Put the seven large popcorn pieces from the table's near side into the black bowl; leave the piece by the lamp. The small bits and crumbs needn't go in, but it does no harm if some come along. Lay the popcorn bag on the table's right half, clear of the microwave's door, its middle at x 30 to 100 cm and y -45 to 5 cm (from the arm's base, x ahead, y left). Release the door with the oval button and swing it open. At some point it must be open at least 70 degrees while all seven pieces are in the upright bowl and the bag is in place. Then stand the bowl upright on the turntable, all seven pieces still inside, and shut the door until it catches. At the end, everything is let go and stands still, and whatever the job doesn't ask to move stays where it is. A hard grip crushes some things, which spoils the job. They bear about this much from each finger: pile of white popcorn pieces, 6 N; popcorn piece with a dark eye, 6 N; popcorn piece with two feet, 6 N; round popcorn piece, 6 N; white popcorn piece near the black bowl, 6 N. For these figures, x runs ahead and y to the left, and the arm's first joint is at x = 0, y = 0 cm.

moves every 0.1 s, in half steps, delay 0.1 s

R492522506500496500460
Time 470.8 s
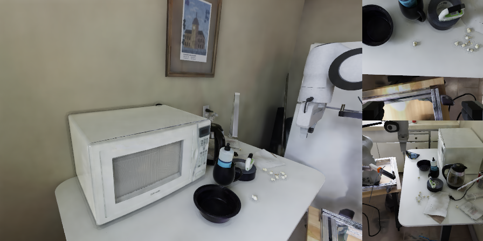C517 R613558394503600496575500567078e686468311

R484544509500492500460
R475564515502492500478
R475564515502490502500
R475562515502490502509
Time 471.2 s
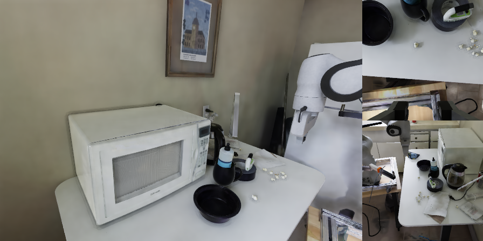C517 R610568396503600497571500571033e681466317

R475564515500490502500
R473566517500490502500
R473564517500490502500
R473562515502490502500
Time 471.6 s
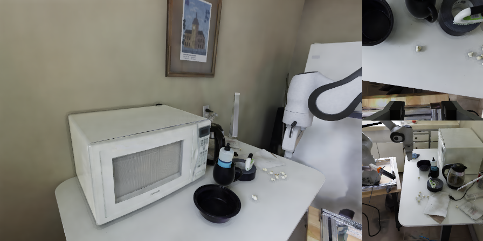C517 R605581399502600498565500576037e670463329

R473562515502490502500
R475564515500490500500
R475564517500490500500
R473564519502490502500
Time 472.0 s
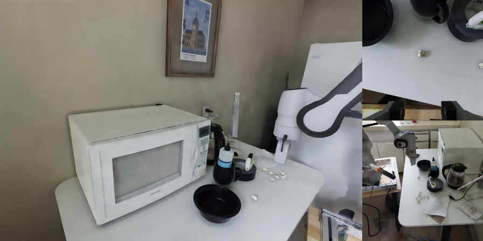C517 R600595401502600498559500581037e658463342

R473564517502490502500
R475564515500490500500
R473562517500490500500
R473562517502490502500
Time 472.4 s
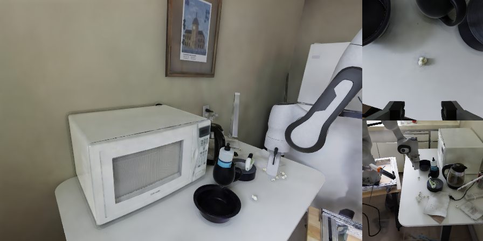C517 R595608404502600498553500585037e646468354

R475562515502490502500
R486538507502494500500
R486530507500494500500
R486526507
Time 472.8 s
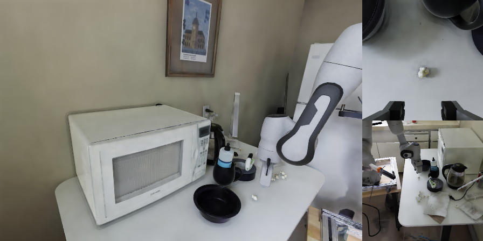C517 R591618406501600499548500588037e636474364

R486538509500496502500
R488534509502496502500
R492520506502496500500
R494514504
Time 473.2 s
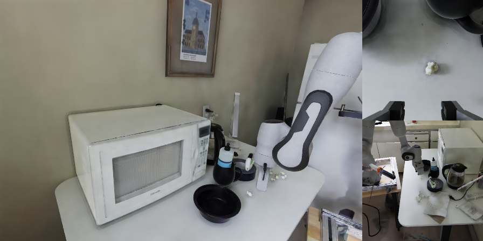C517 R588625408500600500545500589037e632478368

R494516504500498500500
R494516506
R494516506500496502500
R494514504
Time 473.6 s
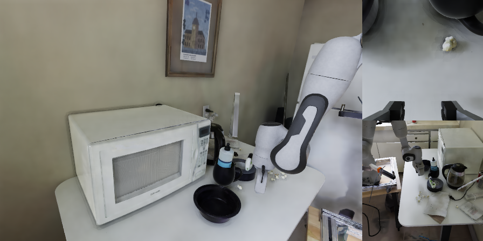C517 R587627408500600500544500590037e630480370

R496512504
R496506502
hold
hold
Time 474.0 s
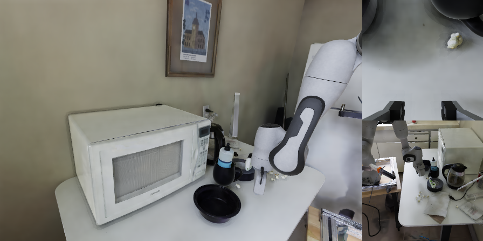C517 R587629409500600500543500590037e628482371

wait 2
R496502506504506504500
R493502512508512506500
R491504516511520513500
R487504519513526515500
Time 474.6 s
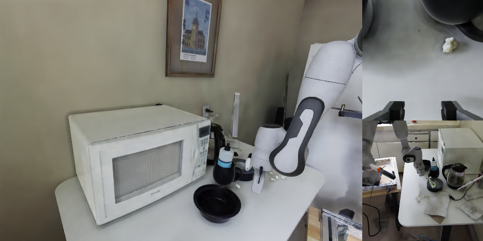C517 R585629411496600504549499587037e628483372

R485504521513528517500
R485504521513528517500
R485502523515528519500
R485504521515528517500
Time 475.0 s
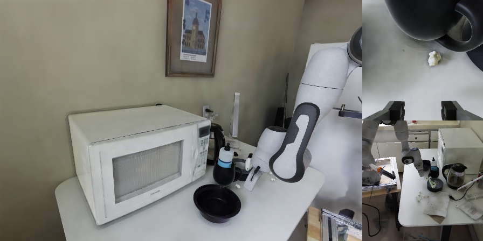C517 R582629415485598515566498575037e624486373

R487504521515526517500
R487504519513524515500
R491502516509516510500
R491502512508514506500
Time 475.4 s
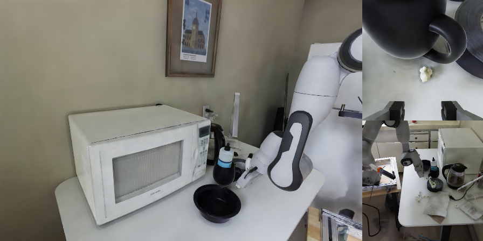C517 R580630420478593528579500561037e620490374

R491500512508516508500
R491502512510516508500
R495504510508510506500
R494502510506510506500
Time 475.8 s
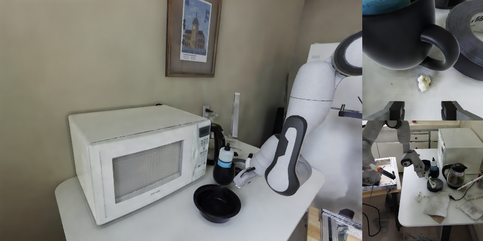C517 R578630422476590535585502553037e617493374

R493500512506512506500
R496502508504508504500
hold
hold
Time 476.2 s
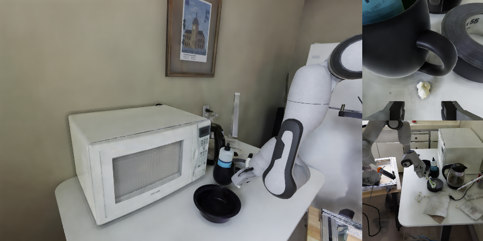C517 R577630423475588539588504547037e615495374

hold
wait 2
R495514512
R489532521
R487540525
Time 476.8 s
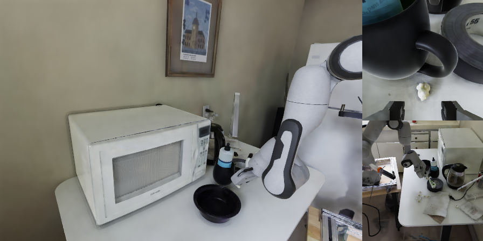C517 R576631425475588540588504547037e614496375

R487536521
R489524513
R491522512
R496514506500498500488
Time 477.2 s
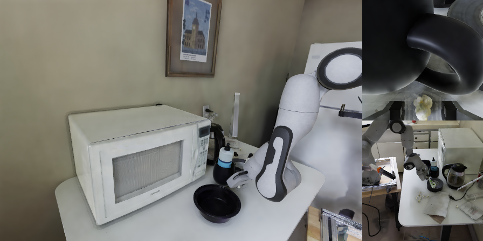C517 R574638428475588540588504547037e612503379

R498504504500498500488
hold
R500500498500500500506
hold
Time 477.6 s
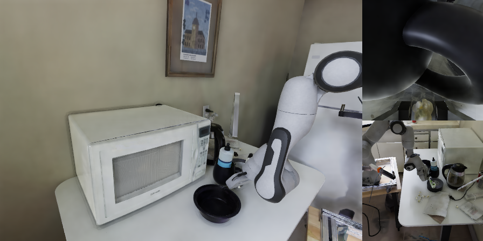C517 R574639429475588540588504548023e611504380

hold
hold
R500500500500500500494
R500500500500500500494
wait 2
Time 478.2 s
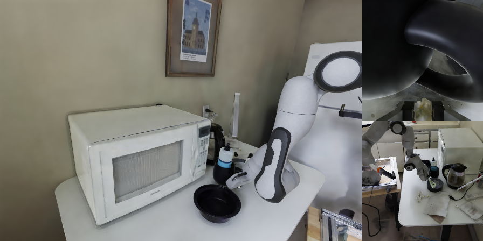C517 R574639429475588540588504548017e612504379

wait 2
R506484492
R511468487
R512446469494500494500
R510438454489500489500
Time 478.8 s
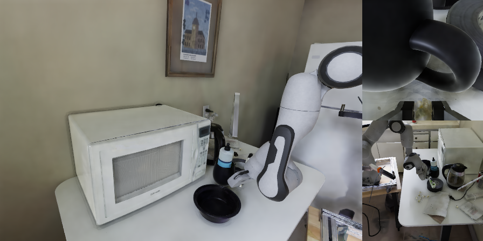C517 R575635427475589539588503548017e613500377

R503440450485500485500
R500452454485500485500
R501480478491502490500
R500496496
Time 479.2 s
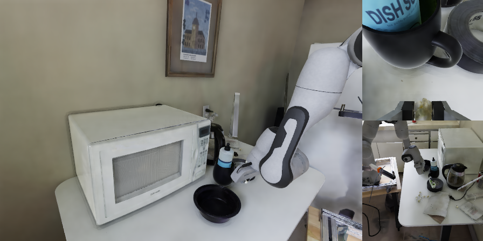C517 R575624418483594530588501548017e617487364

R506506506
R502504504
hold
hold
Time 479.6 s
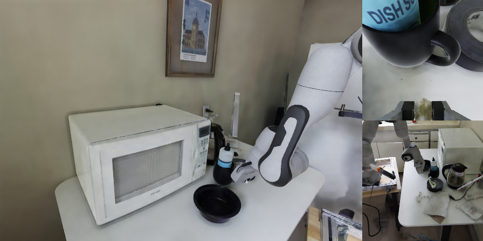C517 R576624418484594530588500547017e616486362

hold
hold
R479500487494498498500
R457498472488496493500
R442492463484496491500
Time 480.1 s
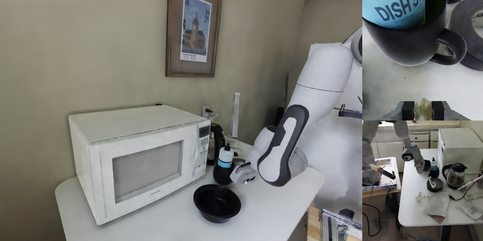C517 R573624416485595527588500548017e616486361

R444490463484498491500
R452494468485498489500
R450498467485498489500
R446500465485498489500
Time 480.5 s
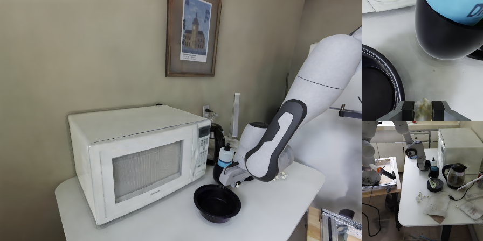C517 R561623408491598515586500551017e612485352

R446504465485498489500
R451512471486498491500
R457516474488498493500
R473516483492500496500
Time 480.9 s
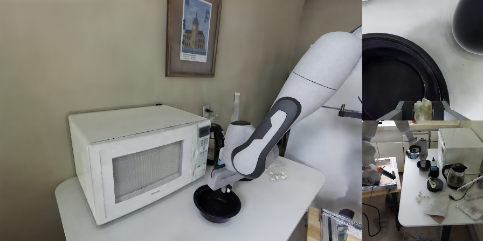C517 R550624400497600504585500552017e609488349

R483518489494500496500
R486522493
R486526493
R490518495
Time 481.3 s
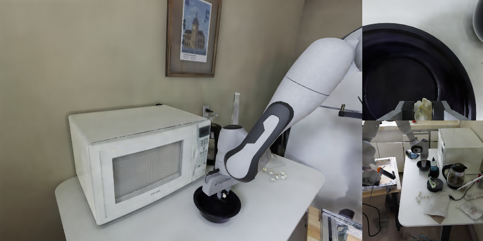C517 R547629398500600501585500553017e606491350

R494512498
R496510498
R496516498498500500500
R496516498
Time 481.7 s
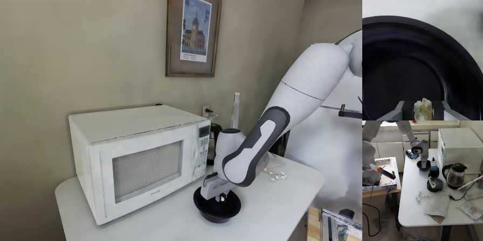C517 R545632397500600500585500553017e604494350

R496514500
R498510500
R498504498
hold
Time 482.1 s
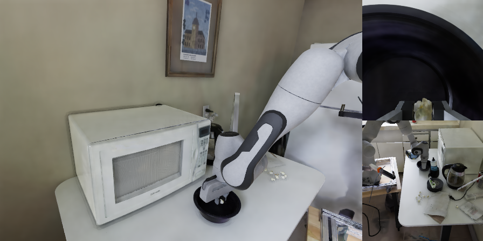C517 R545634397500600500585500553017e603496351

hold
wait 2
R500498500500500500525
R500498500500500500525
R504482502496500506514
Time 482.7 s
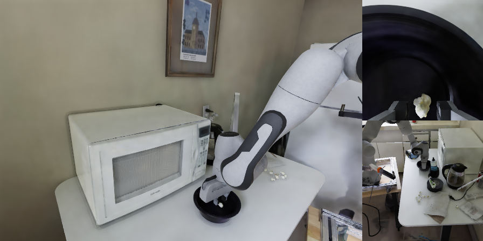C517 R545634397500600500585500553035e603495351

R506466502491500512500
R516444509487500521500
R523440511485500525500
R539454516485500527500
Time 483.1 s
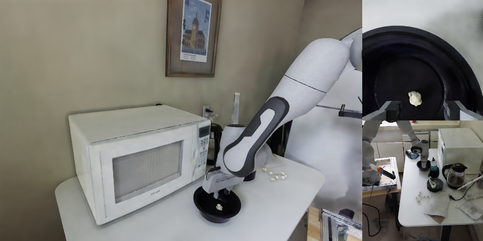C517 R546626398489599493584513552043e610490356

R541472518485500523500
R527490511491500514500
R520496509493500512500
R518496505493500512500
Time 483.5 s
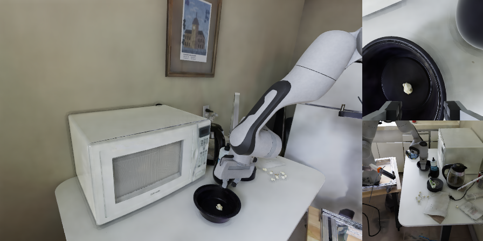C517 R553620402476596484582529550043e621483365

R527498513493500512500
R521498513496500508500
R508498502496498506500
R508500500498500506500
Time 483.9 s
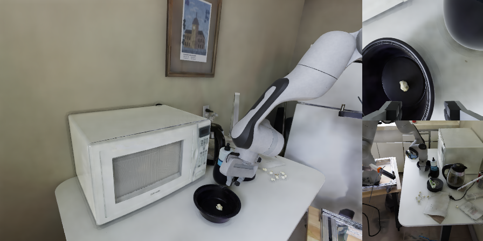C517 R558620404469593481579536549043e625483369

R512500505496500506500
R514502507496500506500
R512502507496500506500
R508502504
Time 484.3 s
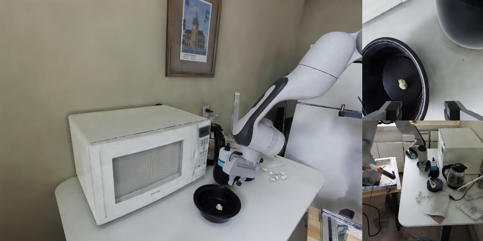C517 R560620405466591478578541548043e627483370

R504502502
R498502498
hold
hold
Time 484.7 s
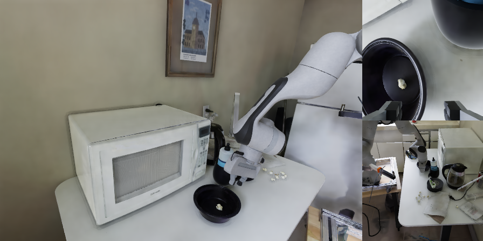C517 R561620405464591478577542548043e627483372

hold
R494518498
R488534495
R482544493
R482540493
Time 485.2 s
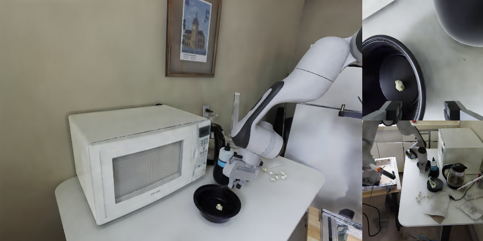C517 R560625404465591477577542548043e625485373

R486528495
R488526495
R494514498500500502460
R496504500500500502460
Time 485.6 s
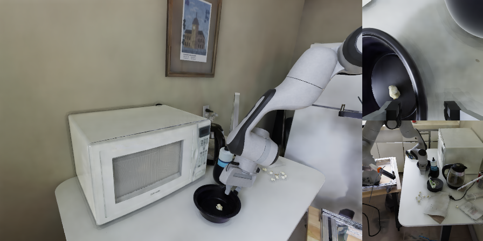C517 R557631403465591478577542548034e622490377

R500498502500500500474
R500498500500500500489
R500498498500500500489
R500498500500500500489
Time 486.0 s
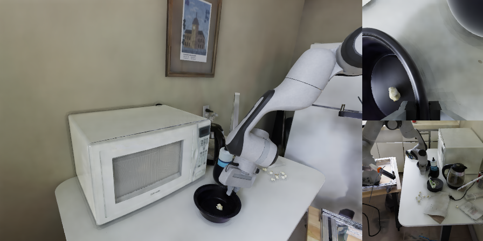C517 R557631403464591478577542548011e622491377

R504484500
R508470500
R520462503
R528466505
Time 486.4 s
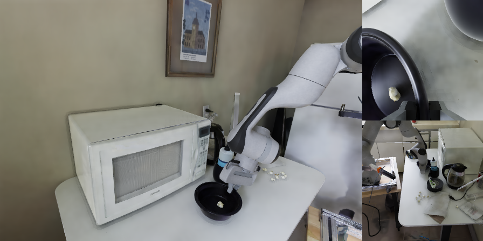C517 R558627403464591478577542548011e623488375

R520484503
R506494500
hold
hold
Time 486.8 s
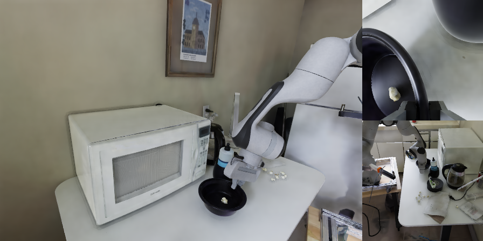C517 R561624404464591478577542548011e626485374

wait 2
R524502507
R545502512
R565500515
R564494511
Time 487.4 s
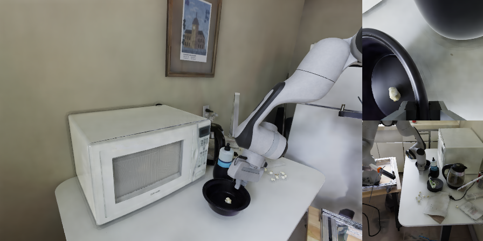C517 R567625406465591478578542547011e628484374

R560496509
R562498511
R561498513
R562496511
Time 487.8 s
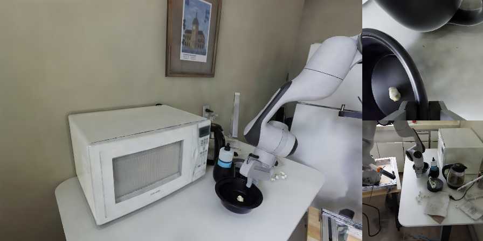C517 R580625409465591478577542548011e634482375

R562496509
R562498509
R562498511
R557498513
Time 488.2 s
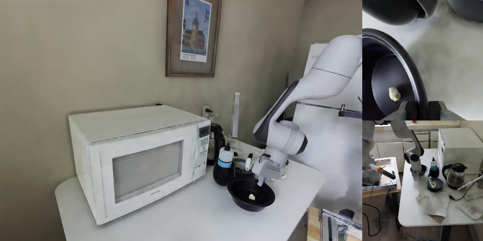C517 R593625411465591478577542547011e639479376

R536498506
R528504503
R526508503
R532512506
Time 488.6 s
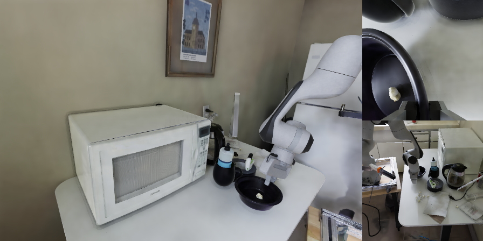C517 R601625413464591478577542548011e642479377

R526514505
R514512503
R510510503
R506506502
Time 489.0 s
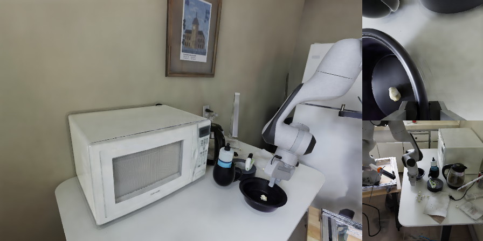C517 R606628414464591477577542548011e643480379

R506508500
R506510502
R508514502
R508514502
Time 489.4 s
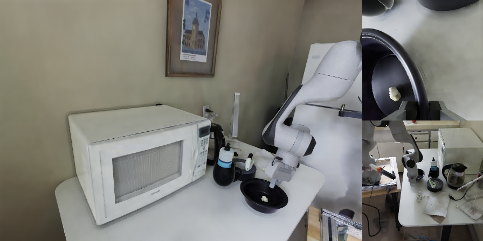C517 R607630414464591477577542548011e643481380

R504508502
hold
hold
hold
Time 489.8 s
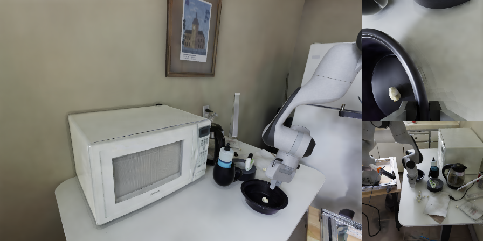C517 R608631415464591478577542548011e643482382

hold
R500498498500500500527
R500498498500500500527
R500498498500500500524
hold
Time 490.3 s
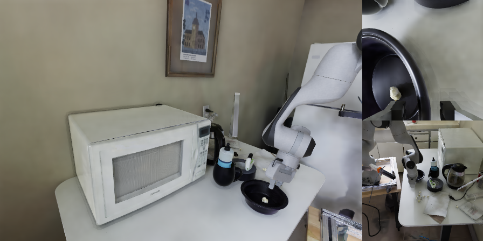C517 R608631415464591477577542548036e643482382

hold
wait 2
R510480508500498500500
R519458515502496498500
R528458533506486492500
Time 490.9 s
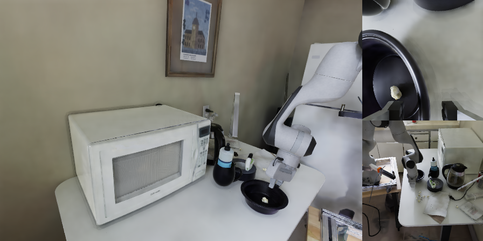C517 R609629416465591478577542549038e643481380

R530474546513474489500
R525502553515470485500
R525510553515472485500
R524516549515472483500
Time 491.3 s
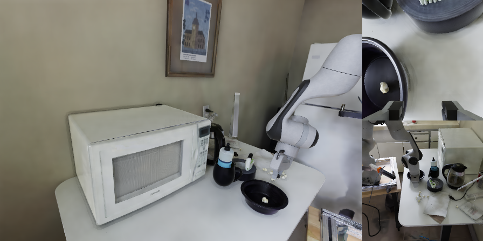C517 R615624425475595482569530566038e645478377

R521514551517470485500
R522514549517470485500
R524514543513474487500
R516510531508484490500
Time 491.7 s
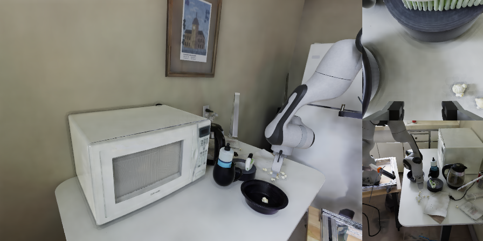C517 R619626435489599490555515582038e642481380

R513508527508486492500
R513508523508486492500
R513510521506488492500
R509508518504490494500
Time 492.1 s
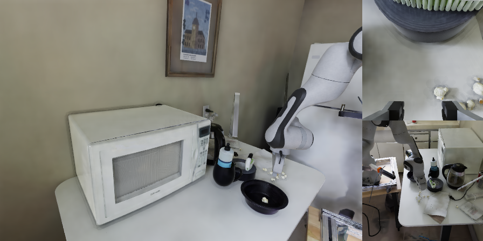C517 R622628440495600495546507588038e640483381

R507504516504492494500
R509506514504492496500
R509506514504492496500
R509506516504492496500
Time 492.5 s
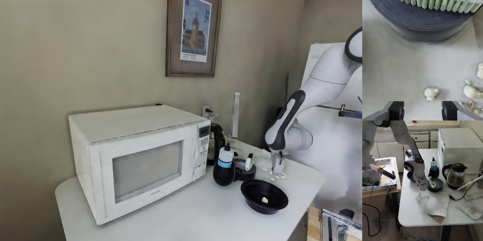C517 R623628443498600498541503591038e638484382

R507506512504494496500
R504504506
R502504502
hold
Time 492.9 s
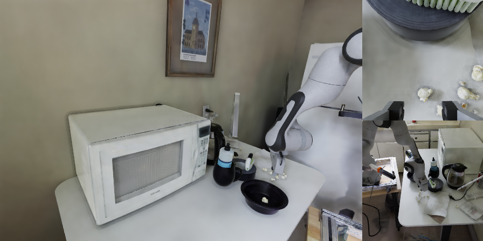C517 R624629445499600500538500593038e638485383

hold
R502520504500498498500
R502538504
R500546504
R500540504500498502500
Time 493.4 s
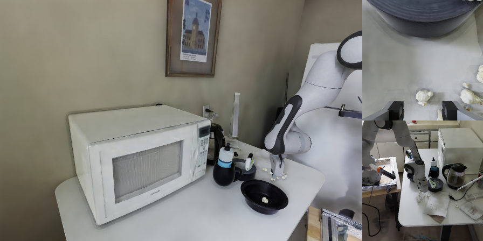C517 R625634445501600500537500593038e637488386

R498528504
R500526504
R498514502500500500489
R498504500500500500489
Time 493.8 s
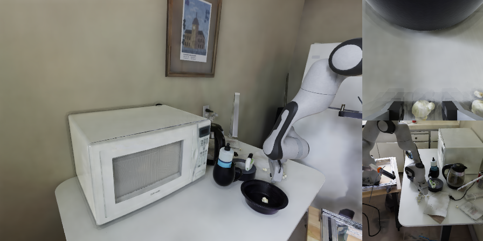C517 R625640445500600500536500593033e636493390

hold
hold
hold
hold
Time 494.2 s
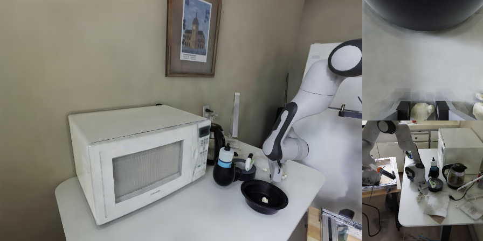C517 R624640445500600500536500593025e636493390

hold
R500500500500500500494
R500500500500500500494
hold
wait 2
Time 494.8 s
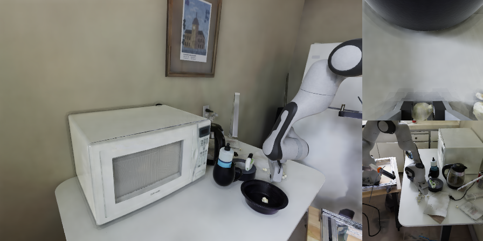C517 R624640445500600500536500593019e636493390

hold
R500484500
R500466500
R489444485
R479436473
R474444463
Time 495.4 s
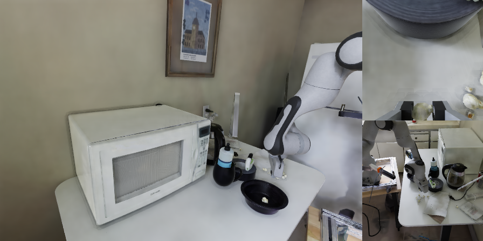C517 R623632444500600500536500593019e637487385

R476452465
R489478481
R498494496
R506506504
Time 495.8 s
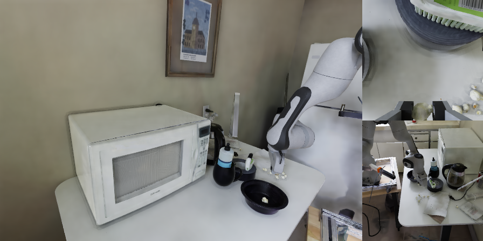C517 R618624438500600500536500593019e637480376

R502504504
hold
hold
hold
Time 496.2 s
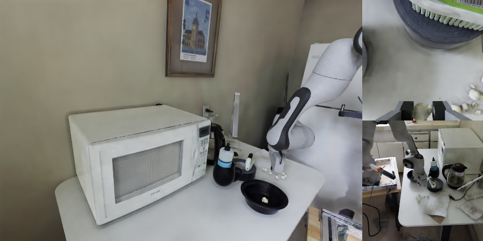C517 R619624439500600500536500593019e637481377

hold
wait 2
R485498481
R468494462
R457492446
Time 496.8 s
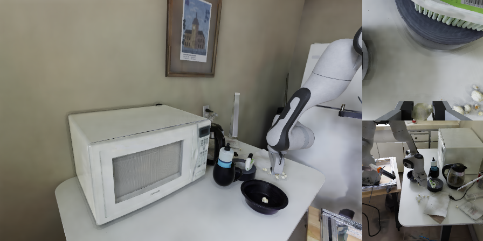C517 R617624437500600499536500593019e637481376

R459490446
R462492450
R462494450
R461496448
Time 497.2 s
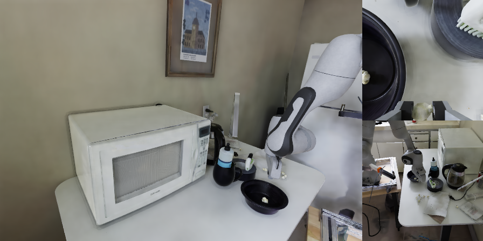C517 R608623426500600500536500593019e634478370

R461498448
R460498450
R460498450
R462500450
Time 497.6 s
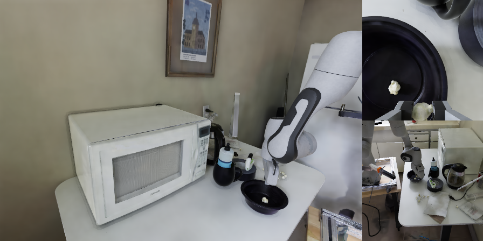C517 R599623415500600500536500593019e631477365

R462502450
R462508452
R468514458
R479514473
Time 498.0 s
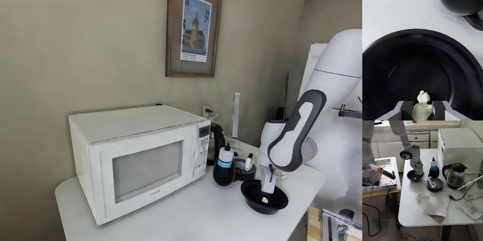C517 R591624405500600500536500593019e627478361

R487520485
R489520489
R491524490
R494516492
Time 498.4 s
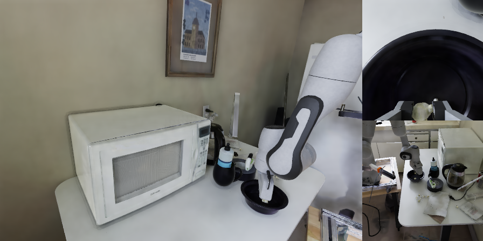C517 R588629401500600500536500593019e623480362

R496512496
R498512498
R498514498
R498514498
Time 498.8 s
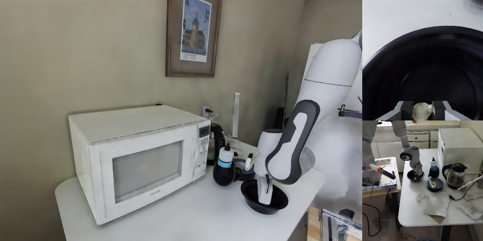C517 R587631400500600500536500593019e621482363

R498514498
R498512498
R500506500
hold
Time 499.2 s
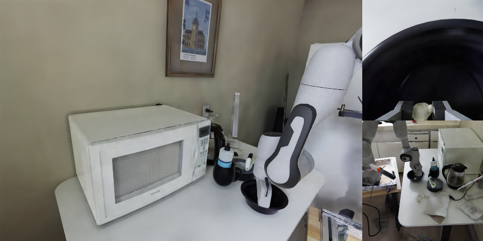C517 R586634400500600500536500593019e620484364

hold
hold
hold
R500498498500500500524
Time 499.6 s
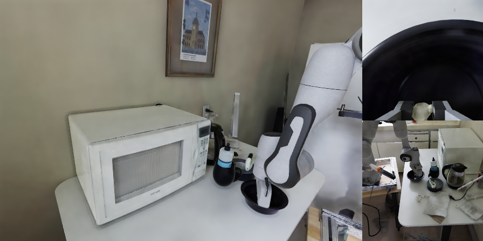C517 R586634400500600500536500593019e620484364

R500496498500500500524
R504474504500500500513
R508452508
R521440525
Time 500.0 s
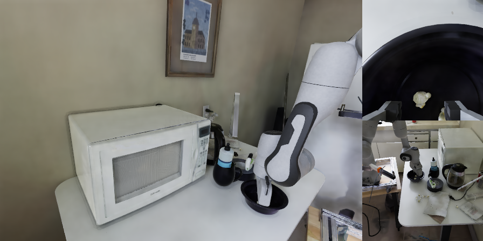C517 R587631400500600500536500593043e622483363

R530446538
R540474550
R539492552
R539504554500502498500
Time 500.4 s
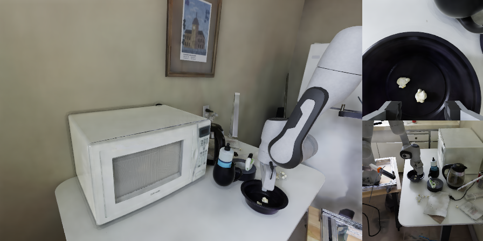C517 R593622408500600500536500593043e630476361

R537504558
R537502556
R539502556
R539504554
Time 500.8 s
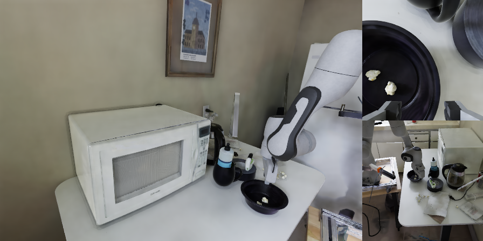C517 R601622420500600500537500593043e632477367

R537508556
R537512556
R537512556500502500500
R535514554
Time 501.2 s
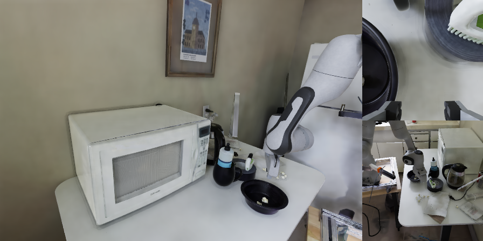C517 R610623431500600500538500593043e635479373

R535514552
R535516554
R535514554
R535514556
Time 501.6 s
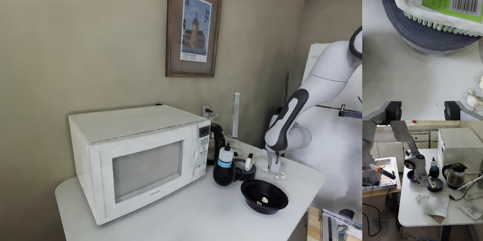C517 R618626442500600500538500592043e637483379

R533512552
R520508533
R517506525
R515506525
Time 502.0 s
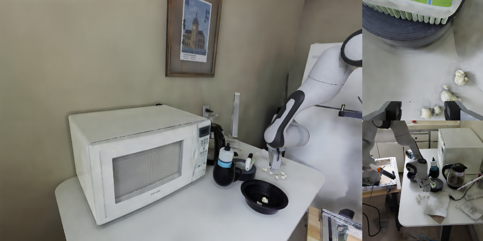C517 R624627452500600500538500592043e640486385

R522508531
R519508527
R511506519500502500500
R507506514
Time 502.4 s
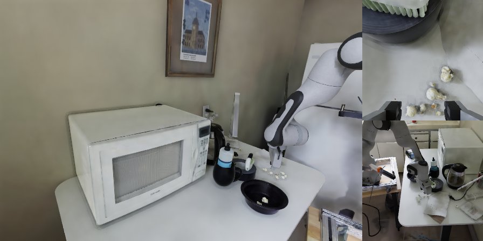C517 R628628456500600500539500592043e641488387

R509504514
R507504512
R507504512
R507506512
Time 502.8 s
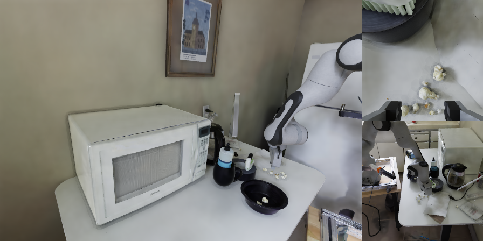C517 R630629459500600500539500592043e642489389

R505504510
R502502506
hold
hold
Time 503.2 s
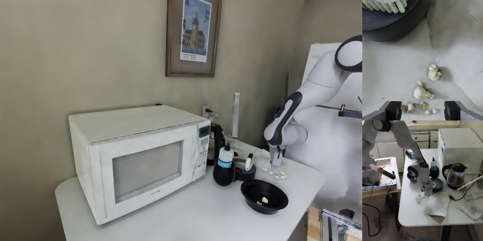C517 R630629460500600500539500592043e642490390

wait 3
R502520500
R502538500500496500500
R500546502
R500538504
R498526504
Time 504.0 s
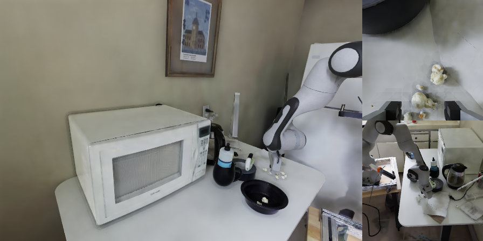C517 R631636460500600500538500593043e641494394

R500524502
R500516500500498500492
R500504500500498500492
R498496502
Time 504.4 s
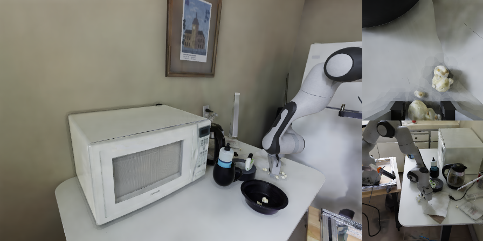C517 R631641460500600499537500593033e641497396

hold
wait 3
R500498500500500500494
R500500498500500500494
R500500498500500500495
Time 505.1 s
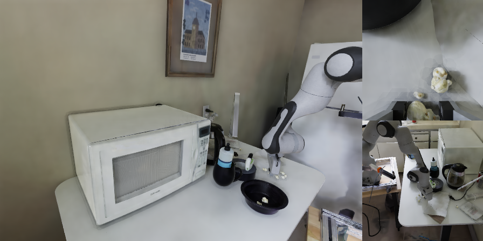C517 R631640461500600500537500593029e641497396

hold
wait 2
R500482500
R500466500
R491444486
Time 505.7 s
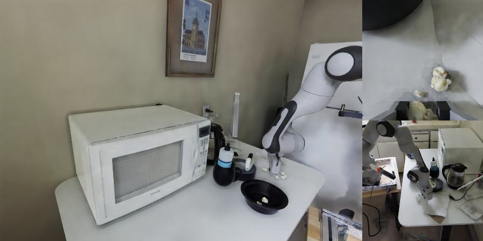C517 R631638461500600500537500593027e641495394

R483438471
R476444463
R478454463
R489478479
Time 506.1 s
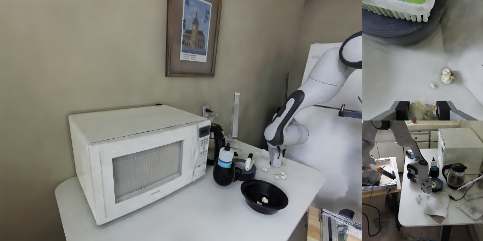C517 R626626455500600500537500593027e641487386

R500494494
R504504502
R502502502
hold
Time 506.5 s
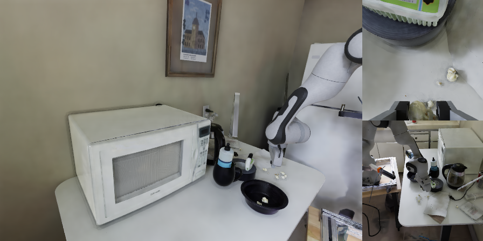C517 R626624453500600500537500593027e641484384

hold
hold
hold
hold
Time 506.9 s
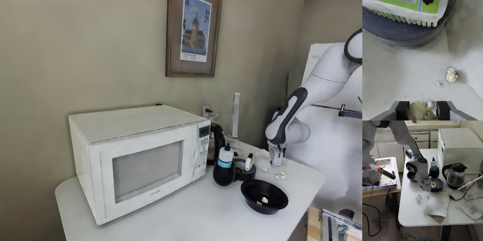C517 R626624453500600500537500593027e641484383

hold
R483500481
R464498460
R453494444
R455492444
R461494448
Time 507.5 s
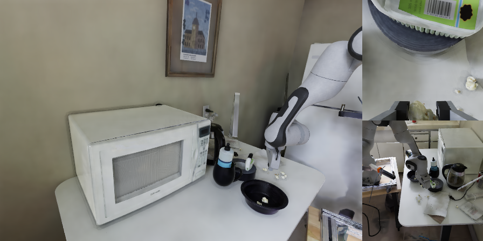C517 R618624445500600499537501593027e639483380

R458496450
R457494448
R457494446
R459494446
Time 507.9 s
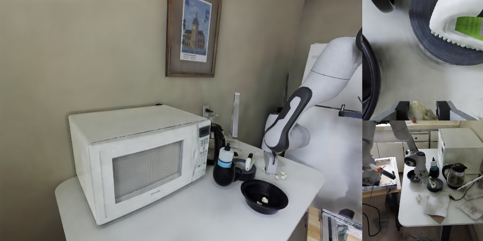C517 R609623434500600499537501593027e636480375

R457496446
R457498448
R457500448
R459502448
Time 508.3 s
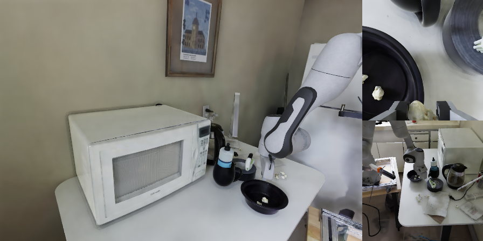C517 R599623423500600499537501593027e632479369

R459502448
R460506450
R464510456
R477510473
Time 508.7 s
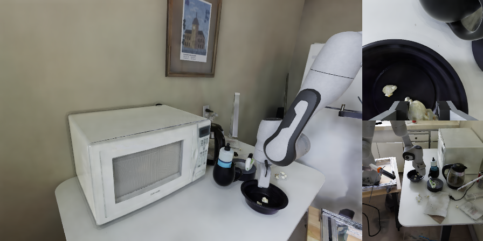C517 R590624412500600499537501593027e629479366

R487518483
R489522487
R487526485
R489518489
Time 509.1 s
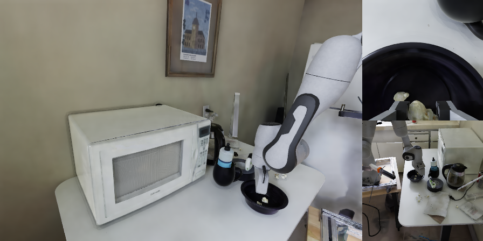C517 R587628408501600499536500593027e625481365

R494514496
R498512498
R498516498
R498514498
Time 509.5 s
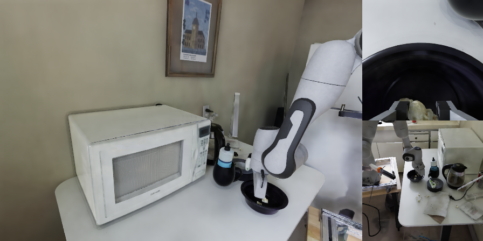C517 R585631407501600499537500593027e622483367

R496514498
R498512498
R498508500
hold
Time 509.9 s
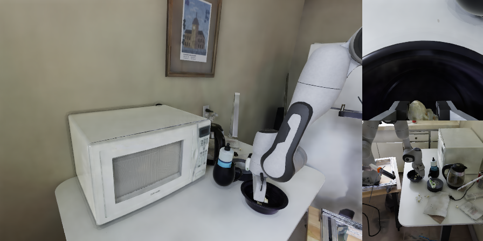C517 R585634406501600499537500593027e621485368

hold
hold
hold
R502498498500500500511
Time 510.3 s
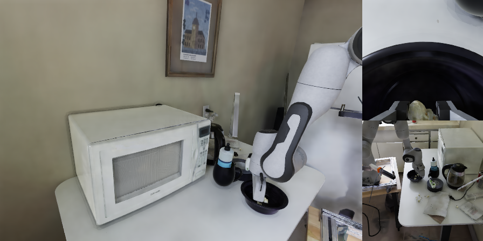C517 R585634406500600500537500593027e621485368

R502498500500500500511
R504478502500492500508
R506458506500484500500
R521444515500476500500
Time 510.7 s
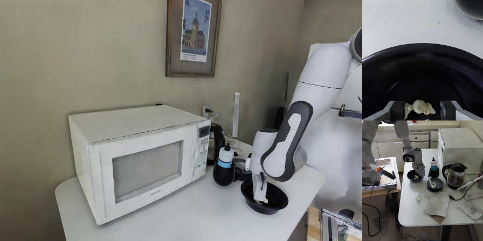C517 R585631407500600500533500594036e622484367

R533444524500468500500
R548468536500470498500
R552486543500472498500
R550500545500472500500
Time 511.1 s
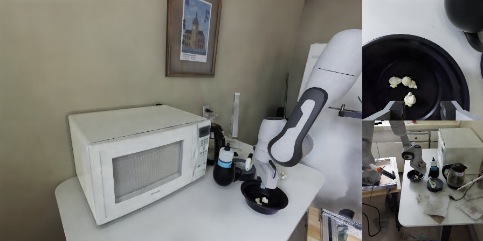C517 R592622413500600500511500599036e632477366

R548500542500474500500
R548500542500474500500
R548500542500474500500
R550498543500474500496
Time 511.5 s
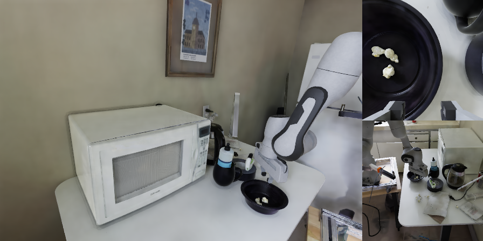C517 R603622422500600500491500600036e637477371

R550498541498474500500
R550496537498474500500
R550492537500474500500
R550500539500474498500
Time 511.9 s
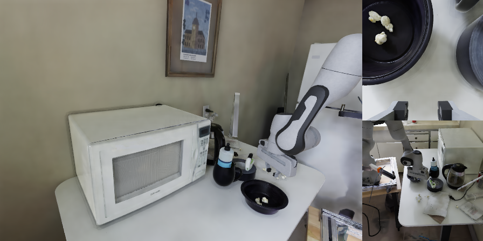C517 R614621430500600500471500596030e644477375

R548508540500474498500
R544520544498474500500
R540526542498476500500
R523518525500484500500
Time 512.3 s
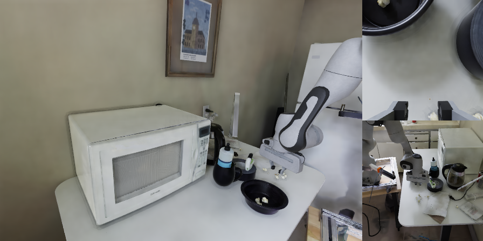C517 R624624439500600500453500588030e649479380

R515512521500488500500
R515510519500486500500
R525514525500488500500
R521514519500490500500
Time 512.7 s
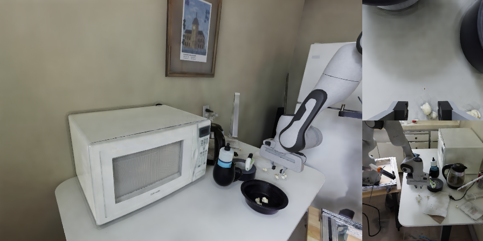C517 R628626444500600500444500583030e651482384

R507506510500494500500
R506504508500496500500
R507506510500494500500
R511508511498494500500
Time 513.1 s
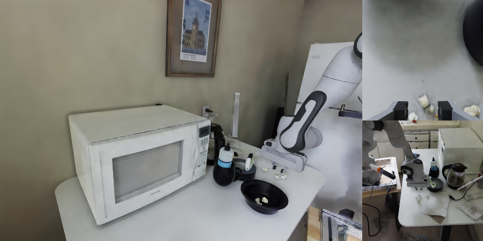C517 R630628446500600500440500580030e653483387

R509508510500494498500
R507506510500494498500
R506506508
R506504506
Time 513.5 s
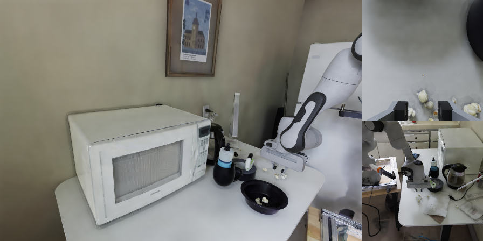C517 R632629448500600500437500578030e653485388

R504502502
hold
hold
R502518498500496500500
R502536498500492500500
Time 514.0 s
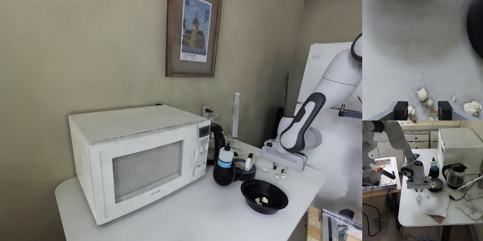C517 R633629448500600500436500577030e654486389

R504546500500494500500
R504540504500496500500
R502528504
R500526502
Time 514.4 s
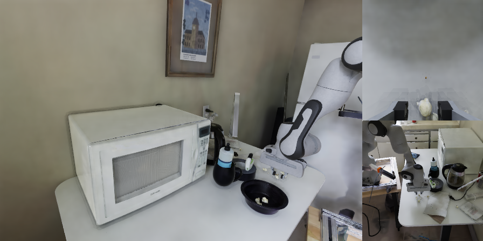C517 R633637448500600500433500575030e653491394

R502516502500500500493
R502506502500500498493
R502498502500500498495
R500498500500500498505
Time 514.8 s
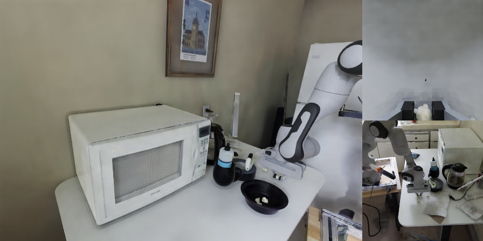C517 R633640448500600500433500574019e652493396

hold
hold
hold
R500500500500500500494
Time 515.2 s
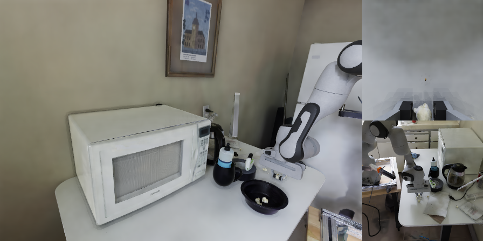C517 R633640448500600500433500574021e652493396

R500500500500500500494
R500500500500500500495
hold
hold
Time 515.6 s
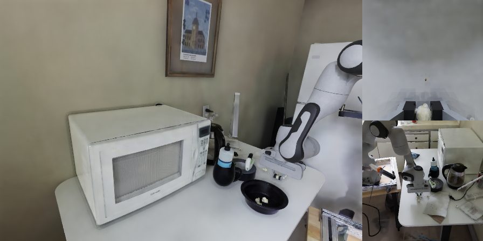C517 R633640448500600500433500574014e652492395

hold
R500482500
R500464500
R489444485
R477438473
R470444464
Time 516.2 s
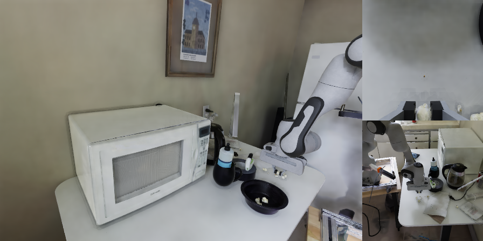C517 R632632447500600500433500574014e653487391

R470452464
R483478479
R496496494
R504506502
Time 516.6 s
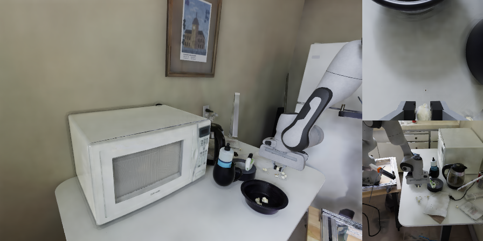C517 R627624441501600500433500574014e652480383

R502504502
hold
hold
R481500479
R466498458
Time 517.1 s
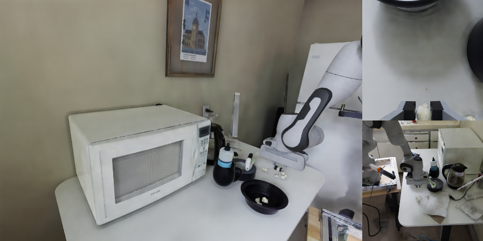C517 R627624441500600500433500574014e652480383

R455494442
R459490442
R461492446
R459496444
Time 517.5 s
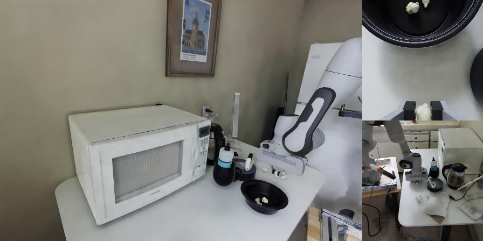C517 R618623430500600500433500574014e648478378

R459496444
R461496444
R461496446
R461498446
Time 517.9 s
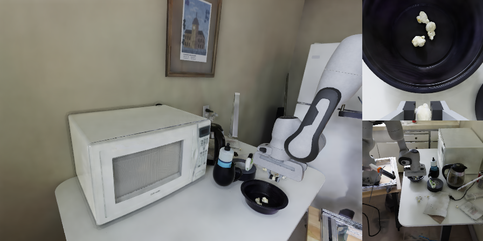C517 R609623419500600500433500574014e644476374

R461502444
R461502444
R461508448
R466510454
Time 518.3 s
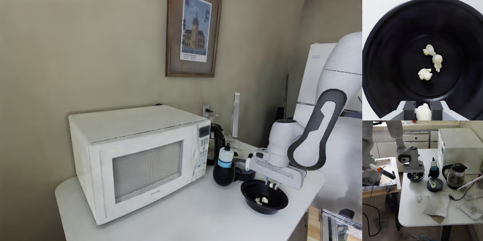C517 R600624407500600499433500574014e639476370

R479510471
R489516481
R491522488
R487526485
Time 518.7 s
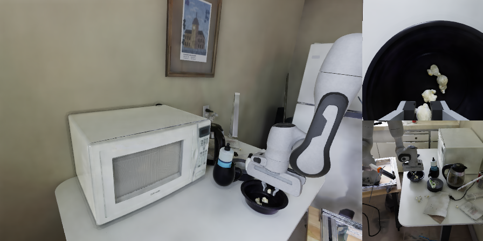C517 R595626400500600500433500574014e635477368

R489520489
R496514496
R500512498
R498514498
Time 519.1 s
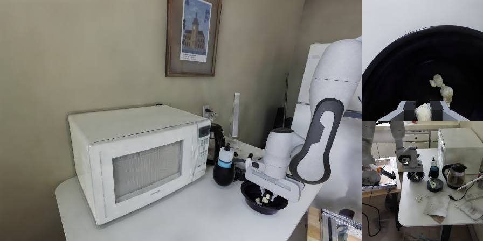C517 R593630398500600500433500574014e631480370

R496514498
R496516498
R498514498
R500508500
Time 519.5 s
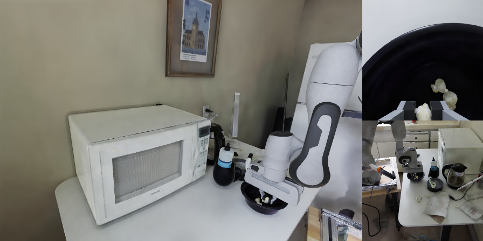C517 R593633397500600500433500574014e628482371

hold
hold
hold
hold
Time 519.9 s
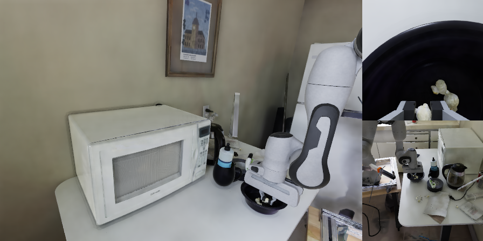C517 R593634397500600500433500574014e627483371

R500498500500500500524
R500498500500500500524
R504474504500500500513
R508454508500502500500
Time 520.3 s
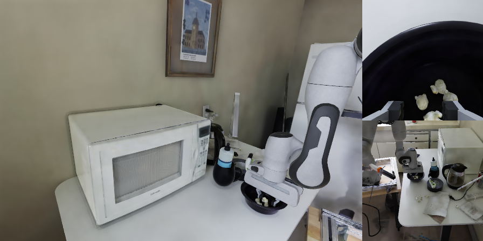C517 R593633398500600500433500574039e629482371

R523440523500504500500
R534448534
R542474544498504500500
R542492546
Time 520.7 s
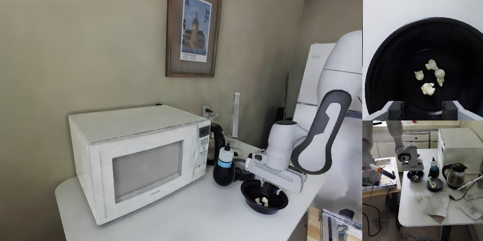C517 R599622405500600501436500577039e639475368

R542504546498502500500
R542504548
R540502550500504500500
R540502550
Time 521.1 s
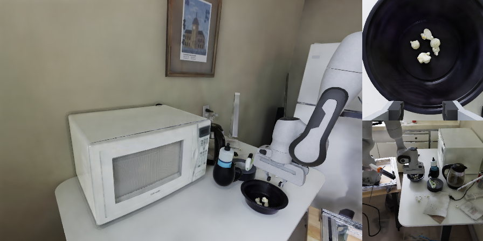C517 R607622414500600500437500578039e644475371

R540506550498502500500
R544508550
R542508550498502502500
R538508548500504502500
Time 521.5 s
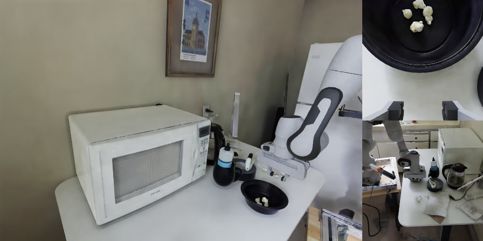C517 R617623425500600500439500579039e648477376

R538510548
R540512550498502500500
R544512550498504500500
R541510552
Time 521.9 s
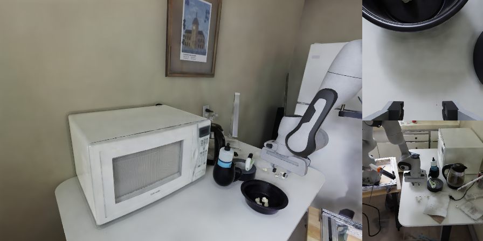C517 R625625435500600500441500581039e652479381

R540510548500502500500
R540512548
R542512550498502500500
R540512548498504500500
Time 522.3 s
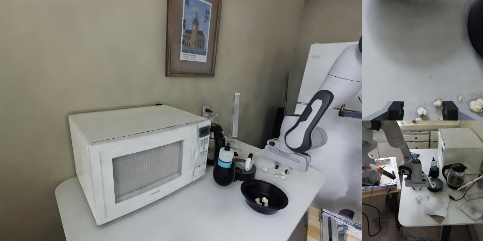C517 R634626445500600500443500582039e656482386

R522506531
R515506523
R517506523
R523506529500502502500
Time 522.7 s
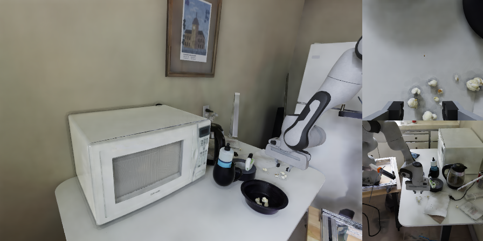C517 R640628452501600500444500583039e658484389

R519506523
R504504508
R504504506
R507504510
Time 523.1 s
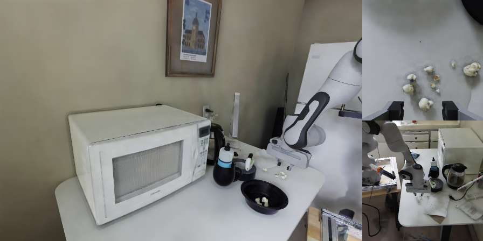C517 R643628456500600500445500583039e660486391

R511504515
R507504512
R505504510498502500500
R507502510
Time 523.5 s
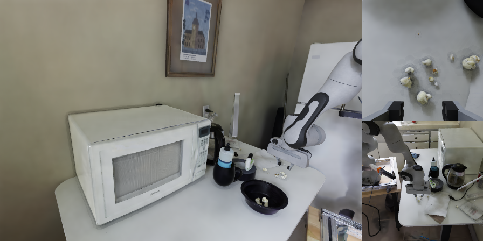C517 R645629458500600500445500584039e661487392

R506502508
R502502504
hold
hold
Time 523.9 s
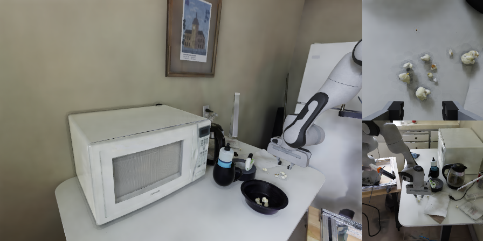C517 R646629459501600500446501584039e662488393

hold
R500520500500504502500
R502538500500508502500
R502546500502508500500
R502540502502506500500
R500526502
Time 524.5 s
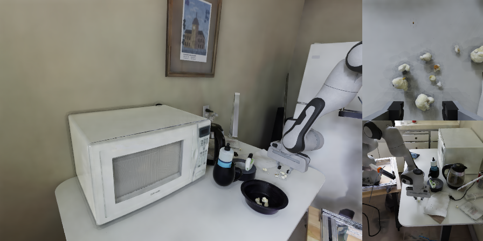C517 R647636459500600500450500586039e661492397

R500524502
R502514502500500500488
R500506502500500500488
hold
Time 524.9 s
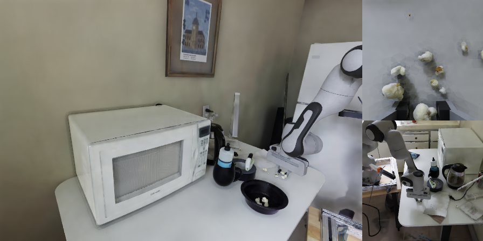C517 R646640459500600500450500587024e661495399

hold
hold
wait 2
R500498498500500500494
R500498498500500500494
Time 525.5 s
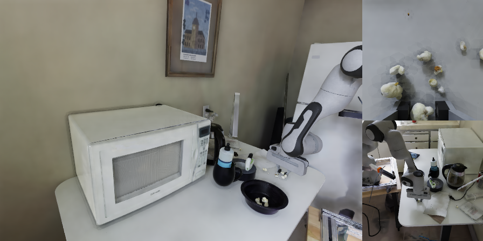C517 R646640459500600500450500587024e661495399

hold
hold
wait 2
R500484500
R500466500
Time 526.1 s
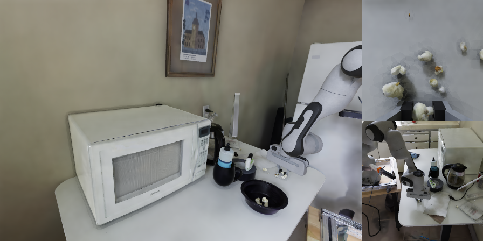C517 R647640459500600500450500587019e661494398

R489444487
R477436475
R468444466
R468452466
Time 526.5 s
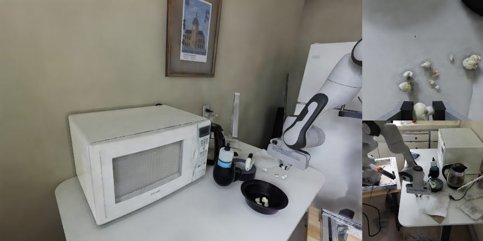C517 R644629456500600500450500587019e661487392

R481478481
R494494494
R502506502
R500504504
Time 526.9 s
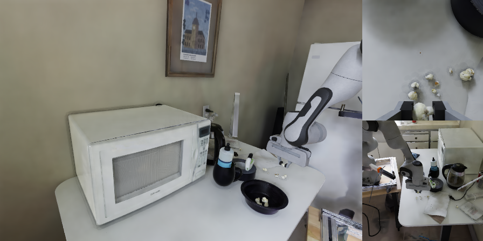C517 R640624453500600500450500587019e660482387

hold
hold
hold
hold
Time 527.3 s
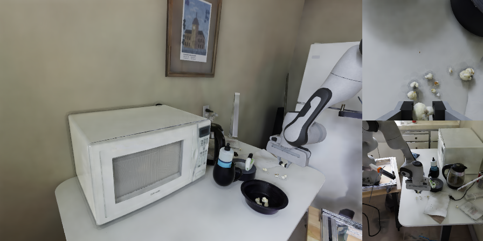C517 R640624453500600500450500587019e660483387

hold
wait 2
R481498483
R462498466
R448496453
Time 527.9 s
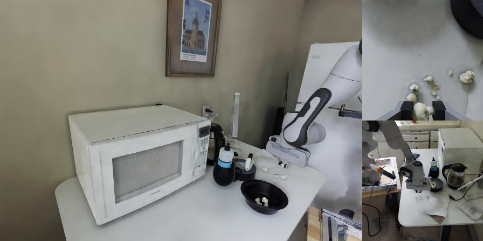C517 R638625451500600500450500587019e659483387

R450492455
R456494458
R454494458
R450496455
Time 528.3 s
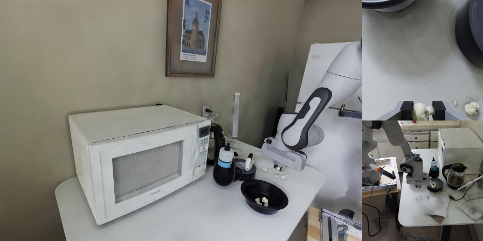C517 R627624442499600500450500587019e653480383

R452494458
R452494456
R454494456
R452494456
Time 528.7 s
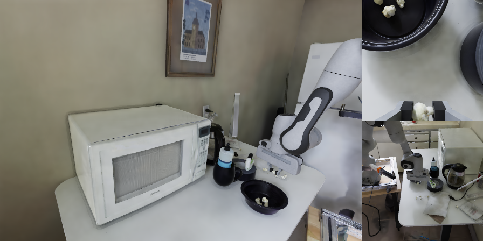C517 R616623433500600500450500587019e649479380

R452496458
R452496458
R452498456
R452500456
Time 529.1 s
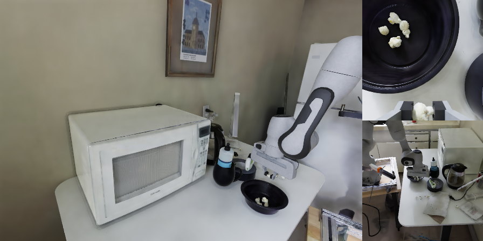C517 R606623424500600500450500587019e644478376

R452500458
R454508460
R460514464
R475514477
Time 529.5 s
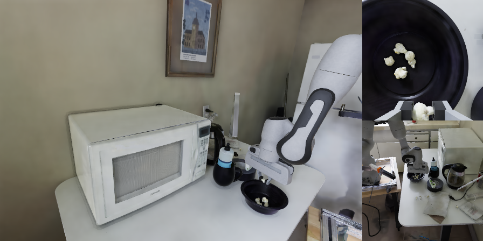C517 R595624415500600500450500587019e639478374

R485518489
R490520494
R487524489
R488516491
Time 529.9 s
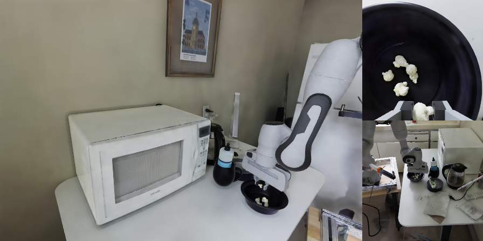C517 R592628412500600500450500587019e634481375

R494512498
R498512498
R498516498
R496514498
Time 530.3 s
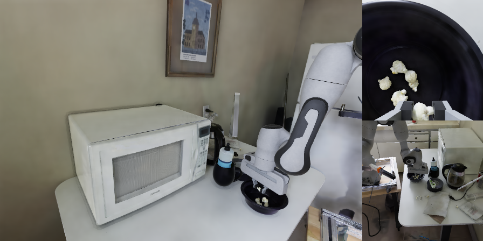C517 R591631411500600500450500587019e632483376

R496512498
R498510498
R500506498
hold
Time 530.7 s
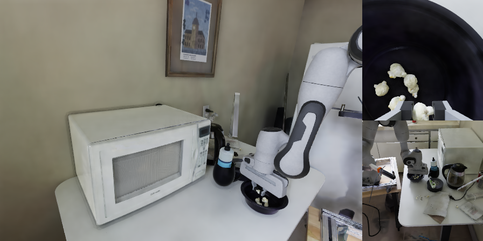C517 R590633411500600500450500587019e630485377

hold
hold
hold
R500498500500500500512
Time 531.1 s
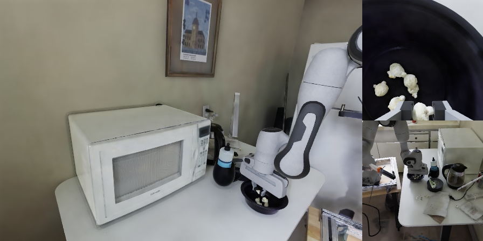C517 R590634411500600500450500587019e630485377

R500496500500500500512
R506474504500502500508
R510452506500504498500
R529442518498506498500
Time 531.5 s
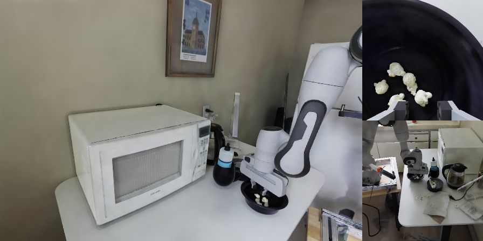C517 R590631412500600500451500587029e632483376

R541448524498508500500
R552474533498508502500
R554492535500506500500
R550502533500504500500
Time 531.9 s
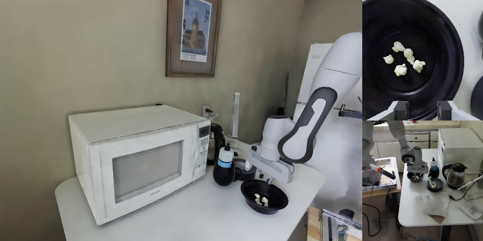C517 R599622418500600500456500590029e641477373

R552502537500504500500
R554506537498504500500
R554508537498506500500
R550510537
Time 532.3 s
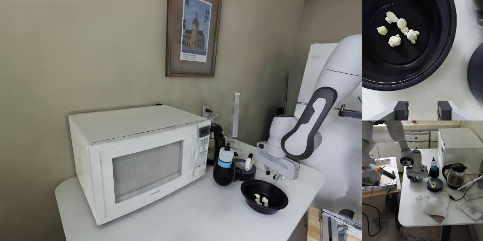C517 R612623427500600500461500592029e646478377

R550510539500504502500
R552512539500506502500
R550514539500506500500
R548512536500504500500
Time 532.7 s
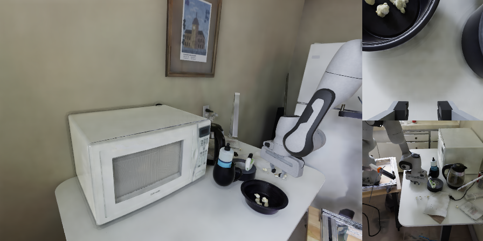C517 R622625434500600500464500593029e650479381

R548512538500504500500
R552510539500506500500
R550510537498506500500
R527506519
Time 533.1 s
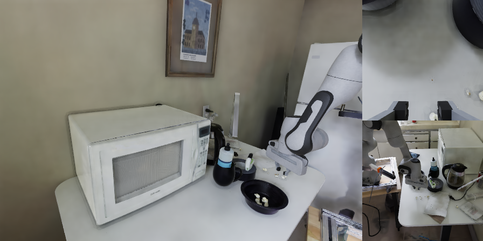C517 R633627442500600500468500595029e654482385

R521506517
R521504517500502502500
R529506521
R523506517
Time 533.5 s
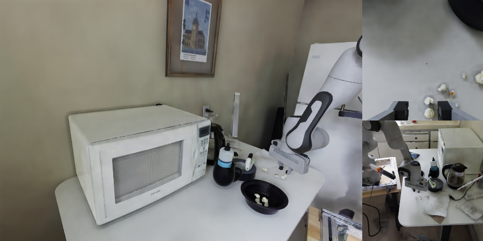C517 R640628447500600500470500595029e657483387

R511504511498502500500
R510502508
R512502509
R512504509
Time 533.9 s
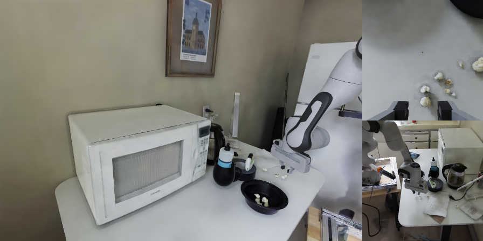C517 R643629449500600500471500596029e659484389

R512504509500502502500
R512502509
R508502504
hold
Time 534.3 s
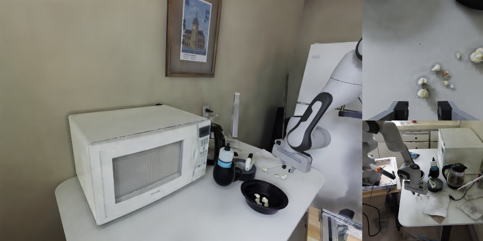C517 R645629450500600500472500596029e660485390

hold
hold
hold
R500518500500498500500
R502536500500496500500
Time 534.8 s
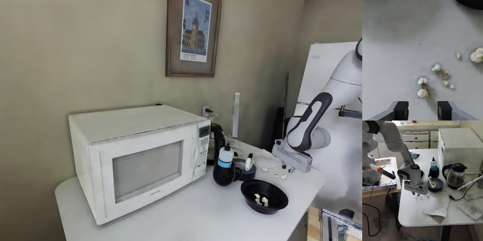C517 R645630450500600500472500596029e660485390

R502546500
R502538502500496498500
R500526502
R500524502
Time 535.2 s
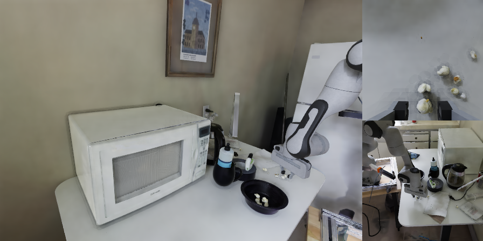C517 R645638450500600499469501595029e659491395

R502516500502500500488
R502506502502500500488
hold
R500496500498500500505
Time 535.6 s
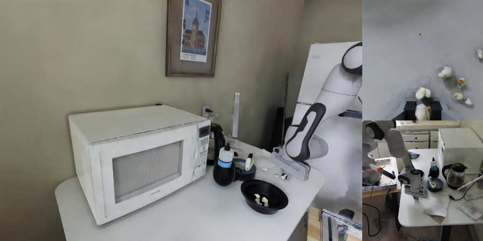C517 R645641451500600500469500595014e659493397

hold
hold
hold
R500500498500500500495
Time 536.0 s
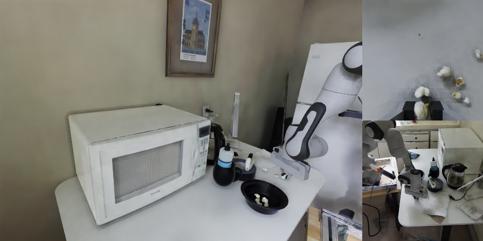C517 R645640451500600500469500595015e659493397

R500500498500500500495
hold
hold
hold
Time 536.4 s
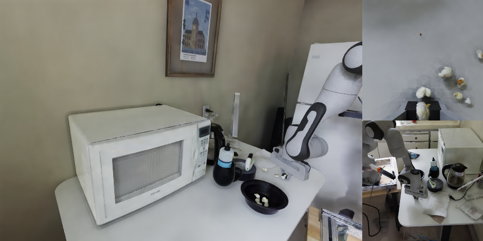C517 R645640450500600500469500595011e659492396

hold
R500482500
R500466500
R489444487
R475438477
R466444468
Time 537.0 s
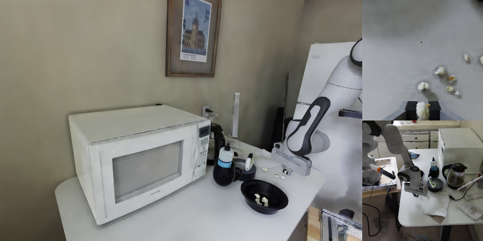C517 R644632449500600500469500595011e660487392

R466452468
R483478483
R496494496
R504506502
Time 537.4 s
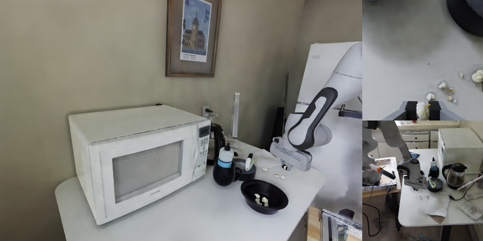C517 R638624444500600500469500595011e658480384

R500504502
hold
hold
hold
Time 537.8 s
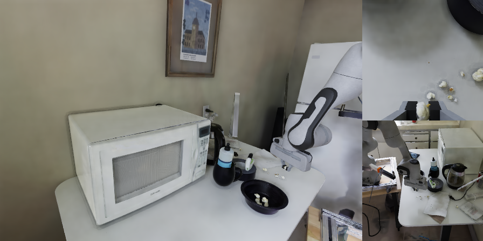C517 R639624445500600500469500595011e658480384

hold
hold
hold
R483498483
R466498464
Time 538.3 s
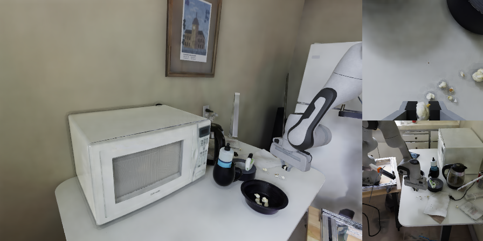C517 R638624444500600500469500595011e658480384

R452496450
R454492450
R460492452
R458494452
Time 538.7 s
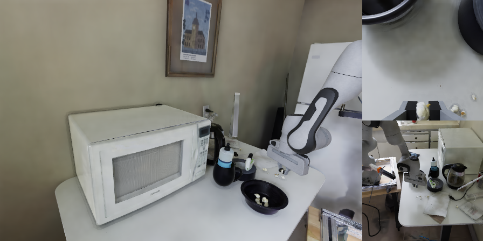C517 R629624435500600499469501595011e654478381

R456496450
R456494452
R458494452
R458494452
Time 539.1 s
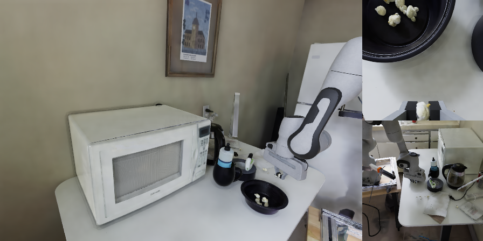C517 R619623425500600499469501595011e649477376

R456498452
R456498454
R458498454
R458500452
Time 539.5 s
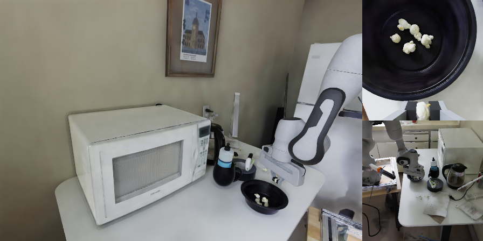C517 R610623415500600499469501595011e644476373

R460508454
R464512460
R477512475
R485518485
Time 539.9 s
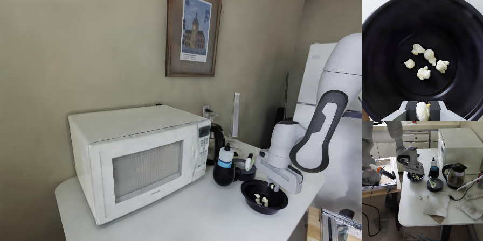C517 R601625406500600499469501595011e639476370

R489522489
R487524487
R491516490
R496510496
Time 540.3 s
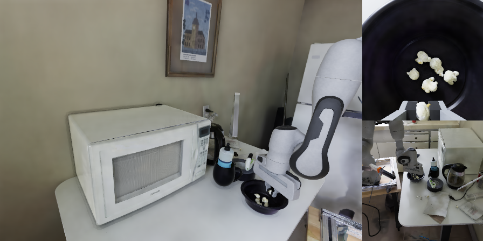C517 R599629403500600499469500595011e634479372

R498512498
R496516498
R494516498
R496514498
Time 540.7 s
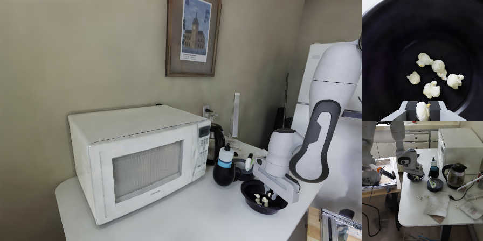C517 R598632402500600500469500595011e632481373

R498510498
R498504498
hold
hold
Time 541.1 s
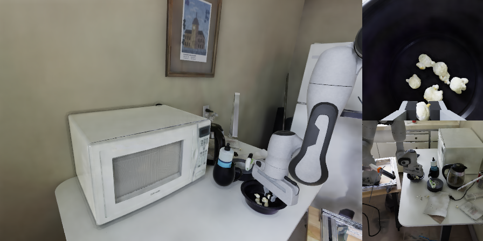C517 R598633402500600500469500595011e630482374

hold
hold
R500498500500500500525
R502498500500500500525
R504474506500506500514
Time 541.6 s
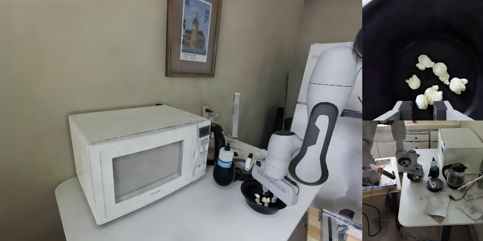C517 R598633402500600500469500595029e631482373

R507450510500512500500
R514440531500518500500
R520450543498520500500
R525480557498518500500
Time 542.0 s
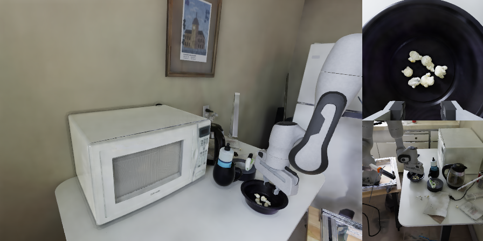C517 R600624407500600501479499598036e638476370

R525496561498516500500
R523504561500516500500
R523504563500514500500
R523504563500514500500
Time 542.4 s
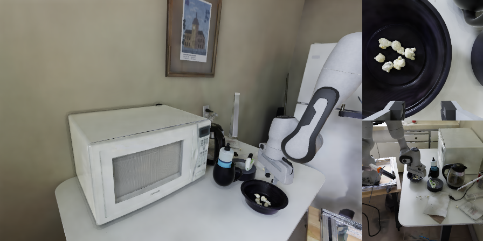C517 R606622420500600500492500600036e642476373

R523508561498514500500
R523512561498514500500
R523512563498516500500
R523512563500516500500
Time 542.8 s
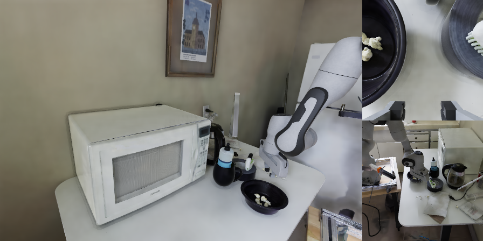C517 R611623433500600500504500600036e644479378

R523514561500514500500
R523516561498514500500
R523514563498516500500
R523512565500516500500
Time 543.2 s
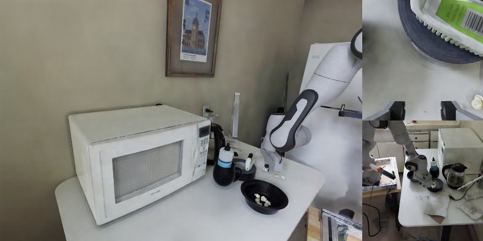C517 R617626446500600500516500599036e645484385

R521510559500514502500
R512508535498508502500
R508506530498506500500
R507506528500508500500
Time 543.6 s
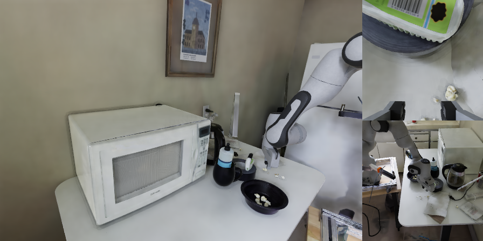C517 R621627457500600500525500597036e646488390

R510508535500508500500
R511508527498506502500
R505504520498504502500
R503504516500504502500
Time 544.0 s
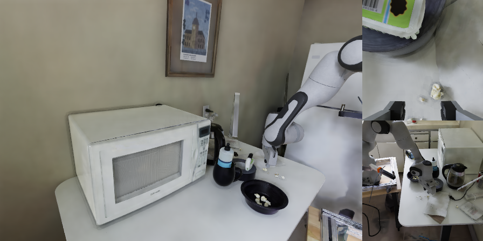C517 R624628463500600500530500596036e647490392

R503504514
R503506512500504500500
R503504514
R503504514
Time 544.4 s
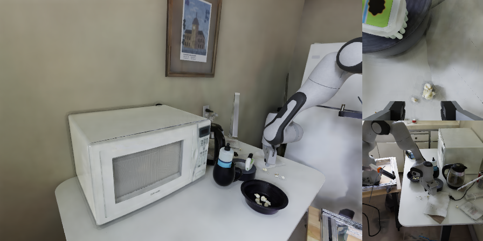C517 R625629465500600500532500595036e647491393

R501504510500502500500
R500502504
hold
hold
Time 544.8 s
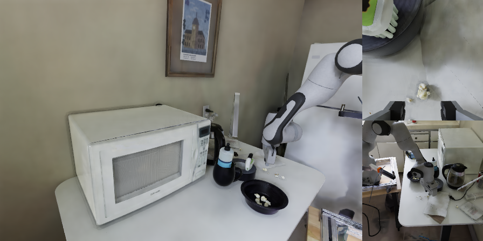C517 R625629467501600500533500594036e647493394

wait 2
R498520502
R500538502498502500500
R502546504
R500538504
R500528502
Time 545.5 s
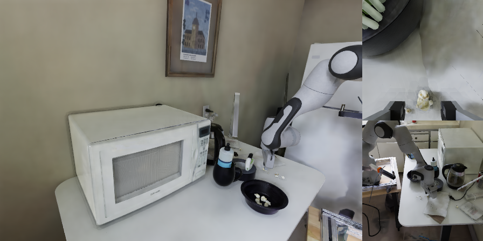C517 R625636467501600499534501594036e646497397

R500526500
R500516502502502502489
R498504502502502502489
hold
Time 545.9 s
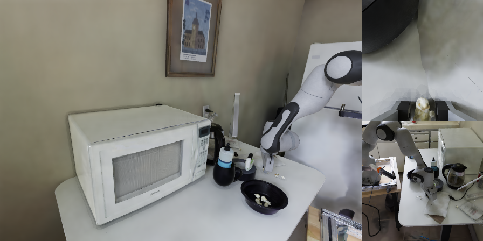C517 R625640467500600500535500594022e645500399

hold
hold
hold
hold
R500500500500500500494
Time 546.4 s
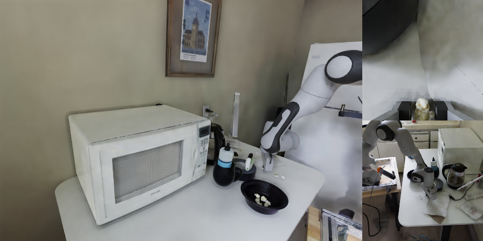C517 R625640467500600500535500594022e645500399

R500500500500500500494
hold
hold
hold
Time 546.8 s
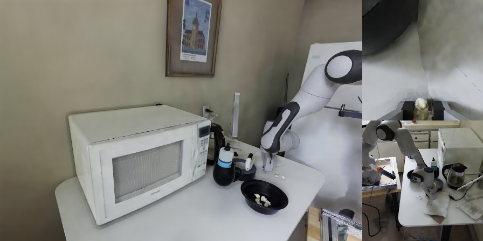C517 R625640467500600500535500594017e646499399

hold
R500482500
R500466500
R493444484
R486436469
R480444459
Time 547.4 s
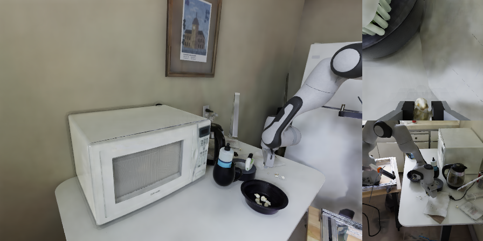C517 R624632466500600500535500594017e646494395

R480454459
R491480478
R500494494
R504502504
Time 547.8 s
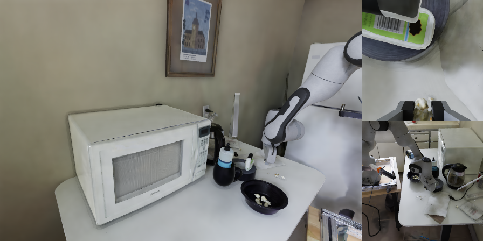C517 R621624459500600500535500594017e646486388

hold
hold
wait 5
R487500477
R474498453
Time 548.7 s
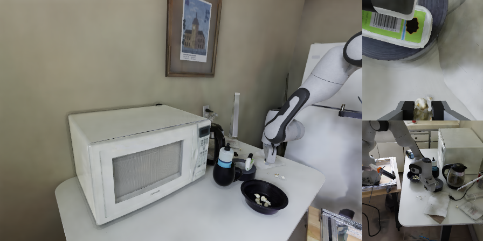C517 R621624459500600500535500594017e646486388

R465494434
R469492436
R473494441
R471496438
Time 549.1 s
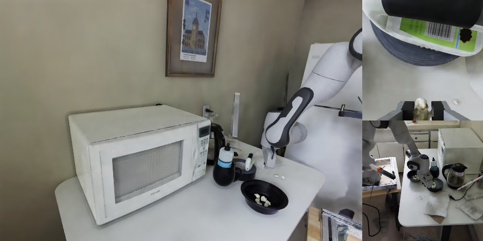C517 R614624447500600500535500594017e643483383

R467494436
R467494436
R469494438
R471496438
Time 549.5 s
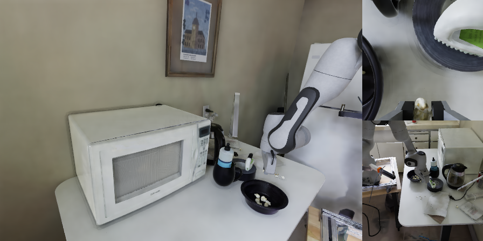C517 R607623434500600500535500594017e640480378

R471496438
R469498438
R467500438
R469500440
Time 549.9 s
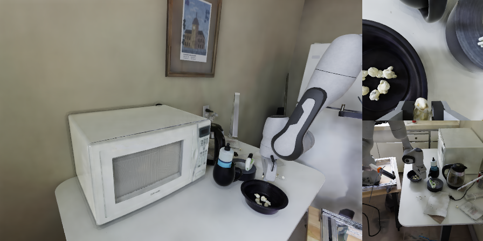C517 R600623421500600500535500594017e637478372

R471506440
R475508447
R484508465
R489514479
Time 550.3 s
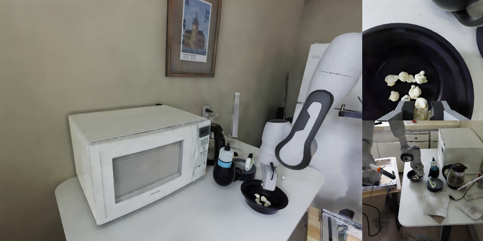C517 R594624409500600500535500594017e633478369

R493522484
R489524481
R491516486
R494512494
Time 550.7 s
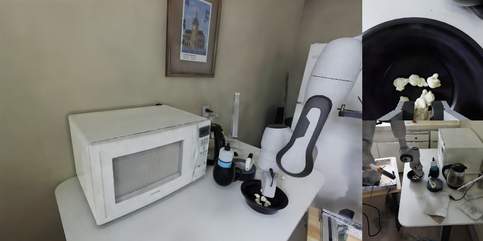C517 R592628405500600500535500594017e630480369

R498514496
R498516496
R498514498
R498512498
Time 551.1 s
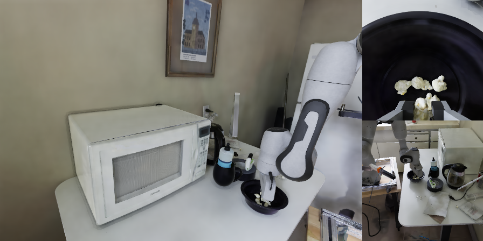C517 R592631404500600500535500594017e628482370

R496512498
R498508498
hold
hold
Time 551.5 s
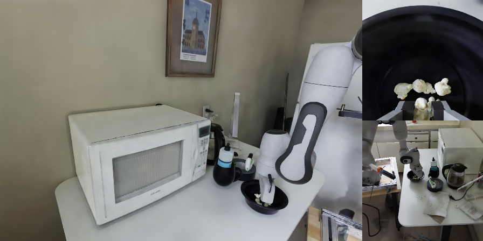C517 R591633404500600500535500594017e626483371

hold
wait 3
R500498500500500500523
R500496500500500500523
R496472494498508500512
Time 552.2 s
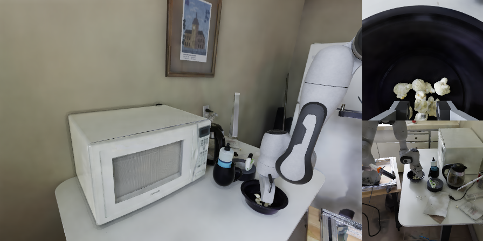C517 R591633404500600500535500594033e627483371

R493450488498514502500
R476440469498520504537
R466450454498526504537
R459476442498524502524
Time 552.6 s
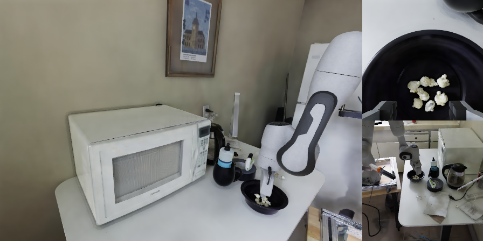C517 R588624400498600499546501589064e631477364

R457488444498520502500
R459496446498520502500
R459496448498520502500
R457494446498520504500
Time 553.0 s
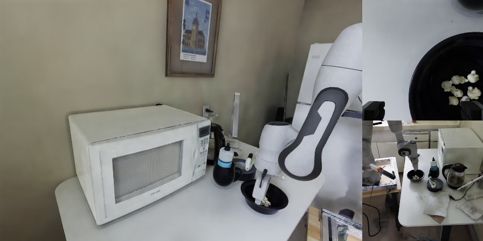C517 R579621388496600498560504580078e630475357

R455494444498520504500
R455494446498520502500
R455494446498520502500
R457496448500520502500
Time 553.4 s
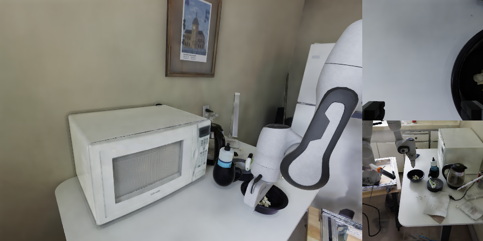C517 R570620376494600498571506570078e627475352

R459496448500520502500
R457498448500520502500
R455498448498520502500
R454498450498520502500
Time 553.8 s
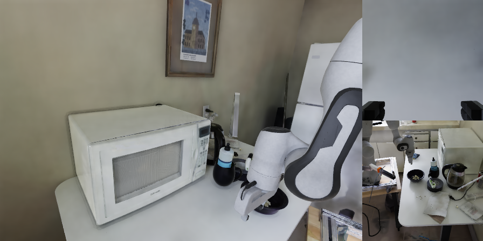C517 R561618365492600498581508558078e624475346

R457496448498520502500
R455496446498520502500
R457498446500520502500
R455498448500520502500
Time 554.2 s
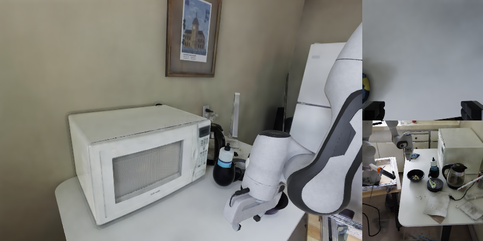C517 R552617353489599498588511545078e621476339

R457498448500520502500
R456496450498520502500
R454498450498520502500
R455498446498520502500
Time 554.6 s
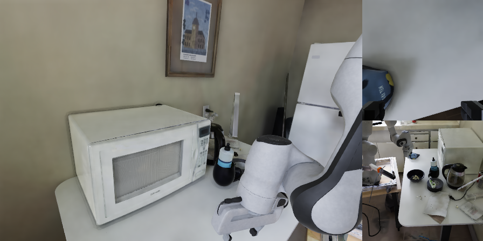C517 R543616342487599499594513531078e618478332

R455498446500520502500
R457496448500520502500
R455496448500520502500
R455500448498520502500
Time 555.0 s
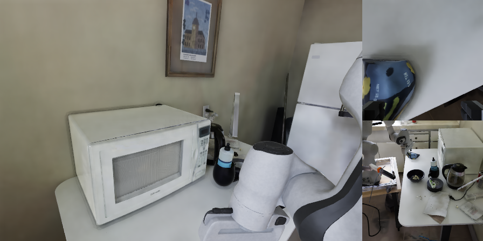C517 R534615330484599500597515517078e616481325

R455502448498520502500
R454504450500520502500
R456506450500520500500
R474506469500512500500
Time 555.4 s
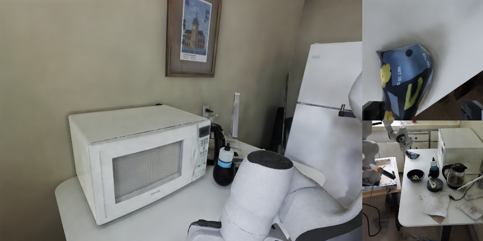C517 R525615318483598501598517502078e613484318

R477506479500510500500
R477504481500512502500
R474506469500510502500
R481508473500508500500
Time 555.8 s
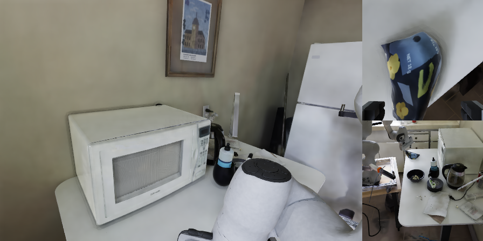C517 R520616312482598502598518493078e611487313

R485504487500506500500
R485500489500506500500
R489504487
R491506488500504500500
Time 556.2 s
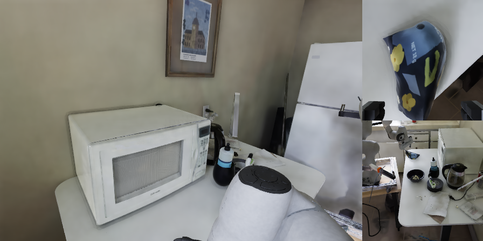C517 R517616308481598502598519489078e610490310

R488504491500506500500
R488502491
R490502492500504500500
R494502496
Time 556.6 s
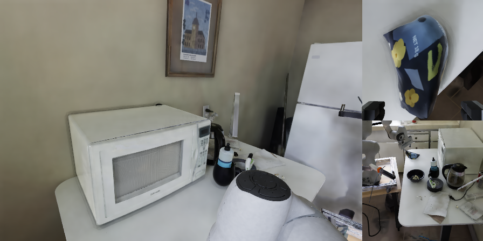C517 R515617306481598502597519486078e610491309

hold
hold
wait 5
R498520500
R496538502502504500500
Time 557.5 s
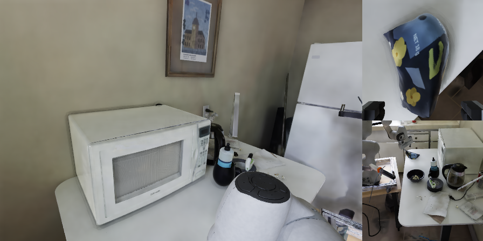C517 R515618306481598503597519485078e609492308

R492554502
R488552501500504500500
R488546501
R488540503
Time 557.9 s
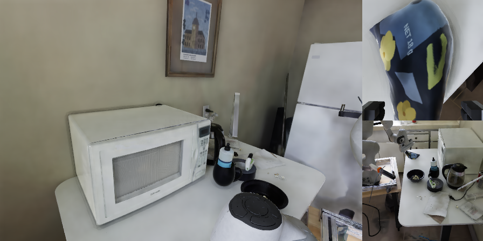C517 R514628307482598504597518482078e604499306

R492538500
R492534498
R494518498498500502460
R496504500498500502460
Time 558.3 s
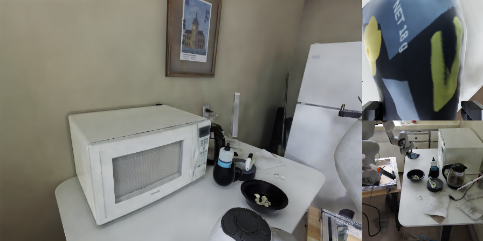C517 R512635307482598504597518482069e600505306

R500496500498500500460
R504500500498500500460
R502500500500500500461
R502498500500500500461
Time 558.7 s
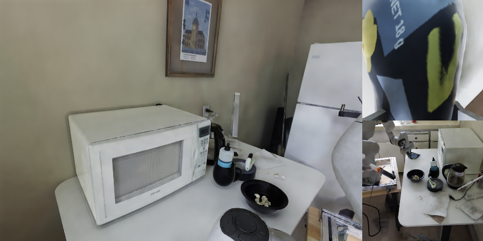C517 R512636307482598504597519482039e600505306

R502500500500500500461
R502476502
R502452502
R521424519
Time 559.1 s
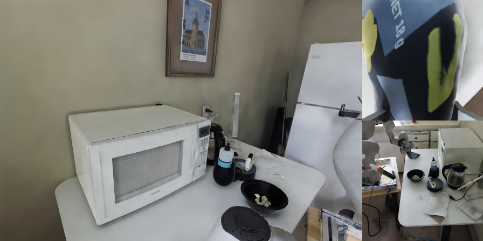C517 R512633307481598503596519482039e601503307

R540416536
R550424547
R544432540
R523466519
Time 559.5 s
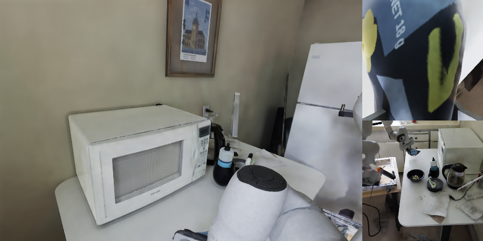C517 R519616314481598503596519482039e610490311

R506492504
R496508498
R496504500
hold
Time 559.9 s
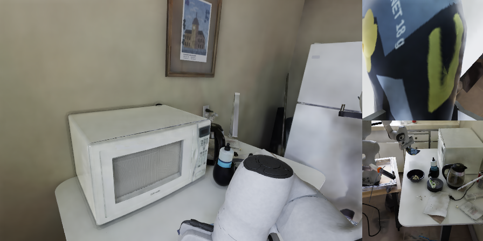C517 R521614315482598503597519482039e613486312

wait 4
R521498521500496500490
R542498542500492500490
R553496551500492500490
R552496547498492500490
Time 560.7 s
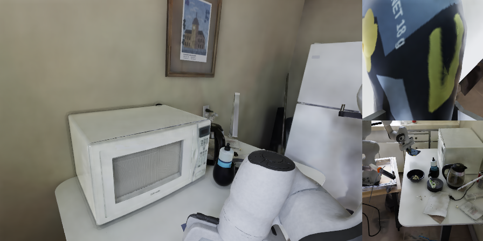C517 R526614321482598503597519485039e614484315

R548498540498490500490
R552500549500490502490
R552498549500492502490
R552498545498492502490
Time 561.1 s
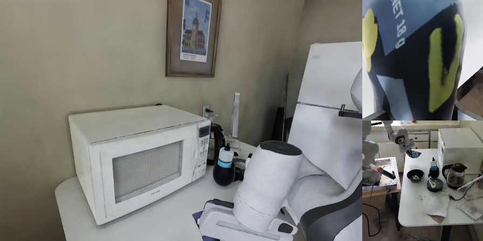C517 R537613332482598502598519492039e618479323

R550496545498490500490
R552496549500490500490
R552498547500492500490
R552498545500492502490
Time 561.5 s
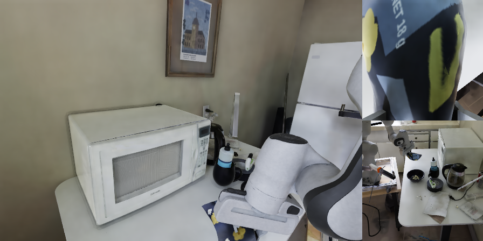C517 R547613342482598501598518498039e623475330

R552498549500490502490
R552496547498490502490
R552496547498492500490
R550496547500492500490
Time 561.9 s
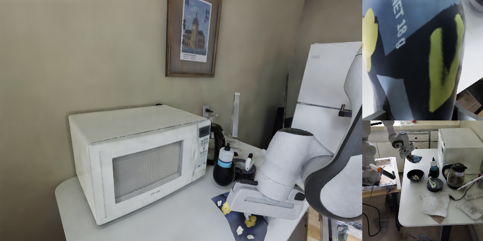C517 R558613352481598499598519504039e627472338

R550496545500490500490
R550498545500490502490
R550496549500492502490
R550498549500492500490
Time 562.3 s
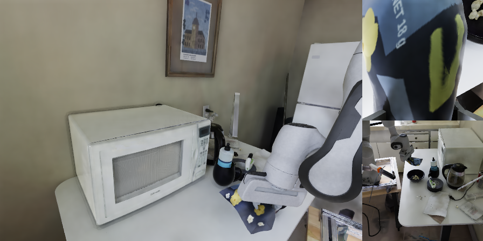C517 R569612362482598498598519511039e633470344

R550496547500490500490
R552496547500490500490
R552496547498492502490
R550498545498492500490
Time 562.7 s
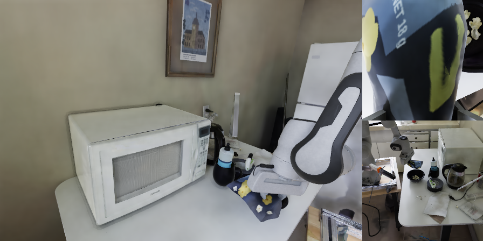C517 R580612373482598497597519517039e638469348

R548496546500490500490
R550496547500490500490
R552496547500490502490
R552498549498490502490
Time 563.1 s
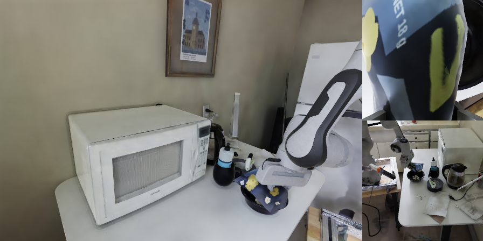C517 R590611383482598496595519524038e643467350

R550498547500492500490
R552498547500492500490
R550496547500490500490
R552496549498490500490
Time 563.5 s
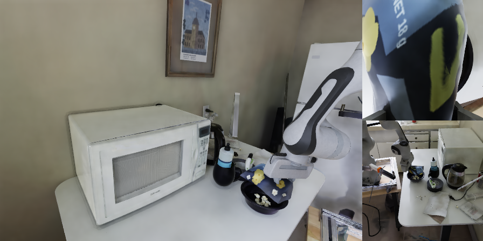C517 R601611393482598495594519530039e647467352

R551498551498490500490
R550498549500490500490
R548500548500492500490
R548502546500492500490
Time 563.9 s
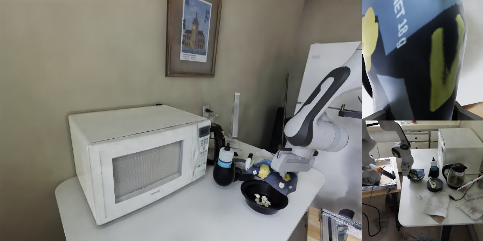C517 R612610403482598493591519536039e651467354

R550508549498490500490
R549512551498490500490
R549516551498490500490
R548518548500490500490
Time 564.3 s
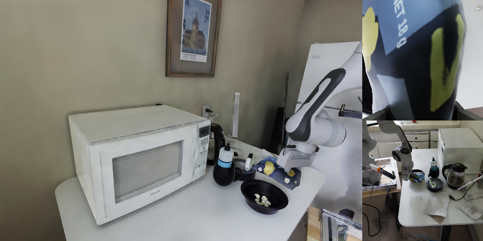C517 R624612415483598492588519543038e654468361

R544526544500492500490
R542534544500492500490
R530542534500494500490
R521544523
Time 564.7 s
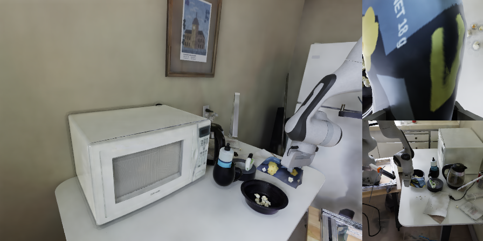C517 R633619423484598491586519547038e654472370

R507546510
R504544506500498502490
R502528504
R500522504
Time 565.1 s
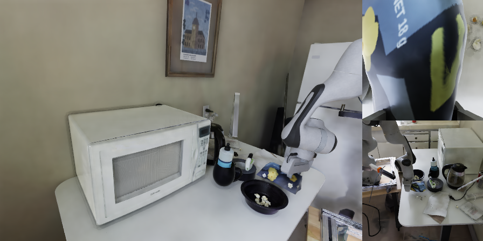C517 R634627425484598490586519548038e654478380

R498520502
R498528500
R502524504
R500512504
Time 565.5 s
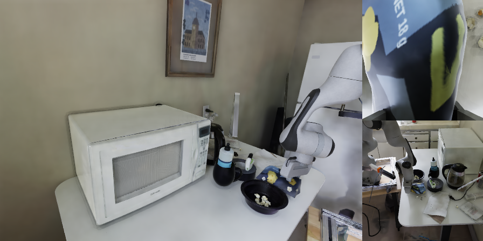C517 R634631425484598490586519548038e654480383

R498508502
R498512500e492510510
R500518502
R500518502
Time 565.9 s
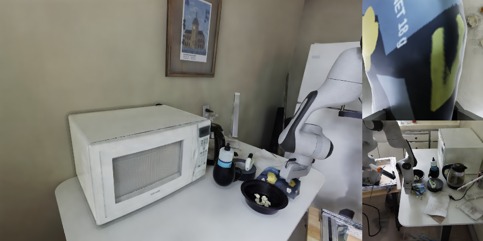C517 R634633425483598490586519548038e654482386

R500512502
R500504502
hold
hold
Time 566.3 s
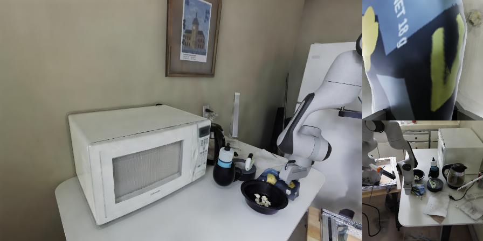C517 R634635425484598490586519548038e653484387

hold
hold
R500502500500500500540
R500502500500500500540
R500500500500500500537
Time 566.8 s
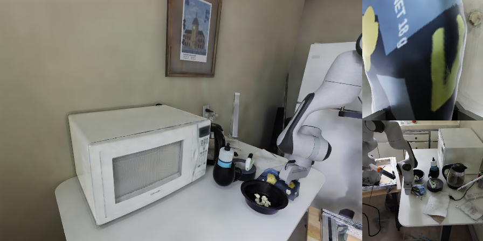C517 R634635425483598490586519548050e653484387

R500500500500500500516
hold
hold
hold
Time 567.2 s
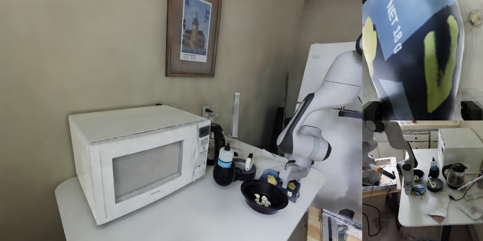C517 R634635425483598490586519548078e654483386

R504474502504498500500
R510450505508498500500
R504410502512496501500
R494394498514494499500
R450408489516494499500
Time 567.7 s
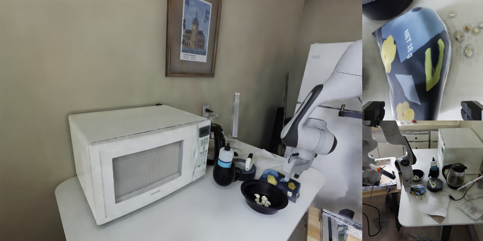C517 R635623427483599497584516552078e654476377

R417432476514496499500
R415460476512498499500
R437466483510498499500
R449468487508498498500
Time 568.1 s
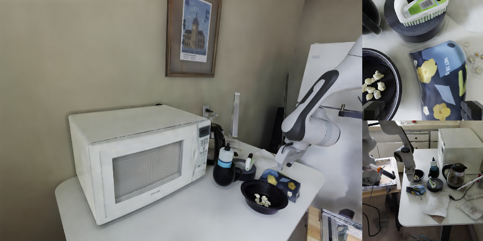C517 R619609423484598507582510556078e652469361

R462476490
R457478488506498500500
R453476488508496498500
R435470485510498499500
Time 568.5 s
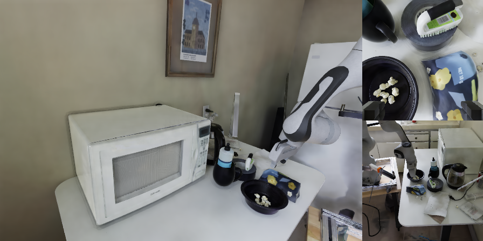C517 R610604422484598511581507558078e651467357

R457478486506500498500
R463486488506498500500
R451486487508498500500
R431484480510498501500
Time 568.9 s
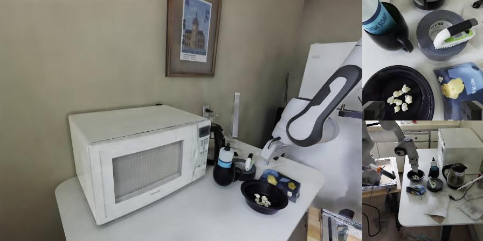C517 R599600419483597517580503560078e651466354

R435490483510498499500
R438494489510498499500
R462500492506498498500
R460502490506498498500
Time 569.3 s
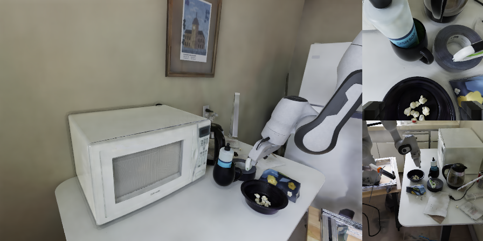C517 R585598415483596523579499562078e648467354

R453502488508498498500
R427506480510498501500
R431512482510500499500
R438512489510498499500
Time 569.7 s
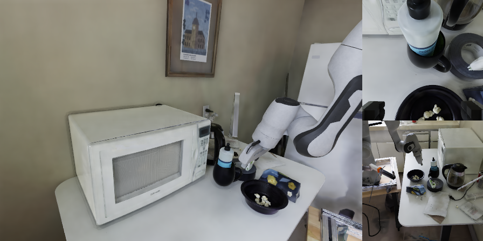C517 R573598412482595528577496563078e642469355

R437510487510498499500
R435510485510498499500
R435510485512498499500
R435508485510498501500
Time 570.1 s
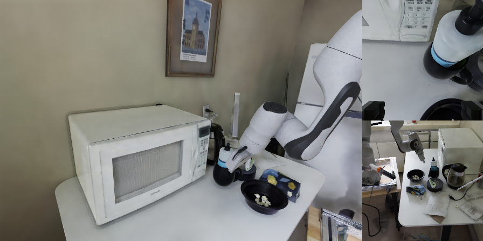C517 R559601408482593534576491565078e632473354

R435510487510498501500
R435510487510498499500
R433510485512498499500
R435508485512498501500
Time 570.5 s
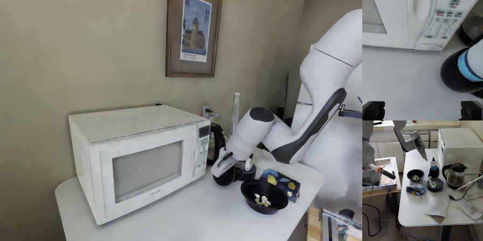C517 R545603404482590539574486566078e623477352

R437510487510498501500
R436518493510498501500
R434522497510500499500
R443536509510500499500
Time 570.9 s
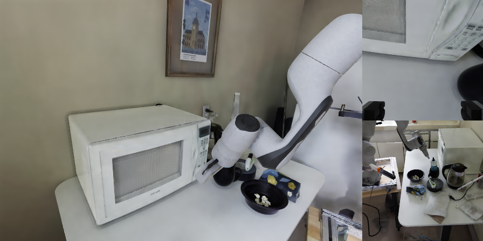C517 R532606401481587545573482566078e614483349

R453544520508500500500
R472554535
R482550539
R493528526
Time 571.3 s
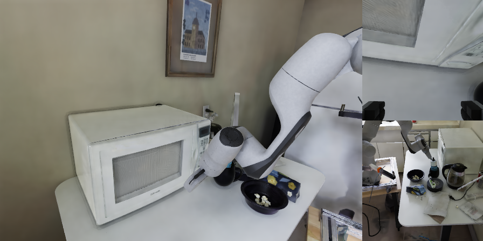C517 R523616405481585548573479566078e604493350

R495522522
R497522520
R499530524
R497524520
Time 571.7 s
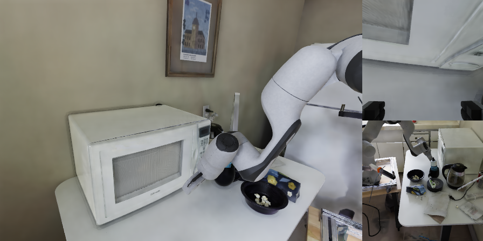C517 R523623410481585548573479566078e601499352

R497512516
R497510512
R497510512
R497510512
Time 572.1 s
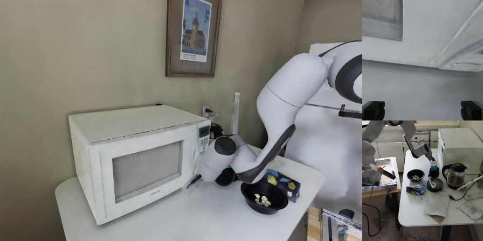C517 R523626413481585548573479566078e599503354

R497508512
R499510510
R500508508
R498502504
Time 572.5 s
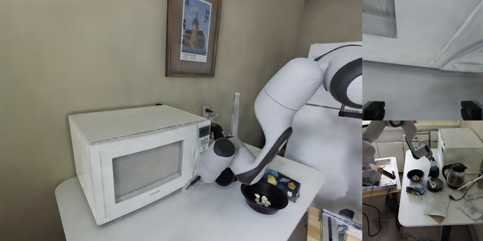C517 R523629415481585548572479566078e598505355

R498498502
hold
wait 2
R497504516
R496510532
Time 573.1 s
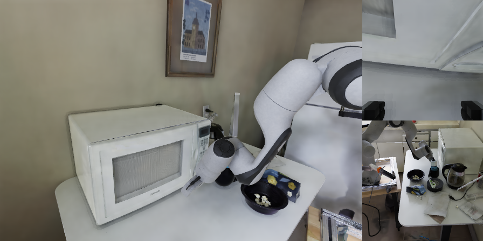C517 R522629415481585549573479566078e597506355

R494516542
R492518540
R490514532
R491512528
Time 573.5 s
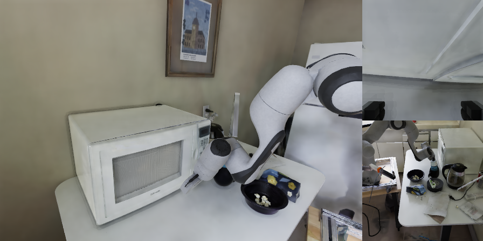C517 R521632423481585549573479565078e597510360

R491508520
R491504514
R492500510
R492500510
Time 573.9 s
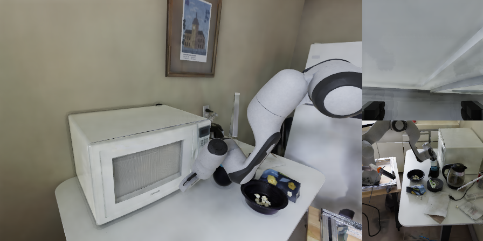C517 R520633427480585549573479566078e597513363

R491502512
R491504512
R491502512
R491502514
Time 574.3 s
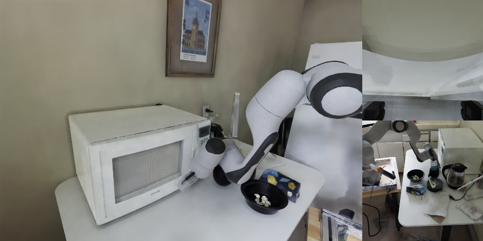C517 R519633428481585549573479566078e597514364

R504498494
R517496473
R531490449
R533482442
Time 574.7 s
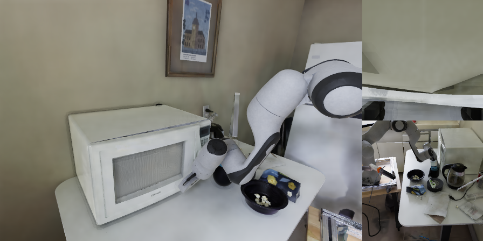C517 R520633425481585548572479566078e596512362

R522486465
R511474473
R508464468
R506446452
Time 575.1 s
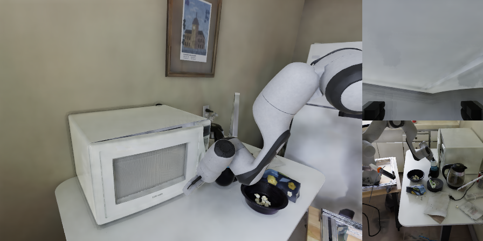C517 R524628416480585548572480566078e597505353

R504444452
R501468478
R504494498
R504506504
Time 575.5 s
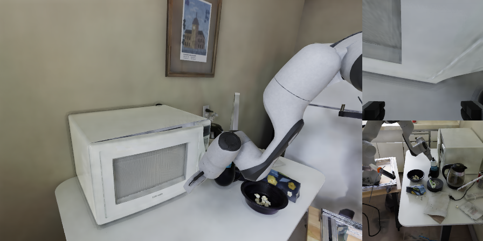C517 R524620410480585549573479565078e601498349

hold
hold
hold
hold
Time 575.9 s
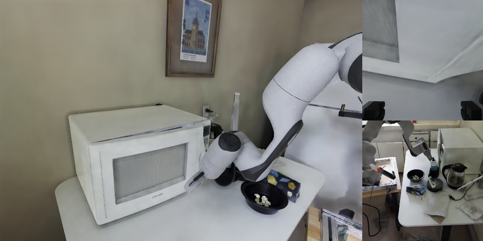C517 R524621410480585549573479566078e601498350

hold
R502470500492502500460
R502440498486504497460
R506404500480506493460
R506398496478508493460
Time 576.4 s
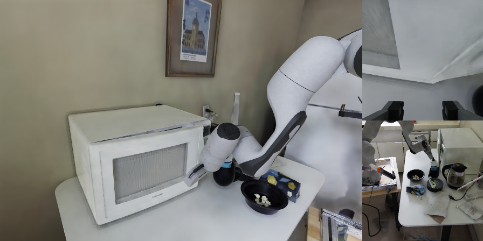C517 R524612410482588544574483565028e607492354

R504398492474508493482
R504400496476508493500
R504398496476508491500
R502398496476508491500
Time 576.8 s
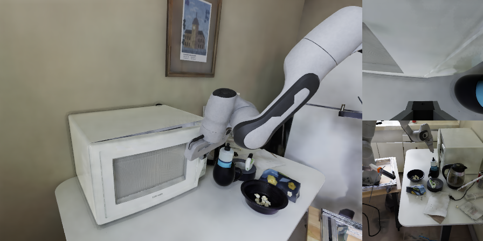C517 R525590409489595529578489562000e622480357

R496398506474508493500
R493398518474508493500
R480410539474508493500
R469420555476508493500
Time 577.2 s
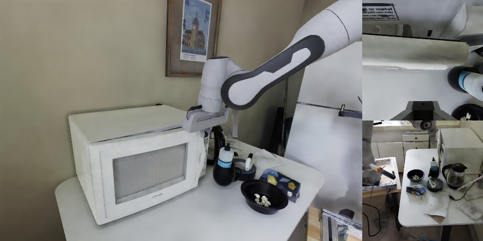C517 R525568411496599512581496559000e628476357

R465454556484506495500
R472484543490504495500
R477498525494502498500
R481492523
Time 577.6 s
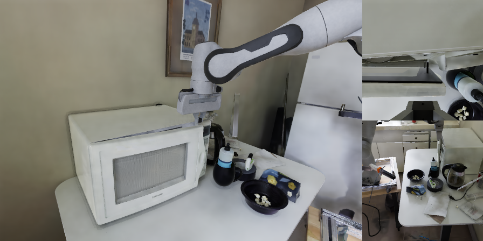C517 R519559421500600501583500556000e623481363

R489492519
R491502514
R491508512500502498500
R489506515
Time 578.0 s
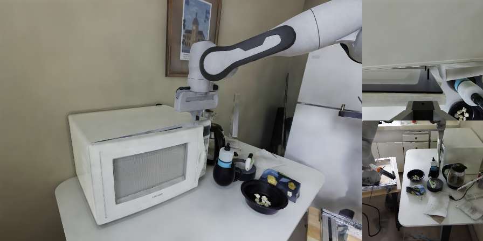C517 R517558423500600500583500556000e620484365

R489504517
R489504515
R491506516
R493504512
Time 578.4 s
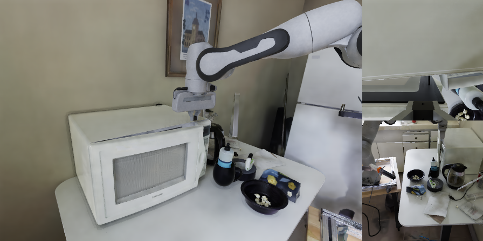C517 R515559426500600499583500555000e618487367

R498502508
hold
hold
hold
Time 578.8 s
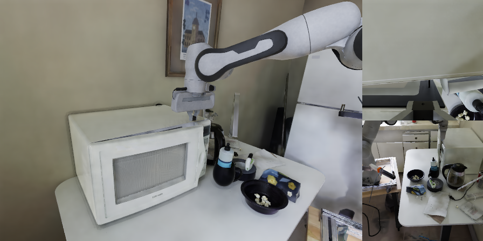C517 R515559427500600500583500555000e617488367

hold
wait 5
R500512500
R500524500
R500530500
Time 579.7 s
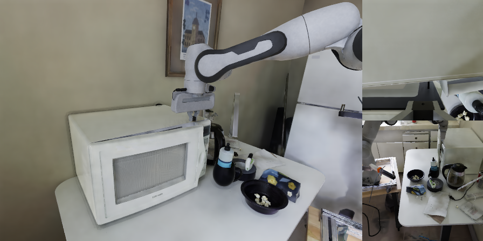C517 R515560427501600500583499555000e617488368

R500528500
R500524498
R500528498
R507522486
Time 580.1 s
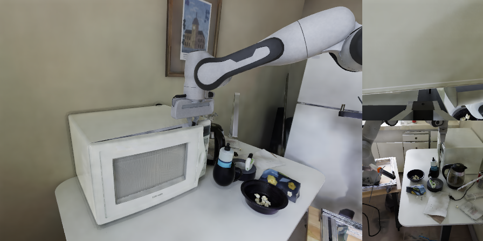C517 R515566427501600500583499555000e617489368

R513514475500498502500
R523502451500496502500
R527500437500494500500
R528500431
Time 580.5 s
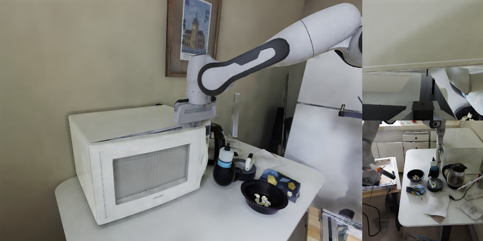C517 R518569418501600500582499558000e620484364

R525502435500496502500
R525502437500494502500
R523500433
R518500431498496500500
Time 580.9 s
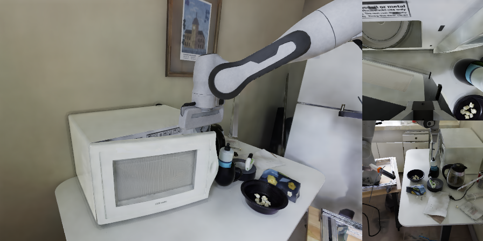C517 R522569407501600500580499560000e625478359

R515500433498494502500
R513500435500494502500
R513500433
R508500428500496500500
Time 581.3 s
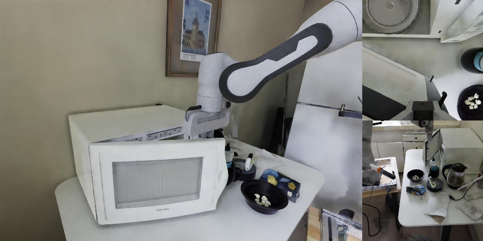C517 R525569393500600500578500563000e629474353

R505500432500494500500
R503500436500494500500
R501500434
R497500432500496500500
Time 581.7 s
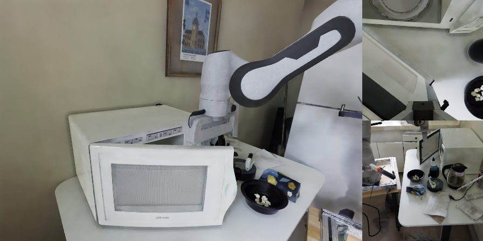C517 R525569378501600500575500566000e631472349

R495500432500494500500
R493500436500494500500
R491500435
R487500435500496502500
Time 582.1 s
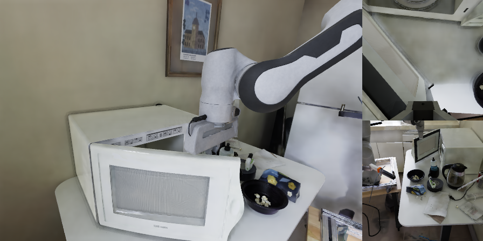C517 R523569364501600500572500569000e632471345

R485500437500494502500
R481500439500494500500
R477502439502494500500
R473502441
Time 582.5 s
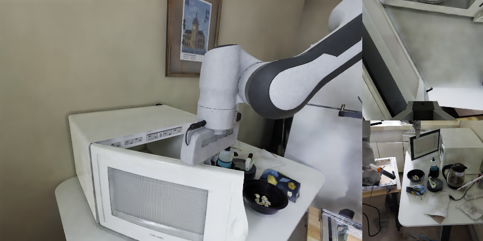C517 R520569351500600500569500572000e630471343

R475502443500496500500
R476500453500494498500
R476500457
R474500459500496500500
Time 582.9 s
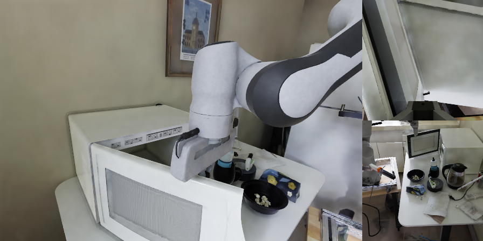C517 R514569339500600500567500574000e626474341

R474500459
R474500461500496500500
R472500463
R481500477
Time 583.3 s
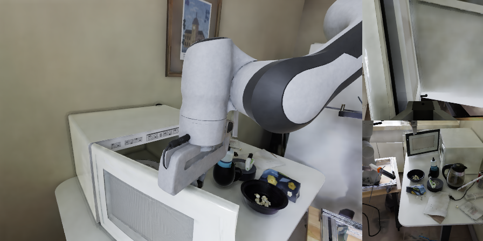C517 R509569330500600500565500576000e621476341

R485500483500498498500
R485498483
R481498475500496500500
R489500483
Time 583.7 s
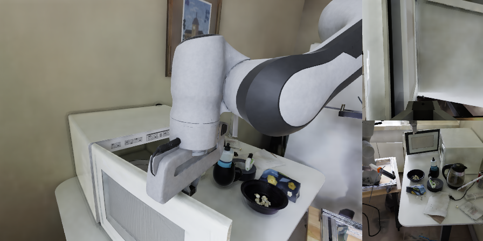C517 R505569326500600500563500577000e618479340

R493500490
R492500492
R491500488500498498500
R493500488
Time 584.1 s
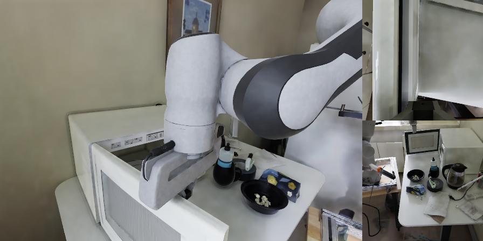C517 R503569323500600500563500578000e616480339

R491500488
R493500490
R496500494
hold
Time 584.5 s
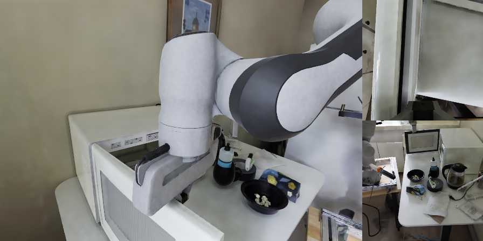C517 R501569321500600500562500578000e614481339

hold
hold
R515498519
R526498539
R539498554
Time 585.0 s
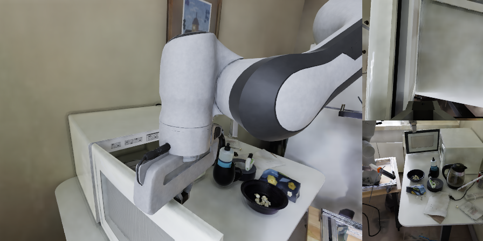C517 R502569324501600501562499578000e615481339

R541498552498498500500
R548506546500494498540
R550508547502492496540
R554518539502488492535
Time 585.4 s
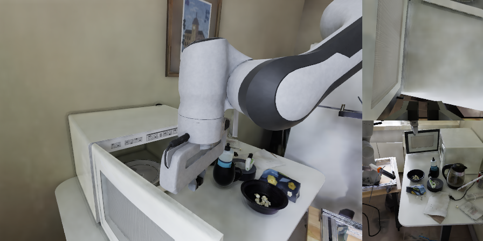C517 R511569335503600501560497580019e622476342

R556520533505486488513
R559526527507484484500
R559526525507482484500
R557526525507482484500
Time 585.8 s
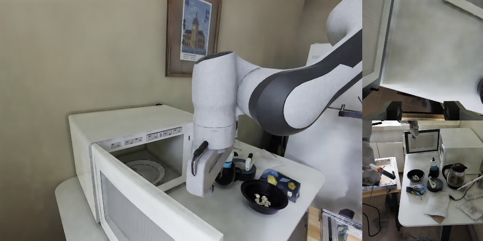C517 R523574342512599506550489586042e626474342

R559526527507482484500
R559526527507480482500
R559528525507480482500
R557528527509482484500
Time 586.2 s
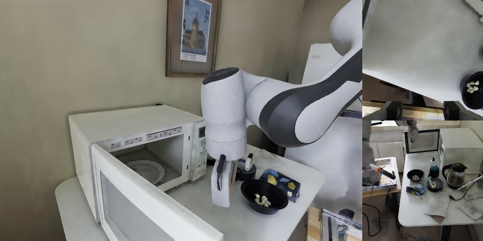C517 R535580347523596514535478591042e628472342

R559528525509482484500
R561526525507482484500
R559526525507482484500
R557526527507480484500
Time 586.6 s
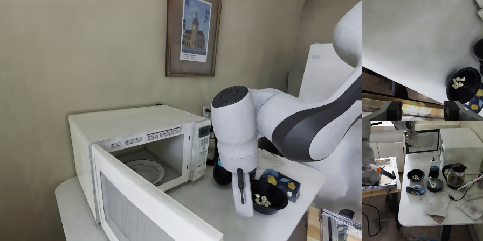C517 R547586352533592523519470593042e630472342

R559528527507480482500
R559526527507482482500
R559526527509482484500
R557526525507480484500
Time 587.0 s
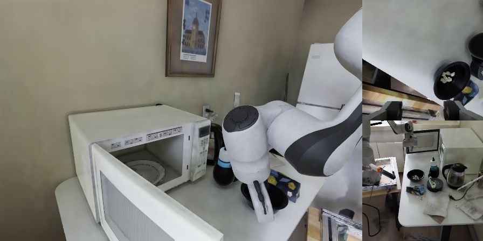C517 R559592358540585533501463593042e630471342

R559528525507480484500
R557528527507482484500
R559528527507482484500
R557528525507482484500
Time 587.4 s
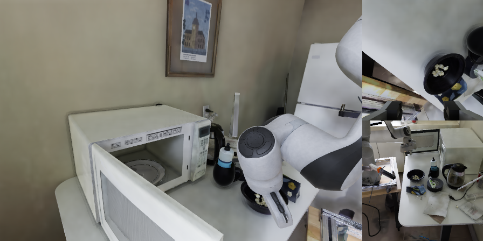C517 R571598363545578544483459590042e631471342

R557528525507480484500
R555532527507482484500
R557534527507482484500
R551538529505486488500
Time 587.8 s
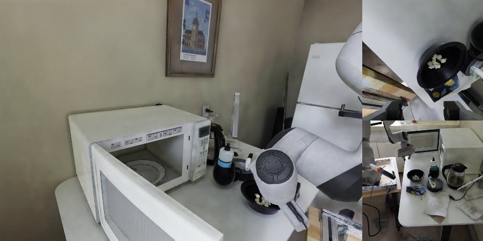C517 R585605370548568556463458583042e629472343

R545538528504490492500
R525524519502494496500
R517524515
R515524515500498498500
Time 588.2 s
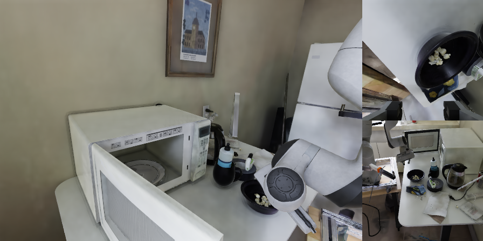C517 R591610374547565560458457580042e626474346

R521530519
R515526515
R509516510
R508514508
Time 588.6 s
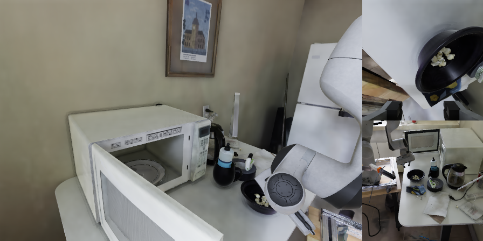C517 R594615377548564560456457579042e624476348

R508514506
R508514506
R508512506
R508514508
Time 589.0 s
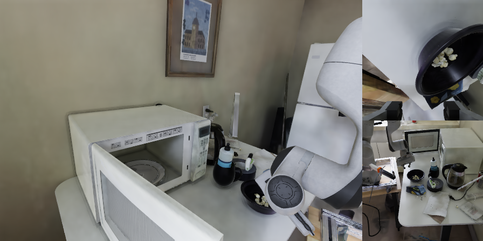C517 R595618378548564560456457579042e622477349

R506512506
R502506502
hold
hold
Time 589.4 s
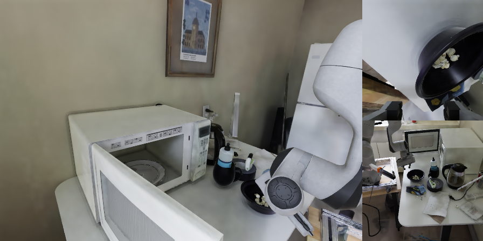C517 R596619380548564560457457579042e621478351

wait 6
R509518510
R517538523
R522552533
R520550535
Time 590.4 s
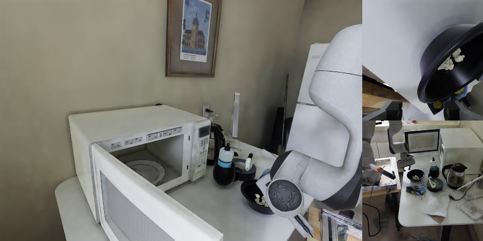C517 R598624382548564560457458580042e619480353

R514534531
R515528525
R507514514500498500460
R502506506500498500460
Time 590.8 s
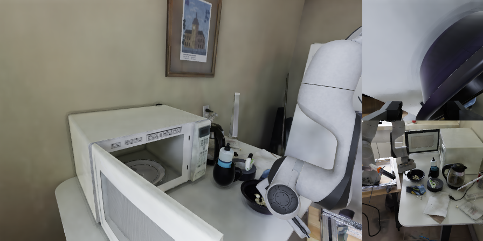C517 R602631387548564560456458580034e615485357

R498500500500498500473
R498500500500500500488
R500500502500500500488
R500500502500500500488
R498480500
R494462498
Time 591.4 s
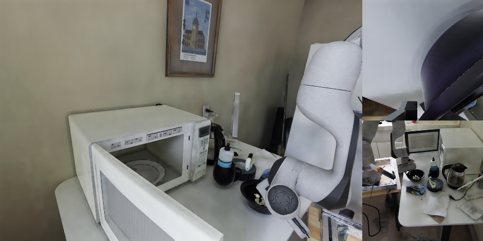C517 R602631388548564560456458579011e615485357

R483448489
R475450483
R469458478
R467460480
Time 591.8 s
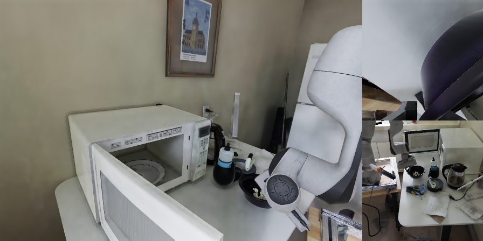C517 R598621385547564560456458579011e621479353

R481476487
R496492496
R506504500
hold
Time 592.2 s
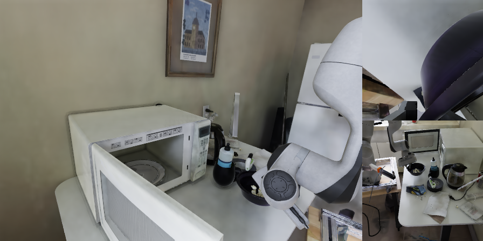C517 R594617383548564560456458579011e623477351

hold
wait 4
R474496497500490500490
R450490493500480500490
R432488489502474500490
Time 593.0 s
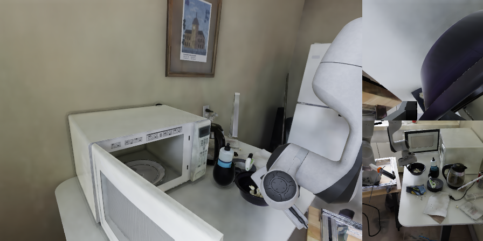C517 R591617383544564562452458577011e622477351

R434488489502474500490
R432488491500474500490
R432486491500474500490
R432488491500474500490
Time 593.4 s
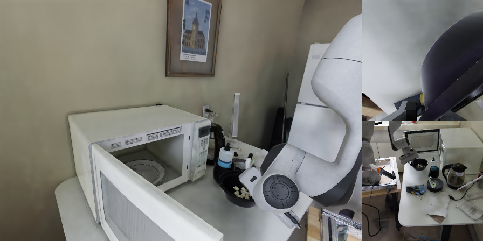C517 R576614381531564570438458566011e620478348

R432490489500474500490
R430492492500476500490
R430490494500478500490
R432494495500478498490
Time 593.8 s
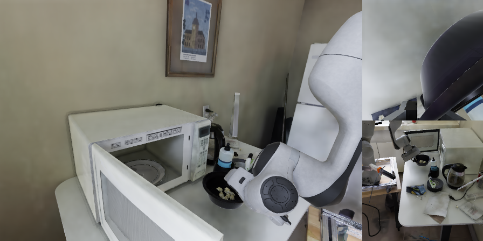C517 R562612379517564575427457553011e618479347

R430494494500480498490
R430494496500482500490
R428494498500482500490
R430496498500484500490
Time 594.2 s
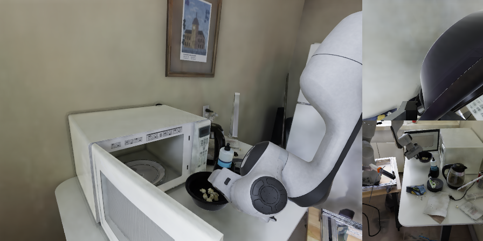C517 R547611378505564576419458541011e614482347

R430498498500486500490
R430498500500484500490
R430498500500484500490
R430496502500486500490
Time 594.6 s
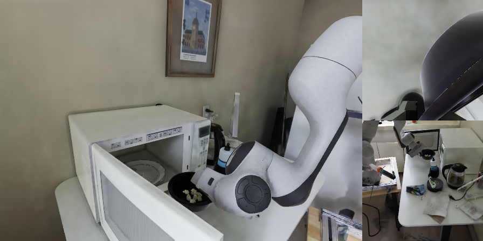C517 R532610378496564576415458531011e610487348

R428496502500486500490
R429498510500488500490
R433498519500488500490
R436498531500492498490
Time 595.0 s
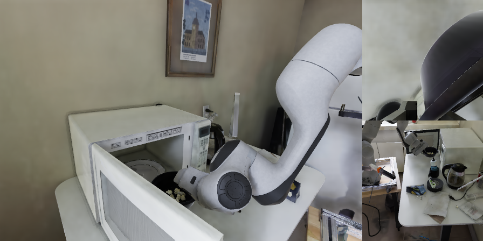C517 R517610380489564576412458523011e606492350

R442498537500494500490
R448498547
R451500550
R453498554
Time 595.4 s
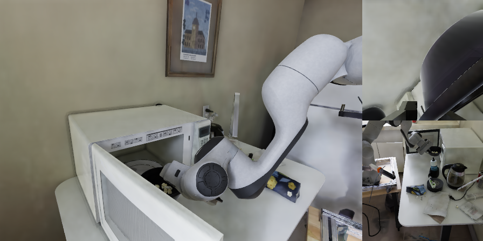C517 R506610388486564576412457519011e601498353

R455498552
R455498552
R455498552
R455500552
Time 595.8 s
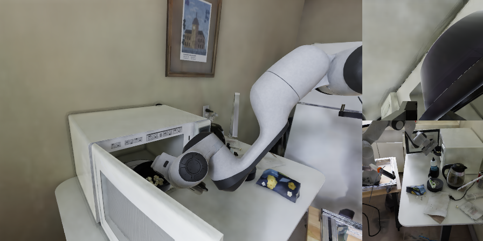C517 R497609400486564576412457519011e598505357

R455500554
R455504550
R458508546
R464510538
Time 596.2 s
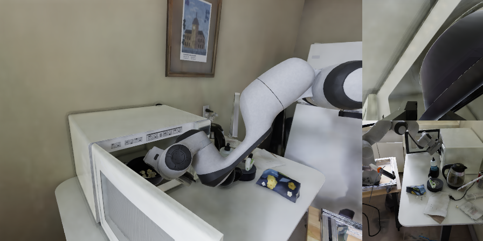C517 R488610411486564576412458519011e595515361

R470510533
R477506525
R481506519
R485504515
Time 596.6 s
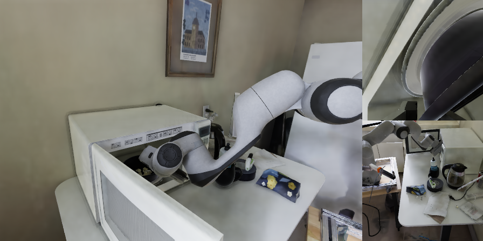C517 R483612418486564576412458519011e593523363

R487506513
R489504511
R492502506
R494502506
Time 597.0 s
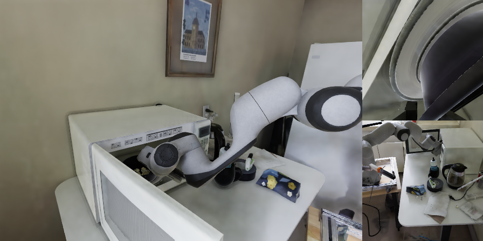C517 R481614420486564576412458519011e592528364

R494504508
R492508510
R492506508
R496504502
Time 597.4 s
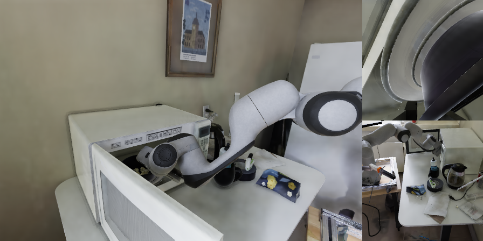C517 R479615422486564576412457519011e591531364

hold
R500502496
R500502498
R500502498
R500502498
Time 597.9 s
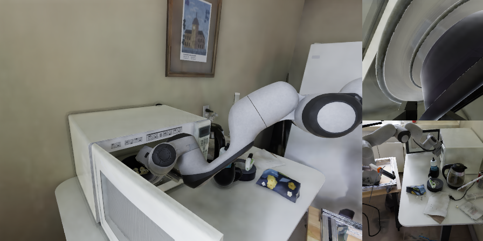C517 R479615422486564576412457519011e591532364

hold
hold
R500502498500500500530
R500502498500500500530
R500502498500500500527
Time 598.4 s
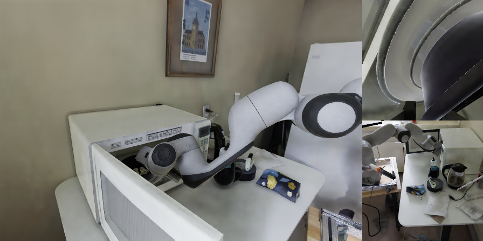C517 R479616422486564575411458519025e591532364

R500494504502500500506
R500492504
hold
hold
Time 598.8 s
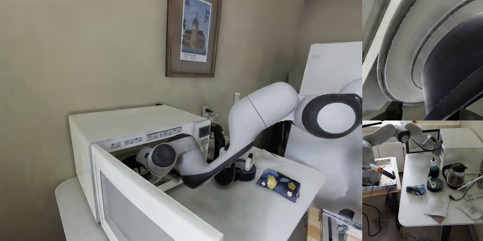C517 R479615422486564576411458519041e591532364

R499492484
R496484468
R494480456
R496480458
R502482460
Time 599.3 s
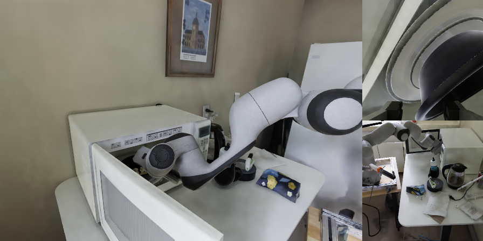C517 R478612415486564576411458519041e591528361

R504480460
R511474450
R515472445
R521470441496502500500
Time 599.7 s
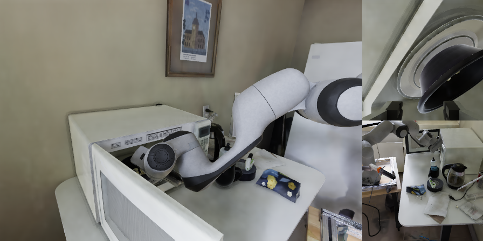C517 R479607406486564576411458519041e592521357

R521470443
R523468443490504499460
R523468441486508501460
R516472455488508499474
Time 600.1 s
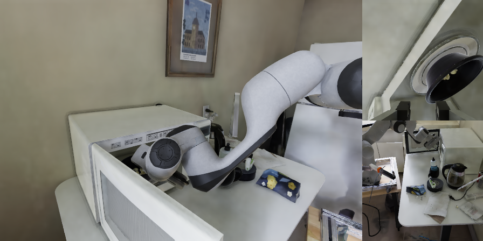C517 R483601393487567573412458523014e594511354

R521466445480510501500
R526458423470516500500
R533440408466518500500
R533440408468518500500
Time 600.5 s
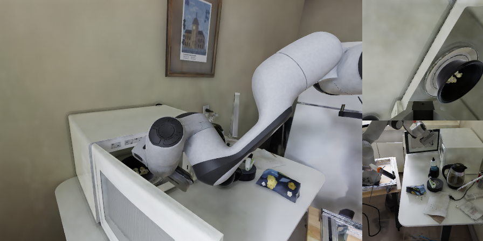C517 R487592379493579561416462538000e599502352

R531450411466516502500
R530450415466516502500
R530442415468518500500
R531442411468518500500
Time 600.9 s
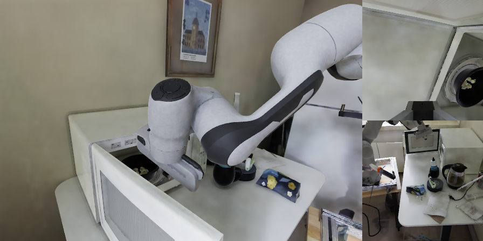C517 R493580360498591541423472557000e606491350

R529442411466518502500
R528442415466518502500
R526442415468516500500
R523442411468516500500
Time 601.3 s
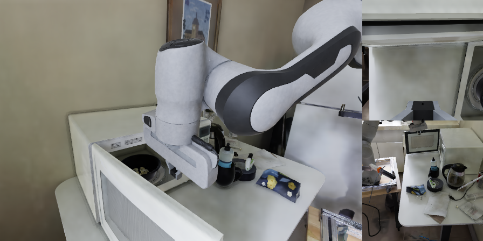C517 R499566338501599515433489573000e613484348

R510456420476512501500
R497470434484508501500
R492488456490504501500
R482494455494502500500
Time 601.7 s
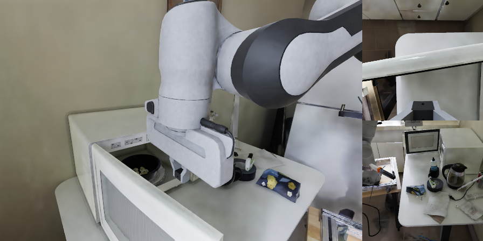C517 R500559325500600503438498578000e615481346

R475494449496502500500
R465496436
R463498442
R464508452
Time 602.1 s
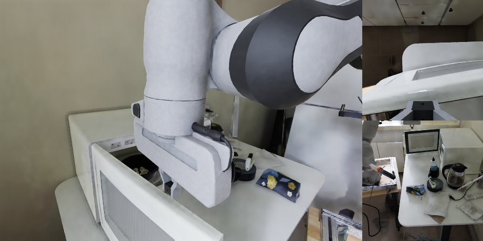C517 R496558313500600500438500579000e610485343

R466518456
R479516473
R490520492
R496524502
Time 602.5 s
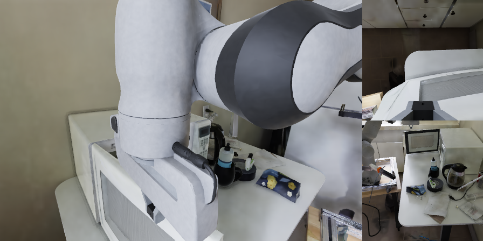C517 R491561305500600500438500579000e604491340

R496532498
R496524498
R498514500
R498512502
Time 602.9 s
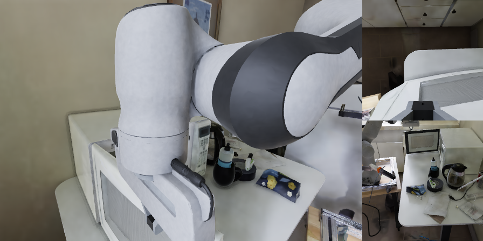C517 R491567305501600500438500579000e603492340

R498516502
R498516502
R498514502
R498514502
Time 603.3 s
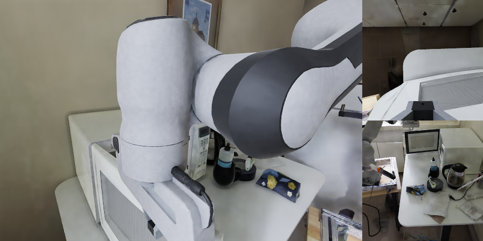C517 R491569305501600500438500579000e603493340

R498508500
R498504500
hold
hold
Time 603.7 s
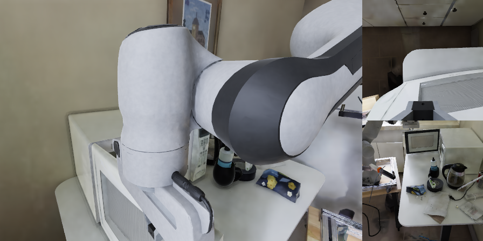C517 R491571306500600500438500579000e603493341

R506500508
R513500519
R521498525
R521498521
R531500530
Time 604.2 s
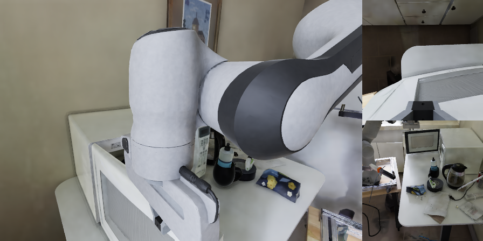C517 R494571309500600501439499579000e606490342

R540500542
R547500554
R545500554
R541500552
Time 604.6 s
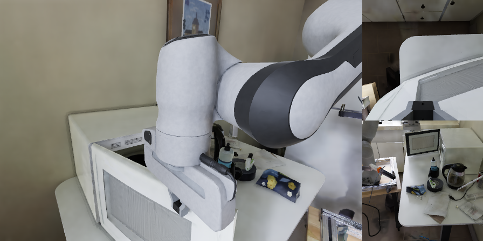C517 R502571319500600501439499579000e613483345

R541500552
R537500556
R535500558
R531500560
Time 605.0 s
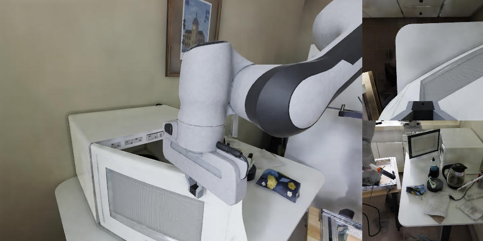C517 R510571331500600501439499579000e621478347

R529498560
R525498561
R523500563
R519500565
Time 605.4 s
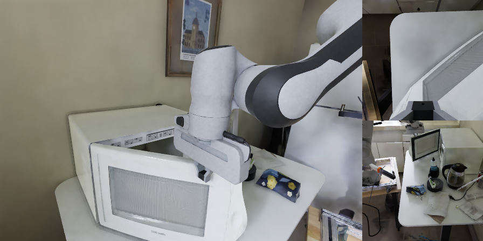C517 R516570344500600501439500579000e626474349

R517500565
R513498565
R513500567
R509500567
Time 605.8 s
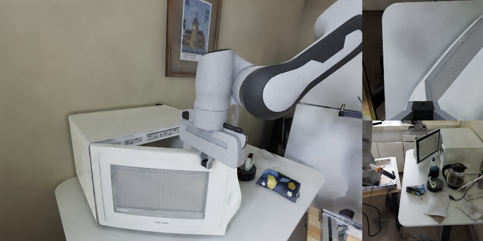C517 R519571359500600501439500579000e629473351

R505500566
R499498566
R495500568
R493502568
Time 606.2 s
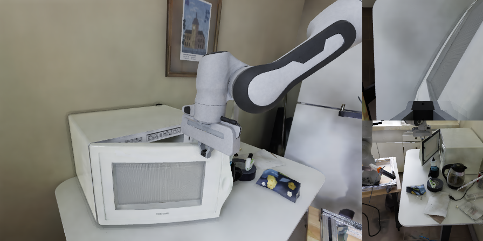C517 R520570373500600501439499579000e630474355

R491500568
R487500567
R485500567
R483500563
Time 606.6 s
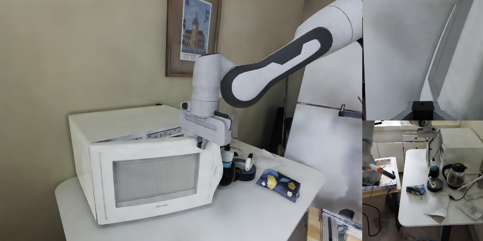C517 R519571387500600500439500579000e628477360

R483500557
R484498547
R484500539
R484500535
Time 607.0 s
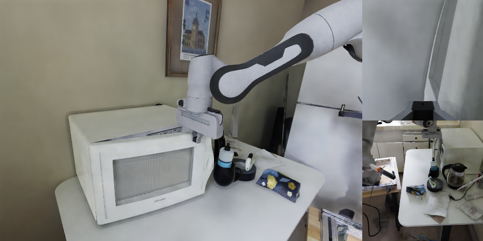C517 R516571399500600500439500579000e625481365

R484500533
R484500531
R487500527
R487500523
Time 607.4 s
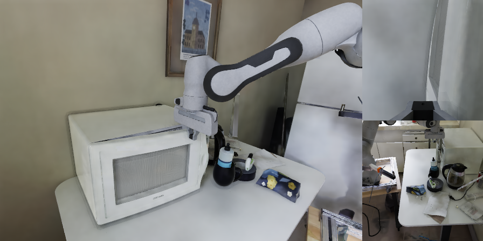C517 R513571405500600500439500579000e622484368

R487500521
R485500521
R487500521
R487500521
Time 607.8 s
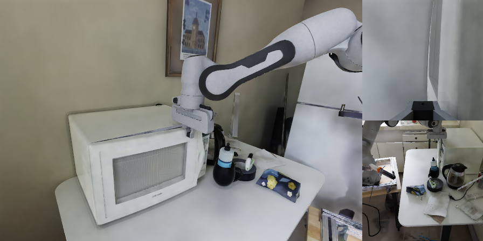C517 R511571410500600500439500579000e620487370

R487500521
R487500519
R487500521
R485502521
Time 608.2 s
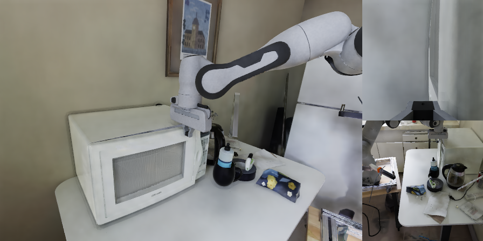C517 R509571412501600499439501579000e618490372

R485502523
R483500523
R483500521
R485500521
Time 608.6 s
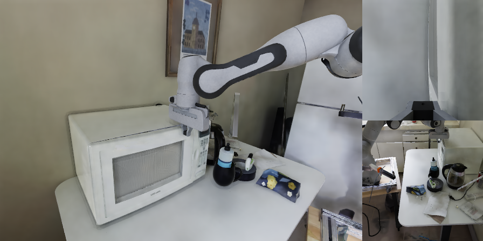C517 R508571414501600500439501579000e617491372

R489500513
R489502513
R489502513
R489502513
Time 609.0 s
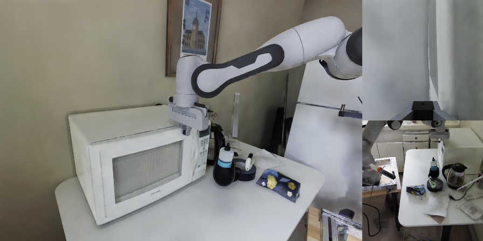C517 R507571415502600499438502579000e617492372

R489502513
R489502513
R489502513
R489502513
R502498498
R513494481
R528484463
R536474452
R532464458498502502540
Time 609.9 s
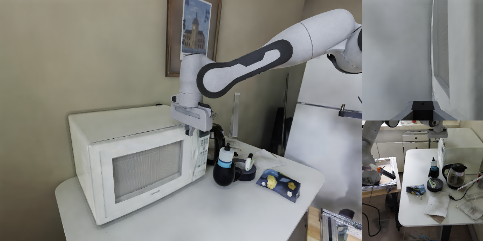C517 R511568410501600501438500579000e620487370

R530462463498502500540
R532452460500500500540
R536444452500500500540
R539440450500500502532
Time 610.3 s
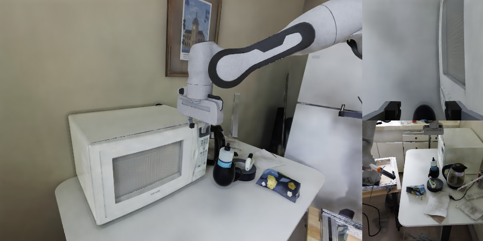C517 R518557400500600501439500579059e628478362

R536446456498500500518
R519474477
R504494494
R496506504
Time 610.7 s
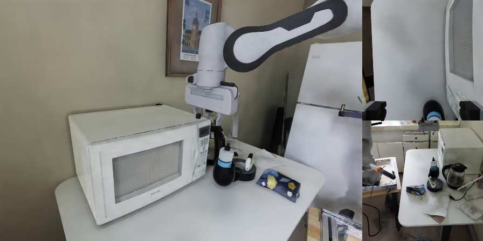C517 R523550394501600500439500579075e634472356

R496502502
hold
hold
hold
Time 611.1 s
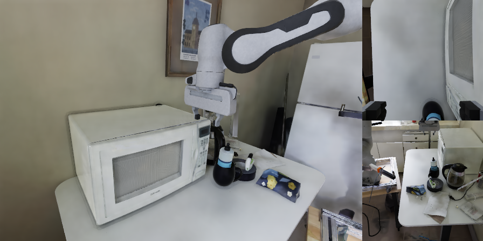C517 R523550394500600500439500579075e634473356

hold
hold
hold
hold
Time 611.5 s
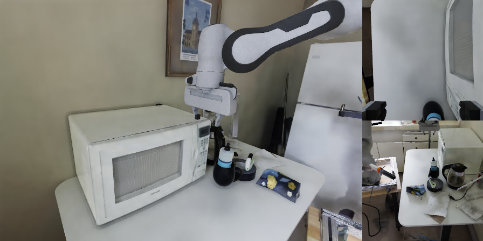C517 R523550394500600500439500579075e634473356

hold
hold
hold
hold
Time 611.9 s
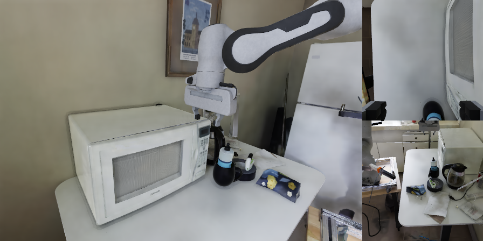C517 R523550394500600500439500579075e634472356

hold
hold
hold
hold
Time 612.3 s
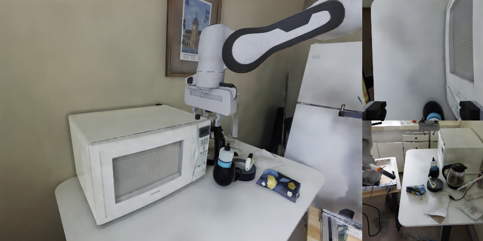C517 R523550394500600500439500579075e634472356

done
